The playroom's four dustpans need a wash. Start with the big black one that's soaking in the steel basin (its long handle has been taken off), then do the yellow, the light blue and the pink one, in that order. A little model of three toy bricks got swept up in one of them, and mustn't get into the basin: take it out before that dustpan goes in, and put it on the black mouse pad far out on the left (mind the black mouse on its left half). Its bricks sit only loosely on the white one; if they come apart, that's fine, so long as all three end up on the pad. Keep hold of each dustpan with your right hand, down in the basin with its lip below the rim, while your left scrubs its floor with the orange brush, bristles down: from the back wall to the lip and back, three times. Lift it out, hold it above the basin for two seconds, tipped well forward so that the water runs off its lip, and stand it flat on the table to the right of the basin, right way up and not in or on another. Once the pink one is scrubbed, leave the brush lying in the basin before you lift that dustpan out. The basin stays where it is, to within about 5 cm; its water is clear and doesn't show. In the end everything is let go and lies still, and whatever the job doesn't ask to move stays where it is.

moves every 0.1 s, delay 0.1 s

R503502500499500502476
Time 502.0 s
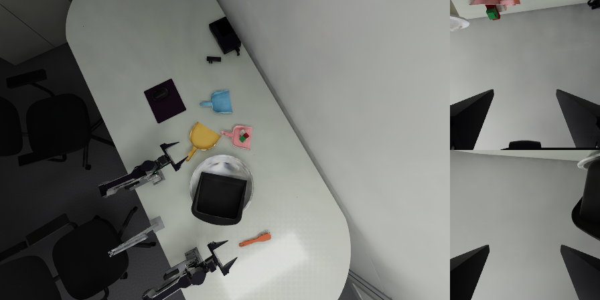C582 R508779165586503552448505585088 L443781294584502554447487584088

R507507500498501505476
R513511499496502510486
R518514500495503513500
R522517499494504516500
R523519500493503517500
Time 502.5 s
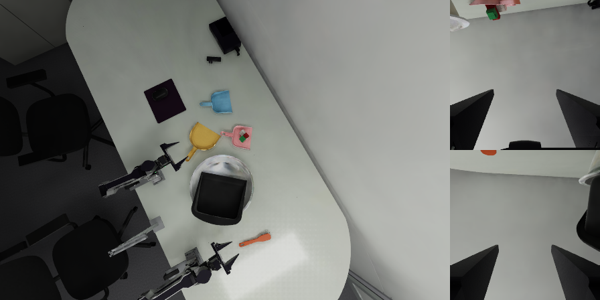C582 R512783165585515550449504586065 L443781294584502554447487584088

R525519500492503518500
R525518500492503518500
R525518500492503519500
R525519500492504519500
R525519500492504519500
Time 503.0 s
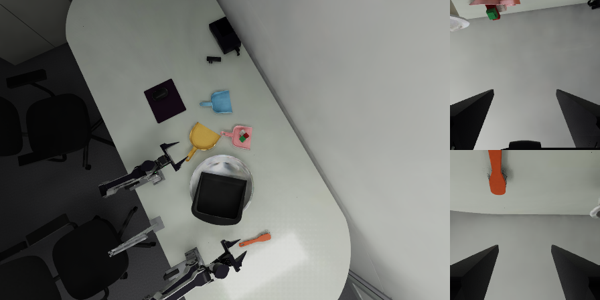C582 R524793166577549542452500588065 L443781294584502554447487584088

R525519499493504519500
R526518498492504518500
R526518499492503518500
R526518499492504518500
R527518498492504518500
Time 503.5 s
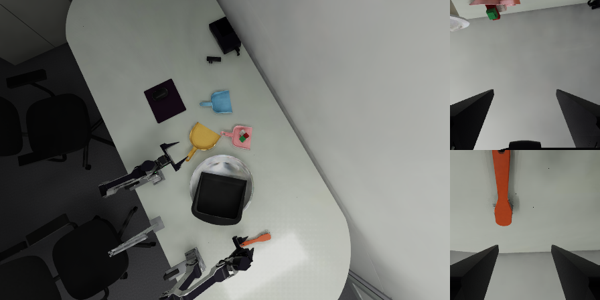C582 R535802167559575531457497590065 L443781294584502554447487584088

R527517498492504518500
R527517498492504518500
R527516499492504517500
R525515499493504515500
R519511498495503510500
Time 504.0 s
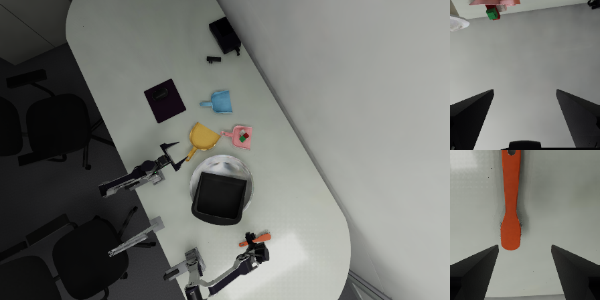C582 R546811168534593517461497592065 L443781294584502554447487584088

R515508497496503508500
R512507497496503508500
R512507497497503507500
R510507497497502506500
R509506496497502506500
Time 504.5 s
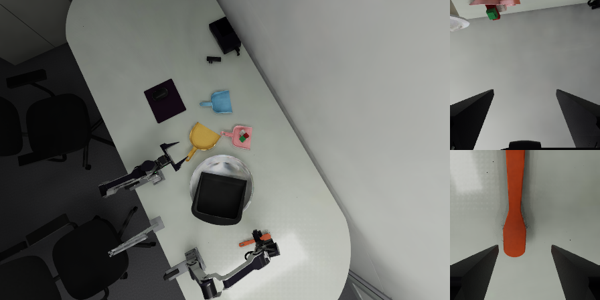C582 R551814168522597511464497593065 L443781294584502554447487584088

R506504497498502504500
R506504496498502503500
R505504496498502504500
R506506496498502505500
R505505496498502503500
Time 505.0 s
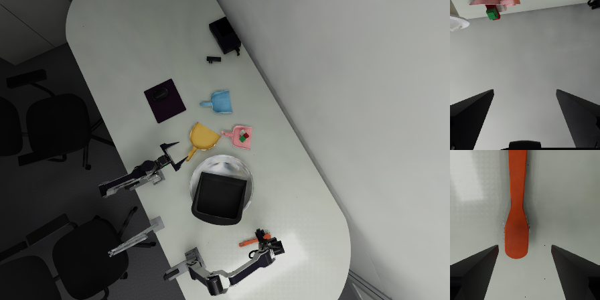C582 R554816168514599508464498593065 L443781294584502554447487584088

R503502496
R501500496
R500501496
R500501496
R499501496
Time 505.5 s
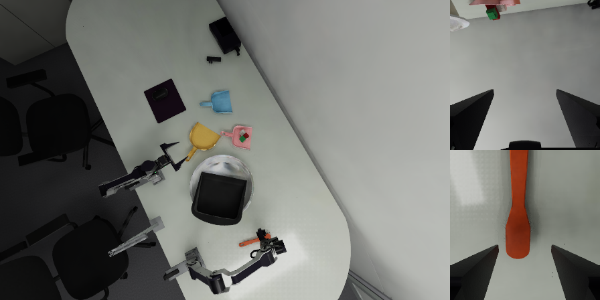C582 R555817168513599507465498594065 L443781294584502554447487584088

R499501496
R499501496
R499501496
R500501496
R500501497
R500501498
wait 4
R500505499
R501509499
R502515499
R502518499500501501500
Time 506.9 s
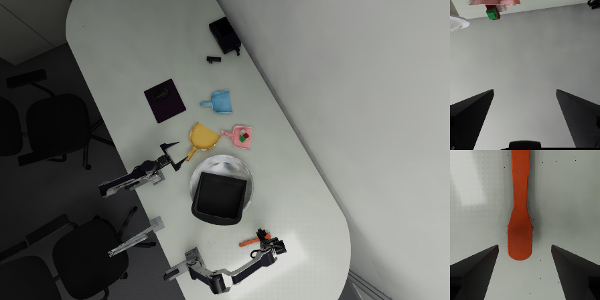C582 R556818167513599506466498594065 L443781294584502554447487584088

R501519500
R501519500
R501516500
R501514500
R501509500500501500460 L504498496501502501460
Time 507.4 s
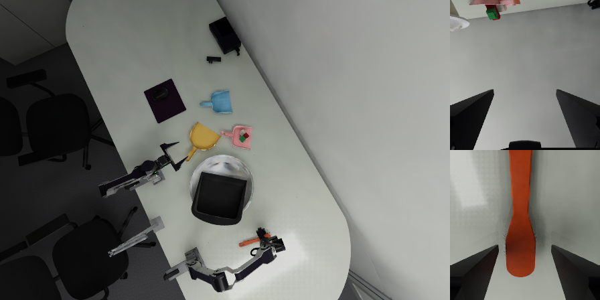C582 R556826167512599506467498594065 L443781294584502554447487584088

R501505500500501500460 L507497492502503503460
R501502500500500499470 L514495483503506506469
R501501501501500499486 L520492476504510507488
R501501501501500499486 L525491471504513508500
R501501501500500500486 L525493472504512509500
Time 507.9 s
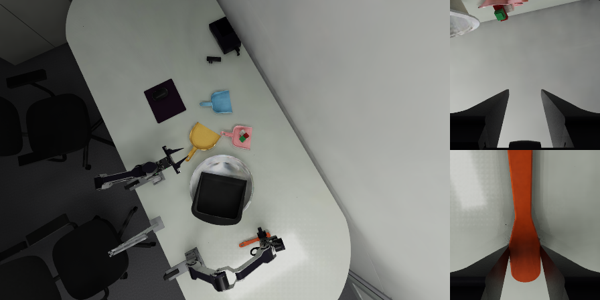C582 R556828167512599506468498595036 L448779288587505548454479586044

R502492501500500499490 L525493471505511510500
R502484502 L525493470505511510500
R506473507502504497490 L523493471504511509500
R512463513504507494490 L521494475504510508500
R512464515505506493490 L516495481504508506500
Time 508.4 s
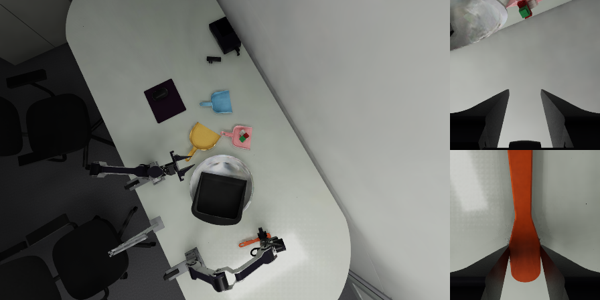C582 R557823167512599506472498596036 L458775276593514534471468590044

R512467519506506493490 L516496482504507506500
R512468521507508493490 L517495481503507506500
R512470521506507493490 L516495482503507506500
R511467523507508492490 L516495481504507507500
R510465523509509492490 L516495480504508507500
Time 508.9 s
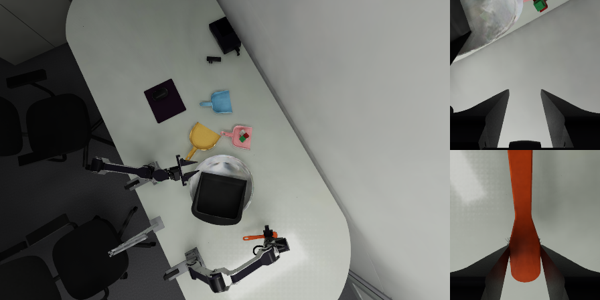C582 R563810174523597510485493599036 L465772269595519526483461591044

R508467521508507493490 L515495481503507506500
R508465521509507493490 L516495481503507506500
R506464522509509493490 L517495480504508507500
R504466520508507494490 L516495481504507506500
R501464520509507494490 L516494481504507506500
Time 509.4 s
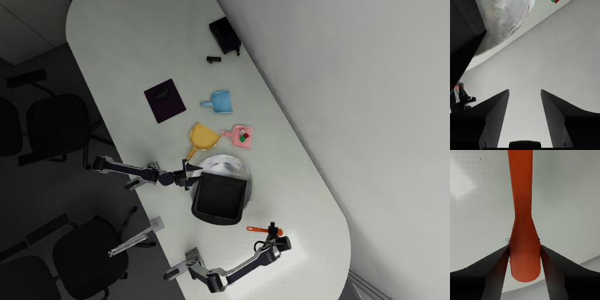C582 R567795183536592518503480598036 L472769260595528516498454589044

R500463519511509495490 L517494479504508507500
R499467517509507495490 L516495481503507505500
R494467519509508496490 L517494480503507506500
R488467521511510498490 L518495477504509508500
R489473518509507498490 L515494481503507505500
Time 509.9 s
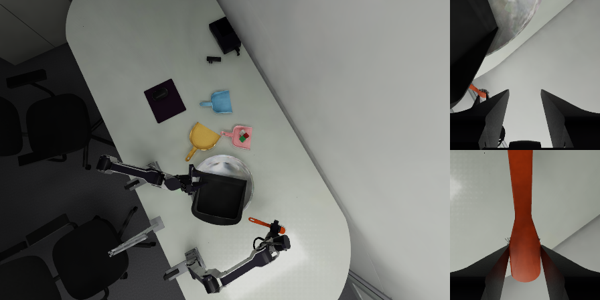C582 R567781191544586525518464592036 L479767252593537508513449585044

R485477517509507499490 L517494481503507505500
R479481518510509501490 L519495477505509508500
R471483522511508503490 L523492473505510509500
R467487522510508504490 L524491472505510508500
R466494519509508506490 L524492472505510508500
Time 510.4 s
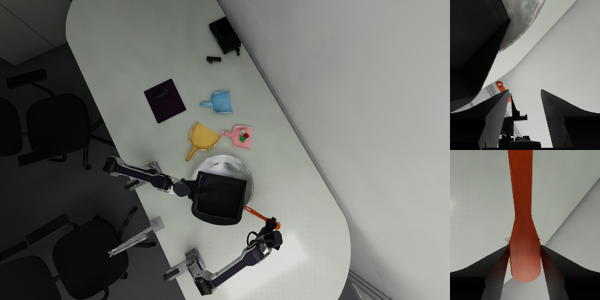C582 R558771199547582532534450580036 L487763242588547499530446579044

R465498518508506507490 L524493472505510509500
R465501515507506508490 L524493472505510509500
R467502513506505507490 L523493474504509507500
R475501510504502505490 L517496481503507505500
R480501507504502504490 L513497484502506505500
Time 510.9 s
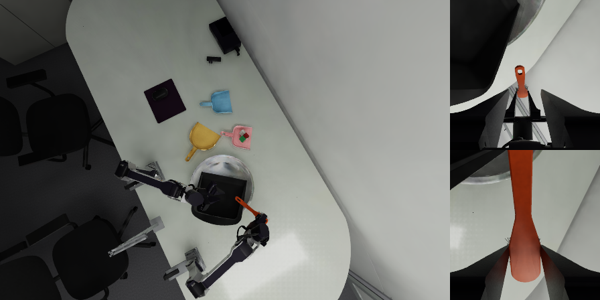C582 R544771206542584536550446568036 L497759231581558490547445568044

R482501506504503504490 L511497486502505505500
R481501507503502504490 L511496487502504503500
R484499507503501503490 L509498489502504503500
R487499505503500502490 L507500490501504503500
R490499504 L504500493
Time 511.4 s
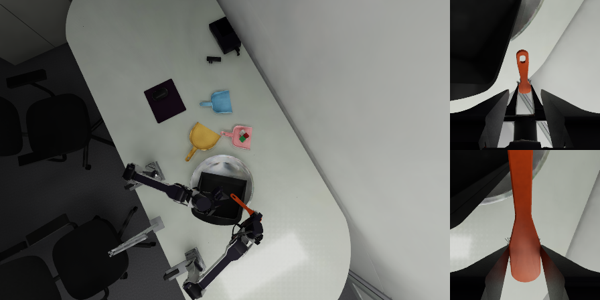C582 R537773207538585537558447562036 L502757226577563487555445563044

R491499504502500501490 L504500494501502501500
R491499505502501502490 L503499493501502502500
R490498505 L505499492501502502500
R490498505502500501490 L505499492501503502500
R492498503 L504500494501503501500
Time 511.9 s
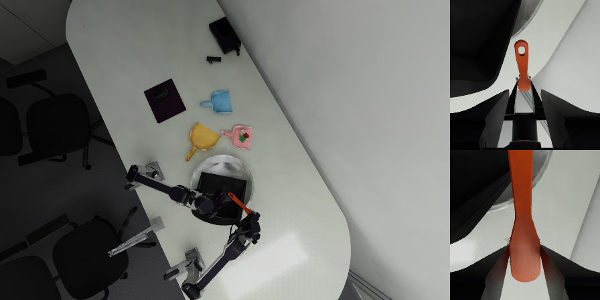C582 R535773208537585537560447560036 L503757224575565486558446561044

R495498502 L502500496
R497498502 L500500498
R497498503 L500500498
R497498503 L500500498
R497498503 L499500498
R498498502 L499501498
R498497502 L499501498
R498497502 L499501498
R498497502 L500500498
R498498502 L500500498
R498497502 L499501498
R498498502 L499501498
R498498502 L500501498
R498498502 L500500498
R498498502 L503504497
R498498502 L507508496500500501500
R498498502 L515516493499499501500
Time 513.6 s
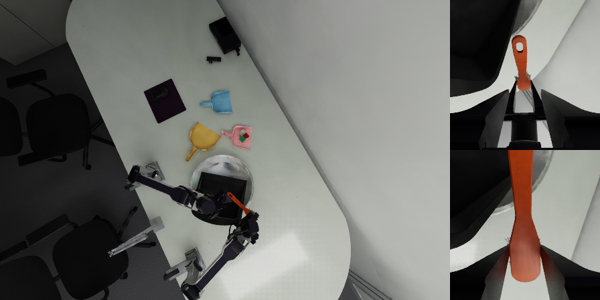C582 R533773209536585538561448559036 L505757223574565485559446560044

R499499502 L521521492
L524526491499498501500
L525527492
L524525492
L522523494500499500500
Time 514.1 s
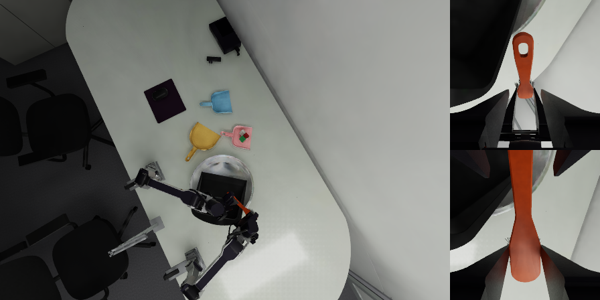C582 R533773209536585538561447560036 L514766219574565486558447562044

L519519495
L517518496
L514514498
L512511498
L508507500500499501460
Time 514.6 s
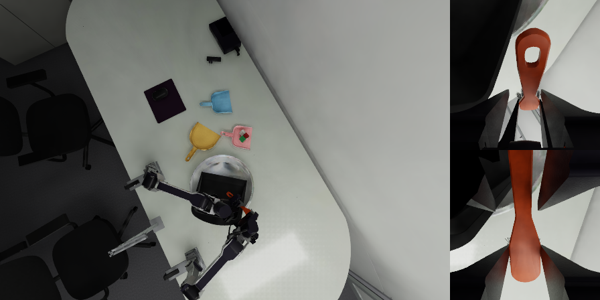C582 R533773209536585539560447559036 L521773216574565486558447562044

L505503500500499500460
L502501500499500500469
L501501500499500500479
R500499499500500500528 L501501499499500500479
R500499499500500500528 L500501499499500500479
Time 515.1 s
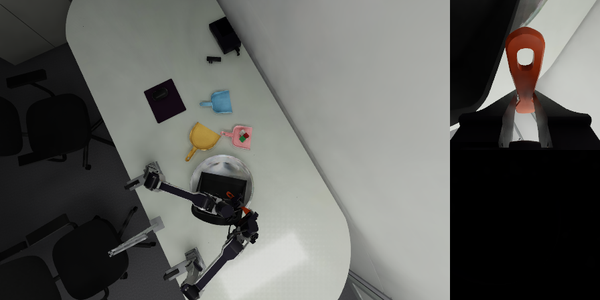C582 R532773209536585538561447560039 L523774217575565487557447562021

R500499499500500500521
hold
R497493496
R494487493
R489480489502500498500 L496498502500503502490
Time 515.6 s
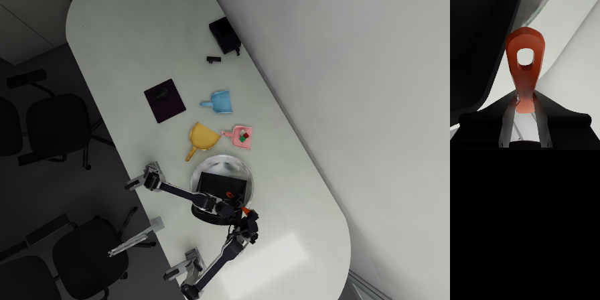C582 R532772208536585538561447560063 L523775217575565486557447563021

R486479487503500495500 L492497505499506505490
R481484484504499491500 L485493514499511508490
R478492484504498489500 L483486521498514509490
R475500482502498487500 L481485525498514509490
R473505481501497486500 L482488526498513509490
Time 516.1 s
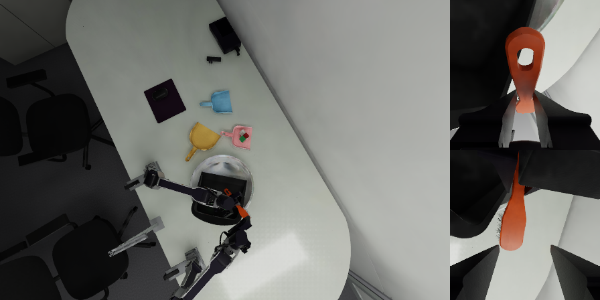C582 R525763204544578545554437556063 L517776218563573474573456552021

R472510483501497485473 L480495525498514511490
R473513483500497484473 L479500524497514511490
R473517486501497484483 L479505524496514511490
R473519487502497484500 L478511524495514512490
R474522489503496485500 L478515524496514512490
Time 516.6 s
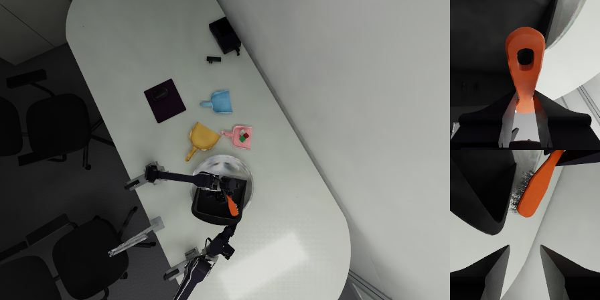C582 R511765196563559551529422555037 L505774228536581454593474528021

R477522492504496488500 L481517523497513511490
R485518494503497492500 L488513516498508508490
R489515496503498494500 L491511513499506507490
R491512497504498494500 L490509510499507506490
R491512497503498495500 L491508509498506506490
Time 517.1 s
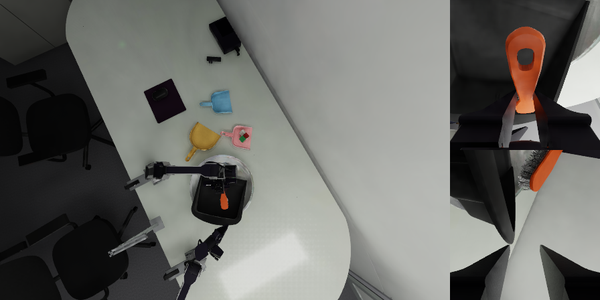C582 R502771194569543558512414550037 L497781236514583446599489509021

R493511497502499496500 L493508509499505505490
R494509498502499497500 L494507508499504504490
R496506498 L497503505499502502490
R497505498501500498500 L497502504499502502490
R497505498501500497500 L496503504499503502490
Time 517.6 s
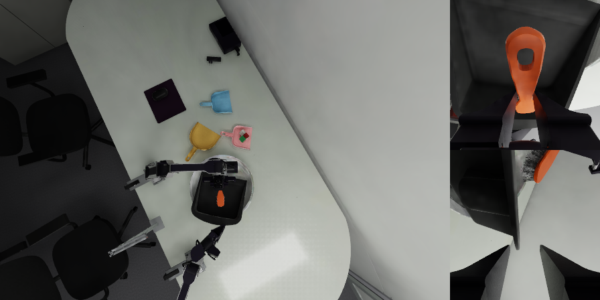C582 R499774193569538562507412546037 L494784238505583444600495502021

R496507498502499497500 L495504505499504503490
R496507498502499497500 L495504506499504503490
R498505498 L497503504500502502490
R499504499 L499501503
hold
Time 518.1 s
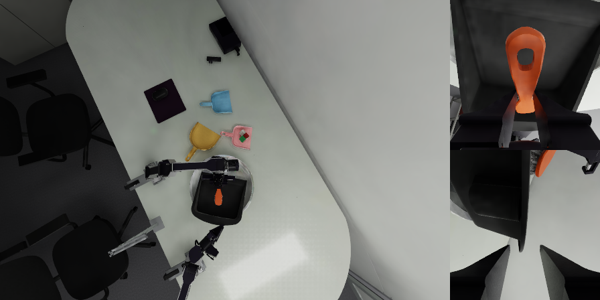C582 R497776193570533564503410543037 L492785240499582443600499497021

hold
hold
hold
hold
hold
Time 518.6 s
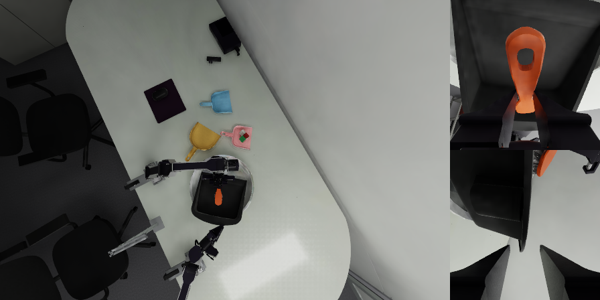C582 R497776193570532564503410543037 L491785240499582443600499497021

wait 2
R503501502
R506502505
R510505507
R512507509
R513508509
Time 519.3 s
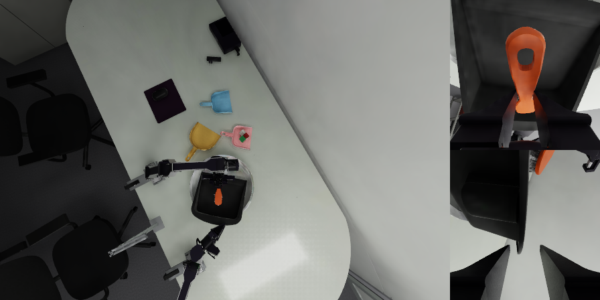C582 R500777195570531564502409542037 L491785240499582443600499497021

R513508509
R511506508
R509505506
R506503504500500501463
R503502502500500501463
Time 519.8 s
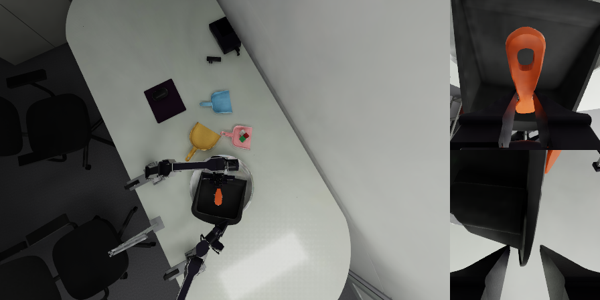C582 R504780198570532563502410543030 L491785240499582443600499497021

R502500501500500501477
hold
hold
hold
R503499498500499500498
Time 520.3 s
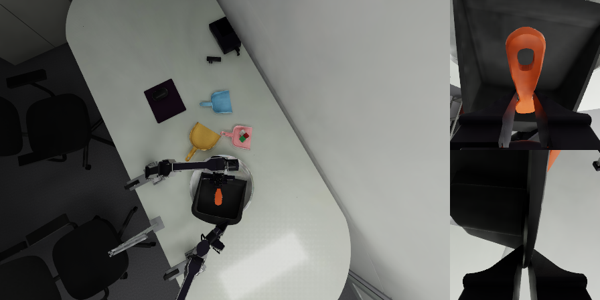C582 R505780199570532563503410543003 L491785240499582443600499497021

R504496496501498500498
R505495494502497500498
R506493493503497500498
R507492492503497499498
R507492492503497499498
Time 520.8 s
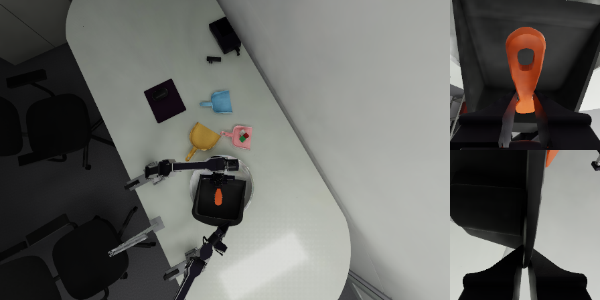C582 R507779197566533567501409542003 L491785240499582443600499497021

R507493492504497499498 L500503495499500500490
R506493493504497499498 L499505490
R507494493504498498498 L498509481498500501490
R507494493504498498498 L497510475497501501490
R505495495503499498498 L497508478497501500490
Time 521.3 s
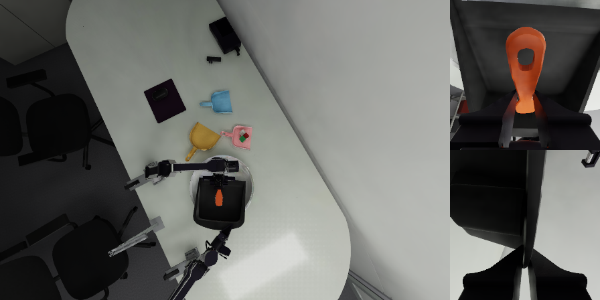C582 R509779194562531573499408540003 L492788237499582442600499498021

R504495496503499498498 L496507481
R503495496503499498498 L497505483498501500490
R503496496503499499498 L497504484
R503496497 L498504486
R503496498 L498504488
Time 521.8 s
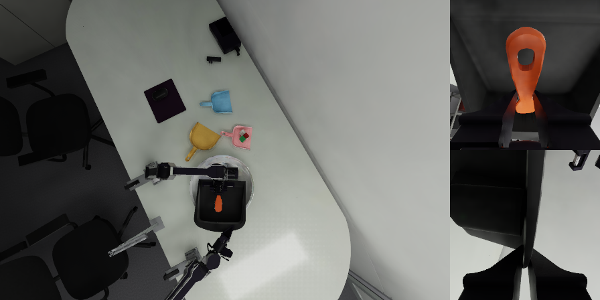C582 R510779192560529575498407537003 L491791231499580440600500497021

R502496498 L498502491498500500490
R502497498502499498498 L498501491
R503497497502499498498 L498502492
R504497497502499499498 L498502490
R503498498 L498501491
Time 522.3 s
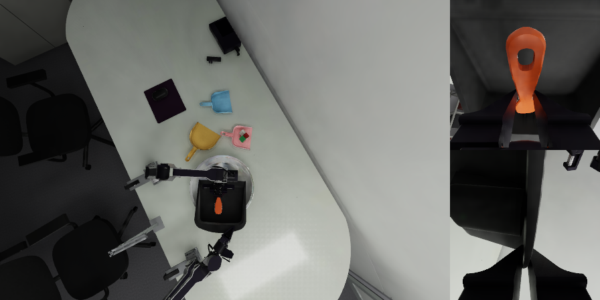C582 R511778191559527576497407536003 L491793227499579439600500498021

R502497499 L498500493
R501497500 L499499496
R501496500 L499499497
R501496500 L499499497
R501497500 L499499497
R501497500 L499499497
R501497500 L499499497
R501497500 L499499498
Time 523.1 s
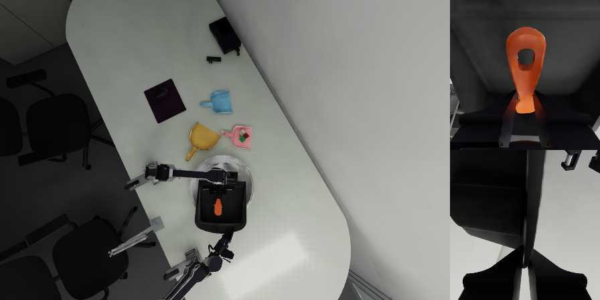C582 R511778191559527576497407536003 L491793226499579439600500497021

R501496500
R501497500
R501497500
R501497500
R501497500
R501497500 L500512492498500500490
R500497501 L500524485496500500490
R500497501 L498528482
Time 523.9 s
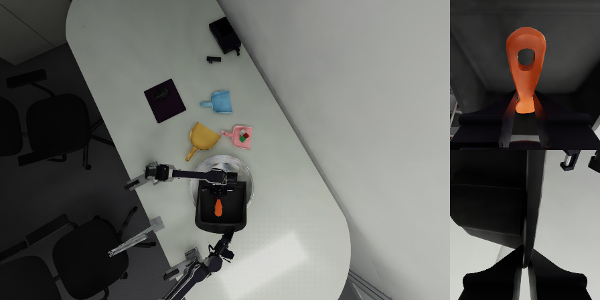C582 R512778190559526576496407535003 L491795224500578437600498498021

R500498501 L497526483
L498517486502501501490
R500498501 L498509488504501500490
R500498500 L499505502505501500490
R500497500 L500505512505501500490
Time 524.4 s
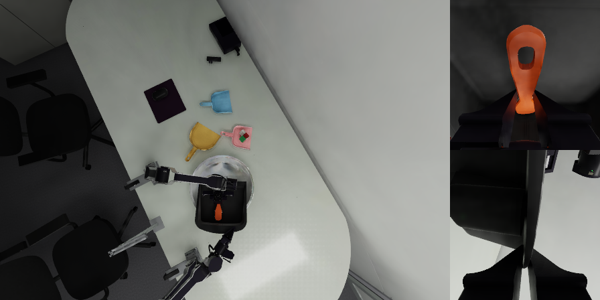C582 R512778190559526576496407535003 L491802218500578437600499498021

R500498501 L500507528505500501490
L501508539506499501490
L503508541506498501490
L503507541506498501490
R500498500 L503506541506499501490
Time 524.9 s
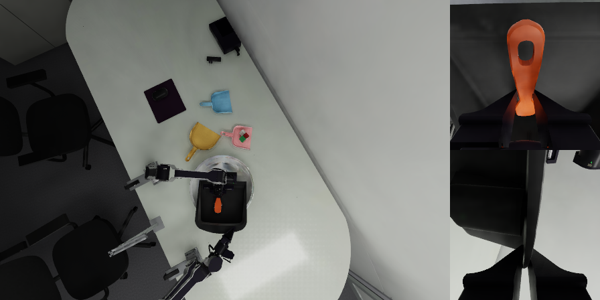C582 R512778190559526576496407535003 L491804228499582443600498496021

L503506539506498501490
L503506540506498500490
L502506541506499500490
L502505539505499501490
L503505539505498501490
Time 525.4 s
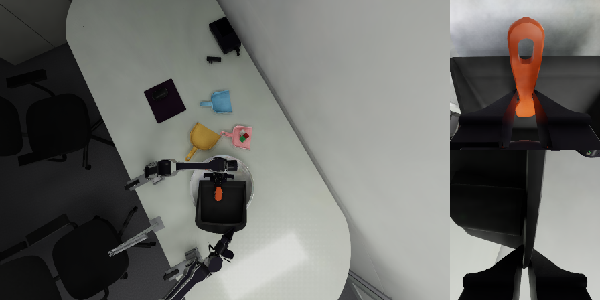C582 R512778191559526576496407535003 L491806246499587451600498495021

L502506541505498500490
L502505538505499500490
L501505532504499501490
L502504527504499501490
L501503509
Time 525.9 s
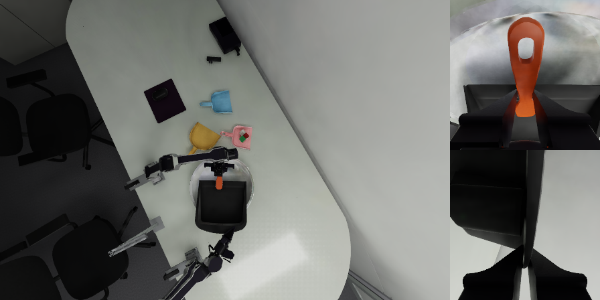C582 R512778191559526577496406535003 L492807260500590457600498496021

L500501494500499501490
L499499477498500501490
L498498464496501500490
L498497463497502500490
L497496464497502500490
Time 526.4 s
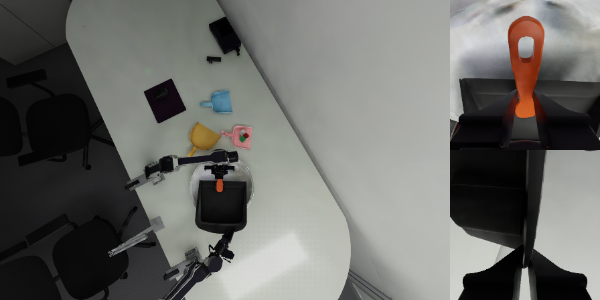C582 R512778191559526576496407535003 L492807255500590455600500498021

L498496463496501500490
L498497465496501500490
L498497464497502500490
L498496462497501500490
L498497464497502500490
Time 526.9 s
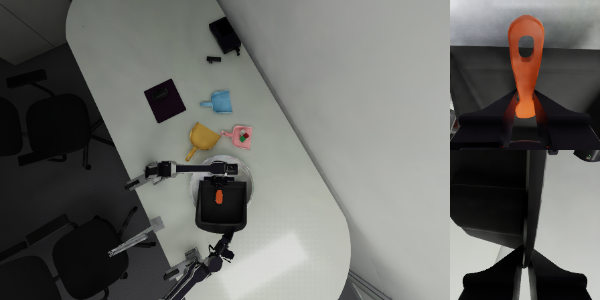C582 R512778190559526576496406535003 L492805238500587450600500499021

L497497463496502499490
L498497462496501500490
L497497465497502500490
L497498470498502500490
L499498475498501500490
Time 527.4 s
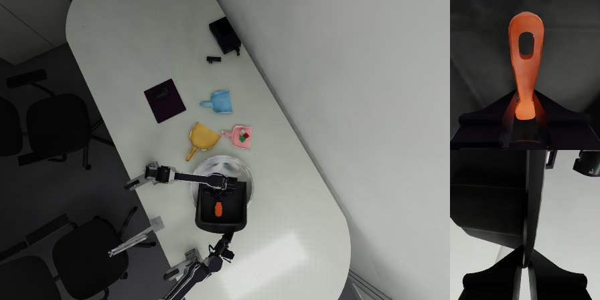C582 R512778190559526576496406535003 L491804222499583445600500498021

L499500493500501499490
L500502510502501499490
L501504528504500500490
L502505540506499501490
L503505541506498501490
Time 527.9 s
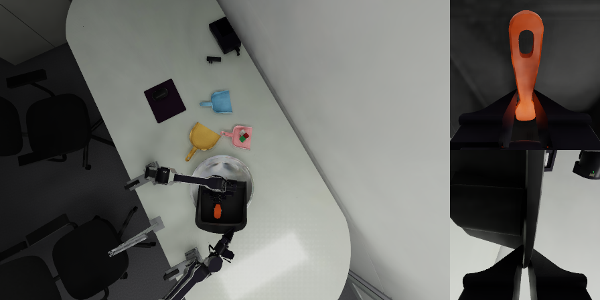C582 R512778191559526576496406535003 L490804222498584446600499495021

L504504540505498500490
L503505541505499500490
L502505538505499500490
L503505539505498500490
L502505541506498500490
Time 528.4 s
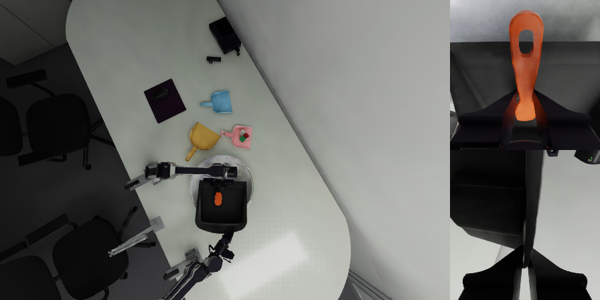C582 R512778191559526577496406535003 L491805238499588452600499495021

L502505539506498501490
L502505539505499501490
L503505540505499500490
L502505539505498500490
L501504533504498501490
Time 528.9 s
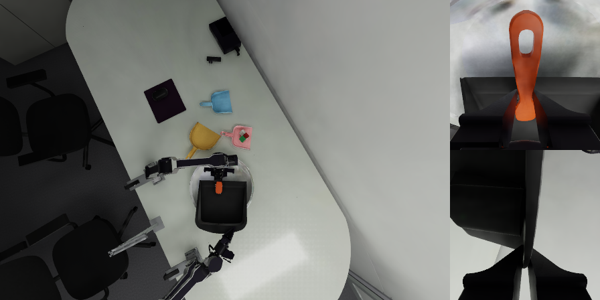C582 R512778191559526577496406535003 L492807256500592460600498496021

L501504527504499501490
L501502509502500500490
L500501493500500500490
L499499476498500501490
L498497463496501501490
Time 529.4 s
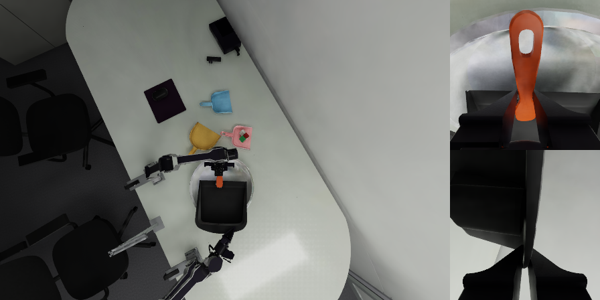C582 R512778190559526576496406535003 L492808262500593463600499498021

L498496463496502500490
L498496464497502500490
L499496463497501500490
L499496465497501500490
L498496464496502499490
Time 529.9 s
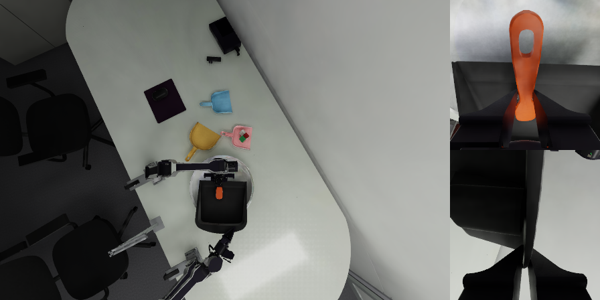C582 R512778190559526576496406535003 L492806245499590457600500498021

L498497462496501500490
L498497465497501500490
L498497464497502500490
L498497462496502500490
L498497464496502500490
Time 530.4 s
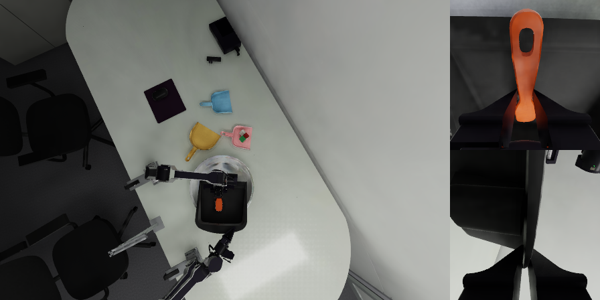C582 R512778190559526576496406535003 L491804228500587452600500498021

L498498470497501500490
L499499476
L499500494500501499490
L499502510502502499490
L501504528504500500490
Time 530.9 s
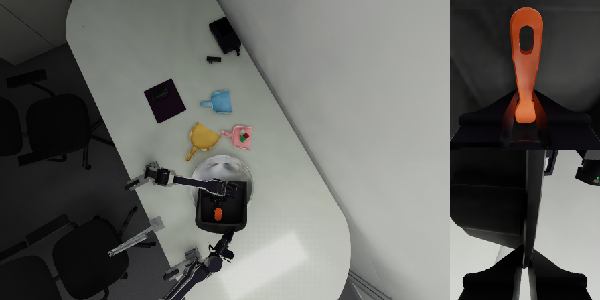C582 R512778190559526576496406535003 L491803218499586448600499496021

L502505539506499501490
L503504540506498500490
L503504540505498500490
L502504541505499500490
L502504539505498501490
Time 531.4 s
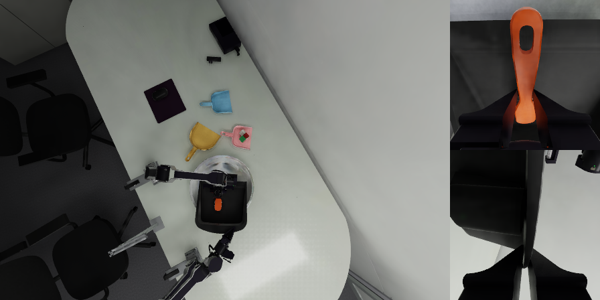C582 R512778190559526576496406535003 L491805233499589455600499495021

L503504540506498500490
L503505541506499500490
L502505538505499500490
L502505539505498501490
L502506541506499501490
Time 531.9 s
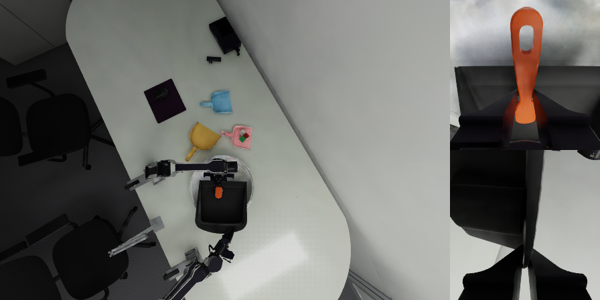C582 R512778190559526576496406535003 L492806249500593462600498496021

L502505539505499500490
L501505532504498500490
L501504527504499501490
L500502509502499501490
L500500493500499501490
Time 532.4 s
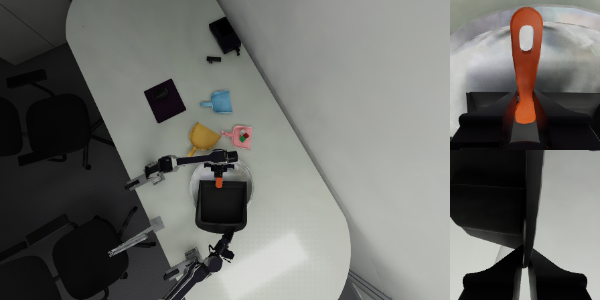C582 R512778190559526576496406535003 L492808263500595469600499496021

L499498476498500500490
L499498463496501500490
L498497463496502500490
L498496464497502500490
L499496463497501500490
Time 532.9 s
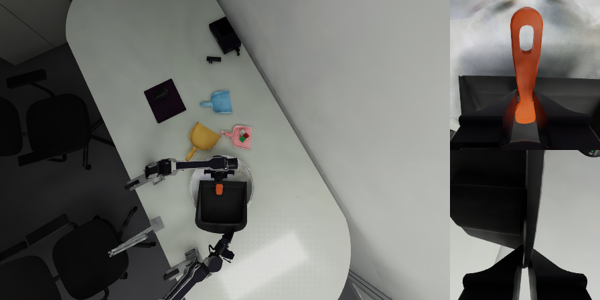C582 R512778190559526576496406535003 L492807251500594465600499498021

L499496465497502500490
L498496464496502500490
L498496463496501500490
L498497465497501500490
L498497464497502500490
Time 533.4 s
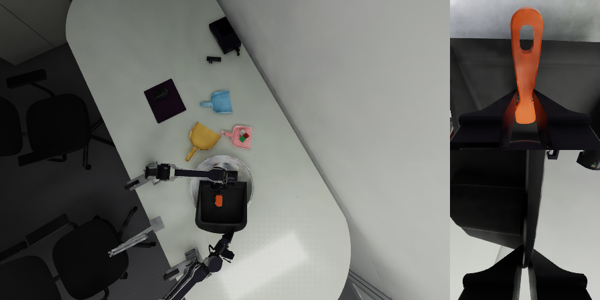C582 R512778190559526576496406535003 L492805235500591459600500498021

L498497462496502500490
L498497464496501499490
L499498470497501499490
L499498476
L499484496
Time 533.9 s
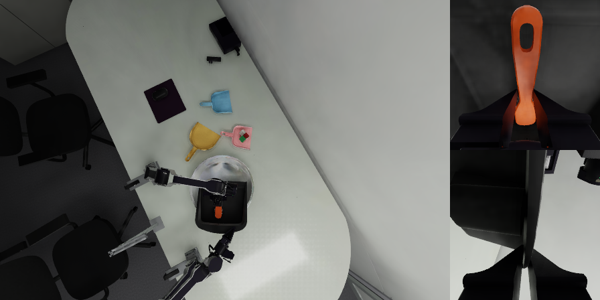C582 R512778190559526576496406535003 L491803220500589454600499498021

L500468514501501500490
L503473516
L507485511
L503497504
L500501502
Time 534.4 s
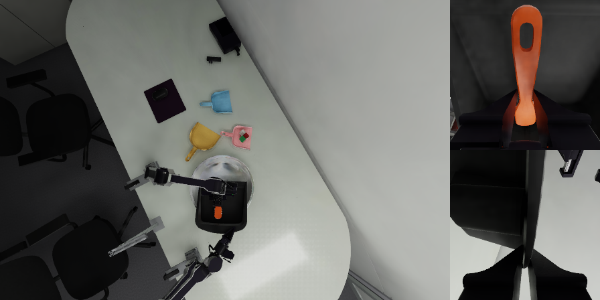C582 R512778190559526576496406535003 L491795222500589453600499498021

L500502502
L501502502
L501502502
L500502502
L500502502
L501501502
L501501502
L500502502
L501502502
L498502506501497500490
L495502511501493500490
L488501519501486500490
L485499527501481500490
L482498531501480499490
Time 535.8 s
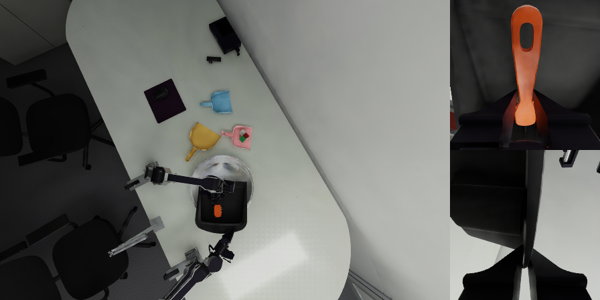C582 R512778190559526576496406535003 L488796225505589454599500510021

L482498532501479499490
L482498531501479499490
L482498531501479499490
L482499531501479499490
L482499531501479499490
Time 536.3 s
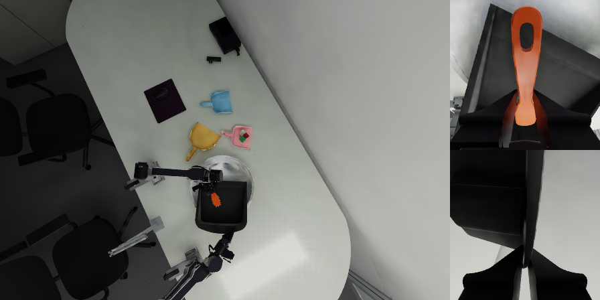C582 R512778190559526576496406535003 L480796238520589459590500544021

L482499531501479499490
L482499531501479499490
L482499531501478499490
L482499531501478499490
L482499531501479499490
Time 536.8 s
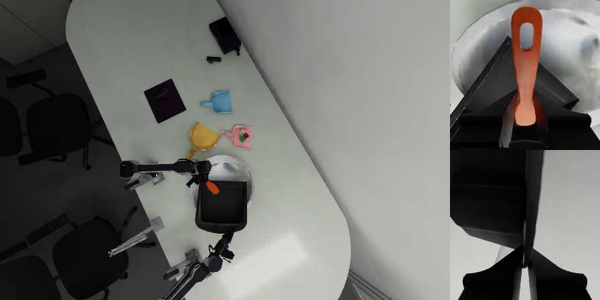C582 R512778190559526576496406535003 L472796251533589468569501573021

L482499531501479499490
R500492499502500500498 L483499531501478499490
R500484498503500499498 L483499531502478499490
R501471499 L483499529502480499490
R502463500500500500498 L484499527501481499490
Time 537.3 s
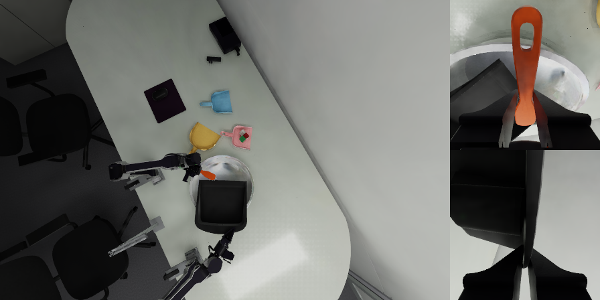C582 R512775190559525577496406534003 L464796265542589482539500592021

R502466501 L488499521501486499490
R503464505497500499498 L489500521501486499490
R503465507494501500498 L488500524501483500490
R502468508494501500498 L489500521501486500490
R503469511492500500498 L487502523501485500490
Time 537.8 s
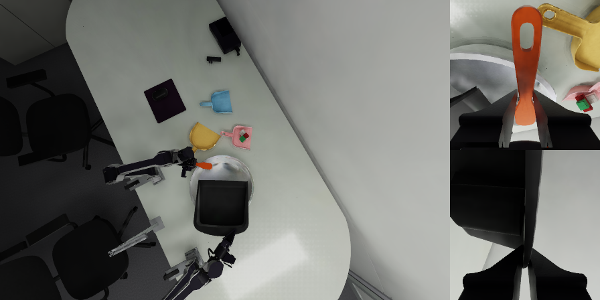C582 R512761192558528576497407537003 L459797273545589492516500599021

R504469515488500501498 L484504526501481500490
R503477512491500500498 L488503520501486500490
R502475513491500499498 L488504520501486500490
R502477514486501500498 L486506525501482500490
R503472519484500500498 L481510530501479500490
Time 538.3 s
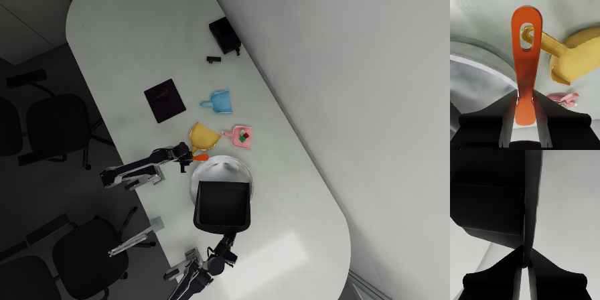C582 R514748198559542569498415553003 L453798283546589504490501599021

R504470519485500500498 L480511530501478500490
R504472518487500500498 L479512530501477501490
R504473518487500500498 L480512530501478501490
R503476516488500500498 L480513530501478501490
R503476515489500500498 L480513530501478501490
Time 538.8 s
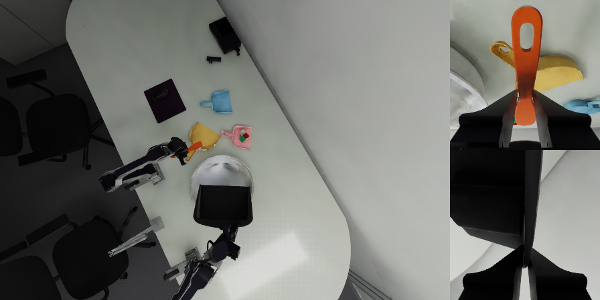C582 R515737206559559556500431572003 L444803296541589520456500590021

R503479513489500500498 L479513530501478501490
R503480513490500500498 L479514530500478501490
R502482511491500500498 L479515530500478501490
R502484510492500500498 L479516529500477502490
R502488507494500499498 L479520528500478502490
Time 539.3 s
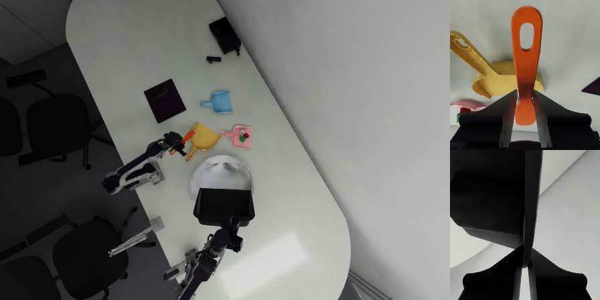C582 R517729212558568545502444583003 L436809309532588534427500568021

R501491505496499499498 L480525526499480502490
R500496501 L482532520499484502490
L486536514499488502490
R499502499 L489533507498493502490
R499503499 L491529503498496503490
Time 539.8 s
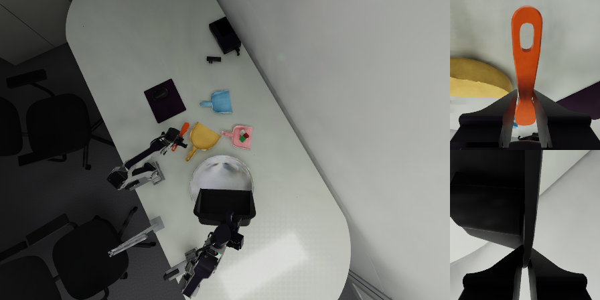C582 R517726214558569543501447584003 L430820319523588542412500547021

R499503499 L494522501499498502490
R500503499 L495518500
R499503499 L496511500499499502522
R500503499 L497506500499499502522
R500502499 L498503501500499501518
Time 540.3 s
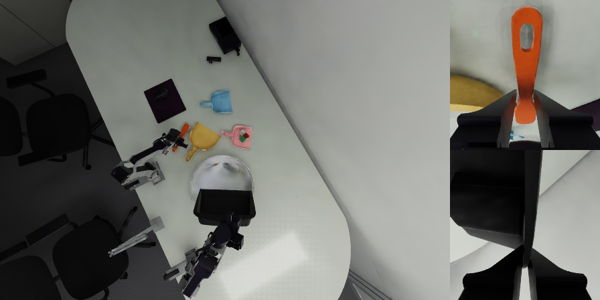C582 R517726214558569543501447585003 L429827319521589541411500545031

R500502499 L498502502
R500502499 L497494501
R500502499 L497489500
R500502499 L498485502
R500502499 L501488505
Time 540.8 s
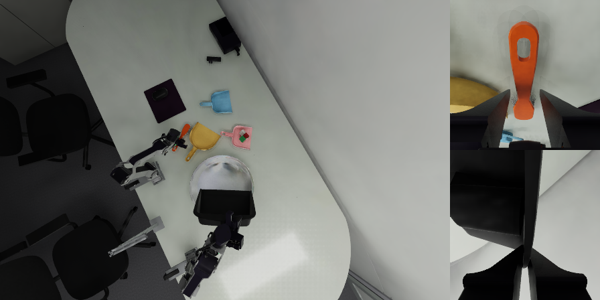C582 R517726214558569543501447585003 L428826319520589540411500545041

R500502499 L500490504
R500502499 L499491502
R500502499 L499490502
R500502499 L499489503
R500502499 L499490503
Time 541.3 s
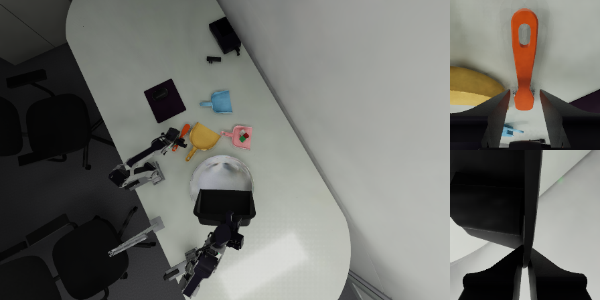C582 R517726214558569543501447585003 L428822319520589541411500545041

R500502499 L499490503
L499494503
L499496503
L499498502
L499499502
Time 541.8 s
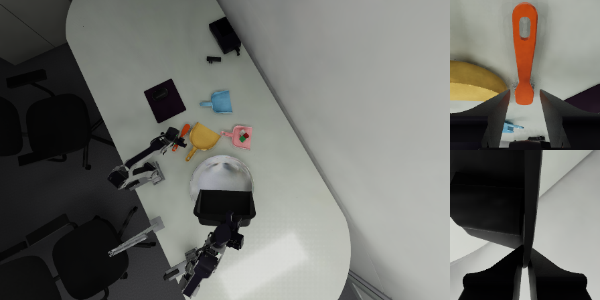C582 R517727213558570542501448585003 L428819319520589541411500545041

L499499502
L498499502
L498499502
L499499502
L499499502
L498499502
L498499502
L498499502
L499499502
R505501496502502499498 L502496498498500502506
R510501492503503499498 L507493494497501502506
R520501484506506497498 L516488487494502503500
R528502478508509496498 L522486481492503505500
R530502475509509496498 L526485477491505506500
R529505475508508496498 L527487475491506507500
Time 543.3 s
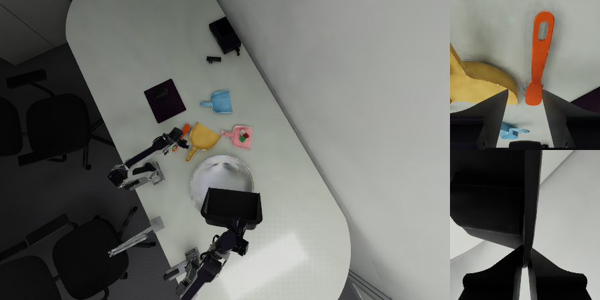C582 R525728208565564541505442581003 L433815313516593532411500545046

R529505476508509496498 L526490477491505506500
R529505476508509496498 L524493480492505505500
R529504476509509496498 L520496483493504505500
R530503476509509495498 L517498485494504504500
R529503476509509495498 L514501487495503503500
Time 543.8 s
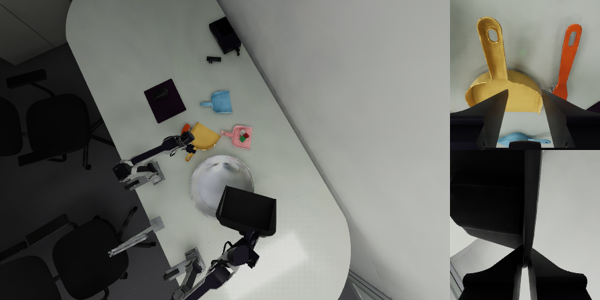C582 R540730196574555538512432572003 L443811304510598519413499550046

R529503476509509495498 L511502489495502503500
R530504476509509496498 L509502490496502503500
R530505477509509496498 L508502492497502503500
R529508478509508495498 L507503493497501502500
R527512479509508495498 L506503494497501502500
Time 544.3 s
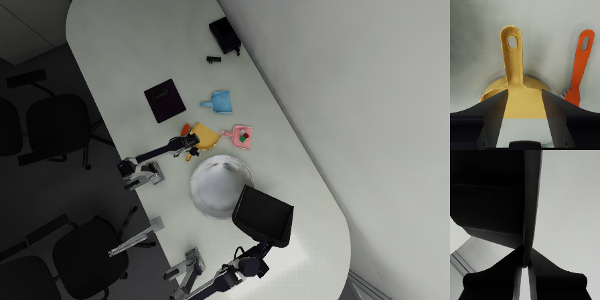C582 R554733185583544533517423561003 L447811299507599513415499552046

R524518479508507496498 L505504494498501502500
R521521480507506496498 L505505495498501502500
R520524481507506497498 L505506495
R519525482507506497498 L504506495498501502500
R520526483507506497498 L503504496
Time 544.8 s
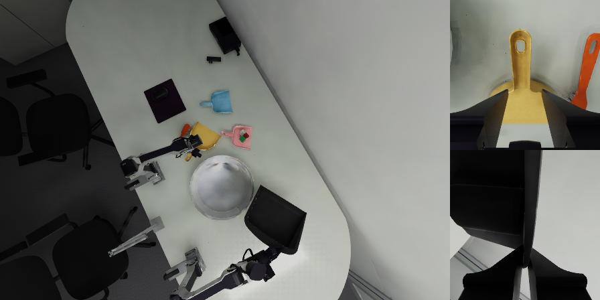C582 R565743176589536528518416550003 L449813297504599510415499553046

R521528483506506497498 L502503498
R521529483506506497498
R521528483506506497498
R521527483506506497498
R521527483507506497498
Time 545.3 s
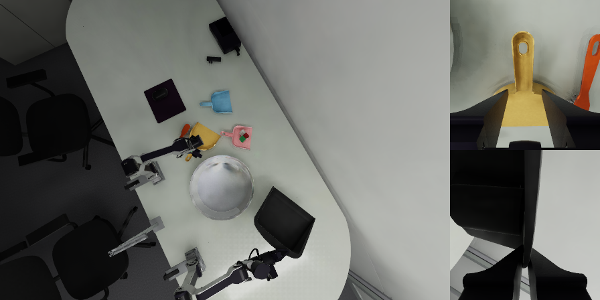C582 R575756168593529521519411541003 L450813297504600509416498554046

R521527483507506496498
R521527483506506496498
R521527482506506497498
R521526482506506497498
R521525481506507496498
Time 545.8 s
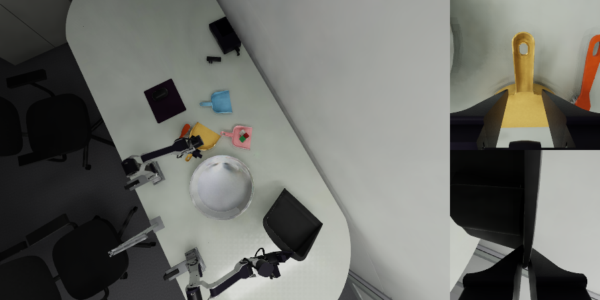C582 R584770161596523514518407531003 L450814296503600508416498554046

R521525482507506496498
R521526481507506496498
R521525481506507496498
R521524482506507496498
R521520484506506496498
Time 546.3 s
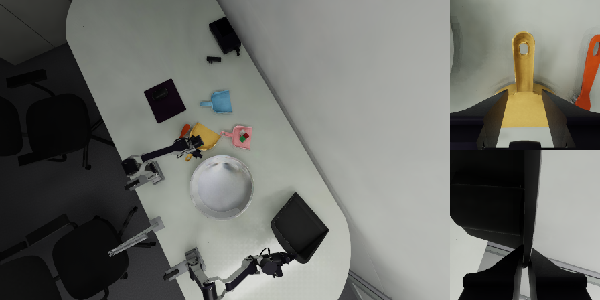C582 R593784153598519507517404521003 L450814297503600509416498554046

R516511487504504496498
R513506488504503496498
R512502490504503495498
R512503490504504495498
R510504491504503496498
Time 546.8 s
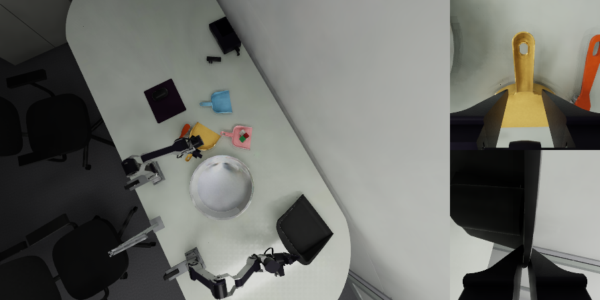C582 R599792148599516502515402515003 L450814296503600509416498554046

R508501492503502497498
R506496493502502497498
R506495494502502496498
R506495495503502496498
R506498494503502497498
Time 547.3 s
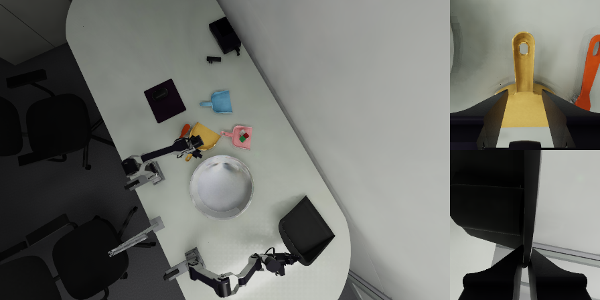C582 R601795146599515499515402513003 L450814296503600509416498554046

R507499493503502497498
R506496493502502496498
R504494494502501497498
R503492496502501497498
R503492496502501497498
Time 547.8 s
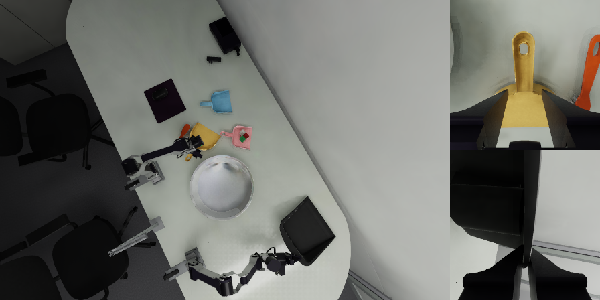C582 R603798145599514498514402511003 L450814296503600509416498554046

R503492497502500497498
R502492497501500497498
R502492497501501497498
R502492497501501497498
R502492498
R502492498
R502492498
R502493498
R502492498
R502494498
R502494498
R502495498
R502495498
R501495498
R501495498
R501495497
R501495497
R501495497
R501495497
R501496498
R501496498
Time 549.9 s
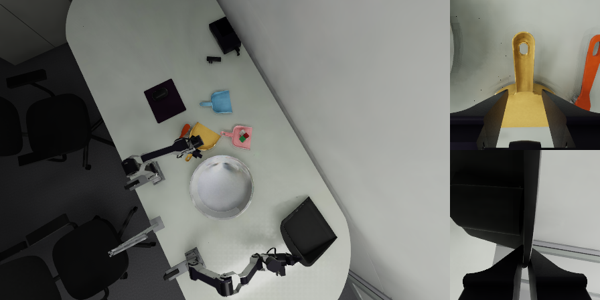C582 R603797145599513498513401511003 L450814296503600508416498554046

R501497500
R501497500
R501497500
R501497500
R501498500
R500498500
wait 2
R500505500 L500504501
R500512499 L500508501
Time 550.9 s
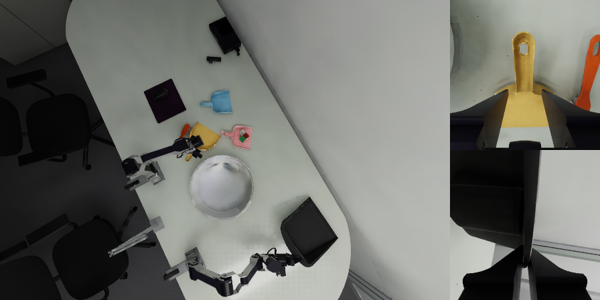C582 R603796145599512497512401510003 L450814297504600509416498554046

R499522499 L499513501
R499528499501500501498 L496517500
R498526499 L496519500
R498520499 L496519500
R499512499500500500540 L496516500
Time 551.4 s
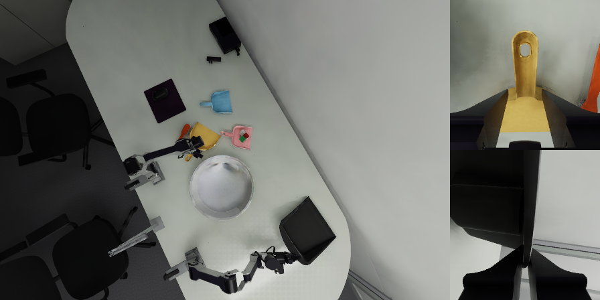C582 R603804144599511497511401509003 L451819297505599509416499554046

R500509499500500500540 L496513500
R499510499499500501540 L497509500499500500460
R499512500499500502522 L497506500499500500460
R498515500499500503509 L497503501500500501466
R498515500499500504500 L497502501500500501473
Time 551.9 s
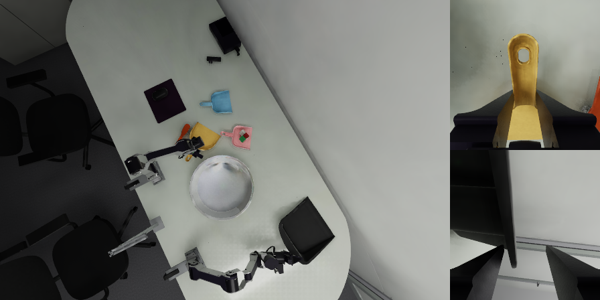C582 R603804144600507497508401508052 L450823297505600508416499554028

R494513496499500503500 L497502501500500501473
R489512491499500503500 L497502501500500501473
R480511483499500503500 L498494501
R473512478499500504500 L498485500
R475507485497499503500 L500472499500499500490
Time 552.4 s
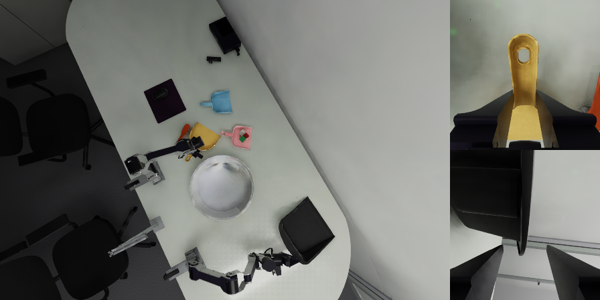C582 R600805140600507497507401508053 L450822297503600508416499555028

R479505494496497503500 L504462499501498498490
R484504500496496503500 L507463501501498496490
R486499508495495502495 L509463498501498496490
R486495515493494501495 L510461495501497497490
R488494518493494500500 L511464494501497497490
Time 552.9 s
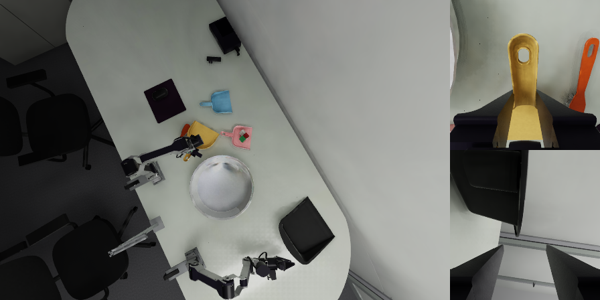C582 R593803138600507501507401512052 L449810296502600507414498551028

R488494522492492500500 L514465490501496496490
R487494523491491501500 L515466485501493496490
R488494520493493501500 L515469485501495496490
R487493523492492501500 L517471483501494496490
R485495527490490501500 L519472480500491496490
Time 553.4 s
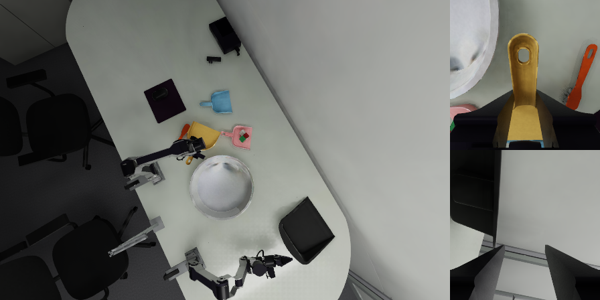C582 R588794147599502512499403525049 L455794290505600507409502540028

R488499521493492501500 L516479484501496496490
R486500522492492501500 L517484483501495496490
R482500526489491500500 L518485479500491497490
R478497534488488499500 L523486473500490496490
R477499534488487498500 L524490471500490495490
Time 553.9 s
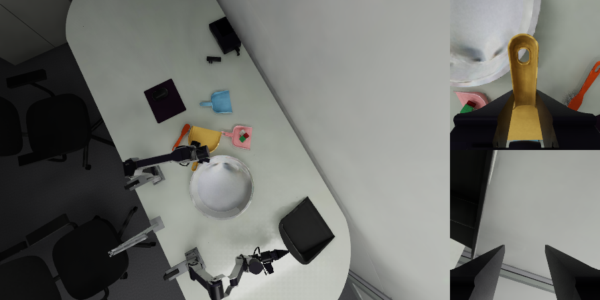C582 R581788158597500525490408538049 L463786281510599508403508524028

R476501532488487498500 L524496470500490496490
R476502532488487498500 L524499470500489496490
R475501532488488497500 L522500473500491496490
R474501531488488497500 L520500476500493496490
R473502531488487497500 L517500480501494497490
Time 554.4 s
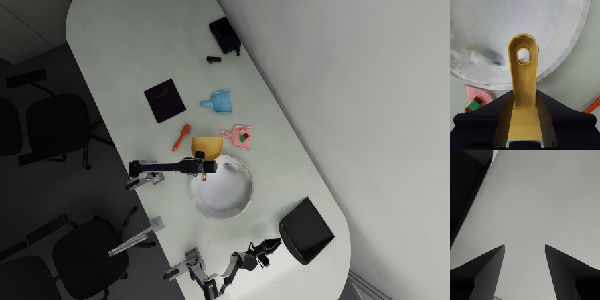C582 R571785173590499544473419551049 L472785268514599509401514503028

R473501529488487496500 L515500483501494497490
R473503529488487497500 L513500486500495498490
R473504529488487497500 L511499488500496498490
R472503529488487496500 L509499490501497498490
R471503528488487496500 L508499491501497498490
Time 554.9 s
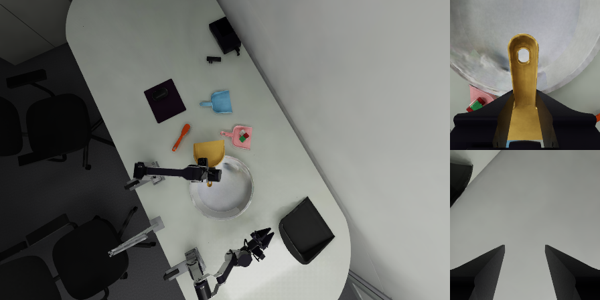C582 R559781187578498562453433558049 L478785261516598510402517493028

R470503527488487496500 L507499493500498498490
R469502526489487495500 L507499494500498498490
R469502526489487495500 L506499494500497498490
R469504526488487496500 L506499494
R469503525489487495500 L506498494501498498490
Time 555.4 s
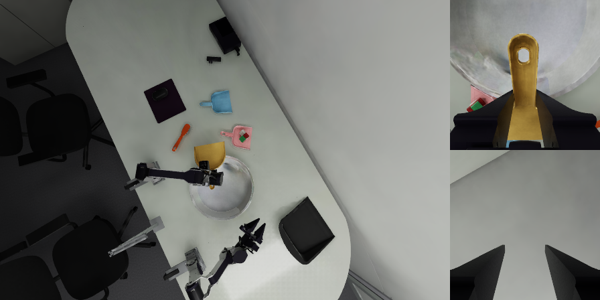C582 R547778199565501576435449556049 L480786259517598511402518488028

R468502524489487495500 L506498494501497498490
R467503523489487494500 L504498496
R466501522490486494500 L503498498
R466501522490486494500 L502498500
R467502522489487494500 L501498500
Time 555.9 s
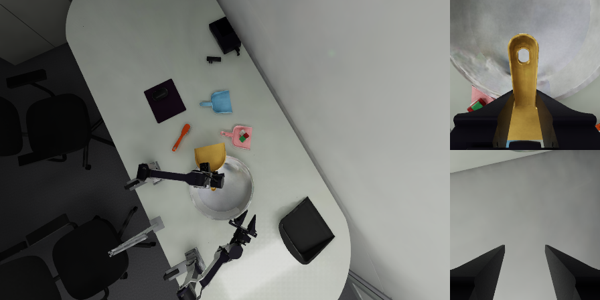C582 R531776211547507588417469547049 L482786256518598511403519485028

R466501521490487493500 L501498500
R466499521491486493500 L501498500
R465499519491486493500 L501498500
R465499518491486492500 L501498500
R465499518491486492500 L501498500
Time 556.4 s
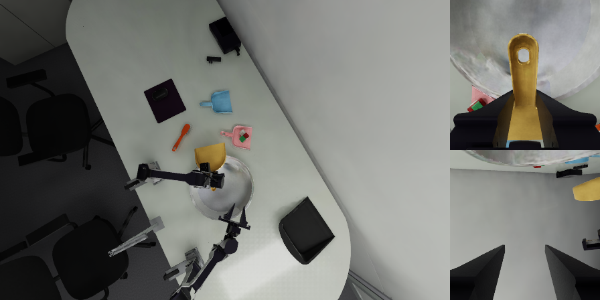C582 R517774219531514594407486533049 L482786256518598511403519485028

R465500518490486492500
R464499517491486492500
R463498516492485492500
R463499514492485492500
R467500512492487493500
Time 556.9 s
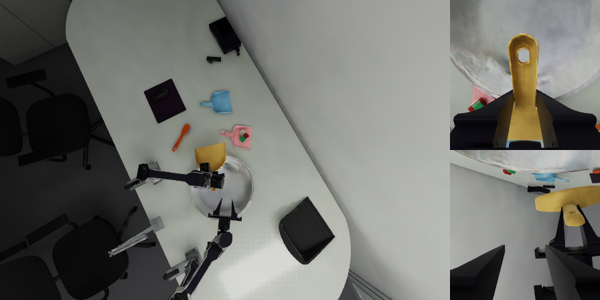C582 R499771227510524597401507509049 L482786256518598512403520485028

R476501508494491495500
R480506507495492496500
R482510506495493496500
R482513505495493497500
R485513504495494498500
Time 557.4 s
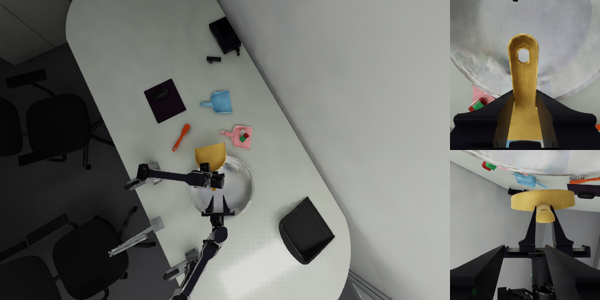C582 R489770231499528596402517494049 L482785256518598512403520485028

R488513503495495499500
R492512502495497500500
R493513501496497500500
R493514501496497500500
R492516501496497500500
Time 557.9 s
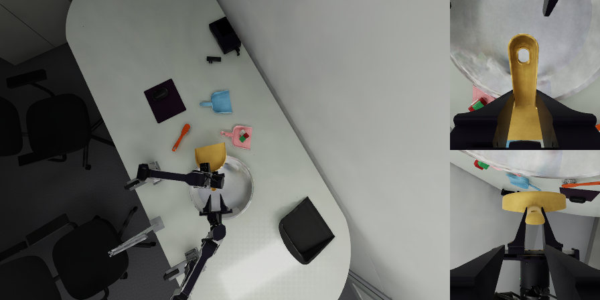C582 R485771232496530595403520489049 L482785256518598512403520485028

R491517501496497500500
R493515501496497500500
R495514500496498500500
R496512500497499500500
R496510500497499501500
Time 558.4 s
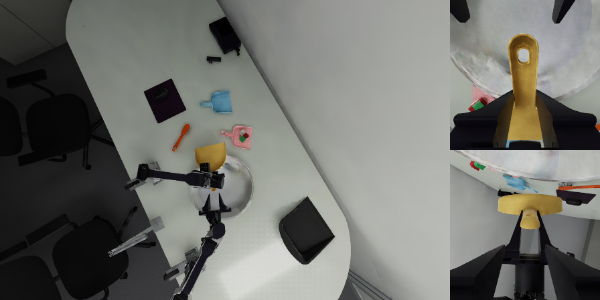C582 R484773233494531595403521487049 L482785256518598512403520485028

R496510499497499501500
R497510499497499501500
R497510499497499501500
R497510499497499501500
R497510499497499501500
R497510499497499501500
R498509499
R498507499
R499504500
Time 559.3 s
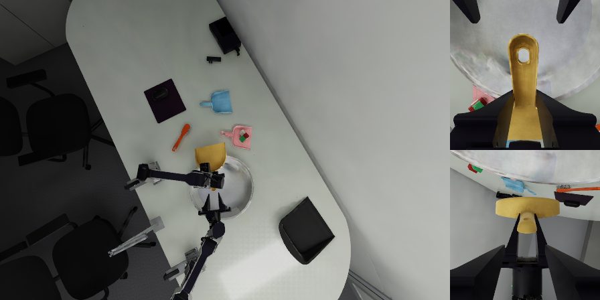C582 R483774233493533594403521486049 L482785256518598512403520485028

R499502500
R499502500
R499502500
hold
R499502500
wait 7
R500503503
R500506507
R500508512499499500500
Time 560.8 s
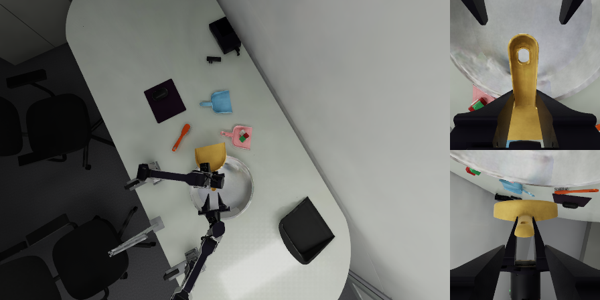C582 R483776233492534594403520485049 L482785256518598512403520485028

R500508516
R501507518
R500504519
R500503519
R500502519
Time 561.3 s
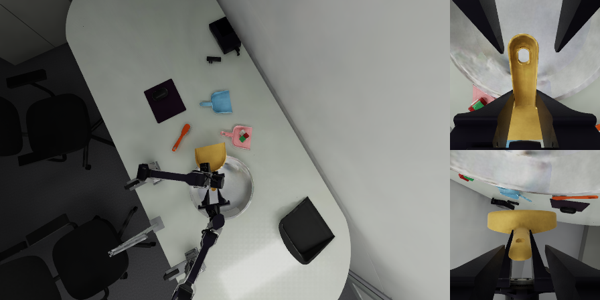C582 R482782240491536593403520483049 L482785256518598512403520485028

R501501516
R501500513
R501498508502500499460
R502496505502500499460
R501496503501500500464
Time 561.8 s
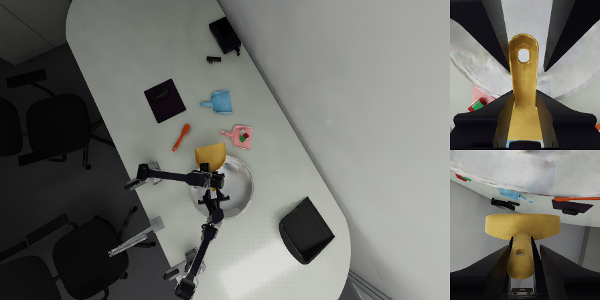C582 R482784245491536593403520483036 L482786256518598512403520485028

R499497502501499500473
R499496502501499500473 L502499500500500499519
R499496502501500500473 L501499500500500500519
R499496502 L501499500499500500516
R500495501 L498500500
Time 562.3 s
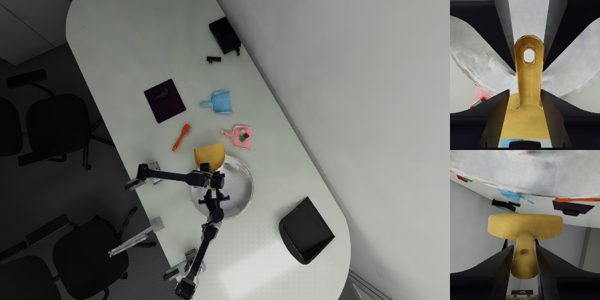C582 R482784246492537593403520484027 L483785256520597512403521485044

R500495501 L495492499
R501495501 L494483498
R502495497501500501490 L491476500501501501500
R505495492 L489473501
R508495485501500501490 L485482509503504502500
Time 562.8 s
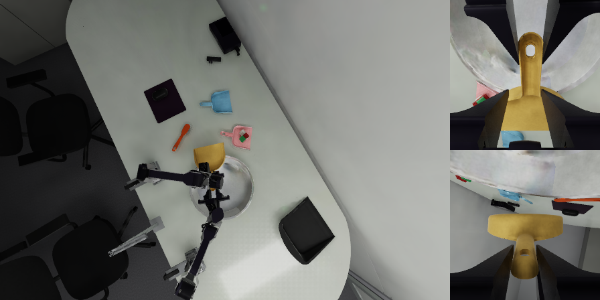C582 R482785245491537593403520483027 L481778256519597512403521486045

R512493480501500501490 L483492516505505502500
R513493476500500501490 L477503523506505502500
R514494474500501502490 L472510528507505503500
R514494474500501502490 L469512531507505504500
R514495474499500501490 L469512531507505504500
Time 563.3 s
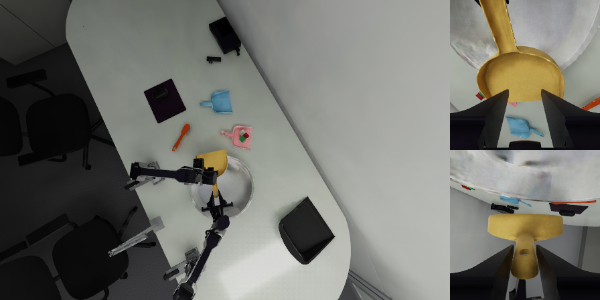C582 R486784235489539592403515482027 L474776264520596519402521498045

R513495474499500501490 L470512530507505503500
R513495474500501502490 L470512530507505503500
R513495473500501502490 L469512530507505503500
R512497473500501502490 L469512530507505503500
R512497473500501502490 L470512530506505503500
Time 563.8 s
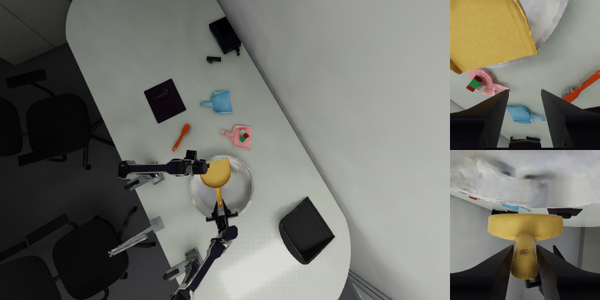C582 R492785222487541590402511481027 L463781278520594529402517513045

R512497473500500502490 L470512530506505503500
R512497473500500502490 L470514530506504502500
R512498474499501502490 L470515530506504502500
R513498474 L471518528506504502500
R513498474500501501490 L472521527506503502500
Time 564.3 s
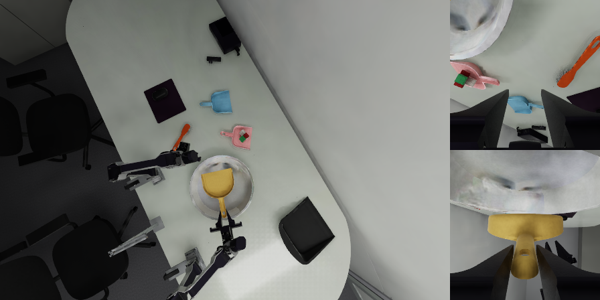C582 R495787210484544589402506480027 L453786291522591536404513526045

R514497475500501502490 L472525524506503503500
R514497475499500502490 L472528522505502503500
R514498475499500502490 L473531520504502503500
R515500475499501503490 L474532519504502503500
R513503479499502502490 L475532518504502503500
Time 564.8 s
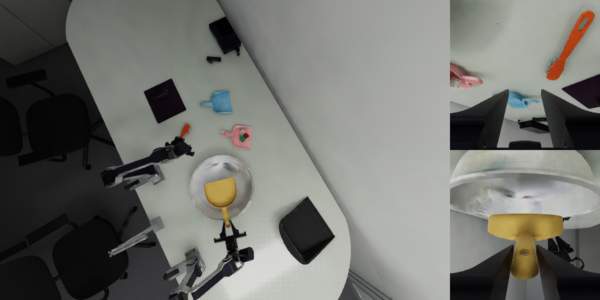C582 R501788196482546587402502478027 L443797304525586545407508536045

R512507483500502502490 L475533518503503503500
R508510488 L476533518503503503500
R506512491500501502490 L476531516502501503500
R504508495 L481523510500500502500
R503506497 L484520508500500502500
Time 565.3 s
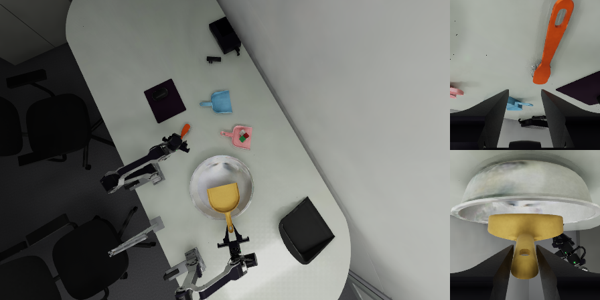C582 R504793190482547586402500479027 L435809313526582550410502543045

R502506499 L487518507501501502500
R502506499 L487518505500501502500
R502505499 L488517503
R503504499 L490515503499501502500
R503501500 L492512501
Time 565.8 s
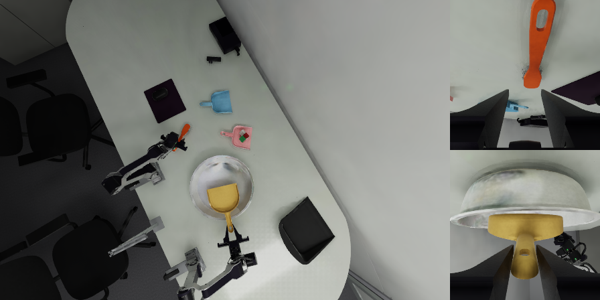C582 R504796189481547586402498479027 L431814317528580553411501545045

R503501500 L493511499
R503502500 L493511500
R503504500 L493511500499501502500
R502504500 L492512500
R502502500 L493511499
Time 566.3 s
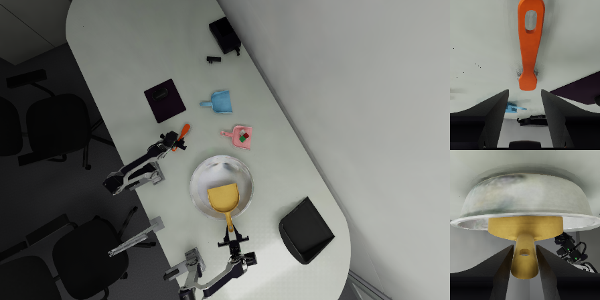C582 R504798189481547586402499479027 L430816319528579554411499546045

R502500500 L494509498
R503499500 L496507497
R503498500 L497506496
R503498500 L497506496
R503497500 L497506496
R503497500 L497505496
R503497500 L497505496
R503497500 L497505496
R503497500 L497505496
R502498500 L497505496
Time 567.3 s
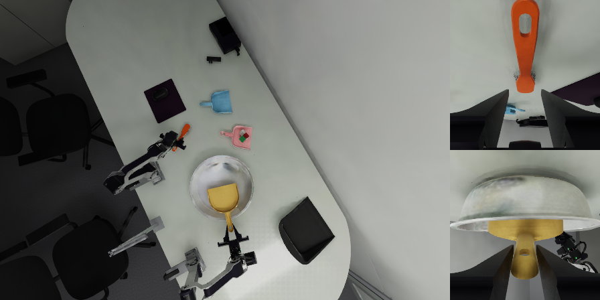C582 R504799189481547586402499479027 L429817319527579554411499546045

L498504497
L498504497
L498504497
L498504498
L498504498
L498504497
L498503497
L498503497
L498503498
L498503498
L498503497
L498508497
L499514497
L498520496
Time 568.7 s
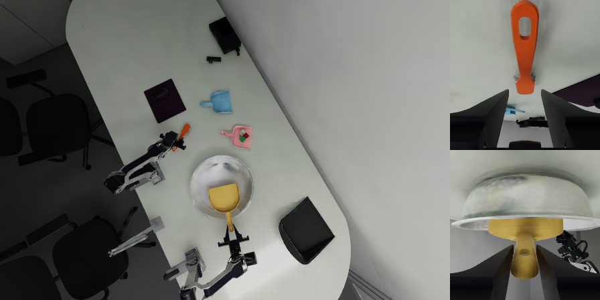C582 R505799189482546587402499480027 L429818319527579554411499546045

L497524495
L497523495498500502500
L497521495498500502500
L497515495498500502460
L496510495498500502460
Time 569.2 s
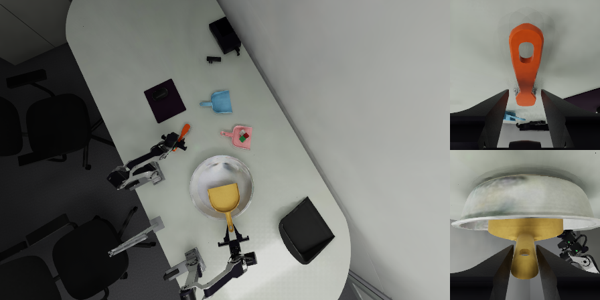C582 R505799189482546587402499480027 L429826319528579554411499546039

L497506497498500502468
L498504497498500501481
L498504497498500501481
L498504497498500502481
L498496497
L499490497
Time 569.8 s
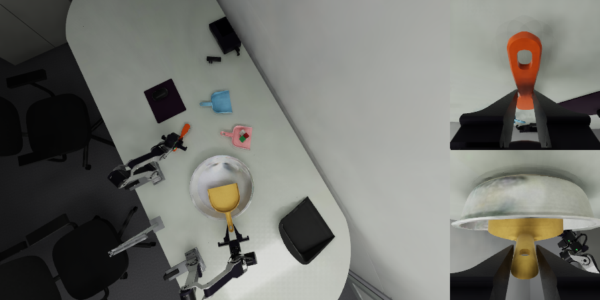C582 R505799189482546587402499480027 L429826319527580554411499546020

L503479491499503501490
L508470488500505500490
L515469482501509499490
L518472478501511499490
L519476473500513500490
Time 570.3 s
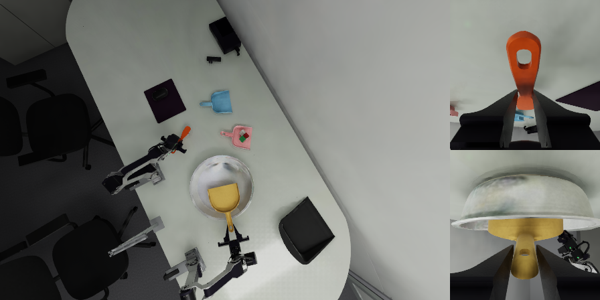C582 R505799189482546587402499480027 L431818313528583549415498553019

L520477472499513500490
L520477471499513500490
L520478471500513500490
L520479471500514501490
L520479470499514501490
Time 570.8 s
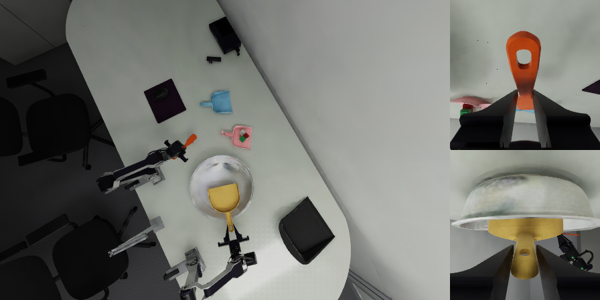C582 R505799189482546587402499480027 L439809300536584541427498568019

L519479470498513501490
L519479470499513501490
L518480470499513501490
L518481470499514502490
L519482470498514502490
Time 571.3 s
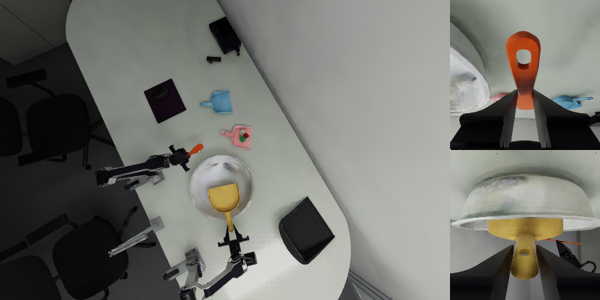C582 R505799189482546587402499480027 L448799287543585531443499582019

L520484469498514502490
L520488467498514502490
L520492466498515502490
L519497464497515503490
L518500464498515503490
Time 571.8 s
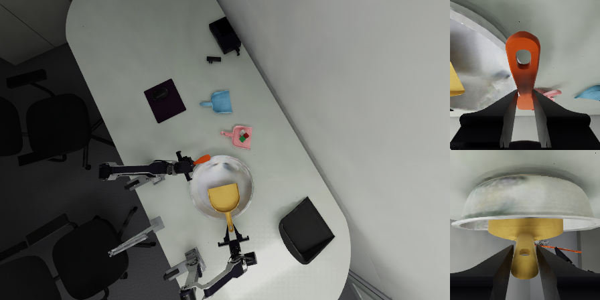C582 R505799189482546587402499480027 L457792273547586519461501592019

L517503464498515503490
L518504464498515503490
L519504465498515503490
L520504465498515503490
L519505465498515503490
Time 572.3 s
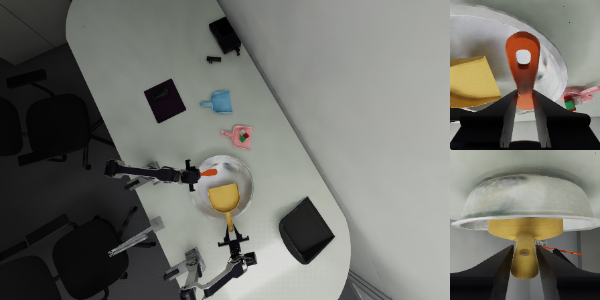C582 R505799189482546587402499480027 L466793257547588505484503599019

L519505465499515503490
L519505465499515503490
L519505464498515503490
L519505465498514503490
L517505469499513502490
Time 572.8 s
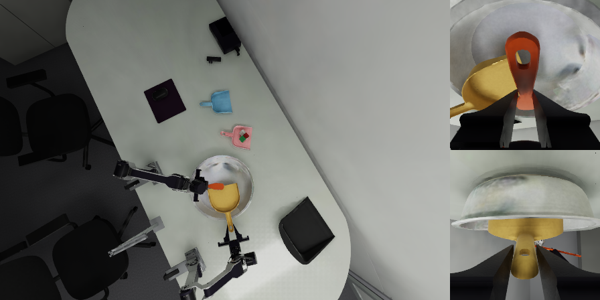C582 R505799189482546587402499480027 L475794241544589492508506600019

L512505478499509502490
L509504481499508502490
L509503483499507502490
L508503484499507502490
L506504487500506502490
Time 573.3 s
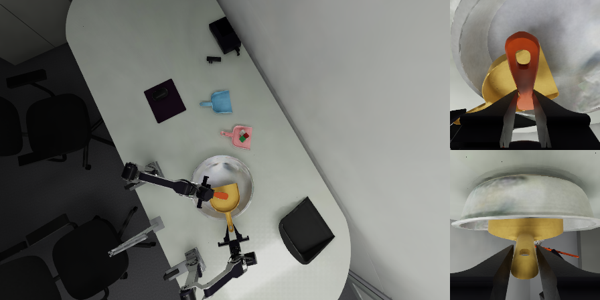C582 R505799189482546587402499480027 L481794232541590484522508597019

L504503489500504502490
L502503493500503502490
L501502493500503501490
L502502493500503501490
L502502492499504501490
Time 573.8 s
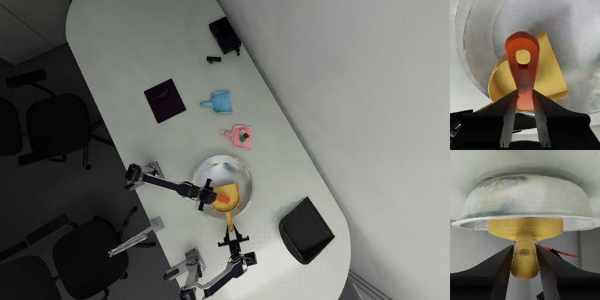C582 R505799189482546587402499480027 L484795228540590481527508596019

L502502492499504502490
L501502494
L500502496
L499502498
L498502499
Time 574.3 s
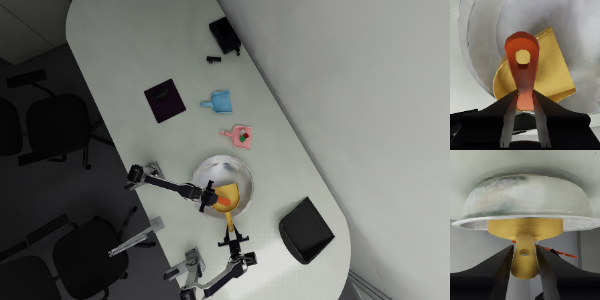C582 R505799189482546587402499480027 L485795226539590479530509595019

L498501499
L498501499
L498501499
L498501499
L498501499
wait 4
L501505496
L502509493
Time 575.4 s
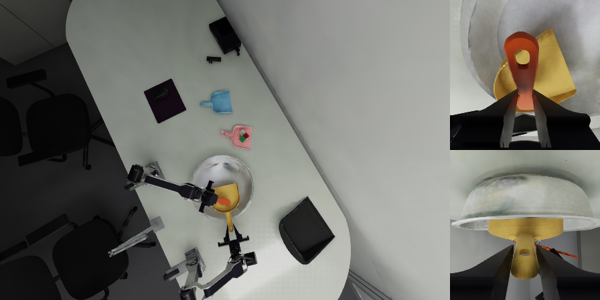C582 R505799189482546587402499480027 L484796225538590479531509595019

L504516487
L504521484
L502519485502500504490
L501513488502500507490
L501506501501500504490
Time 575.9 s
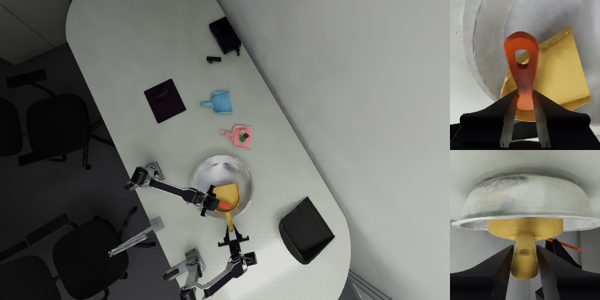C582 R505799189482547587402499480027 L486801219535591479531510595019

L498506513
L493508527
L490509538
L489510544500497501490
L489510544500497500490
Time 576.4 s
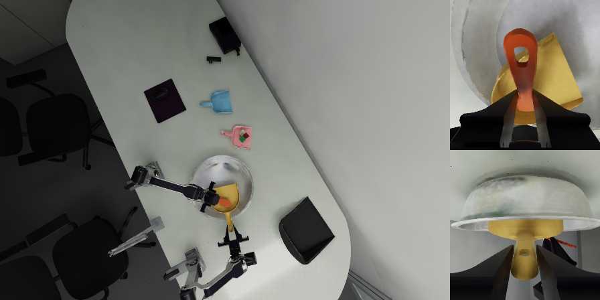C582 R504799189482546587402499480027 L485803226534591478534510594019

L489509543500497500490
L489508542500497500490
L492507537500497500490
L494505531500497500490
L498501510
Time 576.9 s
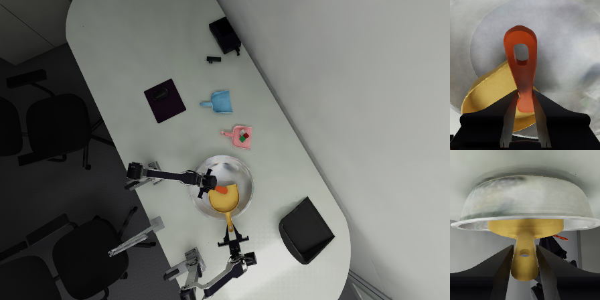C582 R504799189482546587402499480027 L481807243534592478533510594019

L502498493500498501490
L506496476
L508495467500500501490
L508495462
L508496462501502502490
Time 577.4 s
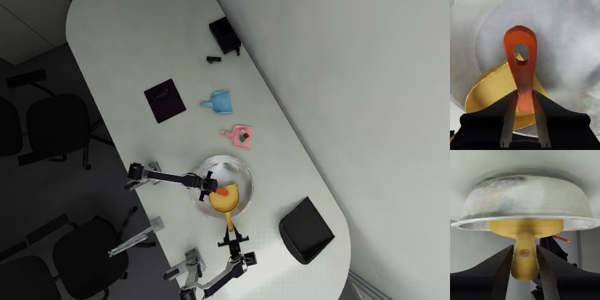C582 R504799189482546587402499480027 L482806236533592478529512595019

L509495462
L509495463
L507497468501501501490
L506498473
L502501494
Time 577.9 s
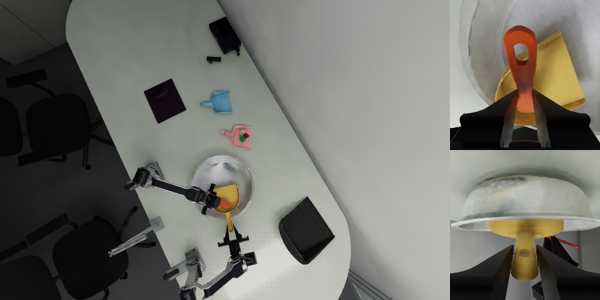C582 R504799189482546587402499480027 L485803221531592478531512594019

L498504511
L494506527
L491509538
L490509542499497501490
L490509542499497501490
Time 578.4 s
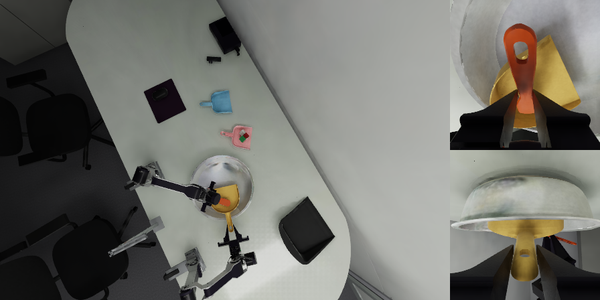C582 R504799189482546587402499480027 L484805226531592477533512593019

L491508542500497500490
L491508542
L492506536
L494505530499497499490
L498501510
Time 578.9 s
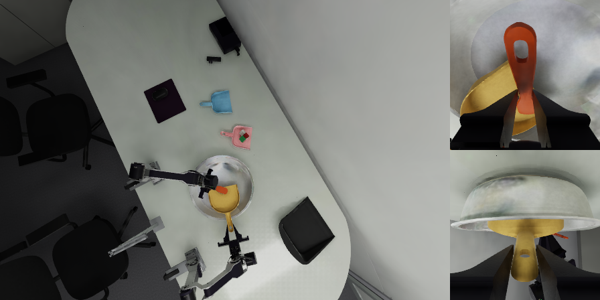C582 R504799189482546587402499480027 L481809242530593477533512594019

L502498493500498501490
L506495476
L509494467
L509495463501502501490
L508495462
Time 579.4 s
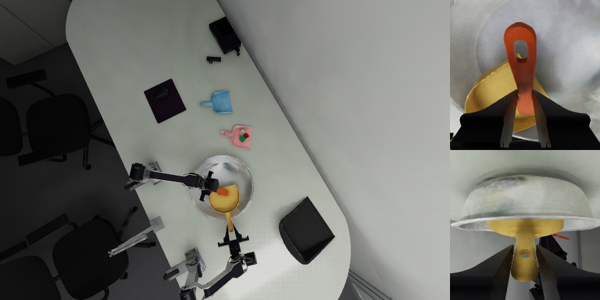C582 R504799189482546587402499480027 L482807238531592477530514595019

L508494462501501502490
L508494463
L508495468500501501490
L507497474500501501490
L502501494
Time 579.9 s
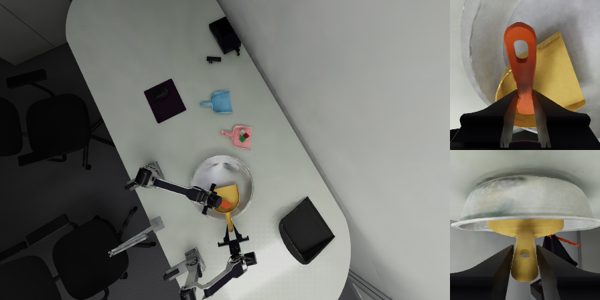C582 R504799189482546587402499480027 L486804220528593476531515594019

L498505511
L494507527
L491510538
L490510542
L490510542500497500490
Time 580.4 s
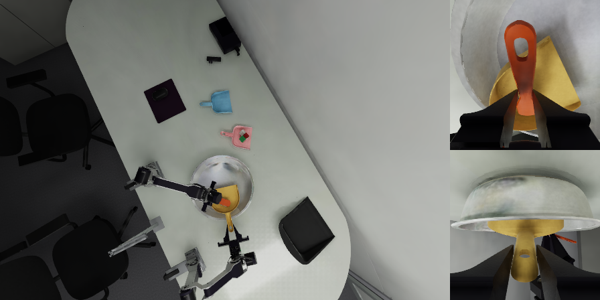C582 R504799189482546587402499480027 L485805224528593476533514593019

L490509541
L490509541
L492507535499497500490
L494506530499497499490
L499501510
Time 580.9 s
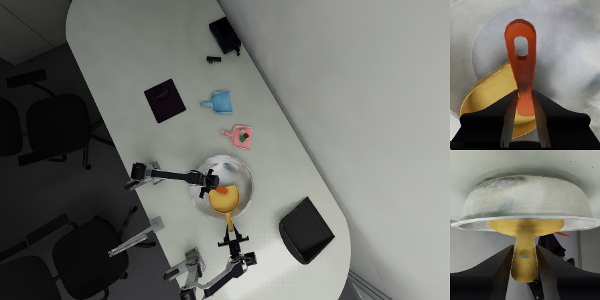C582 R504799189482546587402499480027 L480810242527593476532515593019

L502498493500498501490
L506494476
L509493467
L508493463501502501490
L508494463501502502490
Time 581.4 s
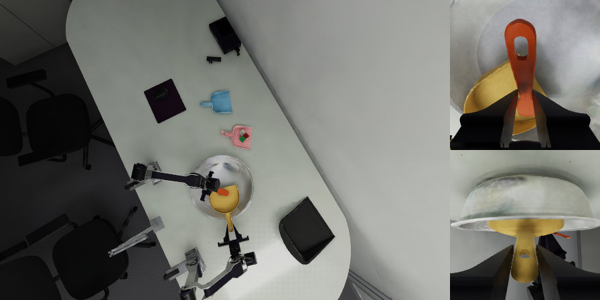C582 R504799189482546587402499480027 L482808236527593476530516594019

L509493463
L509494464501501501490
L505497476
L504498482
L504498483501500502490
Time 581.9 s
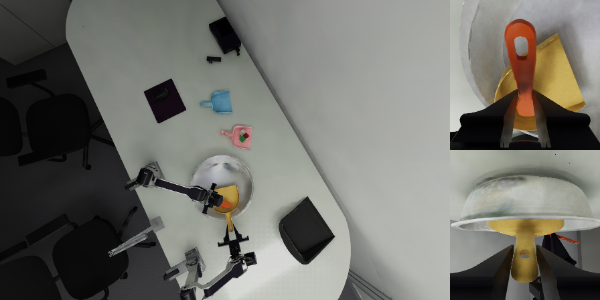C582 R504799189482546587402499480027 L485805221525594476531516594019

L503491493
L500485503
L498481513
L500477516
L501483511
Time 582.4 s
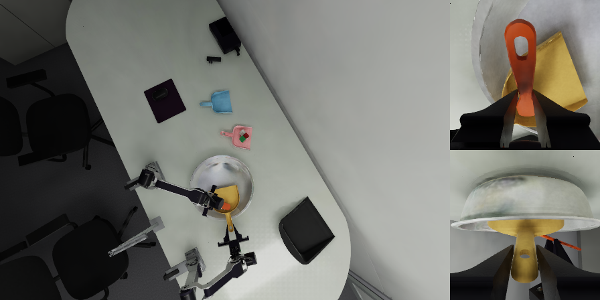C582 R504799189482546587402499480027 L485801220522595477532515594019

L502491506
L501497503
L500498502
L501498502
L501498502
L501498502
L501499502
L501499502
L500499502
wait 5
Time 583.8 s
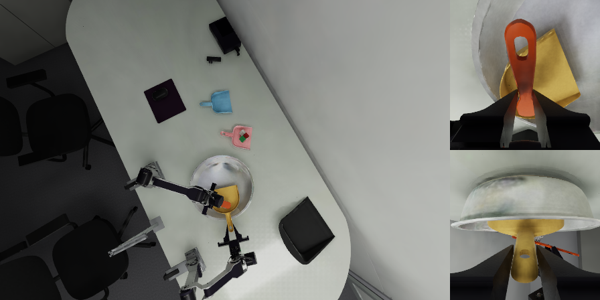C582 R504799189482546587402499480027 L485797222523594477531515594019

hold
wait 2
L498500506500499499490
L496499511500498498490
R500497500 L492498523501496497490
R500494501 L490497533502495495490
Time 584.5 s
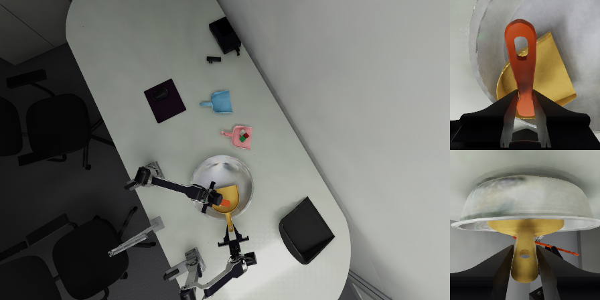C582 R504799189482546587402499480027 L484797224524594477530515594019

R500493501 L489496535502495495490
R496486505496502500490 L488496536502494495490
R493478509493504501490 L488495537502493495490
R492473511493504498490 L488496536502494496490
R492472514491505498490 L489496535502494496490
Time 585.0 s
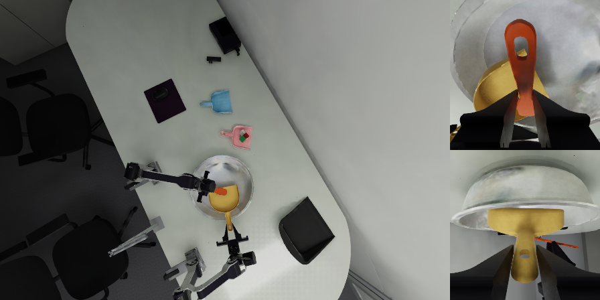C582 R503794191484550585401496483027 L479797238532593481524512596019

R489472517489507498490 L490496535502494495490
R492479513493504497490 L493497524502495496490
R492478513493504497490 L493497522502495497490
R491477515489507500490 L493498524502496497490
R490474516491505499490 L493498524501496497490
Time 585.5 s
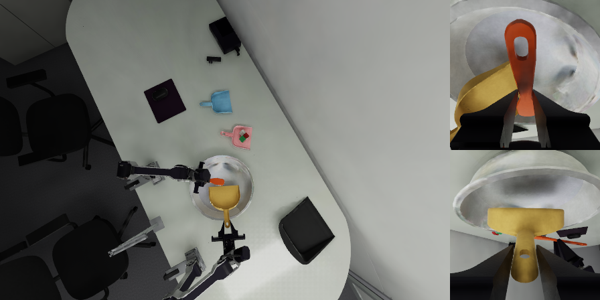C582 R499782198494565576400495496027 L474795252538591486517508598019

R492470517492505497490 L493497525501495497490
R491471517488507499490 L492497526501495496490
R490473517490505499490 L493498523501496497490
R492472518491505498490 L491498525501496497490
R492473518488508499490 L491497529502495496490
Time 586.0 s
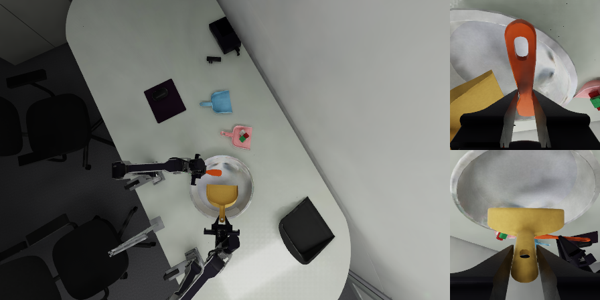C582 R494769206502576564400496507027 L471795264543590490511505599019

R492478516492504499490 L492498524501495497490
R494476516493504498490 L492497526501495496490
R494476515489508499490 L490498532502495496490
R491474519490506499490 L489498536502493496490
R494477517493504499490 L488501537502492496490
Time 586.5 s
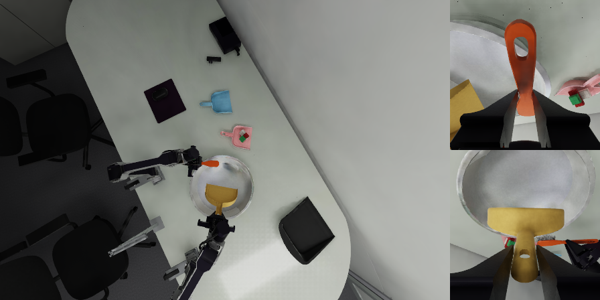C582 R489758213508587550402498519027 L466794276548587495506502600019

R496481513493504499490 L487505538502493495490
R497487510495503498490 L489506530501494497490
R499493507498501498490 L491517523501494498490
R501498502 L494528517501496498490
R502501499 L493533513
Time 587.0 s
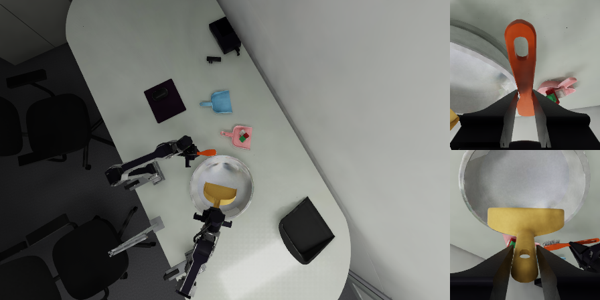C582 R487752218510590543403500523027 L462797290554584502497499600019

R502502499 L493536511500498500490
R502502500 L495539510
R502502500 L494539508499498501490
R502502499 L494539506
R502502499 L495537506499498501490
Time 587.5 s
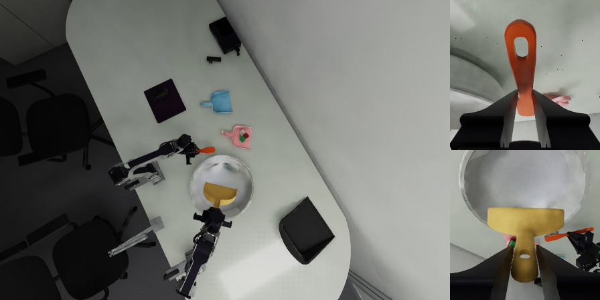C582 R487751218511590543403500523027 L461813295556583505494498600019

R502503499 L496533504
R502503499 L495528501
R502503500 L497520500
R502503500 L498516499
R502503499 L499510499500500501523
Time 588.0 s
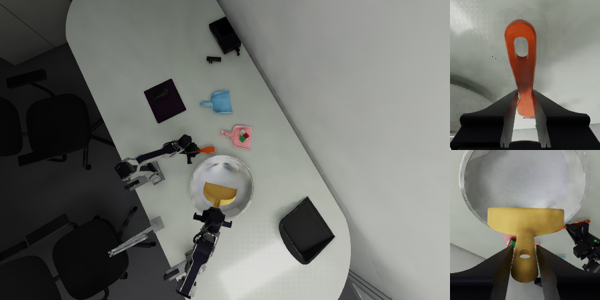C582 R487751218511590543403500523027 L459824297556583505493499600019

R502503499 L499507499500500501523
R502503500 L500504500500500500519
R502503500 L500503500
R502503499 L499494500
R502503499 L500484500
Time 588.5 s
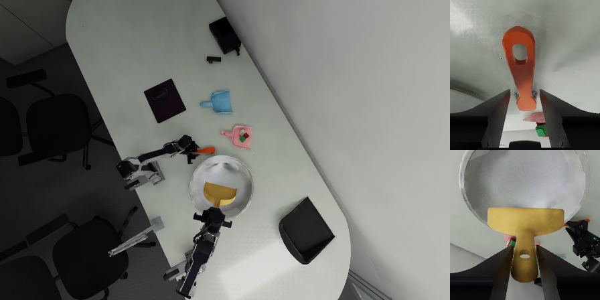C582 R487751218511590543403500523027 L459826296556583505493499600041

R502503500 L502476505500500500507
R502503500 L506471510501500499507
R502503499 L507479523
R502503499 L509487534501499500500
R502503499 L507496534500497502500
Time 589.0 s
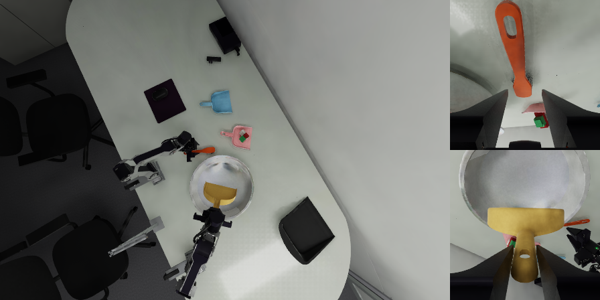C582 R487751218511590543403500523027 L460817301555583504494499600047

R505502496499503499490 L506501534499497503500
R508502493499505498490 L507502536499498503500
R509501491500506497490 L507502538499498503500
R517499483502511494490 L507503538499498502500
R522499475503515491490 L507503538499498502500
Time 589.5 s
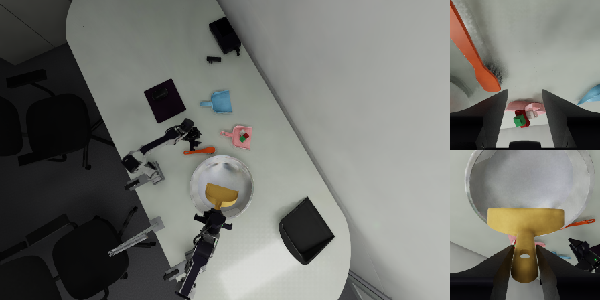C582 R489751215515589542404503528027 L463816317552585506491499600047

R525498469503517490490 L507503539499498503500
R524499469503516491490 L508503539499498503500
R525500470503517491490 L508503539499498503500
R526500470503517491490 L508504539499498503500
R525500470503517491490 L508504539
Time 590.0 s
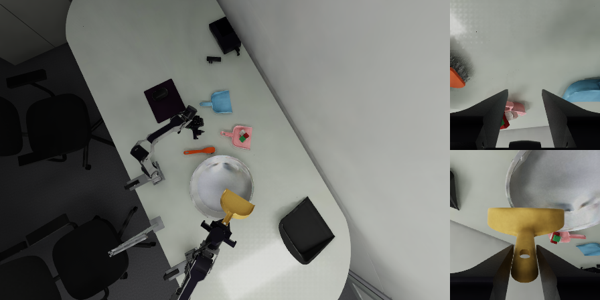C582 R500750203539583540416513553027 L467816334549587506489499599047

R525500469503517491490 L508504540500499502500
R525500469503517491490 L507504539500498503500
R526499469503517491490 L507504539499498503500
R526501470503517491490 L508504539499498503500
R525503470503518491490 L508504540500498503500
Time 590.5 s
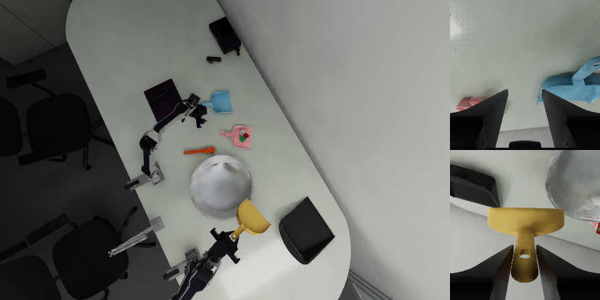C582 R513749189560573531437520575027 L471815350546588506487500599047

R524507469503518491490 L507505536
R523509469502517491490 L506506532
R522513469502516492490 L504508526500499502500
R521515470502516492490 L504508522
R521517470502516492490 L503508518499499502500
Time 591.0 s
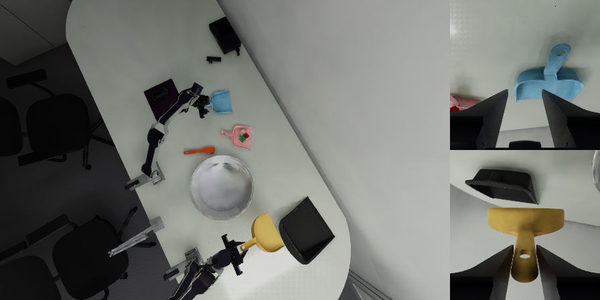C582 R524752176577562517462523590027 L474816365544589507486499599047

R521518470503516492490 L502508516
R521518470503517492490 L501508513
R521518470502517492490 L501508511500499502500
R521518470502516493490 L501506509
R520518470502516493490 L501506509
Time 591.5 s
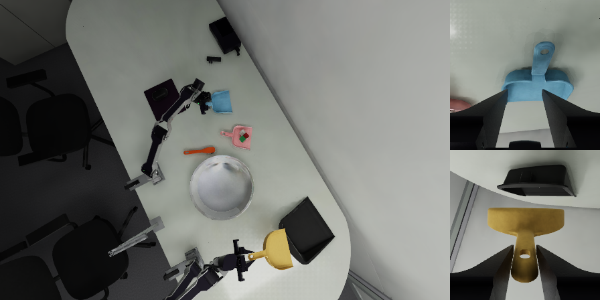C582 R535759163586550499489521597027 L475817370543590507485500599047

R520518470502516492490 L500506508
R520519471502516492490 L500507508
R520521470502516493490 L500507507
R520522470502516494490 L500507507
R521522471503516494490 L500506504
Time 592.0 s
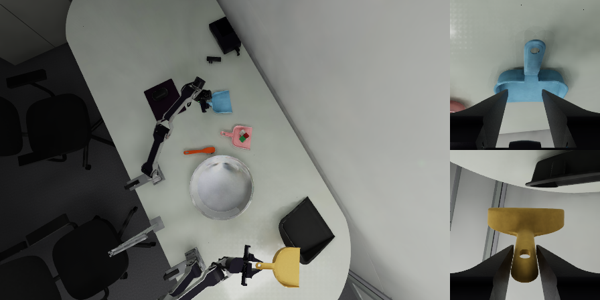C582 R545765150590538479516514598027 L476819374543590507484499599047

R521522472502516494490 L500504503
R518527475501514495490 L500503501
R515533477501512495490 L500502501
R511534480501511496490 L499503500
R507538483501509498490 L499503500
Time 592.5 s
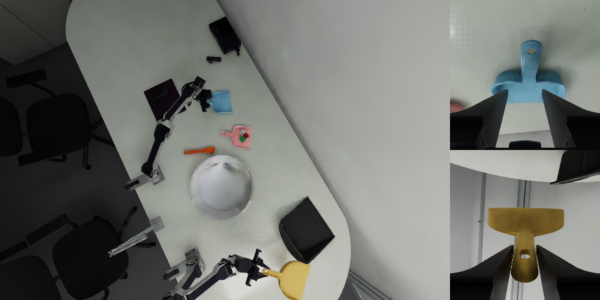C582 R555776139588529462538507592027 L476819374543590507484499599047

R505540486501507499490 L499502500
R503539487500507499490 L499502500
R502539488499506499490 L499503500
R503539489500506499490 L499503501
R503541488500506500490 L499502501
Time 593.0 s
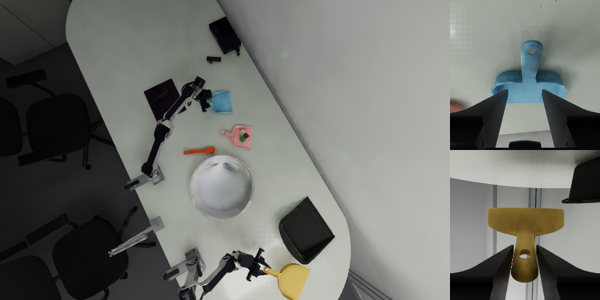C582 R559792134585526455546502589027 L476819374543590507484499599047

R502537489500505500490 L499502501
R500526491500504500490 L500502500
R500521492500504499490 L500502500
R501518493500504498490 L500502500
R500519493499504500490 L500502500
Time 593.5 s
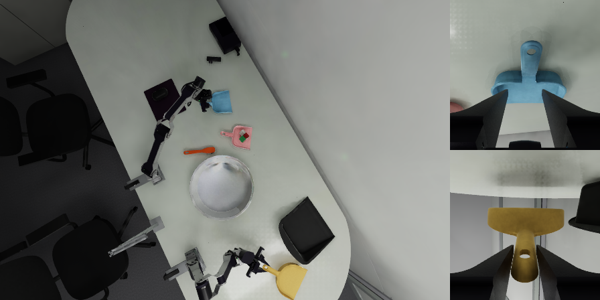C582 R560804131584526451550501587027 L476819374543590507484499599047

R499516494499504500490 L500502500
R500510494500503499490 L500502500
R501506495 L500502500
R501505495
R500507496 L500502500
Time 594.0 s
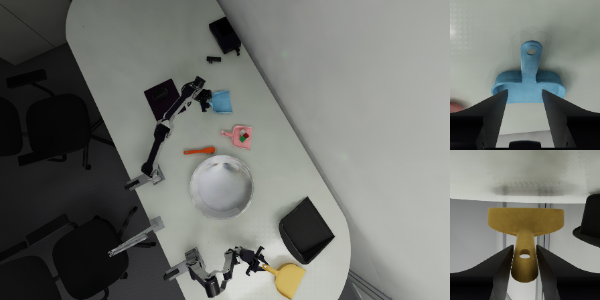C582 R560811130582525449553502585027 L476819375543590507484499599047

R500508496500503499490 L500502500
R500509496500503499490
R500506497
R500502497
R500500497
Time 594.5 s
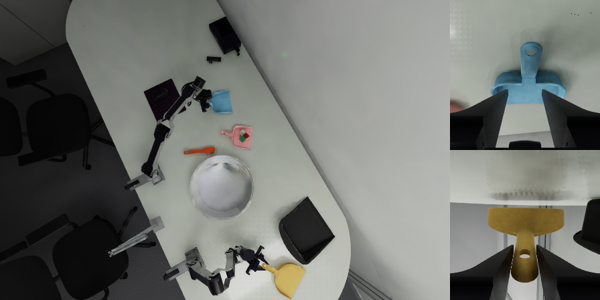C582 R561814129582525448553501585027 L475820375542590507484499599047

R499500497
R499500496
R499500496
R499500496
R499500497
R499500497
R499500497
R499500497
R499501497
R499500497
R499500498
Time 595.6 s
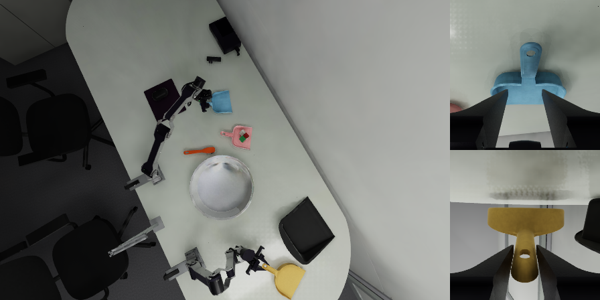C582 R561814129581525448554501584027 L475820375542590507484499599047

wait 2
R499504499 L500505501
R499508499 L500509501
R499513499 L499516501500501501500
R499514499 L498520500
R499511499 L499522500
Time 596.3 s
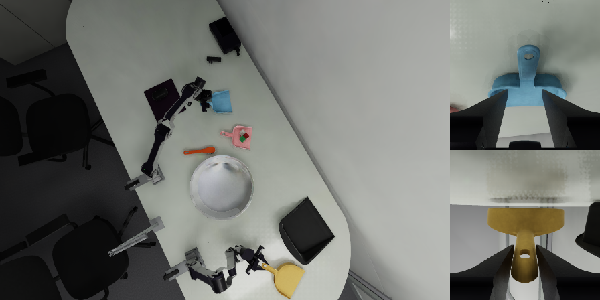C582 R561817129581525447554501584027 L476822375542590508485498599047

R500509499 L498522500
R500505499500501500519 L498519501
R500503499500501500519 L498516501
R500501499500500500517 L498510501499500500460
L498506500500500500460
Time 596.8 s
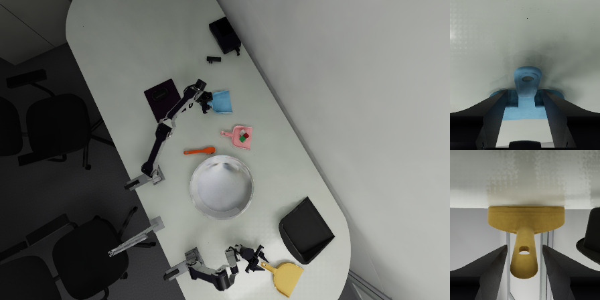C582 R561819128581524447555500584044 L476830376542591507486499599041

R498495501 L498503500500500500465
R496488502 L499501500500500500475
R493477508500498501500 L499501500499500500475
R489471513500496501500 L499501500499500500475
R485473519500492500500 L499493499
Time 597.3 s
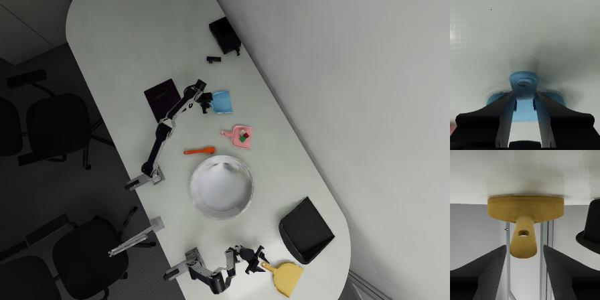C582 R560813130582524448554500584045 L476831376542591507486499599025

R483479521500490500500 L499484498
R482487524499488502500 L501477493500497499490
R482489526498486502500 L504472488502496499490
R482491528499486502500 L505474478503494499490
R481493528499486501500 L509479468502493498490
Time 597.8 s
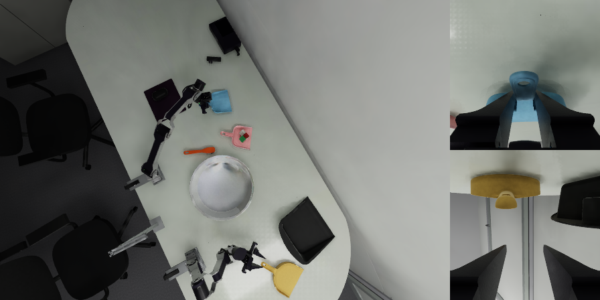C582 R553803140590523462539499592045 L474825373540591509480499598025

R480496528499485501500 L509482460501493498490
R479498528499485501500 L508483459501493498490
R479498528499485501500 L508482460502493498490
R480498529499485501500 L508482460502493498490
R480499528499485501500 L509483460502493498490
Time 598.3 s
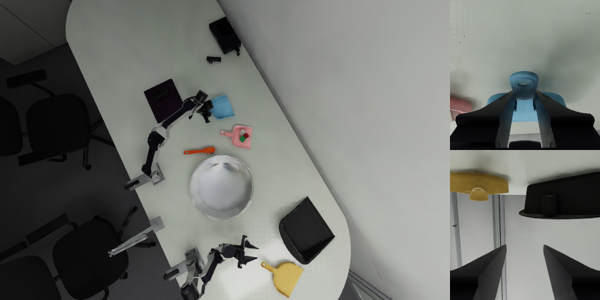C582 R545801153595523482519499598045 L477820359540590515467499594025

R480500529499485501500 L509484460502493498490
R479501528499485501500 L509484460502493498490
R480500528499484501500 L508484460502493498490
R480500528498485501500 L508483460502493498490
R480500528498485501500 L509484460501494498490
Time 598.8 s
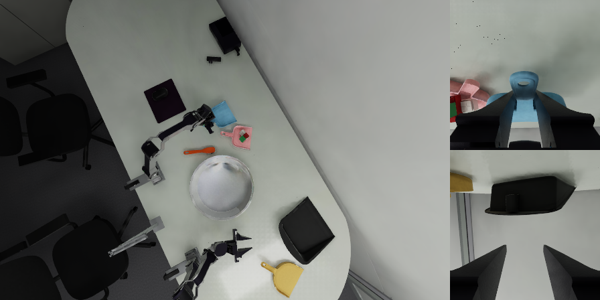C582 R535799168597523508493499600045 L480814341538589524451497587025

R479501529498485501500 L509484460501494498490
R479501528499485500500 L509484460502493498490
R479501529499484501500 L509484460502493498490
R480501528499485501500 L510485459502494497490
R480500528498485500500 L509486459501494498490
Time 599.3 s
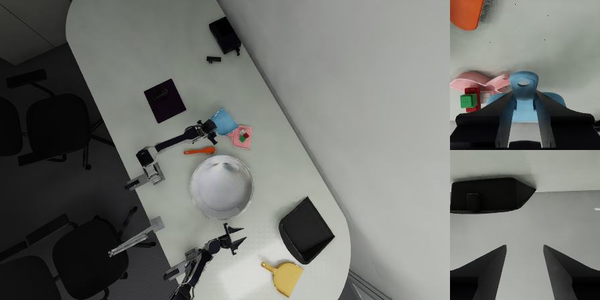C582 R526798182592523531469499595045 L483809324536588532438497578025

R479501528498485500500 L508486459501494498490
R479500528499485500500 L508486459501494498490
R480499528499485500500 L508486459501494498490
R480499529499485500500 L508488459501494499490
R480499529499485500500 L509488459501494499490
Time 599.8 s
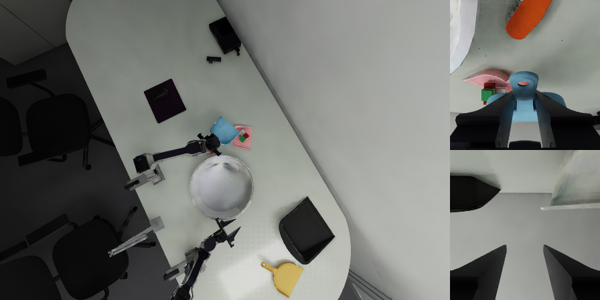C582 R517797193584523549449500586045 L485804309533587537428498569025

R480499530499485500500 L511489459501493498490
R480499529499485500500 L511490459501493498490
R480500529498485500500 L510494458501494499490
R480500529498485500500 L509497458501494499490
R480501529498485500500 L509500457501494499490
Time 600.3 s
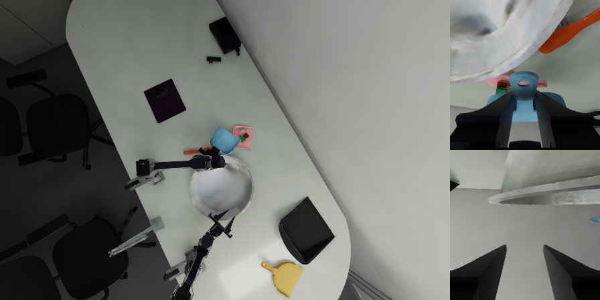C582 R507795208568522570428499570045 L488800289527586544416498555025

R480501529498485500500 L508502458502494499490
R479502529499485500500 L508503458501494499490
R479501529499485500500 L508503458501494500490
R480501528498485500500 L509502459501494500490
R482499526499487500500 L509502461501494499490
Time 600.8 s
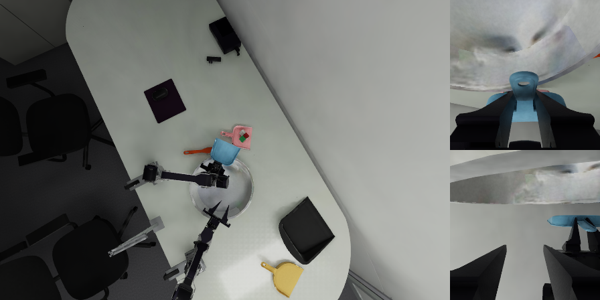C582 R497794221549522584414500550045 L491800272522584549409499542025

R487501518499491500500 L507503472501497500490
R488503514498492500500 L505502477501498500490
R489503513498493500500 L504502481501496500490
R490503513498493500500 L504501482500496499490
R491504511498494500500 L504502483
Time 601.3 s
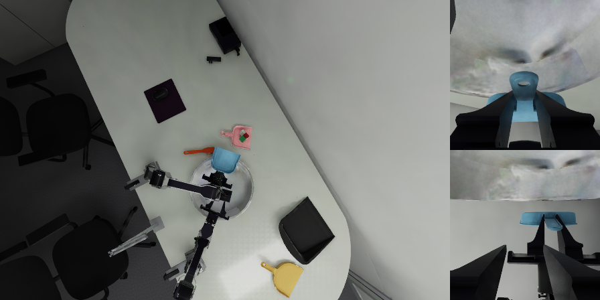C582 R493793228538522590408500539045 L493801261519584552406500534025

R492504508498495500500 L502501487500498500490
R493504505498496500500 L501500492
R494504505499497500500 L502500493
R494504505499496500500 L502500493501499499490
R493504506498496500500 L501500491501498499490
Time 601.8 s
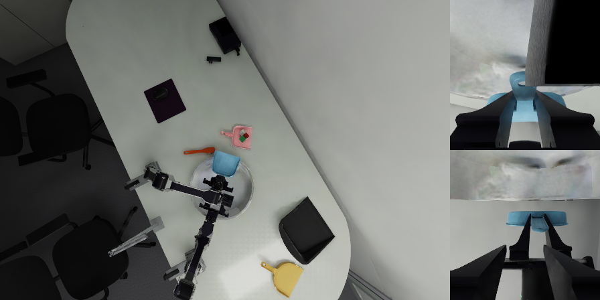C582 R491793232533522592406500534045 L494801256517584552405500531025

R494502507499496499500 L501500490
R494503506499497499500 L501500492
R495504503498497500500 L501500495
R496502501 L500500498
R497502501
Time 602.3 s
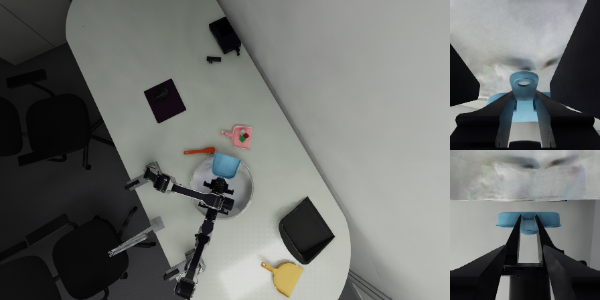C582 R489793234529522593405500530045 L494801253517583553405500530025

R498503500
R498503500
R498503500
R498503500
R498503500
R497503500
R497503500
R498502500
R499502500
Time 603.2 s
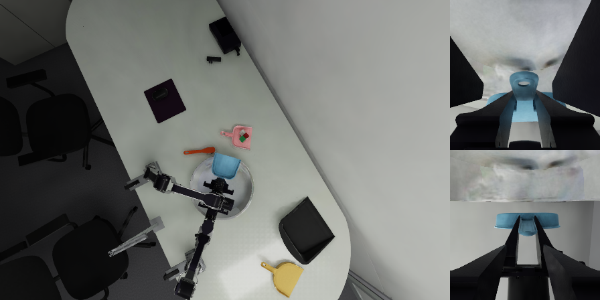C582 R489794234529523593404500529045 L494801253517583553404500530025

R499502500
R498502500
R498505502500500500500
R499509504501500500500
R499512510
R500514513500499500500
R501511516
R502508517
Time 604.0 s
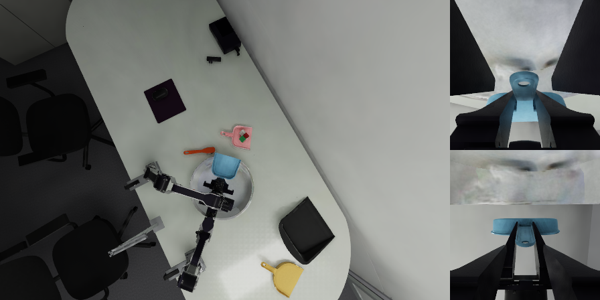C582 R489797237528521594404501528045 L494801253517583553404500530025

R502505515
R502503512
R501502507501500500460
R500502503501500500460
R499502501500500500468
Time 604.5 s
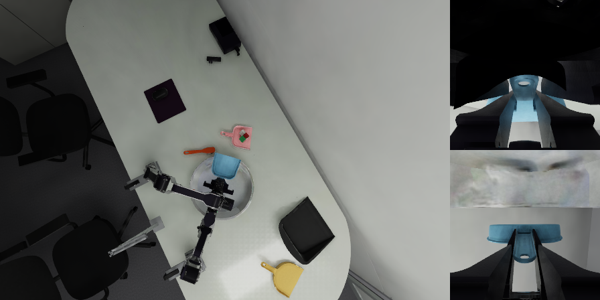C582 R490798243528520594404501528029 L494801253517583553404500530025

R498502501500500500476
R498502501500500500476 L500499499499499500521
R498502501499500500476 L500499499499499500521
R499502500 L501499499500500500518
hold
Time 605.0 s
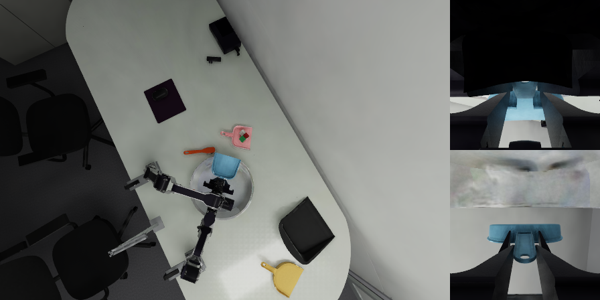C582 R490799243528520594404501528025 L494801253517583554404500529043

L499493495
L497487490
R500500496499498500490 L496476485
R502500492498496500490 L494469482499503499500
R506497483497495500490 L492474492499507499500
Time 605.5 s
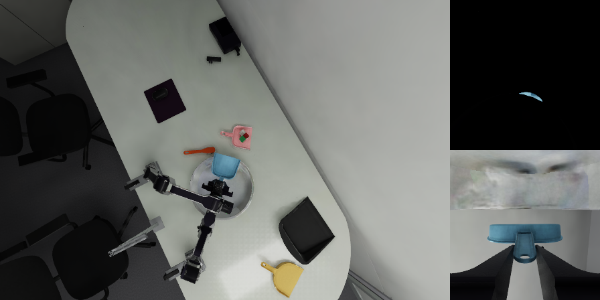C582 R490799243527521594404501528025 L492796250515583554404499529045

R508496477495494500490 L490481502499510499500
R509495473494493500490 L485487517499513499500
R510494472494492501490 L482491526500515498500
R510494472494492501490 L478491533500515498500
R510494472494492500490 L477491534499515498500
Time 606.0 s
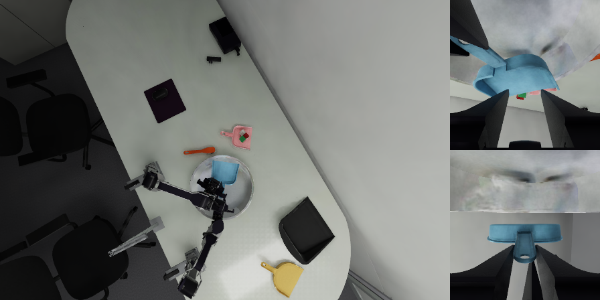C582 R493798231513530594401502514025 L487789253528582549414498551045

R509494473494492500490 L477492535498515498500
R510493473495493500490 L478493536498515499500
R510492475496493500490 L478497535498515499500
R510492477496493500490 L478500535498514498500
R509493479495494501490 L478507534499514497500
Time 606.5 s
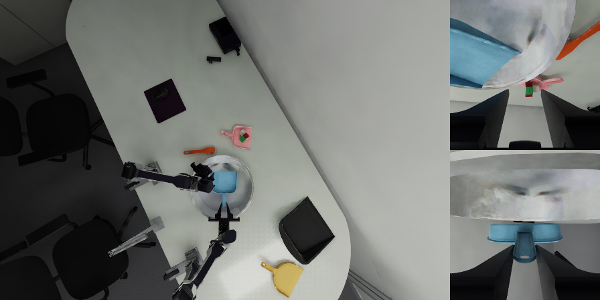C582 R497797218499541591400502499025 L479787267541583537435498576045

R509492480496494500490 L478511533500514497500
R508492481497494500490 L478517531500513497500
R508493482497495500490 L478519530500512498500
R508494483496495501490 L480522529500511499500
R508494484496495501490 L482524529500510500500
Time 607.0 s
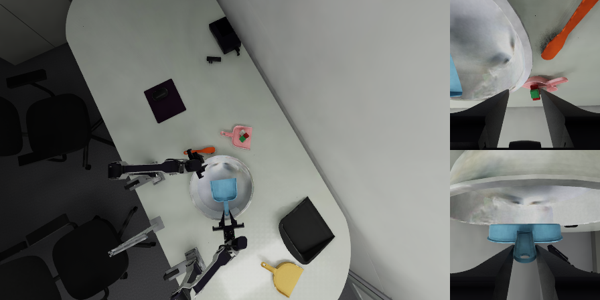C582 R500795208489548587401501487025 L471794280552582524459499591045

R508498486497496501490 L484526527500509500500
R506504487498497501490 L484528526499508500500
R504510490498498501490 L483530523499508499500
R502512493499498502490 L484529521500506499500
R501510496 L487523515500503500500
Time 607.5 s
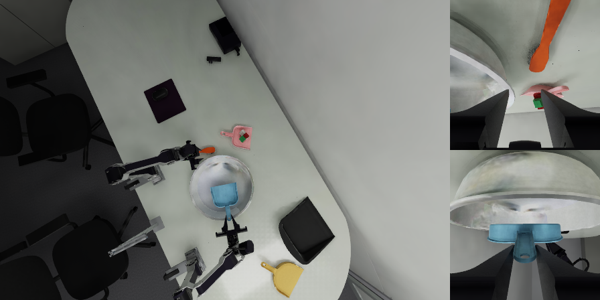C582 R503796202484552584402501481025 L465805290557581513479499598045

R501510498 L490520511499502501500
R500509499 L494517508499503500500
R500509499 L494517508499502501500
R499508499 L494515506499502501500
R499507499 L495512505
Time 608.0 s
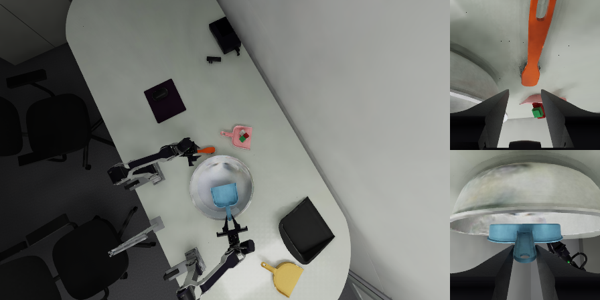C582 R503799201483552584402500480025 L462813294558581510484499599045

R499504499 L497508504
R500505499 L497507503500501500500
R500506500 L498507503500502500500
R500507500 L497509503499502500500
R499507499 L497509504
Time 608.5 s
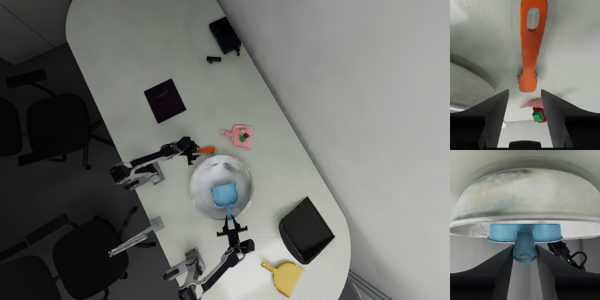C582 R503802201483552584402500480025 L461817295558581509487498599045

R499505499 L496507503
R499503499 L497504501
L499502500
hold
hold
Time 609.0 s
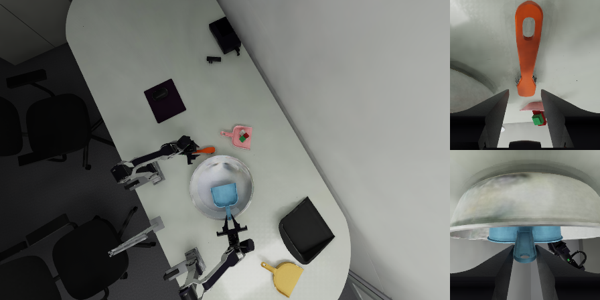C582 R503803201483552584402499480025 L460818296558581508488499599045

hold
hold
hold
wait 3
L499506500
L499511500
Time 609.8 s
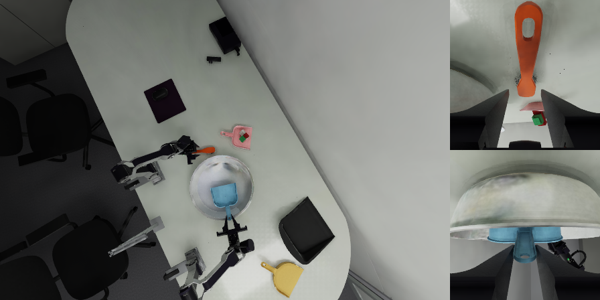C582 R503804201483552584402499480025 L460819296558581508488499599045

L498518500500500502500
L497521500
L497520499
L496518499
L497511500499500501460
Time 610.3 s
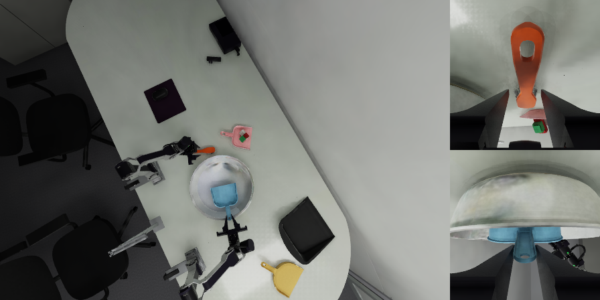C582 R503804201483552584402499480025 L460826296558581508488499599045

L498506500499500501460
L500502500500499501468
L500501500500500500481
L500500500500500500481
L500500500500500501481
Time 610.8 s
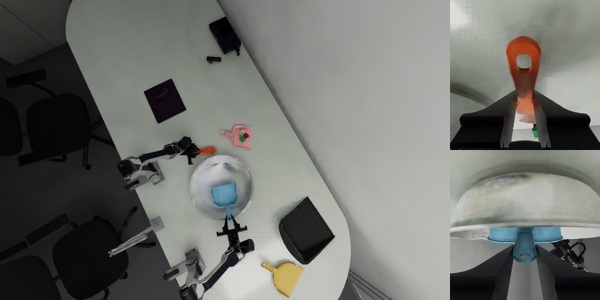C582 R503804201483552584402499480025 L459828296557582507488499599019

L500491500
L501482500
L502464498
L506449499
L509438498503501496490
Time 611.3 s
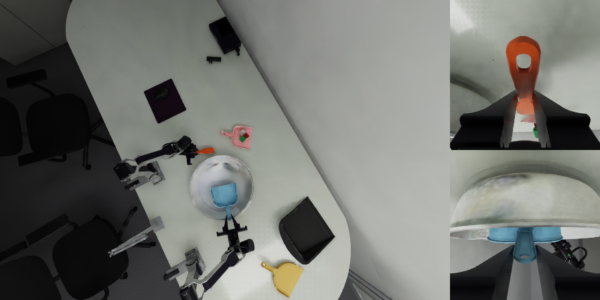C582 R503804201483552584402499480025 L458822295554584505488502599019

L510436496503502496490
L510437494502502497490
L511438494502502498490
L511442490502503498490
L511445486502504498490
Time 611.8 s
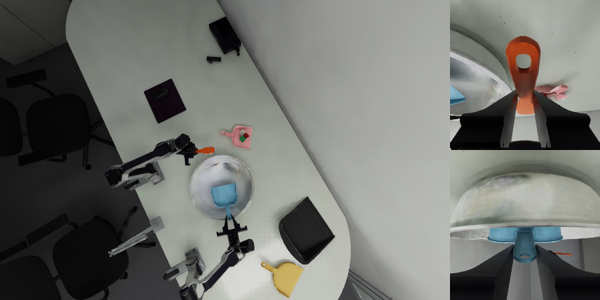C582 R503804201483552584402499480025 L460797292554584504491502600019

L511462480501505499490
L512476477501505500490
L513491470500507501490
L515498465499509502490
L515504462498509502490
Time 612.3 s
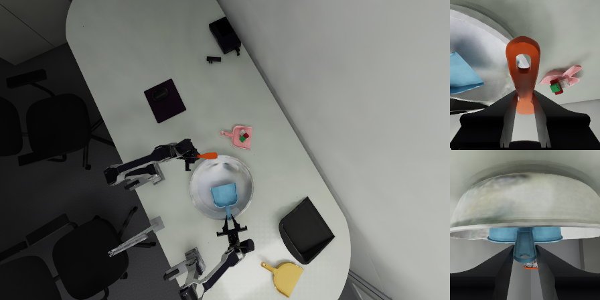C582 R503804201483552584402499480025 L465785282554584499498502600019

L515507462499509503490
L515508462499509502490
L515509462499509502490
L515509463499508502490
L515509463499508503490
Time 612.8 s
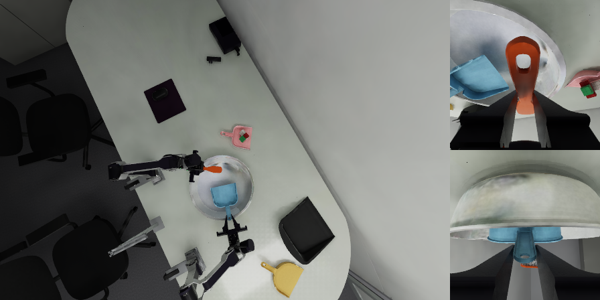C582 R503804201483552584402499480025 L471789265549586490510506599019

L516508462499509503490
L516508462499509502490
L516509463499508502490
L514508466499507502490
L510505475499506501490
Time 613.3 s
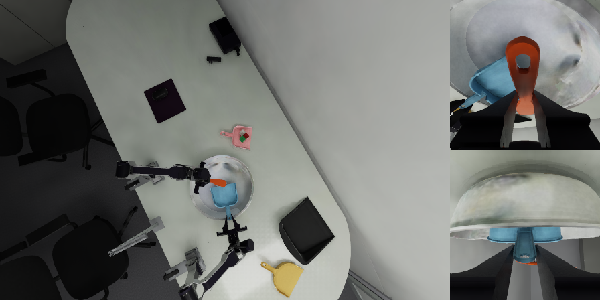C582 R503804201483552584402499480025 L478793249544588482522509597019

L508504480499505501490
L508503482500504501490
L508502482499503500490
L507502484499503500490
L505501488
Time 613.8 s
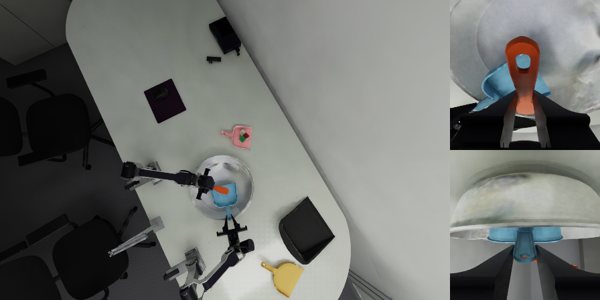C582 R503804201483552584402499480025 L481796241540589478528510595019

L504499491
L504498492500502500490
L505498491
L504500491499502500490
L503501491
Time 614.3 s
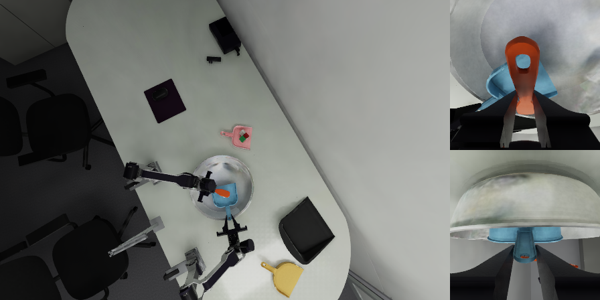C582 R503804201483552584402499480025 L483797237539589477530511595019

L503500492
L503498494
L502497497
L502497498
L502497498
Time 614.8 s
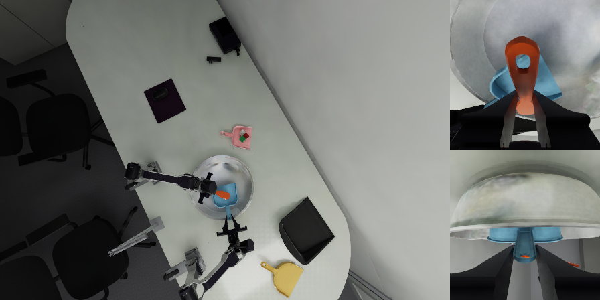C582 R503804201483552584402499480025 L483798235538589476531512594019

L502497498
L502497498
L502497498
L501497499
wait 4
L500504497500501501490
L501509494
L503516487500500503490
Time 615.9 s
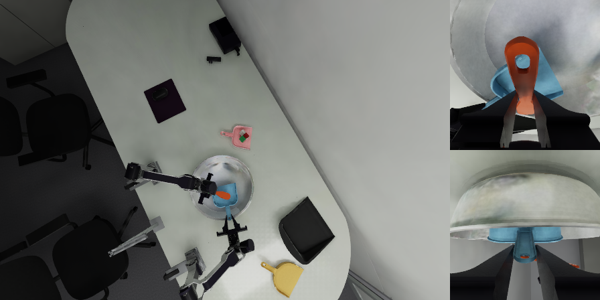C582 R503804201483552584402499480025 L484797234539589475532512594019

L503522482500500505490
L501519483501502507490
L502512485502502507490
L500506500501501504490
L498505512
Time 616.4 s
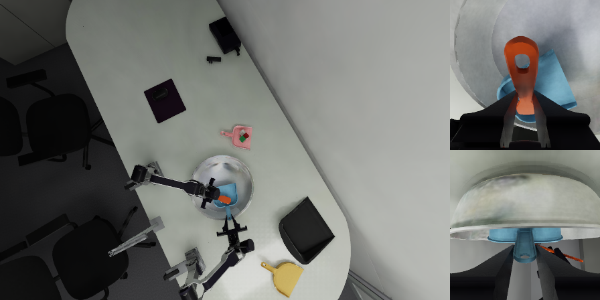C582 R503804201483552584402499480025 L485803228532591475531514594019

L493508527
L491510537
L489510541500498503490
L490510541500498503490
L491508536500498502490
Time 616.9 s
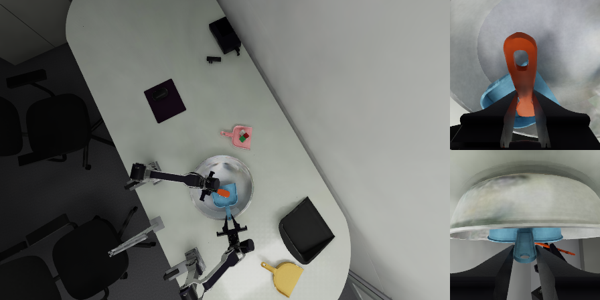C582 R503804201483552584402499480025 L483806239531592475534514593019

L492507530500497502490
L496503509
L500500492
L503497475
L506495466
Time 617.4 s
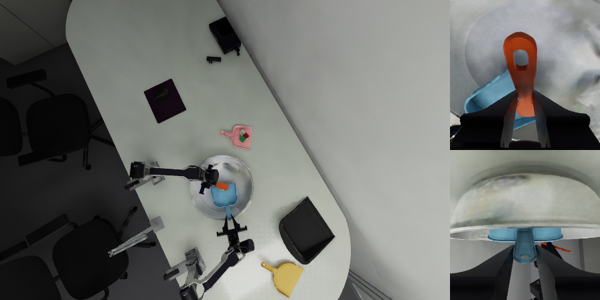C582 R503804201483552584402499480025 L481808247530592476530515594019

L507494462500503501490
L506495462500503501490
L506496468
L504497473
L500501493
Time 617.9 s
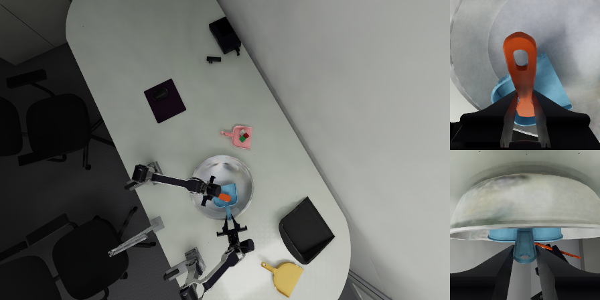C582 R503804201483552584402499480025 L485805230529592475531516594019

L497505510500501502490
L494508526
L491510537
L489511541
L490510541
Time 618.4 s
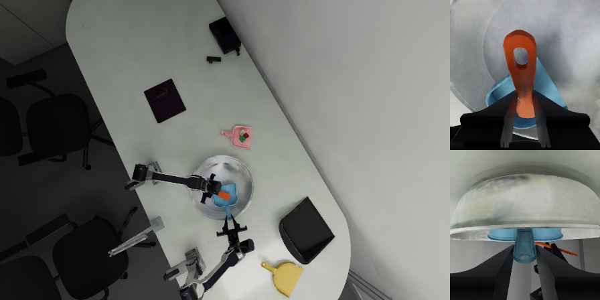C582 R503804201483552584402499480025 L484806234528592474534516593019

L491509535
L493508529500498502490
L497503509
L501499492
L504496475
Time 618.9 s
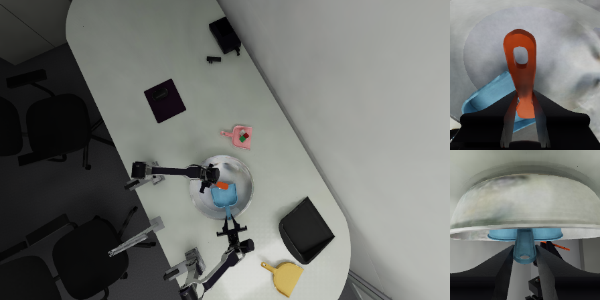C582 R503804201482552584402499480025 L481809247527593475531516594019

L506494466
L507494462500503501490
L506494462
L506495468
L504497473
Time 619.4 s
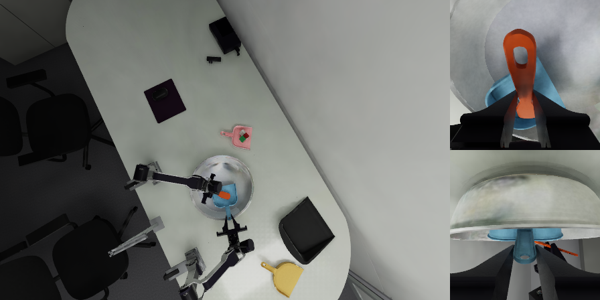C582 R503804201482552584402499480025 L484806232526593474531518593019

L500501493
L497505510500501501490
L494508526
L491511537
L490512540500498502490
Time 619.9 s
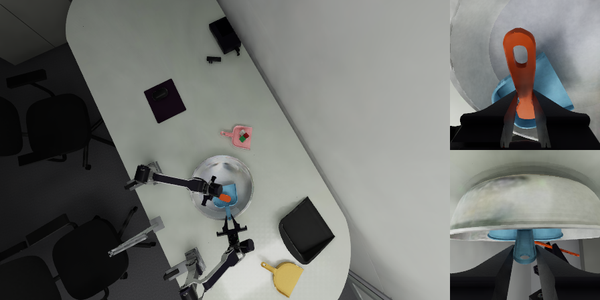C582 R503804201482552584402499480025 L484807232525593473534517592019

L490511540500498502490
L492509534
L493508529499498502490
L497503509
L501499492
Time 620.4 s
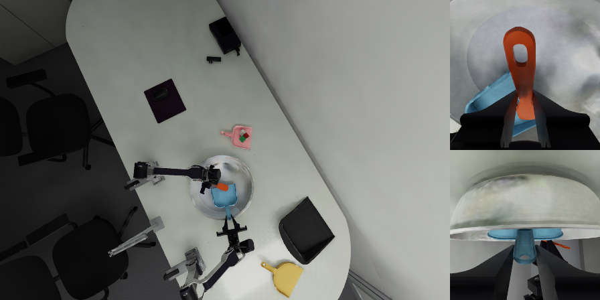C582 R503804201482552584402499480025 L481810247524593473533518593019

L503496475
L506493466
L506493463500502501490
L507493463
L504496476
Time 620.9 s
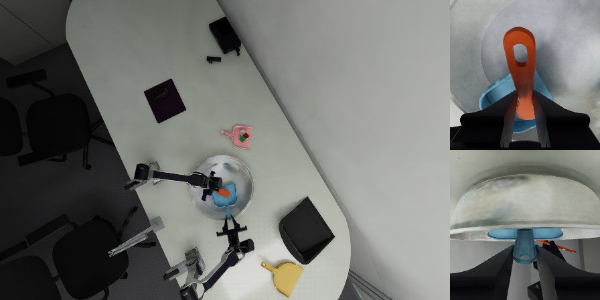C582 R503804201482552584402499480025 L483808237523593473530520593019

L503497481
L502498482
L501492493
L498485504
L497481513
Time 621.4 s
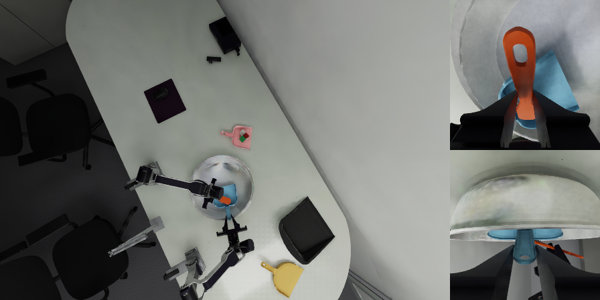C582 R503804201482552584402499480025 L484805228522594472532520593019

L499477517
L500484511
L501492505
L500498501
hold
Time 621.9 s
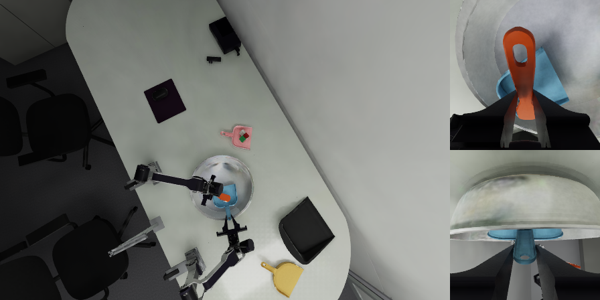C582 R503804201482552584402499480025 L484799232522594473532519593019

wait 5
L499500507
L499499512501500499490
R500497501499500500490 L498498526501498497490
R500494501 L496498535502497496490
R500493501498500499490 L497498537502495496490
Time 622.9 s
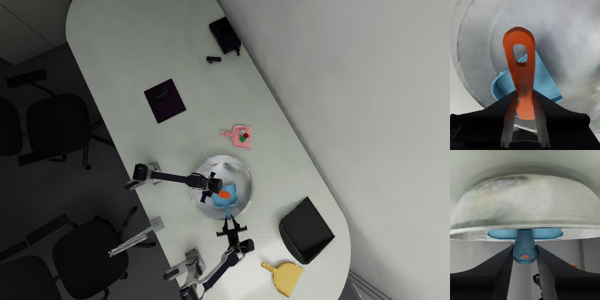C582 R503804201482552584402498480025 L483798238524593474533518593019

R499480505494501498490 L497498537502496495490
R497469508489501497490 L497498539502496495490
R497461510489501496490 L496498539501496495490
R497459511488502496490 L496497536501496495490
R496461512486502496490 L496498534501496496490
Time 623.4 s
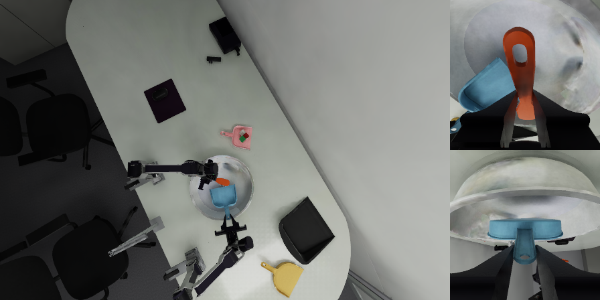C582 R501795203484562577402497482025 L482797253532592477531513594019

R497468510490501496490 L497499525501497497490
R497467510490501496490 L498499526501497497490
R496466510486502496490 L497498529501497496490
R497471511490501497490 L498499525501497497490
R498471510491501497490 L497499527501496497490
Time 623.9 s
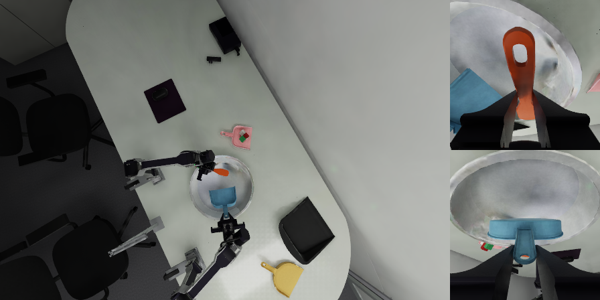C582 R499779208490579560401498485025 L480796267539590480528509596019

R498471508487503497490 L497499531502497496490
R496469512488501497490 L496499539502496495490
R498469511490501497490 L496499541501496495490
R499475508491502498490 L496500539501496496490
R499483506494501498490 L496504539502495496490
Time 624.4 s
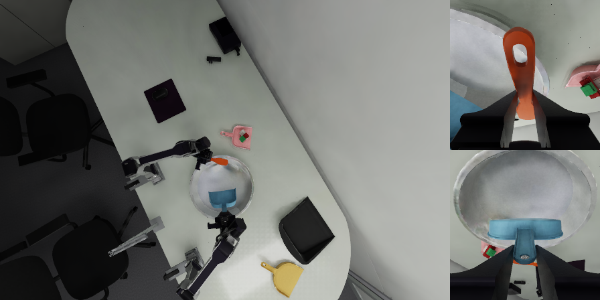C582 R497767211494590544401498489025 L479794282546587483526505596019

R500490504497500498490 L496507540502495496490
R500496501 L496509533501496497490
L496522525500497498490
L497533519
L496538515499498500490
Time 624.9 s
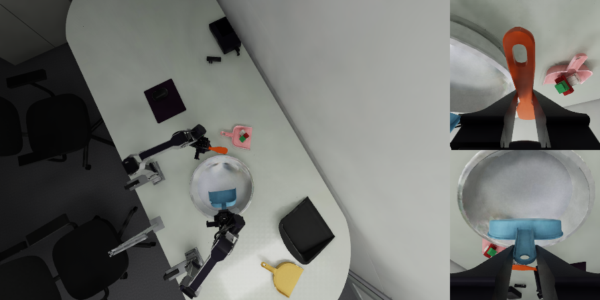C582 R497763213495591541401500489025 L479797297554584489522499598019

L496540512
L496541510
L496541508499499501490
L495540507
L496539506499499501490
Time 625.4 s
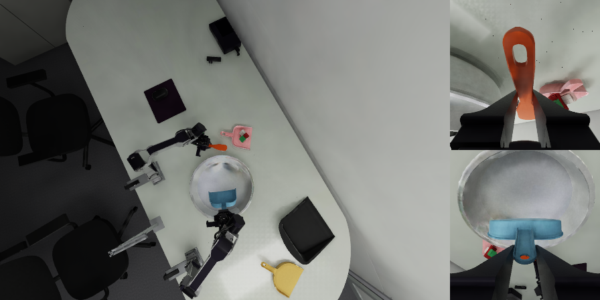C582 R497763212496591540401500489025 L478814303555583490520498598019

L497534504
L496529501
L497522499
L498518499
L498512498500500500524
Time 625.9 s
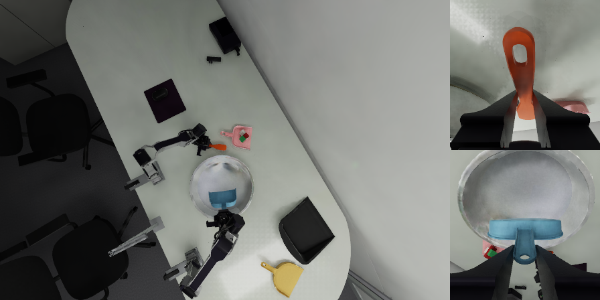C582 R497763212496592540401500489025 L478825305555583490520499598019

L498508498500500500524
L498505498499500501519
L499503499
L500494500
L501484500500499501500
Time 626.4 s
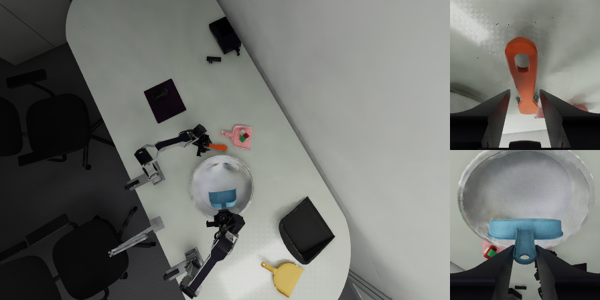C582 R497763212496592540401500489025 L477827304555583490520499598041

L509473503500493500540
L517465506501488500540
L517472504502492499530
L523476504502490500510
L526479506500483502500
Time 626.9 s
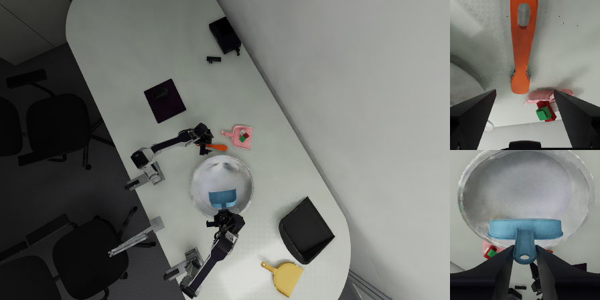C582 R497763212496592540401500489025 L481817306555583495508500600081

R505500495501502500490 L533481506501482502500
R509500491502504500490 L534486505501483502500
R518501482504509499490 L533496503500482502500
R523500476506511498490 L533502503500482502500
R525500470507513499490 L529507501500485502500
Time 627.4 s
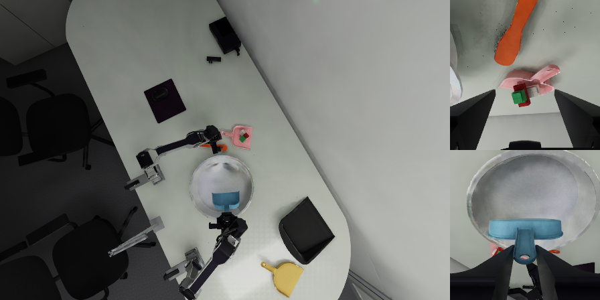C582 R501764208500591542400501497025 L495808311551585515471501596083

R524501470507513499490 L526509501500487502500
R523502471506512499490 L521510501500488503500
R520502470507511498490 L518509501500490502500
R519501467507511498490 L516508500500492502500
R517501467506511498490 L514507501500493502500
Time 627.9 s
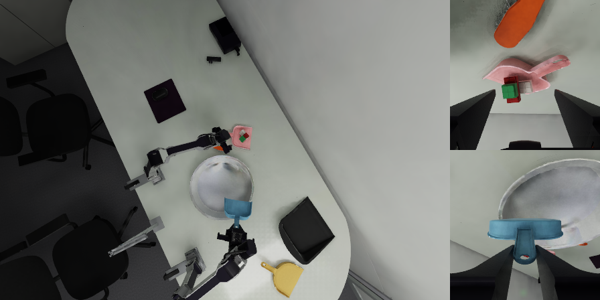C582 R513764195511586550402502518025 L504809313545585526450500587083

R516501467506511497490 L512507500500494502500
R515502468507510497490 L510506500500495501500
R514503465507511497490 L508506500500495501500
R513504465506511497490 L507506500500495501500
R509507465506511496490 L507506500500496502500
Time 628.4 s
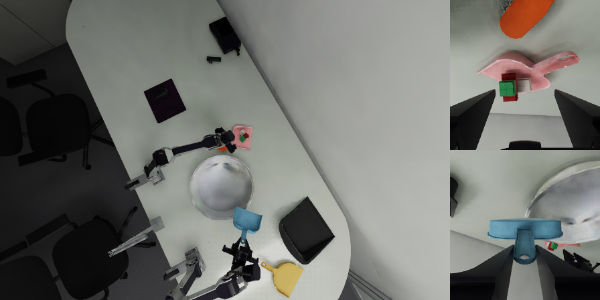C582 R520765179523580555407502537025 L509811314542586530441500581083

R507509466506510496490 L507506500500496502500
R504512465506510496490 L508505500500496501500
R504514465505510496490 L507505499500496501500
R503515466505510496490 L505505499
R504515466505510496490 L502504498
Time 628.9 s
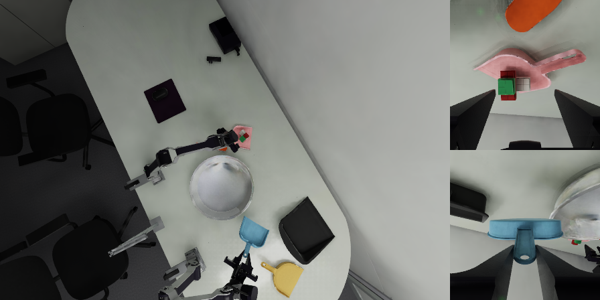C582 R524770164536574556414503551025 L511811315539586532436500577083

R502514466505510496490 L500504499
R501514466505511495490 L500503499
R498514466506511495490 L500503499
R496514465505511495490 L500503499
R495515465505511495490 L500503499
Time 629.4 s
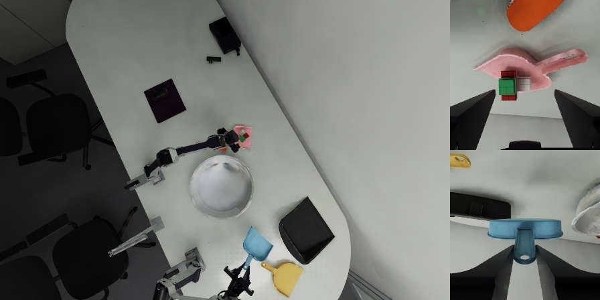C582 R525777146552566554426503567025 L512812315539586532436500577083

R494514467505511494490 L500503499
R493514466505511494490 L500503498
R493513466504511494490 L500502499
R492513466504513494490
R490513467505513494490
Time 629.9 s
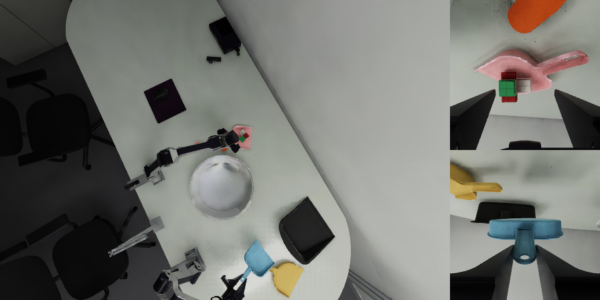C582 R522783130567557548440502580025 L512812314538587532436500577083

R487513468504513493490
R486513468504514493490
R485514469504514493490
R485513469504514492490
R484513469505515492490
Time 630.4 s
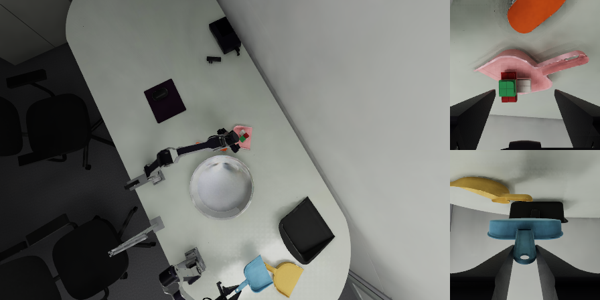C582 R517788114582545534461503592025 L512812314538587532436500577083

R483513471504516492490
R485519475503514493490
R487525479503512494490
R490533487503509495490
R491536493502507496490
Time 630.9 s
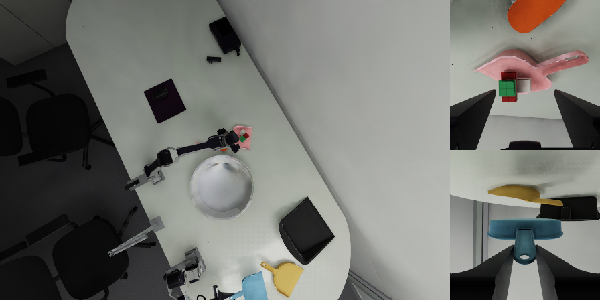C582 R511797101593534516483502598025 L512812314538587532436500577083

R493535498503505497490
R495530498503504498490
R497521499502502498490
R497516500501502498490
R497514499
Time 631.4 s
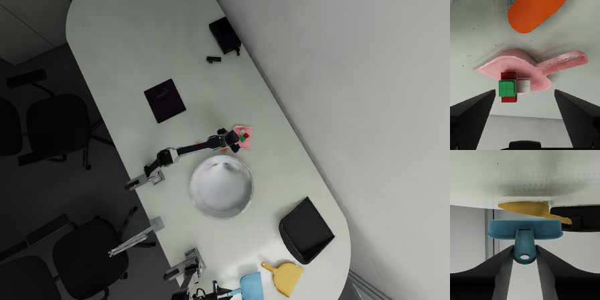C582 R509810099595531510489500599025 L512812314538587532436500577083

R497513500501502499490
R498510500
R498508500500501498490
R499504500
R499504500501501499490
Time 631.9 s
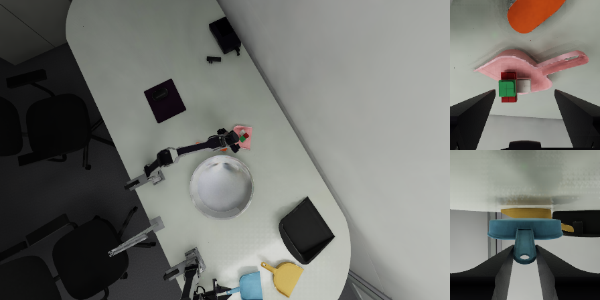C582 R508816098595530508491500600025 L512812314538587532436500577083

R498505499
R498507499500502499490
R498504499
R499502501
hold
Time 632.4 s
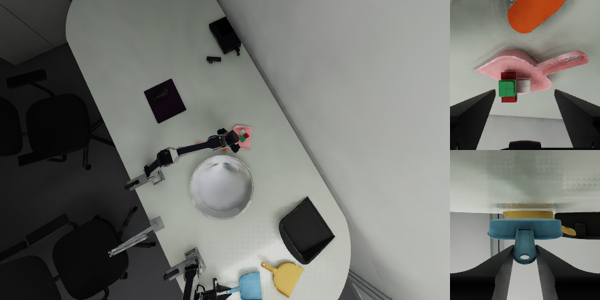C582 R508818097595529507493500600025 L512812314538587532436500577083

hold
hold
hold
hold
hold
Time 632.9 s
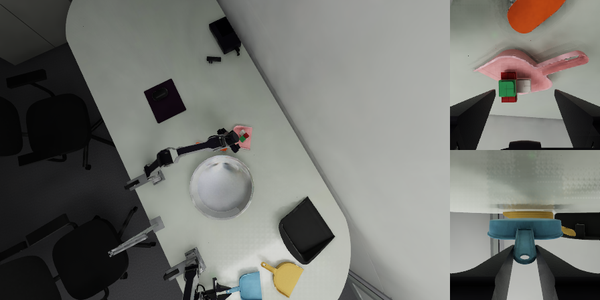C582 R508819097595529507493500600025 L512812314538587532436500577083

hold
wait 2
R500503500 L506498503501500499500
R500507500 L511497506502500498500
R500511500 L521495511503501496500
R500512501 L528494515505501494500
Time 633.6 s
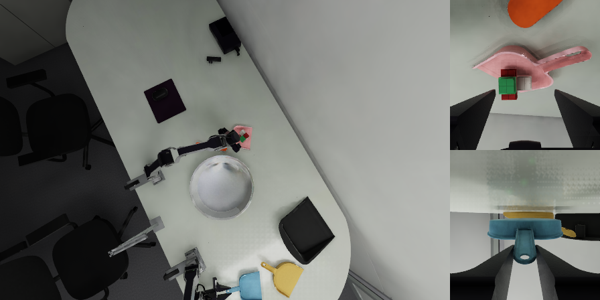C582 R508820097596529506493501600025 L514812316539586534436499577083

R500511501 L532497517505501493500
R500509501 L531501517505501494500
R500506501501499500522 L526513515504500495500
R500503500500499500522 L521522513504500496500
R500501500500500500519 L513530509
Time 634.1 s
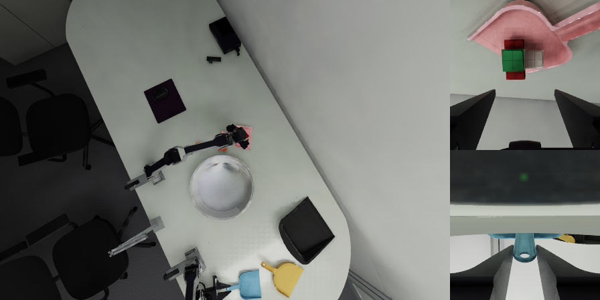C582 R507824098596529507493499600035 L528811322549578540437500577083

L508532506
R499498499 L503528504
R498495499 L501524503
R497488498 L500522502
R497483498 L499522501
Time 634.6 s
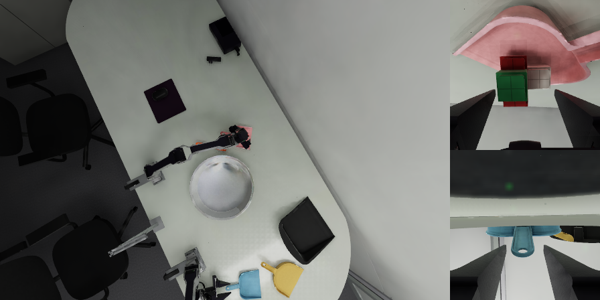C582 R507824098596529507493498600046 L532822324549577541437500578083

R497480497 L498521501
R496480497 L497519501
R497484496 L498512501500500500466
R498488496 L499506501500500500466
R499494497 L499502501500500500478
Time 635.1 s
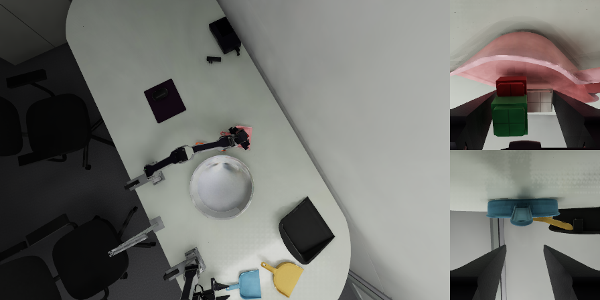C582 R505816098596528507493498600046 L532830324549577541437500578067

R499497498 L499501501500500500485
L499501501500500500485
L499501501500500500485
L499496501
L499490501
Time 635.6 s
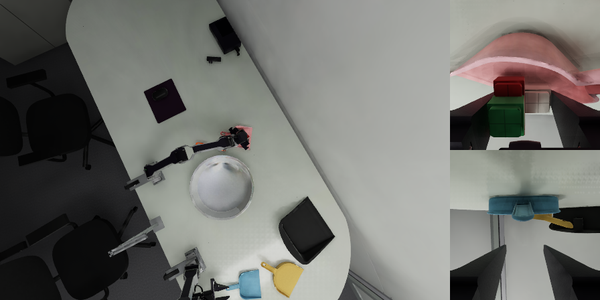C582 R505815098596528507493498600046 L532830324550577541437500577064

L499484501
L500480501
L502478502
L503479502
L502483502
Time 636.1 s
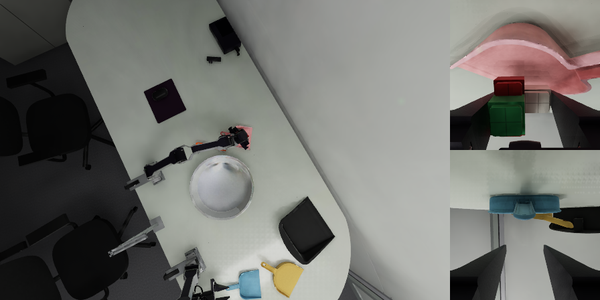C582 R505814098596528507493499600046 L531826323548578540437499577064

L502488502
L502489501
L501489501
L501487501
L502486501
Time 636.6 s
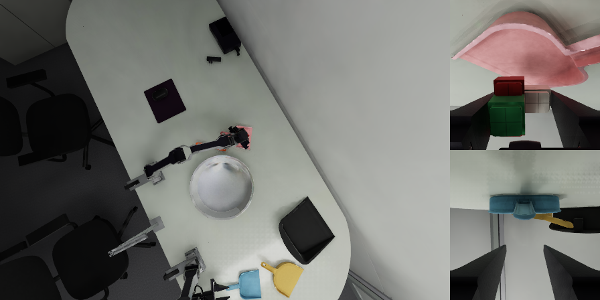C582 R505814098596528507493499600046 L531823323548578540437499577064

L502488502
L502492502
L501495501
L501495501
L501495501
L501496501
L501496501
L501495501
L501496501
L501496501
L501495501
L501495501
L501495501
L496492503
L491490506501498499490
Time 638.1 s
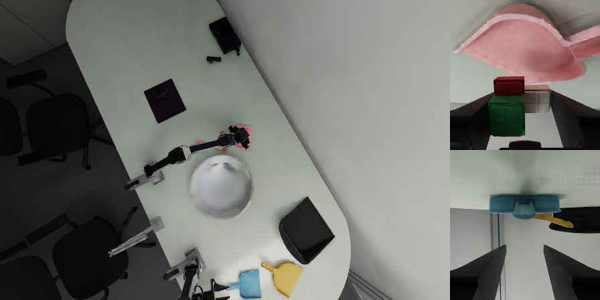C582 R505814098596528507493499600046 L531820324549577540437499577064

L480485510500496499490
L473482513500495499490
L468479516500495499490
L467477518501494499490
L469479517500494499490
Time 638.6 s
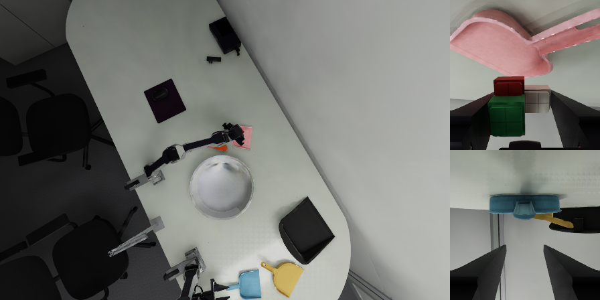C582 R505814098596528507493499600046 L520815328546577543432499574064

L467484517500494499490
L465488517500494499490
L464492516500494499490
L464496516500494499490
L464499516500494499490
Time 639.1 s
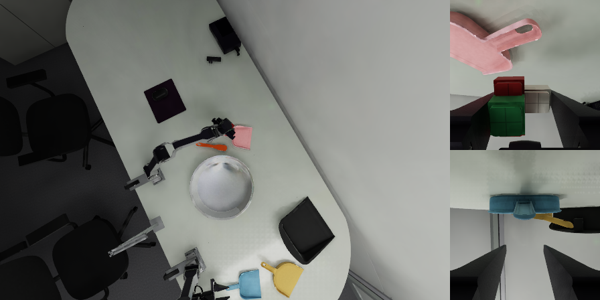C582 R505814098596528507493499600046 L505810336542577548426499567064

L464502515500494500490
L464503515500494500490
L464503516500495499490
L465503516500495499490
L463504516500494500490
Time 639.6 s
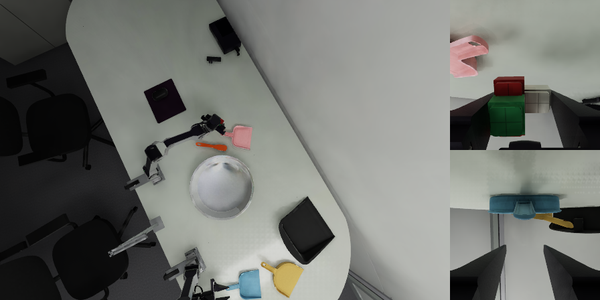C582 R505814098596528507493499600046 L489812343538577552420499560064

L463504516500494500490
L465504515500494499490
L464503516500494499490
L464504516500494499490
L464504516500494499490
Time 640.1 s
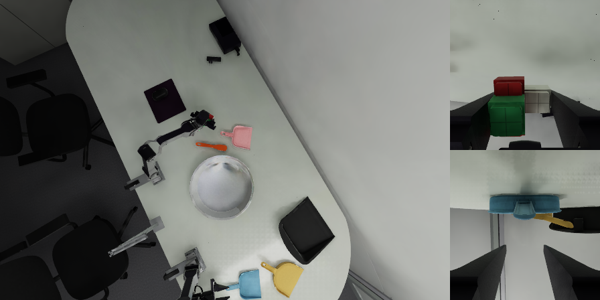C582 R505814098596528507493499600046 L473814351533577555415499552064

L465504515500494500490
L465504515500494500490
L465504516500494499490
L464504516500494499490
L463505516500494500490
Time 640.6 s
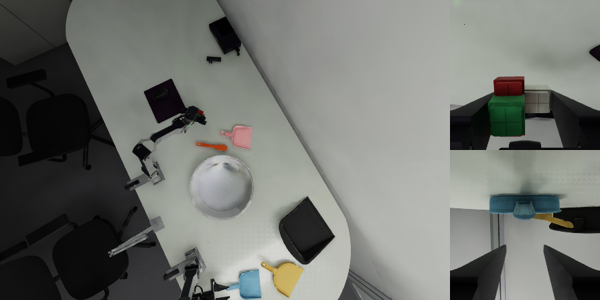C582 R505814098596528507493499600046 L457817358527577558410499544064

L464504516500494500490
L464504516500494499490
L464504516500494499490
L463505516500494499490
L463505516500494499490
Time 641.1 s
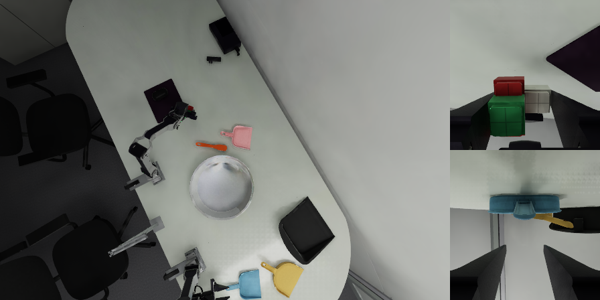C582 R505814098596528507493499600046 L441819365522577560407499536064

L463506515500493500490
L463507515500493500490
L464507515499494500490
L464508515499494500490
L464508516499494500490
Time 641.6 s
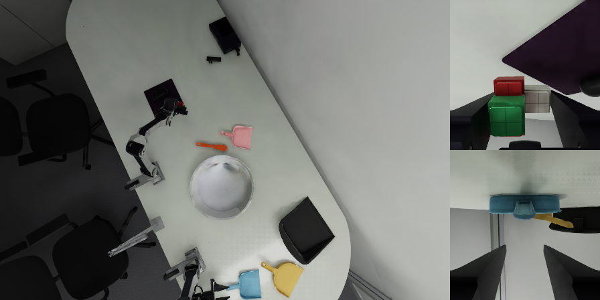C582 R505814098596528507493499600046 L424821372516577562404499527064

L465507517500494499490
L472509514501495499490
L478511510500496500490
L488514505
L495514503
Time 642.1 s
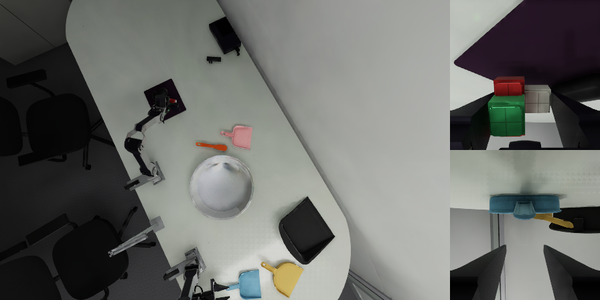C582 R505814098596528507493499600046 L412825378511577563402499519064

L498512502
L500511501
L500508500500500499518
L500505499500500499518
L500503499500500499514
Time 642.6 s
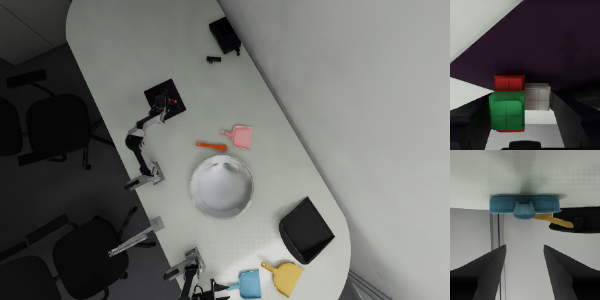C582 R505814098596528507493499600046 L410829379511577563402499519073

L500502499
L501493498
L501484498
L501465500
L502449503
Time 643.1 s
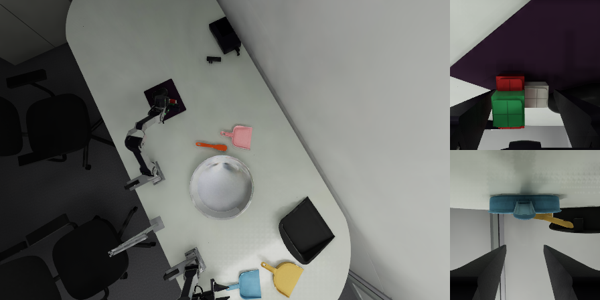C582 R505814098596528507493499600046 L410827377511578561402499518081

L507447503502503500500
L512453500502505500500
L521470493501509501467
L530482487500512502467
L536492482498514502479
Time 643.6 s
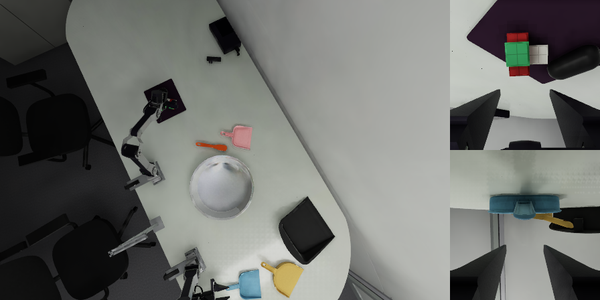C582 R505814098596528507493499600046 L412810377512578561403497523069

L538496480497515503500
L538497481498516503500
L539497481498516503500
L538498480498516502500
L539498480498516502500
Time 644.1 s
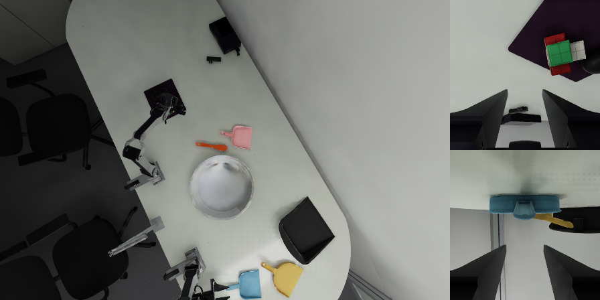C582 R505814098596528507493499600046 L429809368522582553412493547048

L538499479498515503500
L539499479497516503500
L539500479497516503500
L538500480497516503500
L538502479497516503500
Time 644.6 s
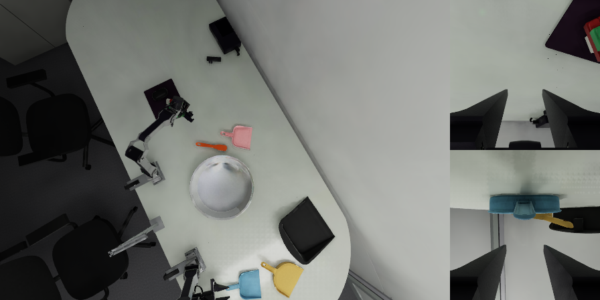C582 R505814098596528507493499600046 L445809359529585544427490567048

L538502479497516503500
L538502479497515504500
L538502479497515504500
L539502479497516503500
L538502478497516503500
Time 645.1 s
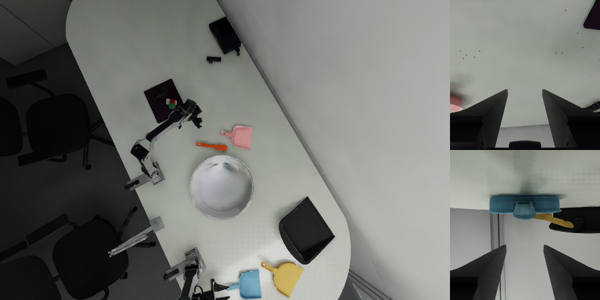C582 R505814098596528507493499600046 L461809350532589532446489583048

L538502478496516503500
L538502478496516504500
L538503479497515504500
L538503478497515503500
L538503477497516503500
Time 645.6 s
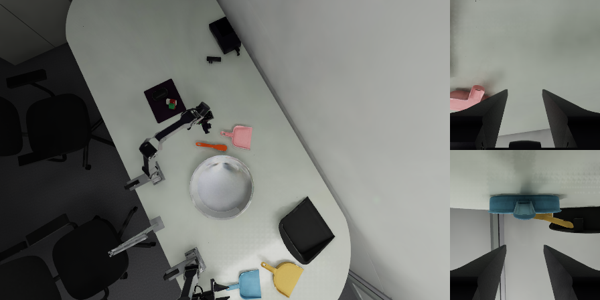C582 R505814098596528507493499600046 L477809341533592520468491594048

L538503478497516503500
L538503479496515503500
L538503479496515504500
L537505479497515504500
L535507481497514503500
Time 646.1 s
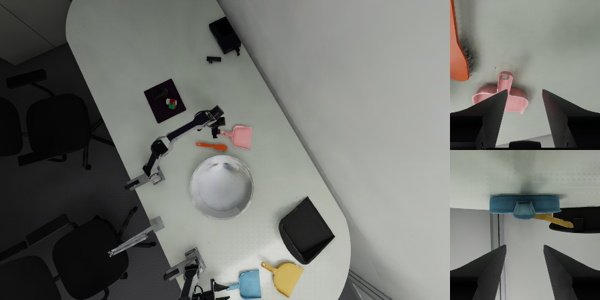C582 R505814098596528507493499600046 L493810332530595508492494600048

L526508485498510502500
L520510488498507502500
L516511489498507502500
L515510489498507501500
L513510490498505501500
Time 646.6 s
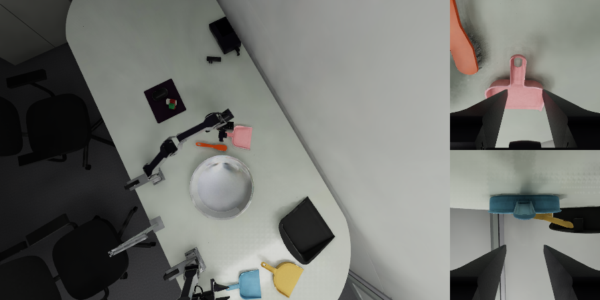C582 R505814098596528507493499600046 L502812327528596502506496600048

L510508491499504501500
L507505494499503501500
L505505494499503501500
L506505495
L506506494499503500500
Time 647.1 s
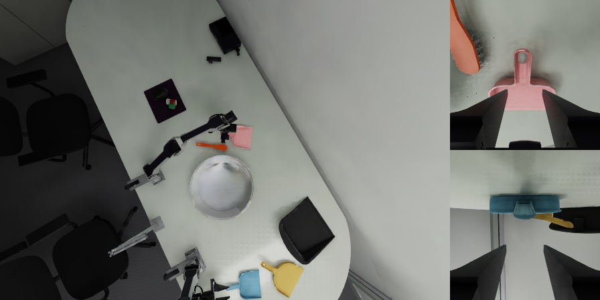C582 R505814098596528507493499600046 L506815324526596499512497599048

L507507493499503500500
L506506495
L504504496
L502502497
L502500497
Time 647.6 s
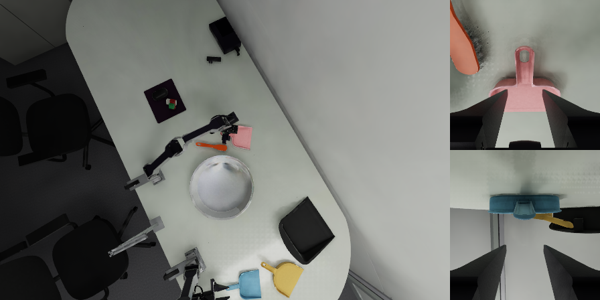C582 R505814098596528507493499600046 L507817323526597498514498599048

L502500497
L502500497
L502500497
L502500497
L502501497
L502501497
L502501497
L502500497
L501500497
L502500497
R502498505500498500500 L501505497499502500500
R503497511499496501500 L501510497
R506495520498491502500 L500516498
R508493526499489503500 L499520498
R509492529499488504500 L498521498
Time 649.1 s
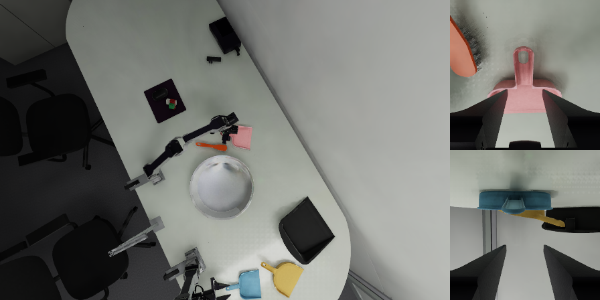C582 R506813103595530514486500599046 L508820323527596498515497599048

R509491530497488504500 L498521497
R508491532497488503500 L498518497
R507491533497488503500 L499516497
R505491534498488503500 L499510498499501501460
R503491533497489502500 L500506498499501500460
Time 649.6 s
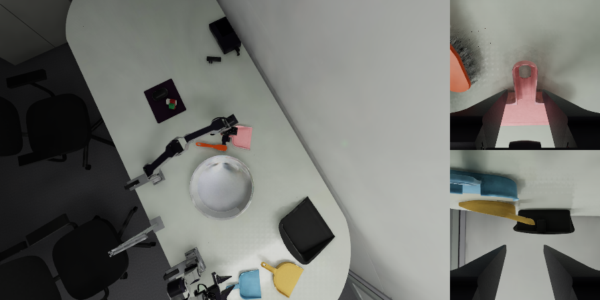C582 R510808117588536531466502594046 L508827323526597498516498599042

R503491533497489502500 L500503498499501500465
R502491533497489502500 L500502498499500500473
R503491533497489501500 L500502498499500500473
R503491532497490501500 L500502498499500500473
R503492532496489501500 L500493497
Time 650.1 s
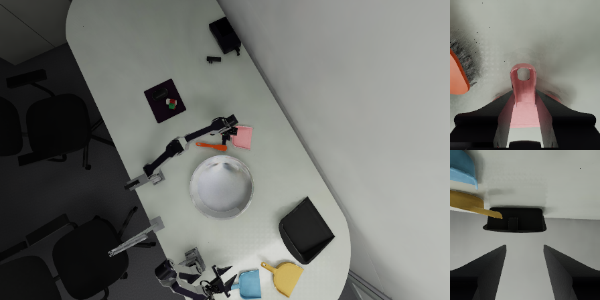C582 R511803132580540544450503587046 L508828323526597498516498599027

R504492532495489500500 L500485497
R503492530496490499500 L500473490499496500490
R502492527496491498500 L501464485500493498490
R501495521497493499500 L502464484500494498490
R501496522498493499500 L501466478500493498490
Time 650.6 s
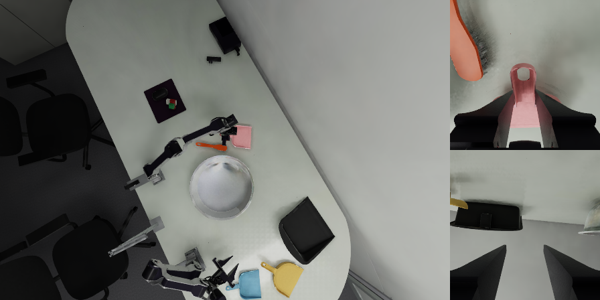C582 R512800146572544554438507578046 L506820320525597497509500600027

R500496524498493499500 L500470474500490499490
R500496521498494499500 L499475476500493499490
R499497522499494499500 L500472474500493498490
R499497525499493499500 L499471473499490499490
R499497522499494498500 L499475476499492499490
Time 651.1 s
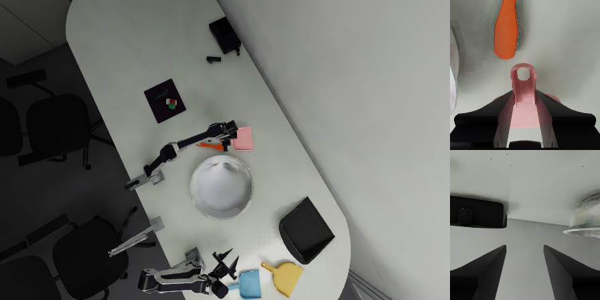C582 R512799155567545559431508572046 L506809312527596500494501600027

R497496523499494498500 L500475473500492498490
R496495528499493498500 L498476471500489499490
R496496520500494498500 L499483477500494500490
R497496520500494498500 L500484475499494499490
R497496526499494499500 L498485471499488499490
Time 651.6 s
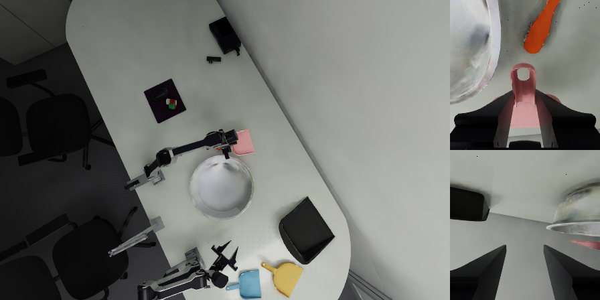C582 R511797167561544565424512564046 L505799299527596504475503597027

R494496534499491499500 L495486465499486499490
R494495533500491499500 L496487458499487498490
R493494532500492499500 L495491458499487498490
R491494532500492499500 L496493458499486498490
R490493532501492499500 L496494458499486498490
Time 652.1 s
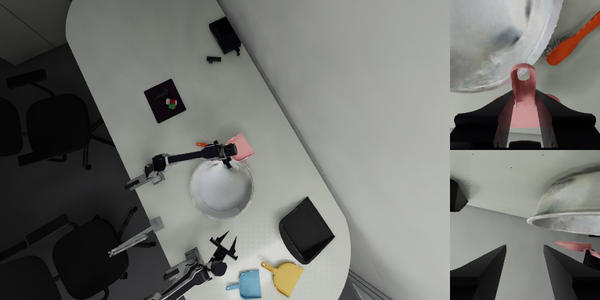C582 R508795181554544572417514554046 L502795285526596509449506586027

R490493532501492499500 L497494458499487498490
R490493532501492499500 L497495458499487499490
R489493531501493499500 L496495458498486499490
R488493530501493499500 L495496458498486499490
R487492531501492499500 L496495459499487499490
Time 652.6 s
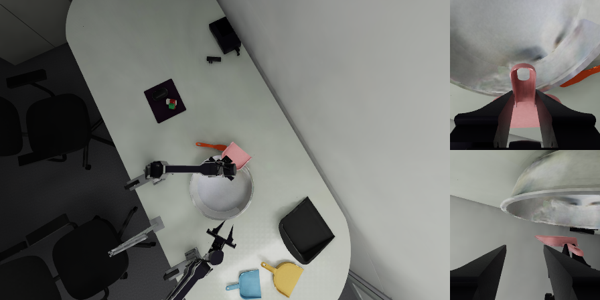C582 R503792195545542578411515543046 L500793267524596513426510566027

R486492530502492499500 L496495459499487499490
R485492530502493499500 L498496458499486499490
R484494529502493500500 L498501458499487500490
R485495527502493500500 L498505461499489500490
R490497518502495500500 L498506473499493500490
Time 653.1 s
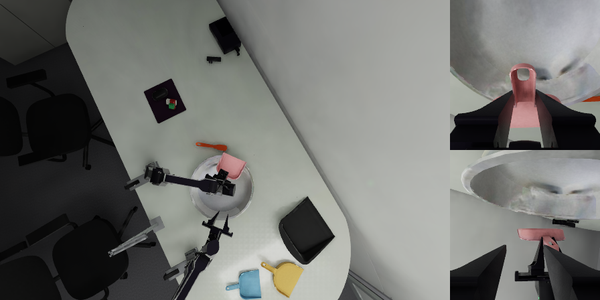C582 R496788209536540585407515532046 L498792250522596517411513543027

R492499514501496500500 L498506479499495500490
R492500513501497500500 L498505482500494500490
R491501513501497500500 L498505483500494500490
R493501511501497500500 L498505483500496500490
R494502509 L499505487500497500490
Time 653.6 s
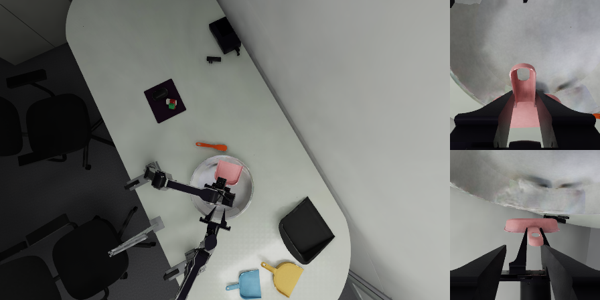C582 R492788215531538587405515527046 L497794241520596518406514531027

R496501506 L499503492
R496502505501499500500 L499503493500498500490
R497503505501498500500 L499502493
R495505505 L499503491500498500490
R495506505 L499504491500497500490
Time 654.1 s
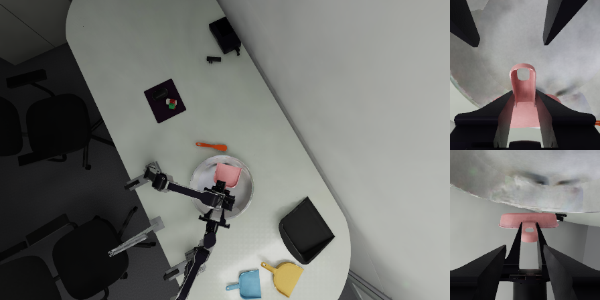C582 R490788217529537588404515525046 L496796238519596519405514527027

R495504504 L500503493
R498503502 L500502496
R499502501 L500500498
R499502501
R499502501
R499502501
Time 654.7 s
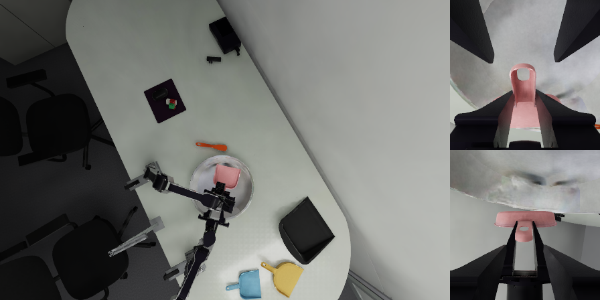C582 R489789218528536589404515524046 L496797236519596519404514525027

hold
hold
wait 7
R501501503
R502502507
R504505511
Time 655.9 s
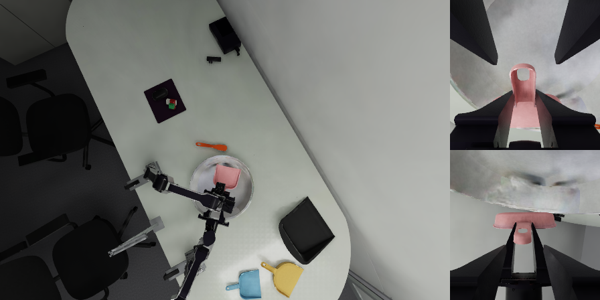C582 R489790219528537589404514524046 L496797236519596519404514525027

R505505514500499500500
R505505516
R505505517
R504504514
R504502511
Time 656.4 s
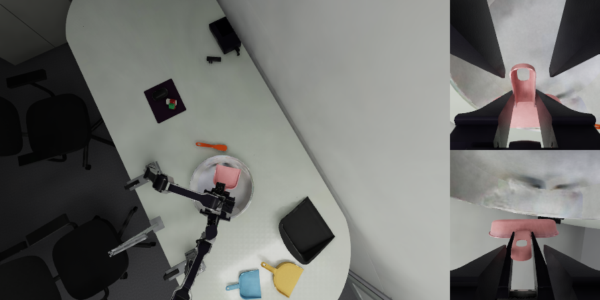C582 R491794225527538589404514523046 L496797236519596519404514525027

R503500507501500500460
R502499505501500500460
R501498502501500500467
R500498502500499500475
R500498501500499500476 L501499499499500499520
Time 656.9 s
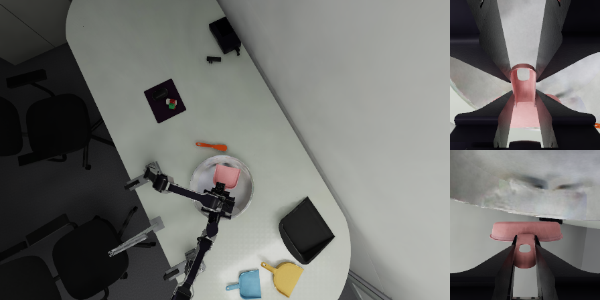C582 R492794227528537588404514524025 L495797236518596520404513525027

R500498501500499500476 L501499499500500499520
R500498501 L500499499500500500517
R500498501
R500498501 L497492498
R501498501 L495483497
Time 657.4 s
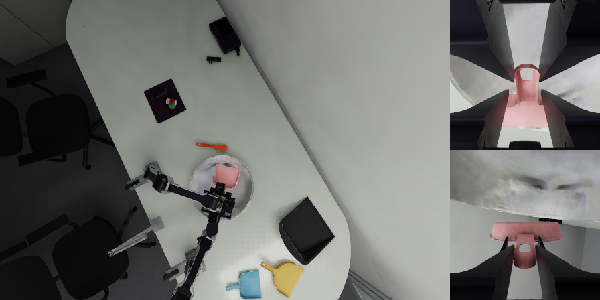C582 R492794227528538588404514524025 L496796235520596519404514525045

R503498496500497500490 L494472496500502500500
R505497491500495501490 L493466497500503499500
R511498481498492503490 L493476506501507498500
R513495474498489503490 L493486514502510497500
R518495469498488504490 L491498526504513497500
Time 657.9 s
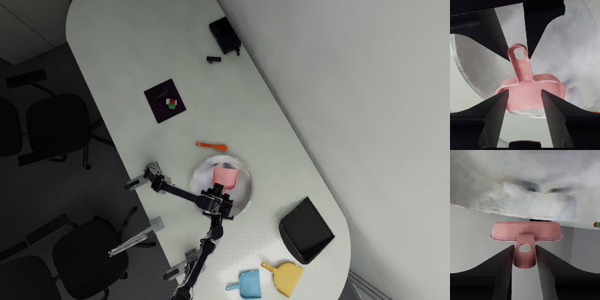C582 R493795223517541590401511513025 L493785235522596519407515532045

R518493469498487504490 L490505536505516497500
R518493471498488504490 L488508541505516497500
R517492473499489504490 L487508542505516497500
R516493476499490504490 L487508541505516496500
R515496478498491504490 L487508541504516496500
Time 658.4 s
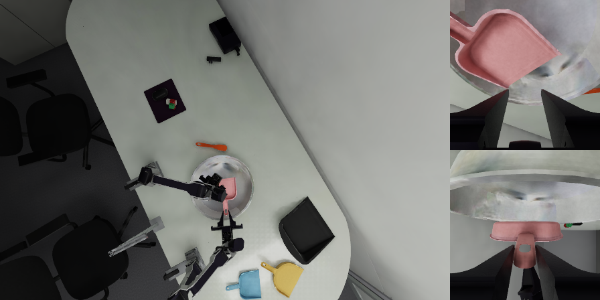C582 R500794207493545589401504490025 L491788249533592519423516562045

R512501483498493503490 L486508541504516497500
R511507487499495503490 L486509541504515497500
R506510493500497502490 L487509541504515496500
R504511497 L487510541504516496500
R501508499 L487510541504516497500
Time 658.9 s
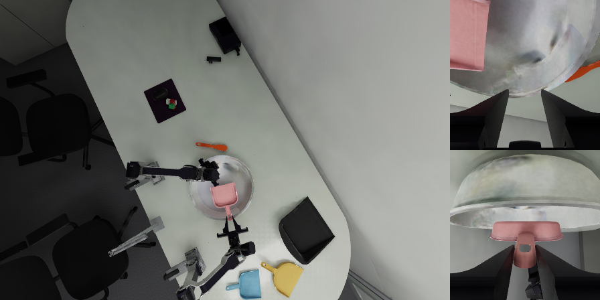C582 R504798201482547586402499480025 L488792266545588513449514585045

R501507499 L487510541504515497500
R500506499 L488510541504515497500
R501506499 L487511541504515497500
R501505499 L488514541504514497500
R501505499 L489517540503513498500
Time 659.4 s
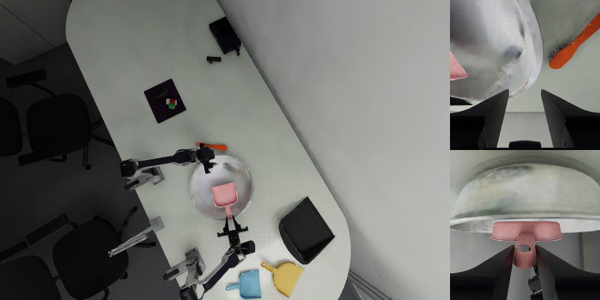C582 R504801201482547586402500480025 L484796283553585504481508598045

R501505499 L489523536503512498500
R501505499 L489528534502511498500
R501503499 L487534528502510500500
L488534523501507500500
R501498499 L491527514500504501500
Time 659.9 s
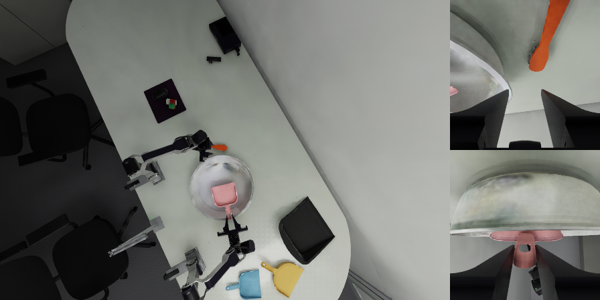C582 R504804201482547586402499480025 L482805297559581497505501600045

R501497499 L492523511499503501500
R501497499 L495520509500503500500
R502497499 L495520509500503501500
R502497499 L494517506499503501500
R501497499 L495514505
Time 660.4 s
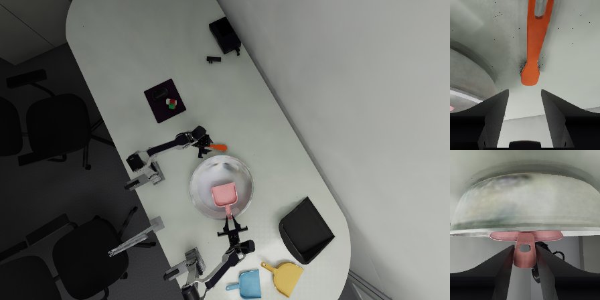C582 R504804201482547586402499480025 L480813302559581494512499599045

R501497499 L496510503
R501497500 L496509502500501501500
R501497500 L496509502500502500500
R501497500 L496510503500502500500
R501497500 L496511504499502501500
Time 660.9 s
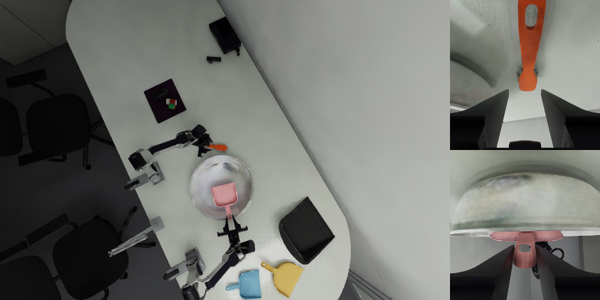C582 R504804201482547586402499480025 L480816303559580493514498599045

R501497500 L496509502
R501498499 L497506502
L498503501
L498502500
hold
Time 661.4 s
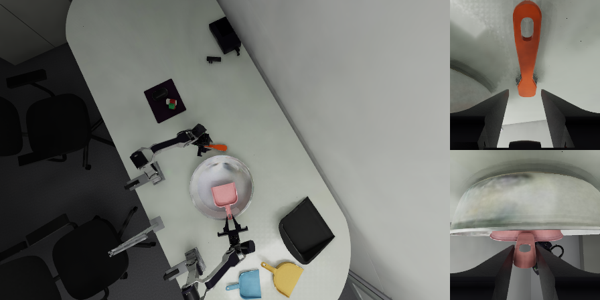C582 R504804201482547587402500480025 L479819304558581491516499599045

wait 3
L498506501
L498512501
L496519501
L495523500
L495522499
L495520499499499501500
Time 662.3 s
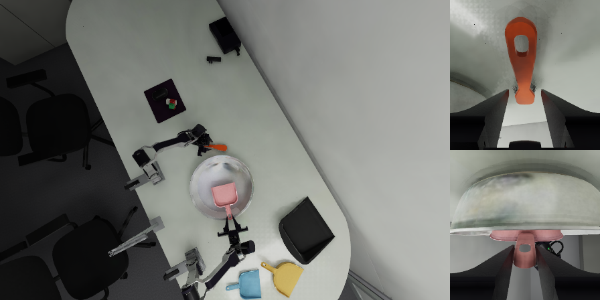C582 R504804200482546587402500480025 L479824305559580492516498599045

L497513499499499501460
L497508499499499501460
L498503500499499500468
L499502500499500500481
L499502500499500501481
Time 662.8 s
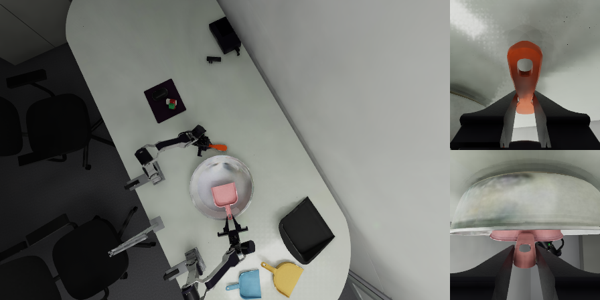C582 R504804200482546587402500480025 L478828305559580492515499599019

L499502499500500501481
L499494499
L499485499
L500469496
L503453495
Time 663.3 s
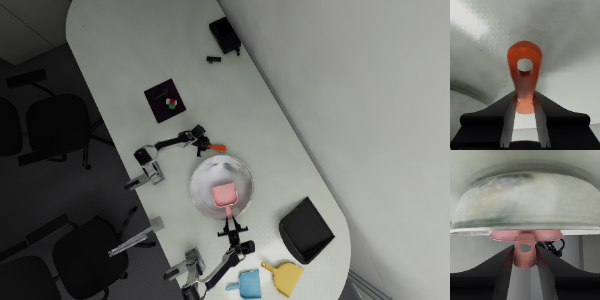C582 R504804200482546587402500480025 L477826304557582490515502599019

L505445492502500499490
L506443488502501499490
L507444484501502499490
L508445482
L507453478502502500490
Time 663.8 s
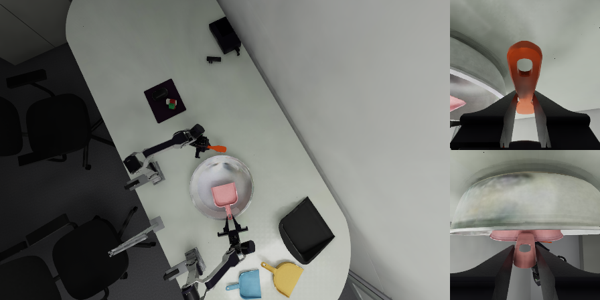C582 R504804200482546587402500480025 L478805299555582489515503599019

L506460473502503500490
L505473467501504501490
L504482464500504501490
L504493461500504502490
L504498461500504502490
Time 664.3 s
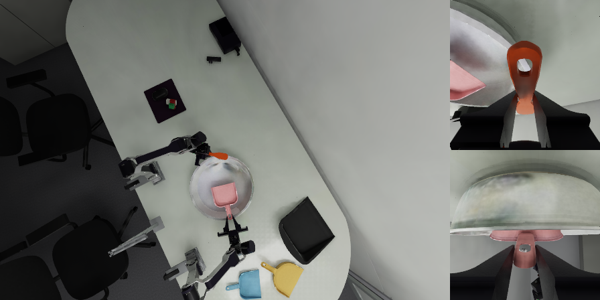C582 R504804200482546587402500480025 L479792286553584488518503598019

L503501460500504503490
L502503460500504503490
L503503459500505503490
L502503459499505503490
L503503460499504503490
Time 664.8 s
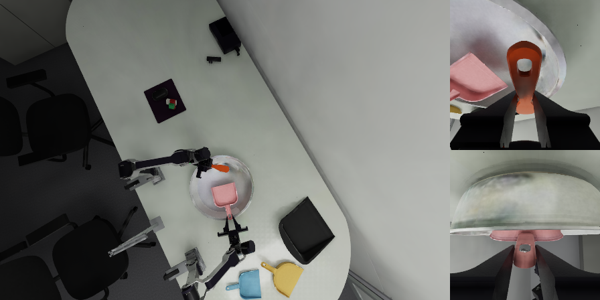C582 R504804200482546587402500480025 L481792269549586485522505597019

L503504461500504503490
L503504460500505503490
L504504460500505503490
L504503461500504503490
L503503464500504502490
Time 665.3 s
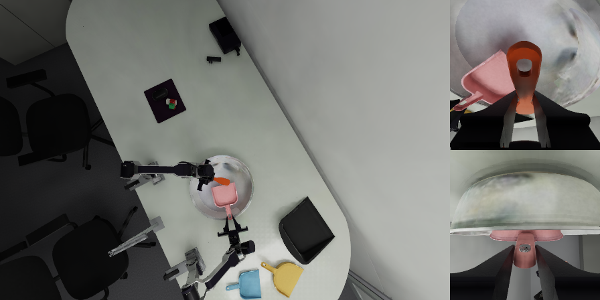C582 R504804200482546587402500480025 L483794252544588481526508596019

L502502474500503501490
L502502479500502502490
L503501481
L502501482500502501490
L501502485
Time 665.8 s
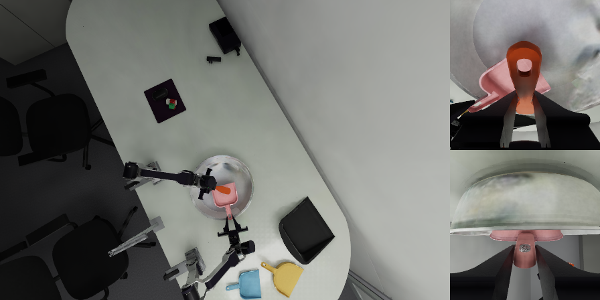C582 R504804200482546587402500480025 L484795242541589480528509596019

L501501488
L501500492501501501490
L501500493
L501500493
L501501491500501501490
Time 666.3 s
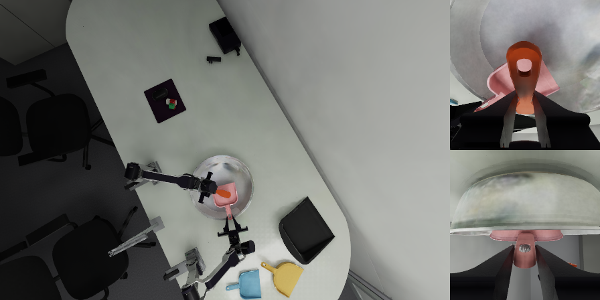C582 R504804200482546587402500480025 L484796237540589479530509595019

L501500490
L501500493
L500500496
hold
hold
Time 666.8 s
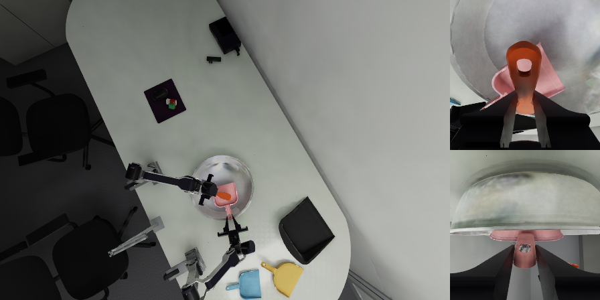C582 R504804200482546587402500480025 L484796234539589478531510595019

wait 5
L500505498
L500510495
L501519489501501502490
L501526485502501505490
L501521484502501507490
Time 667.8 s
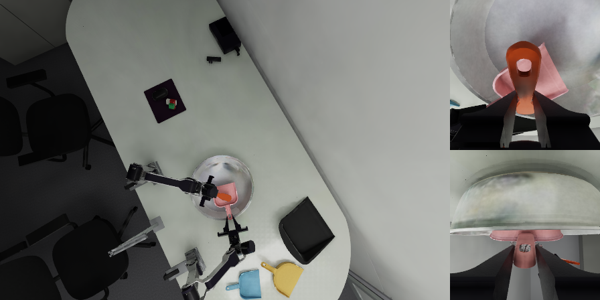C582 R504804200482546587402500480025 L485799231538590479530509595019

L500514486502502507490
L500506500501501503490
L497505512
L493507526
L490509537
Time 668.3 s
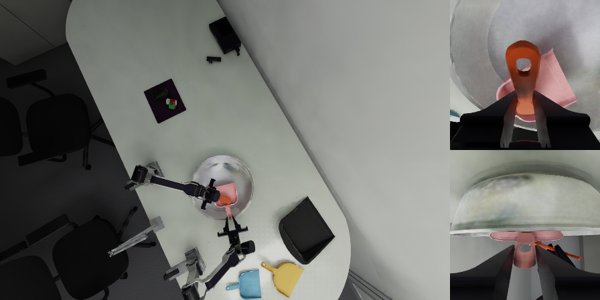C582 R504804200482547587402499480025 L485804229533592480533509594019

L489509542499498501490
L490509542
L491508537
L492507531499498500490
L496503509
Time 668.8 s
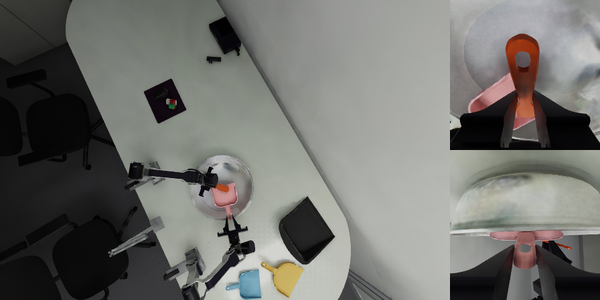C582 R504804200482546587402499480025 L481808246532592480533509594019

L500499492499498501490
L505496474500500501490
L508494465500502501490
L508494460500503502490
L508495461501502502490
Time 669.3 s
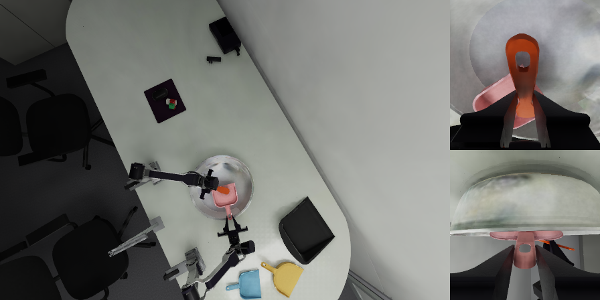C582 R504804200482546587402499480025 L483806239531593479529511595019

L507496466501502502490
L506497471500503502490
L501500492
L498503510
L494506526499500499490
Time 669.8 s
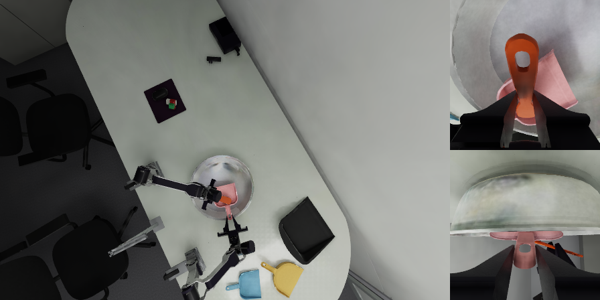C582 R504804200482547587402499480025 L485805228529594479532511594019

L491509536
L489509541
L489509541
L491508536499498500490
L493506530
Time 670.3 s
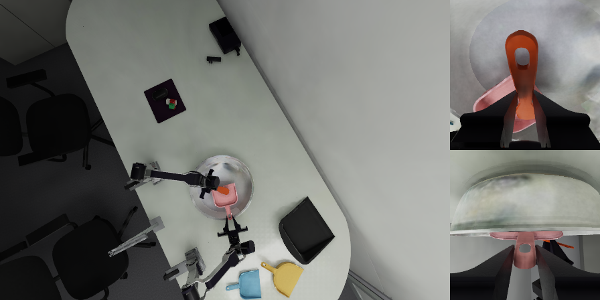C582 R504804200482547587402499480025 L482808241529593479533511594019

L497502509
L501498491
L505495474499500501490
L508494465500502502490
L509493461500503502490
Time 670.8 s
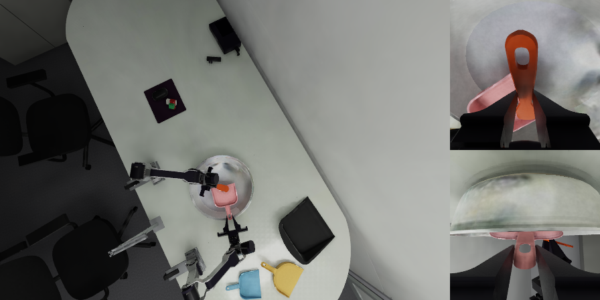C582 R504804200482547587402499480025 L482808243529593479529513595019

L508494460500502502490
L507495467
L506496472500502501490
L501501493
L498504509
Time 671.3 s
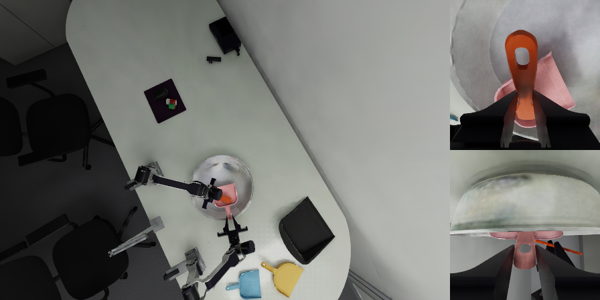C582 R504804200482547587402499480025 L485805228526594478531513594019

L494507526
L491509537
L490510541499498500490
L490510541
L490508535
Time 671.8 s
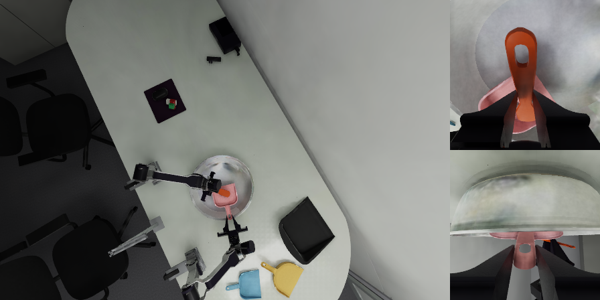C582 R504805200482547587402499480025 L483808238526594478533513593019

L492507530
L497502508
L501499491
L505495474499501501490
L508493465
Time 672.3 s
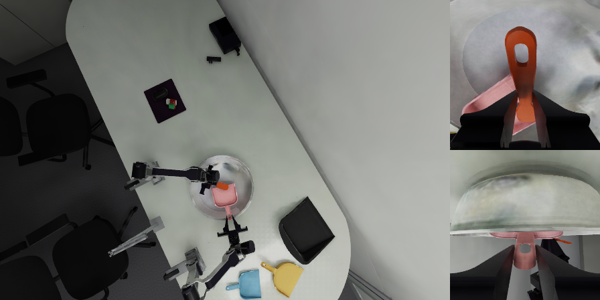C582 R504805200482547587402499480025 L481810245526594478530514594019

L509492462500502502490
L508493462501502502490
L505496475
L504497480500503501490
L503497481
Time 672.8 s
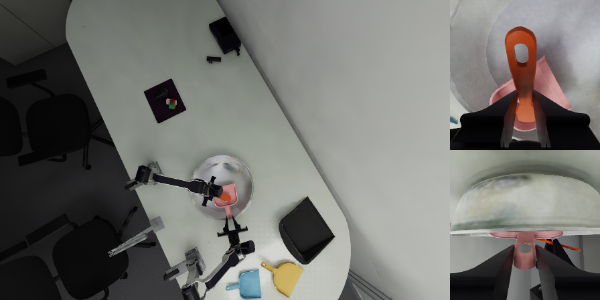C582 R504805200482547587402499480025 L484807231524594477531515594019

L503490492
L499484502
L498480511
L500476515
L501483510
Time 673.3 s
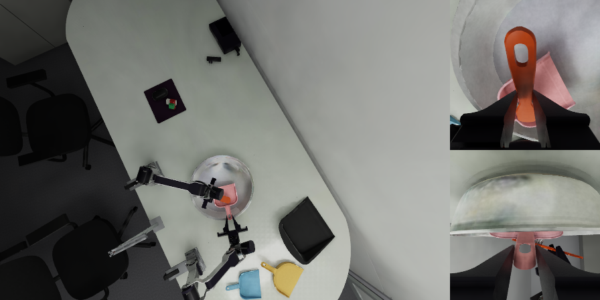C582 R504805200482547587402499480025 L484802230521595478532514594019

L501491505
L500497501
hold
hold
L502500505500497498490
L504502510501495496490
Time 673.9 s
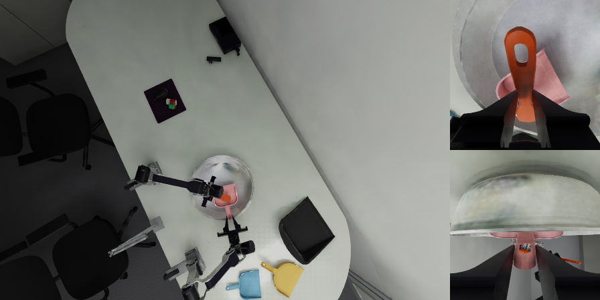C582 R504805200482547587402499480025 L484799231523595478532515594019

L508507518502490493490
L511510524504486492490
L511513528505485491490
L511514528505485490490
L509517528504485490490
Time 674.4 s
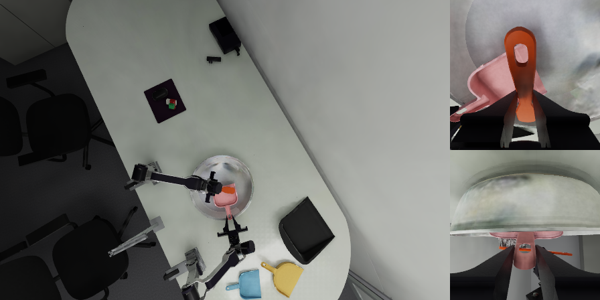C582 R504804200482547587402499480025 L489802240538592488515507599019

L508520528504485491490
L507524526504486492490
L507527523504487493490
L503533515503492496490
L499538509502495499490
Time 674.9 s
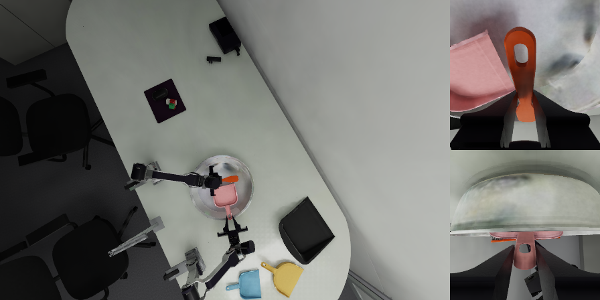C582 R504804200482547587402499480025 L495810252554584504493500600019

L497538505
L497535503
L497527502
L497521502
L498512502500500501519
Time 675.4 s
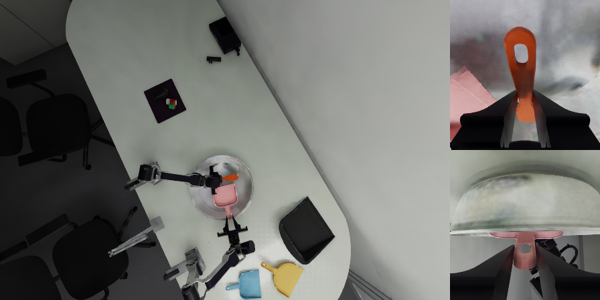C582 R504804200482547587402499480025 L495824253555584506490500599019

L498507502500500501520
L499504502500499501516
L499503501
L499495501
L499487501
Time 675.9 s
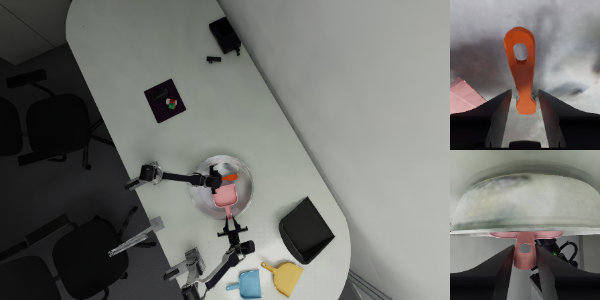C582 R504804200482547587402499480025 L494826253554584506490499599037

L500473501
L502461501
L503466501
R500492502499500500490 L499467504
R500485503498500500490 L491469508
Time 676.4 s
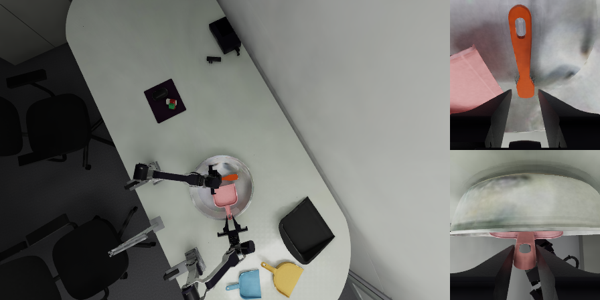C582 R504804200482547587402499480025 L493815253553585506489499599037

R497475509493501499490 L485473512
R495469513488502498490 L483477513
R494472512491500497490 L486486511
R496472512490501497490 L482490512
R495473514485503498490 L479490513
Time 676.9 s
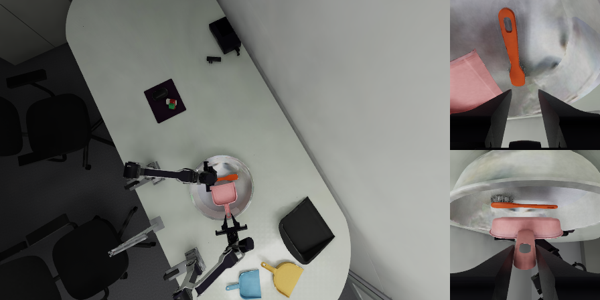C582 R502793204484555582402500481025 L488805258554584507489499599037

R494474514489501497490 L482491512
R496469515490500496490 L482489513
R495471514486502497490 L479489514
R495475514490501498490 L482491513
R496475514490501498490 L484491512
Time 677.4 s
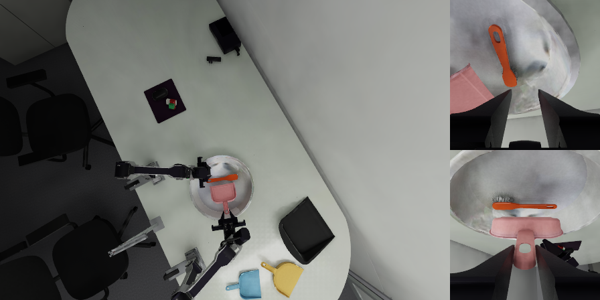C582 R499780211489574567401500484025 L479800264553584507489499599037

R497476513486503498490 L483491512
R494471517486501497490 L482491512
R496471516488501497490 L485492511
R499482510492501498490 L490496506
R499486509493501499490 L492497505
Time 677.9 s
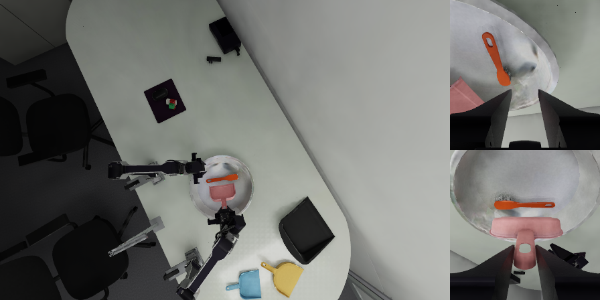C582 R497768217494586551401500487025 L472796269554584507489499599037

R498488507492502499490 L492498504
R497488508493501499490 L493498505
R498491506495500499490 L493498504
R500493504495501499490 L493498505
R500497503496501500490 L492498504
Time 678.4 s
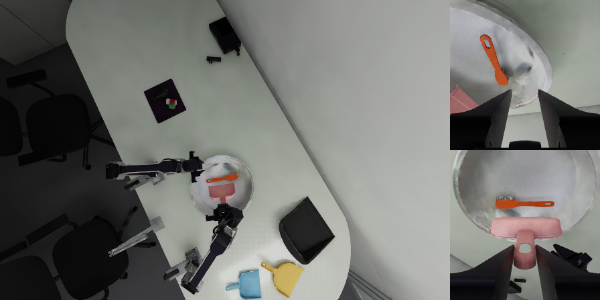C582 R496762220496590543401501489025 L469794270554584507489499599037

L493498504
R500503499 L493499504
R499504498 L493499504
R499504498 L493499504
R500504499 L493499504
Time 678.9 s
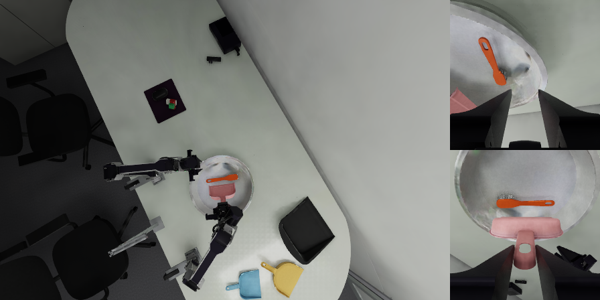C582 R496761221496591542401501489025 L467793272554584507489499599037

R500503499 L496500503
R500503499 L497501501
R499504498 L498501500
R499504498 L499502500
R500504498 L499502500
R500503499
R500504499
R499504498 L499502500
R499504498
R500504499
R500503499
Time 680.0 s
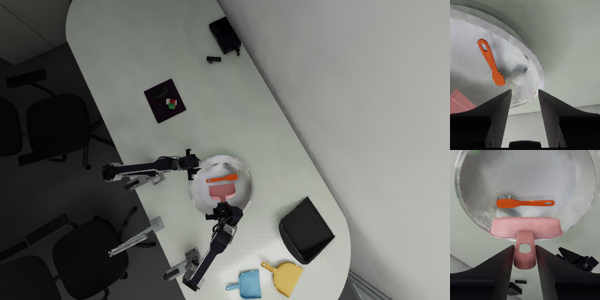C582 R496761221496591542401501489025 L465793273554584507489499599037

R500503499
R499504498
R499504498
R500504498
R500504499
R500503499
R500503499
R499504498
R499504498
R500504499
R500503499
R500503499
R499504498
R499504498
R499504498
R500504499
R500503499
R500503499
R500505494500501499490
R501506489501503499490
R503508479504506498490
R506510471506509497490
R506513464507511497490
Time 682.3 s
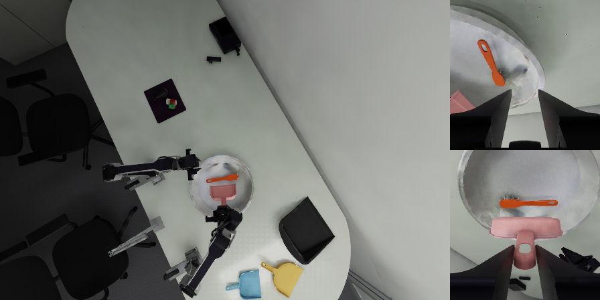C582 R497762217501588547400504494025 L465793273553584507489499599037

R505515462508512498490
R505516461508512498490
R504516461508511497490
R504516462509511497490
R504516462509512498490
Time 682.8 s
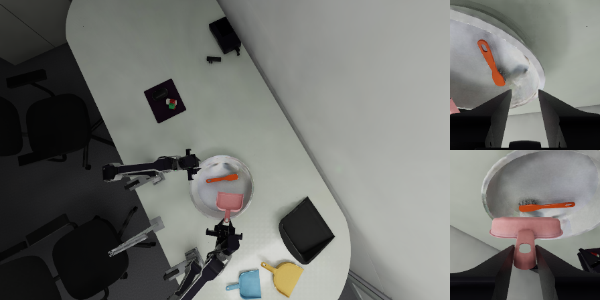C582 R500766201516579559401510513025 L465793273553584507489499599037

R504516462509512498490
R504516463509512497490
R505515463509512497490
R505515463509511497490
R506515463509511497490
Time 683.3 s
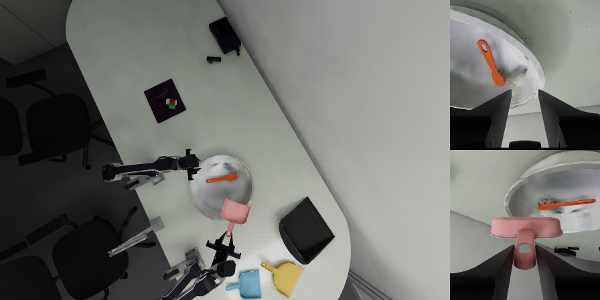C582 R503771184532566568406511533025 L465793273553584507489499599037

R505515463509512497490
R505515464509512497490
R506515464508511498490
R507518465508511498490
R507520465509511499490
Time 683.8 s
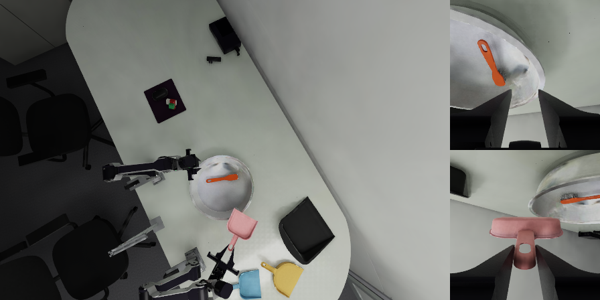C582 R506775168548552571414510551025 L465793273553584507489499599037

R505524468509511499490
R505526469508511499490
R504530473507509498490
R504532475507509499490
R503536479507508501490
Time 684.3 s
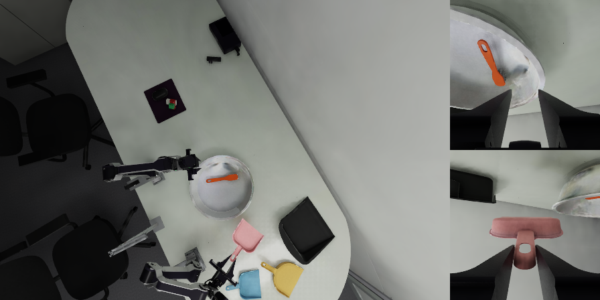C582 R509785153562538568424508565025 L465793273553584507489499599037

R503538481506506502490
R501539484506505502490
R499540487506505502490
R497539491506504502490
R496537494505504502490
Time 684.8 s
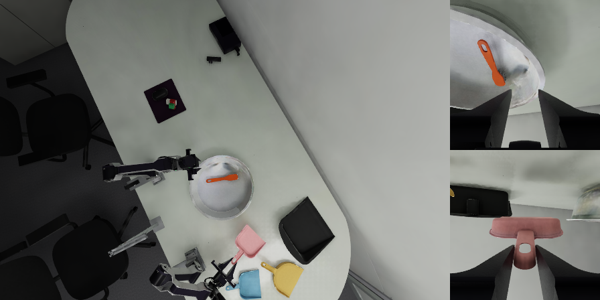C582 R512800145569531565430506571025 L465793273553584507489499599037

R497534495505503502490
R497532496504503502490
R497530496504502503490
R497528497504502503490
R497523499504502503490
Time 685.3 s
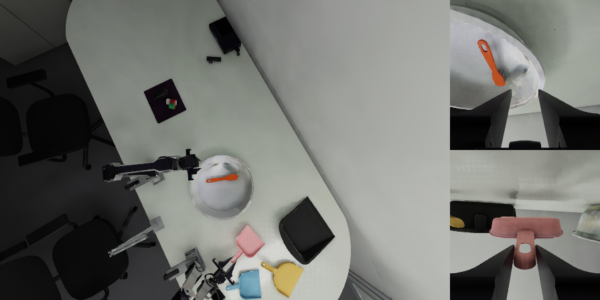C582 R512814141572528563433504574025 L465793273553584507489499599037

R497519501503501503490
R497515502503500502490
R497513502
R498510501
R498508501
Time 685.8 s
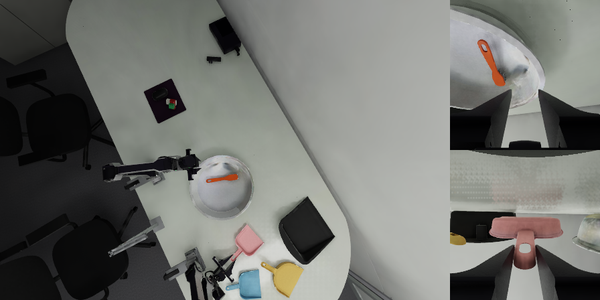C582 R511822141572527564433501575025 L465793273553584507489499599037

R498505501501501501522
R498504501501501502522
R498502501501501502518
R498502501
R497500501
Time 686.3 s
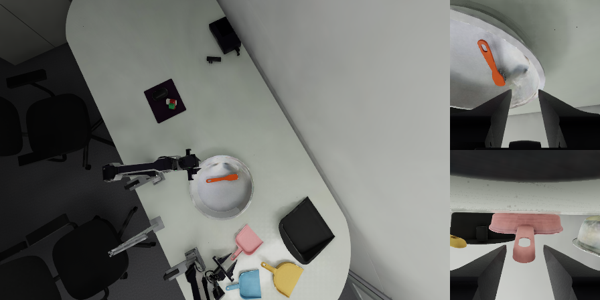C582 R512823141572527563434502575045 L465793273553584507489499599037

R497497500
R497492499
R498487499
R498485498
R498484497
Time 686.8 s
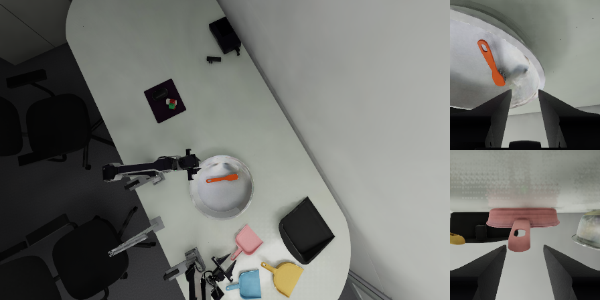C582 R510819142572528564434499575045 L465793273553584507489499599037

R498483497
R499482497
R499479497
R500476497
R500471498
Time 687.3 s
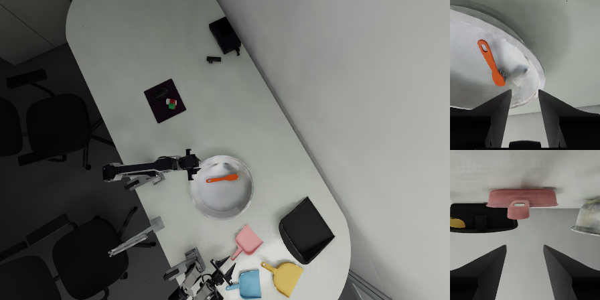C582 R509811141572528564434499575045 L465793273553584507489499599037

R500468499
R501473499
R501479499
R500489499
R499496500
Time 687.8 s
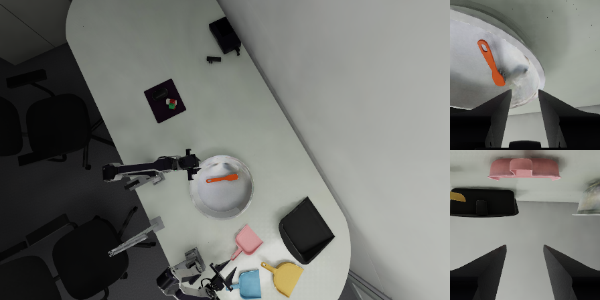C582 R509799141572527563434500575045 L465793273553584507489499599037

hold
hold
hold
hold
hold
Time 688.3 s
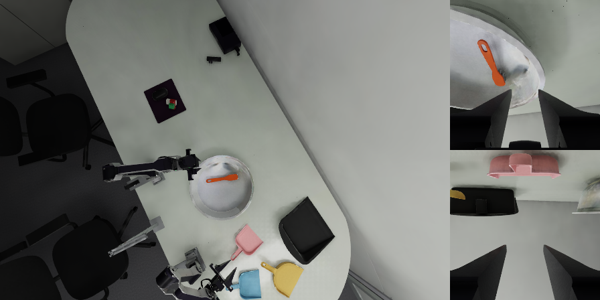C582 R509798141572527564434500575045 L465793273553584507489499599037

hold
hold
hold
hold
hold
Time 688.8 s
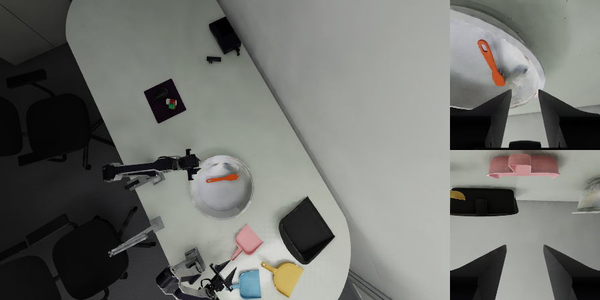C582 R509798141572527563434499575045 L465793273553584507489499599037

hold
hold
hold
hold
hold
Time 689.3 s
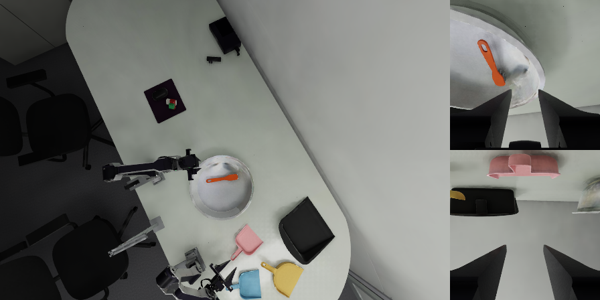C582 R509798141572527563434499575045 L465793273553584507489499599037

done
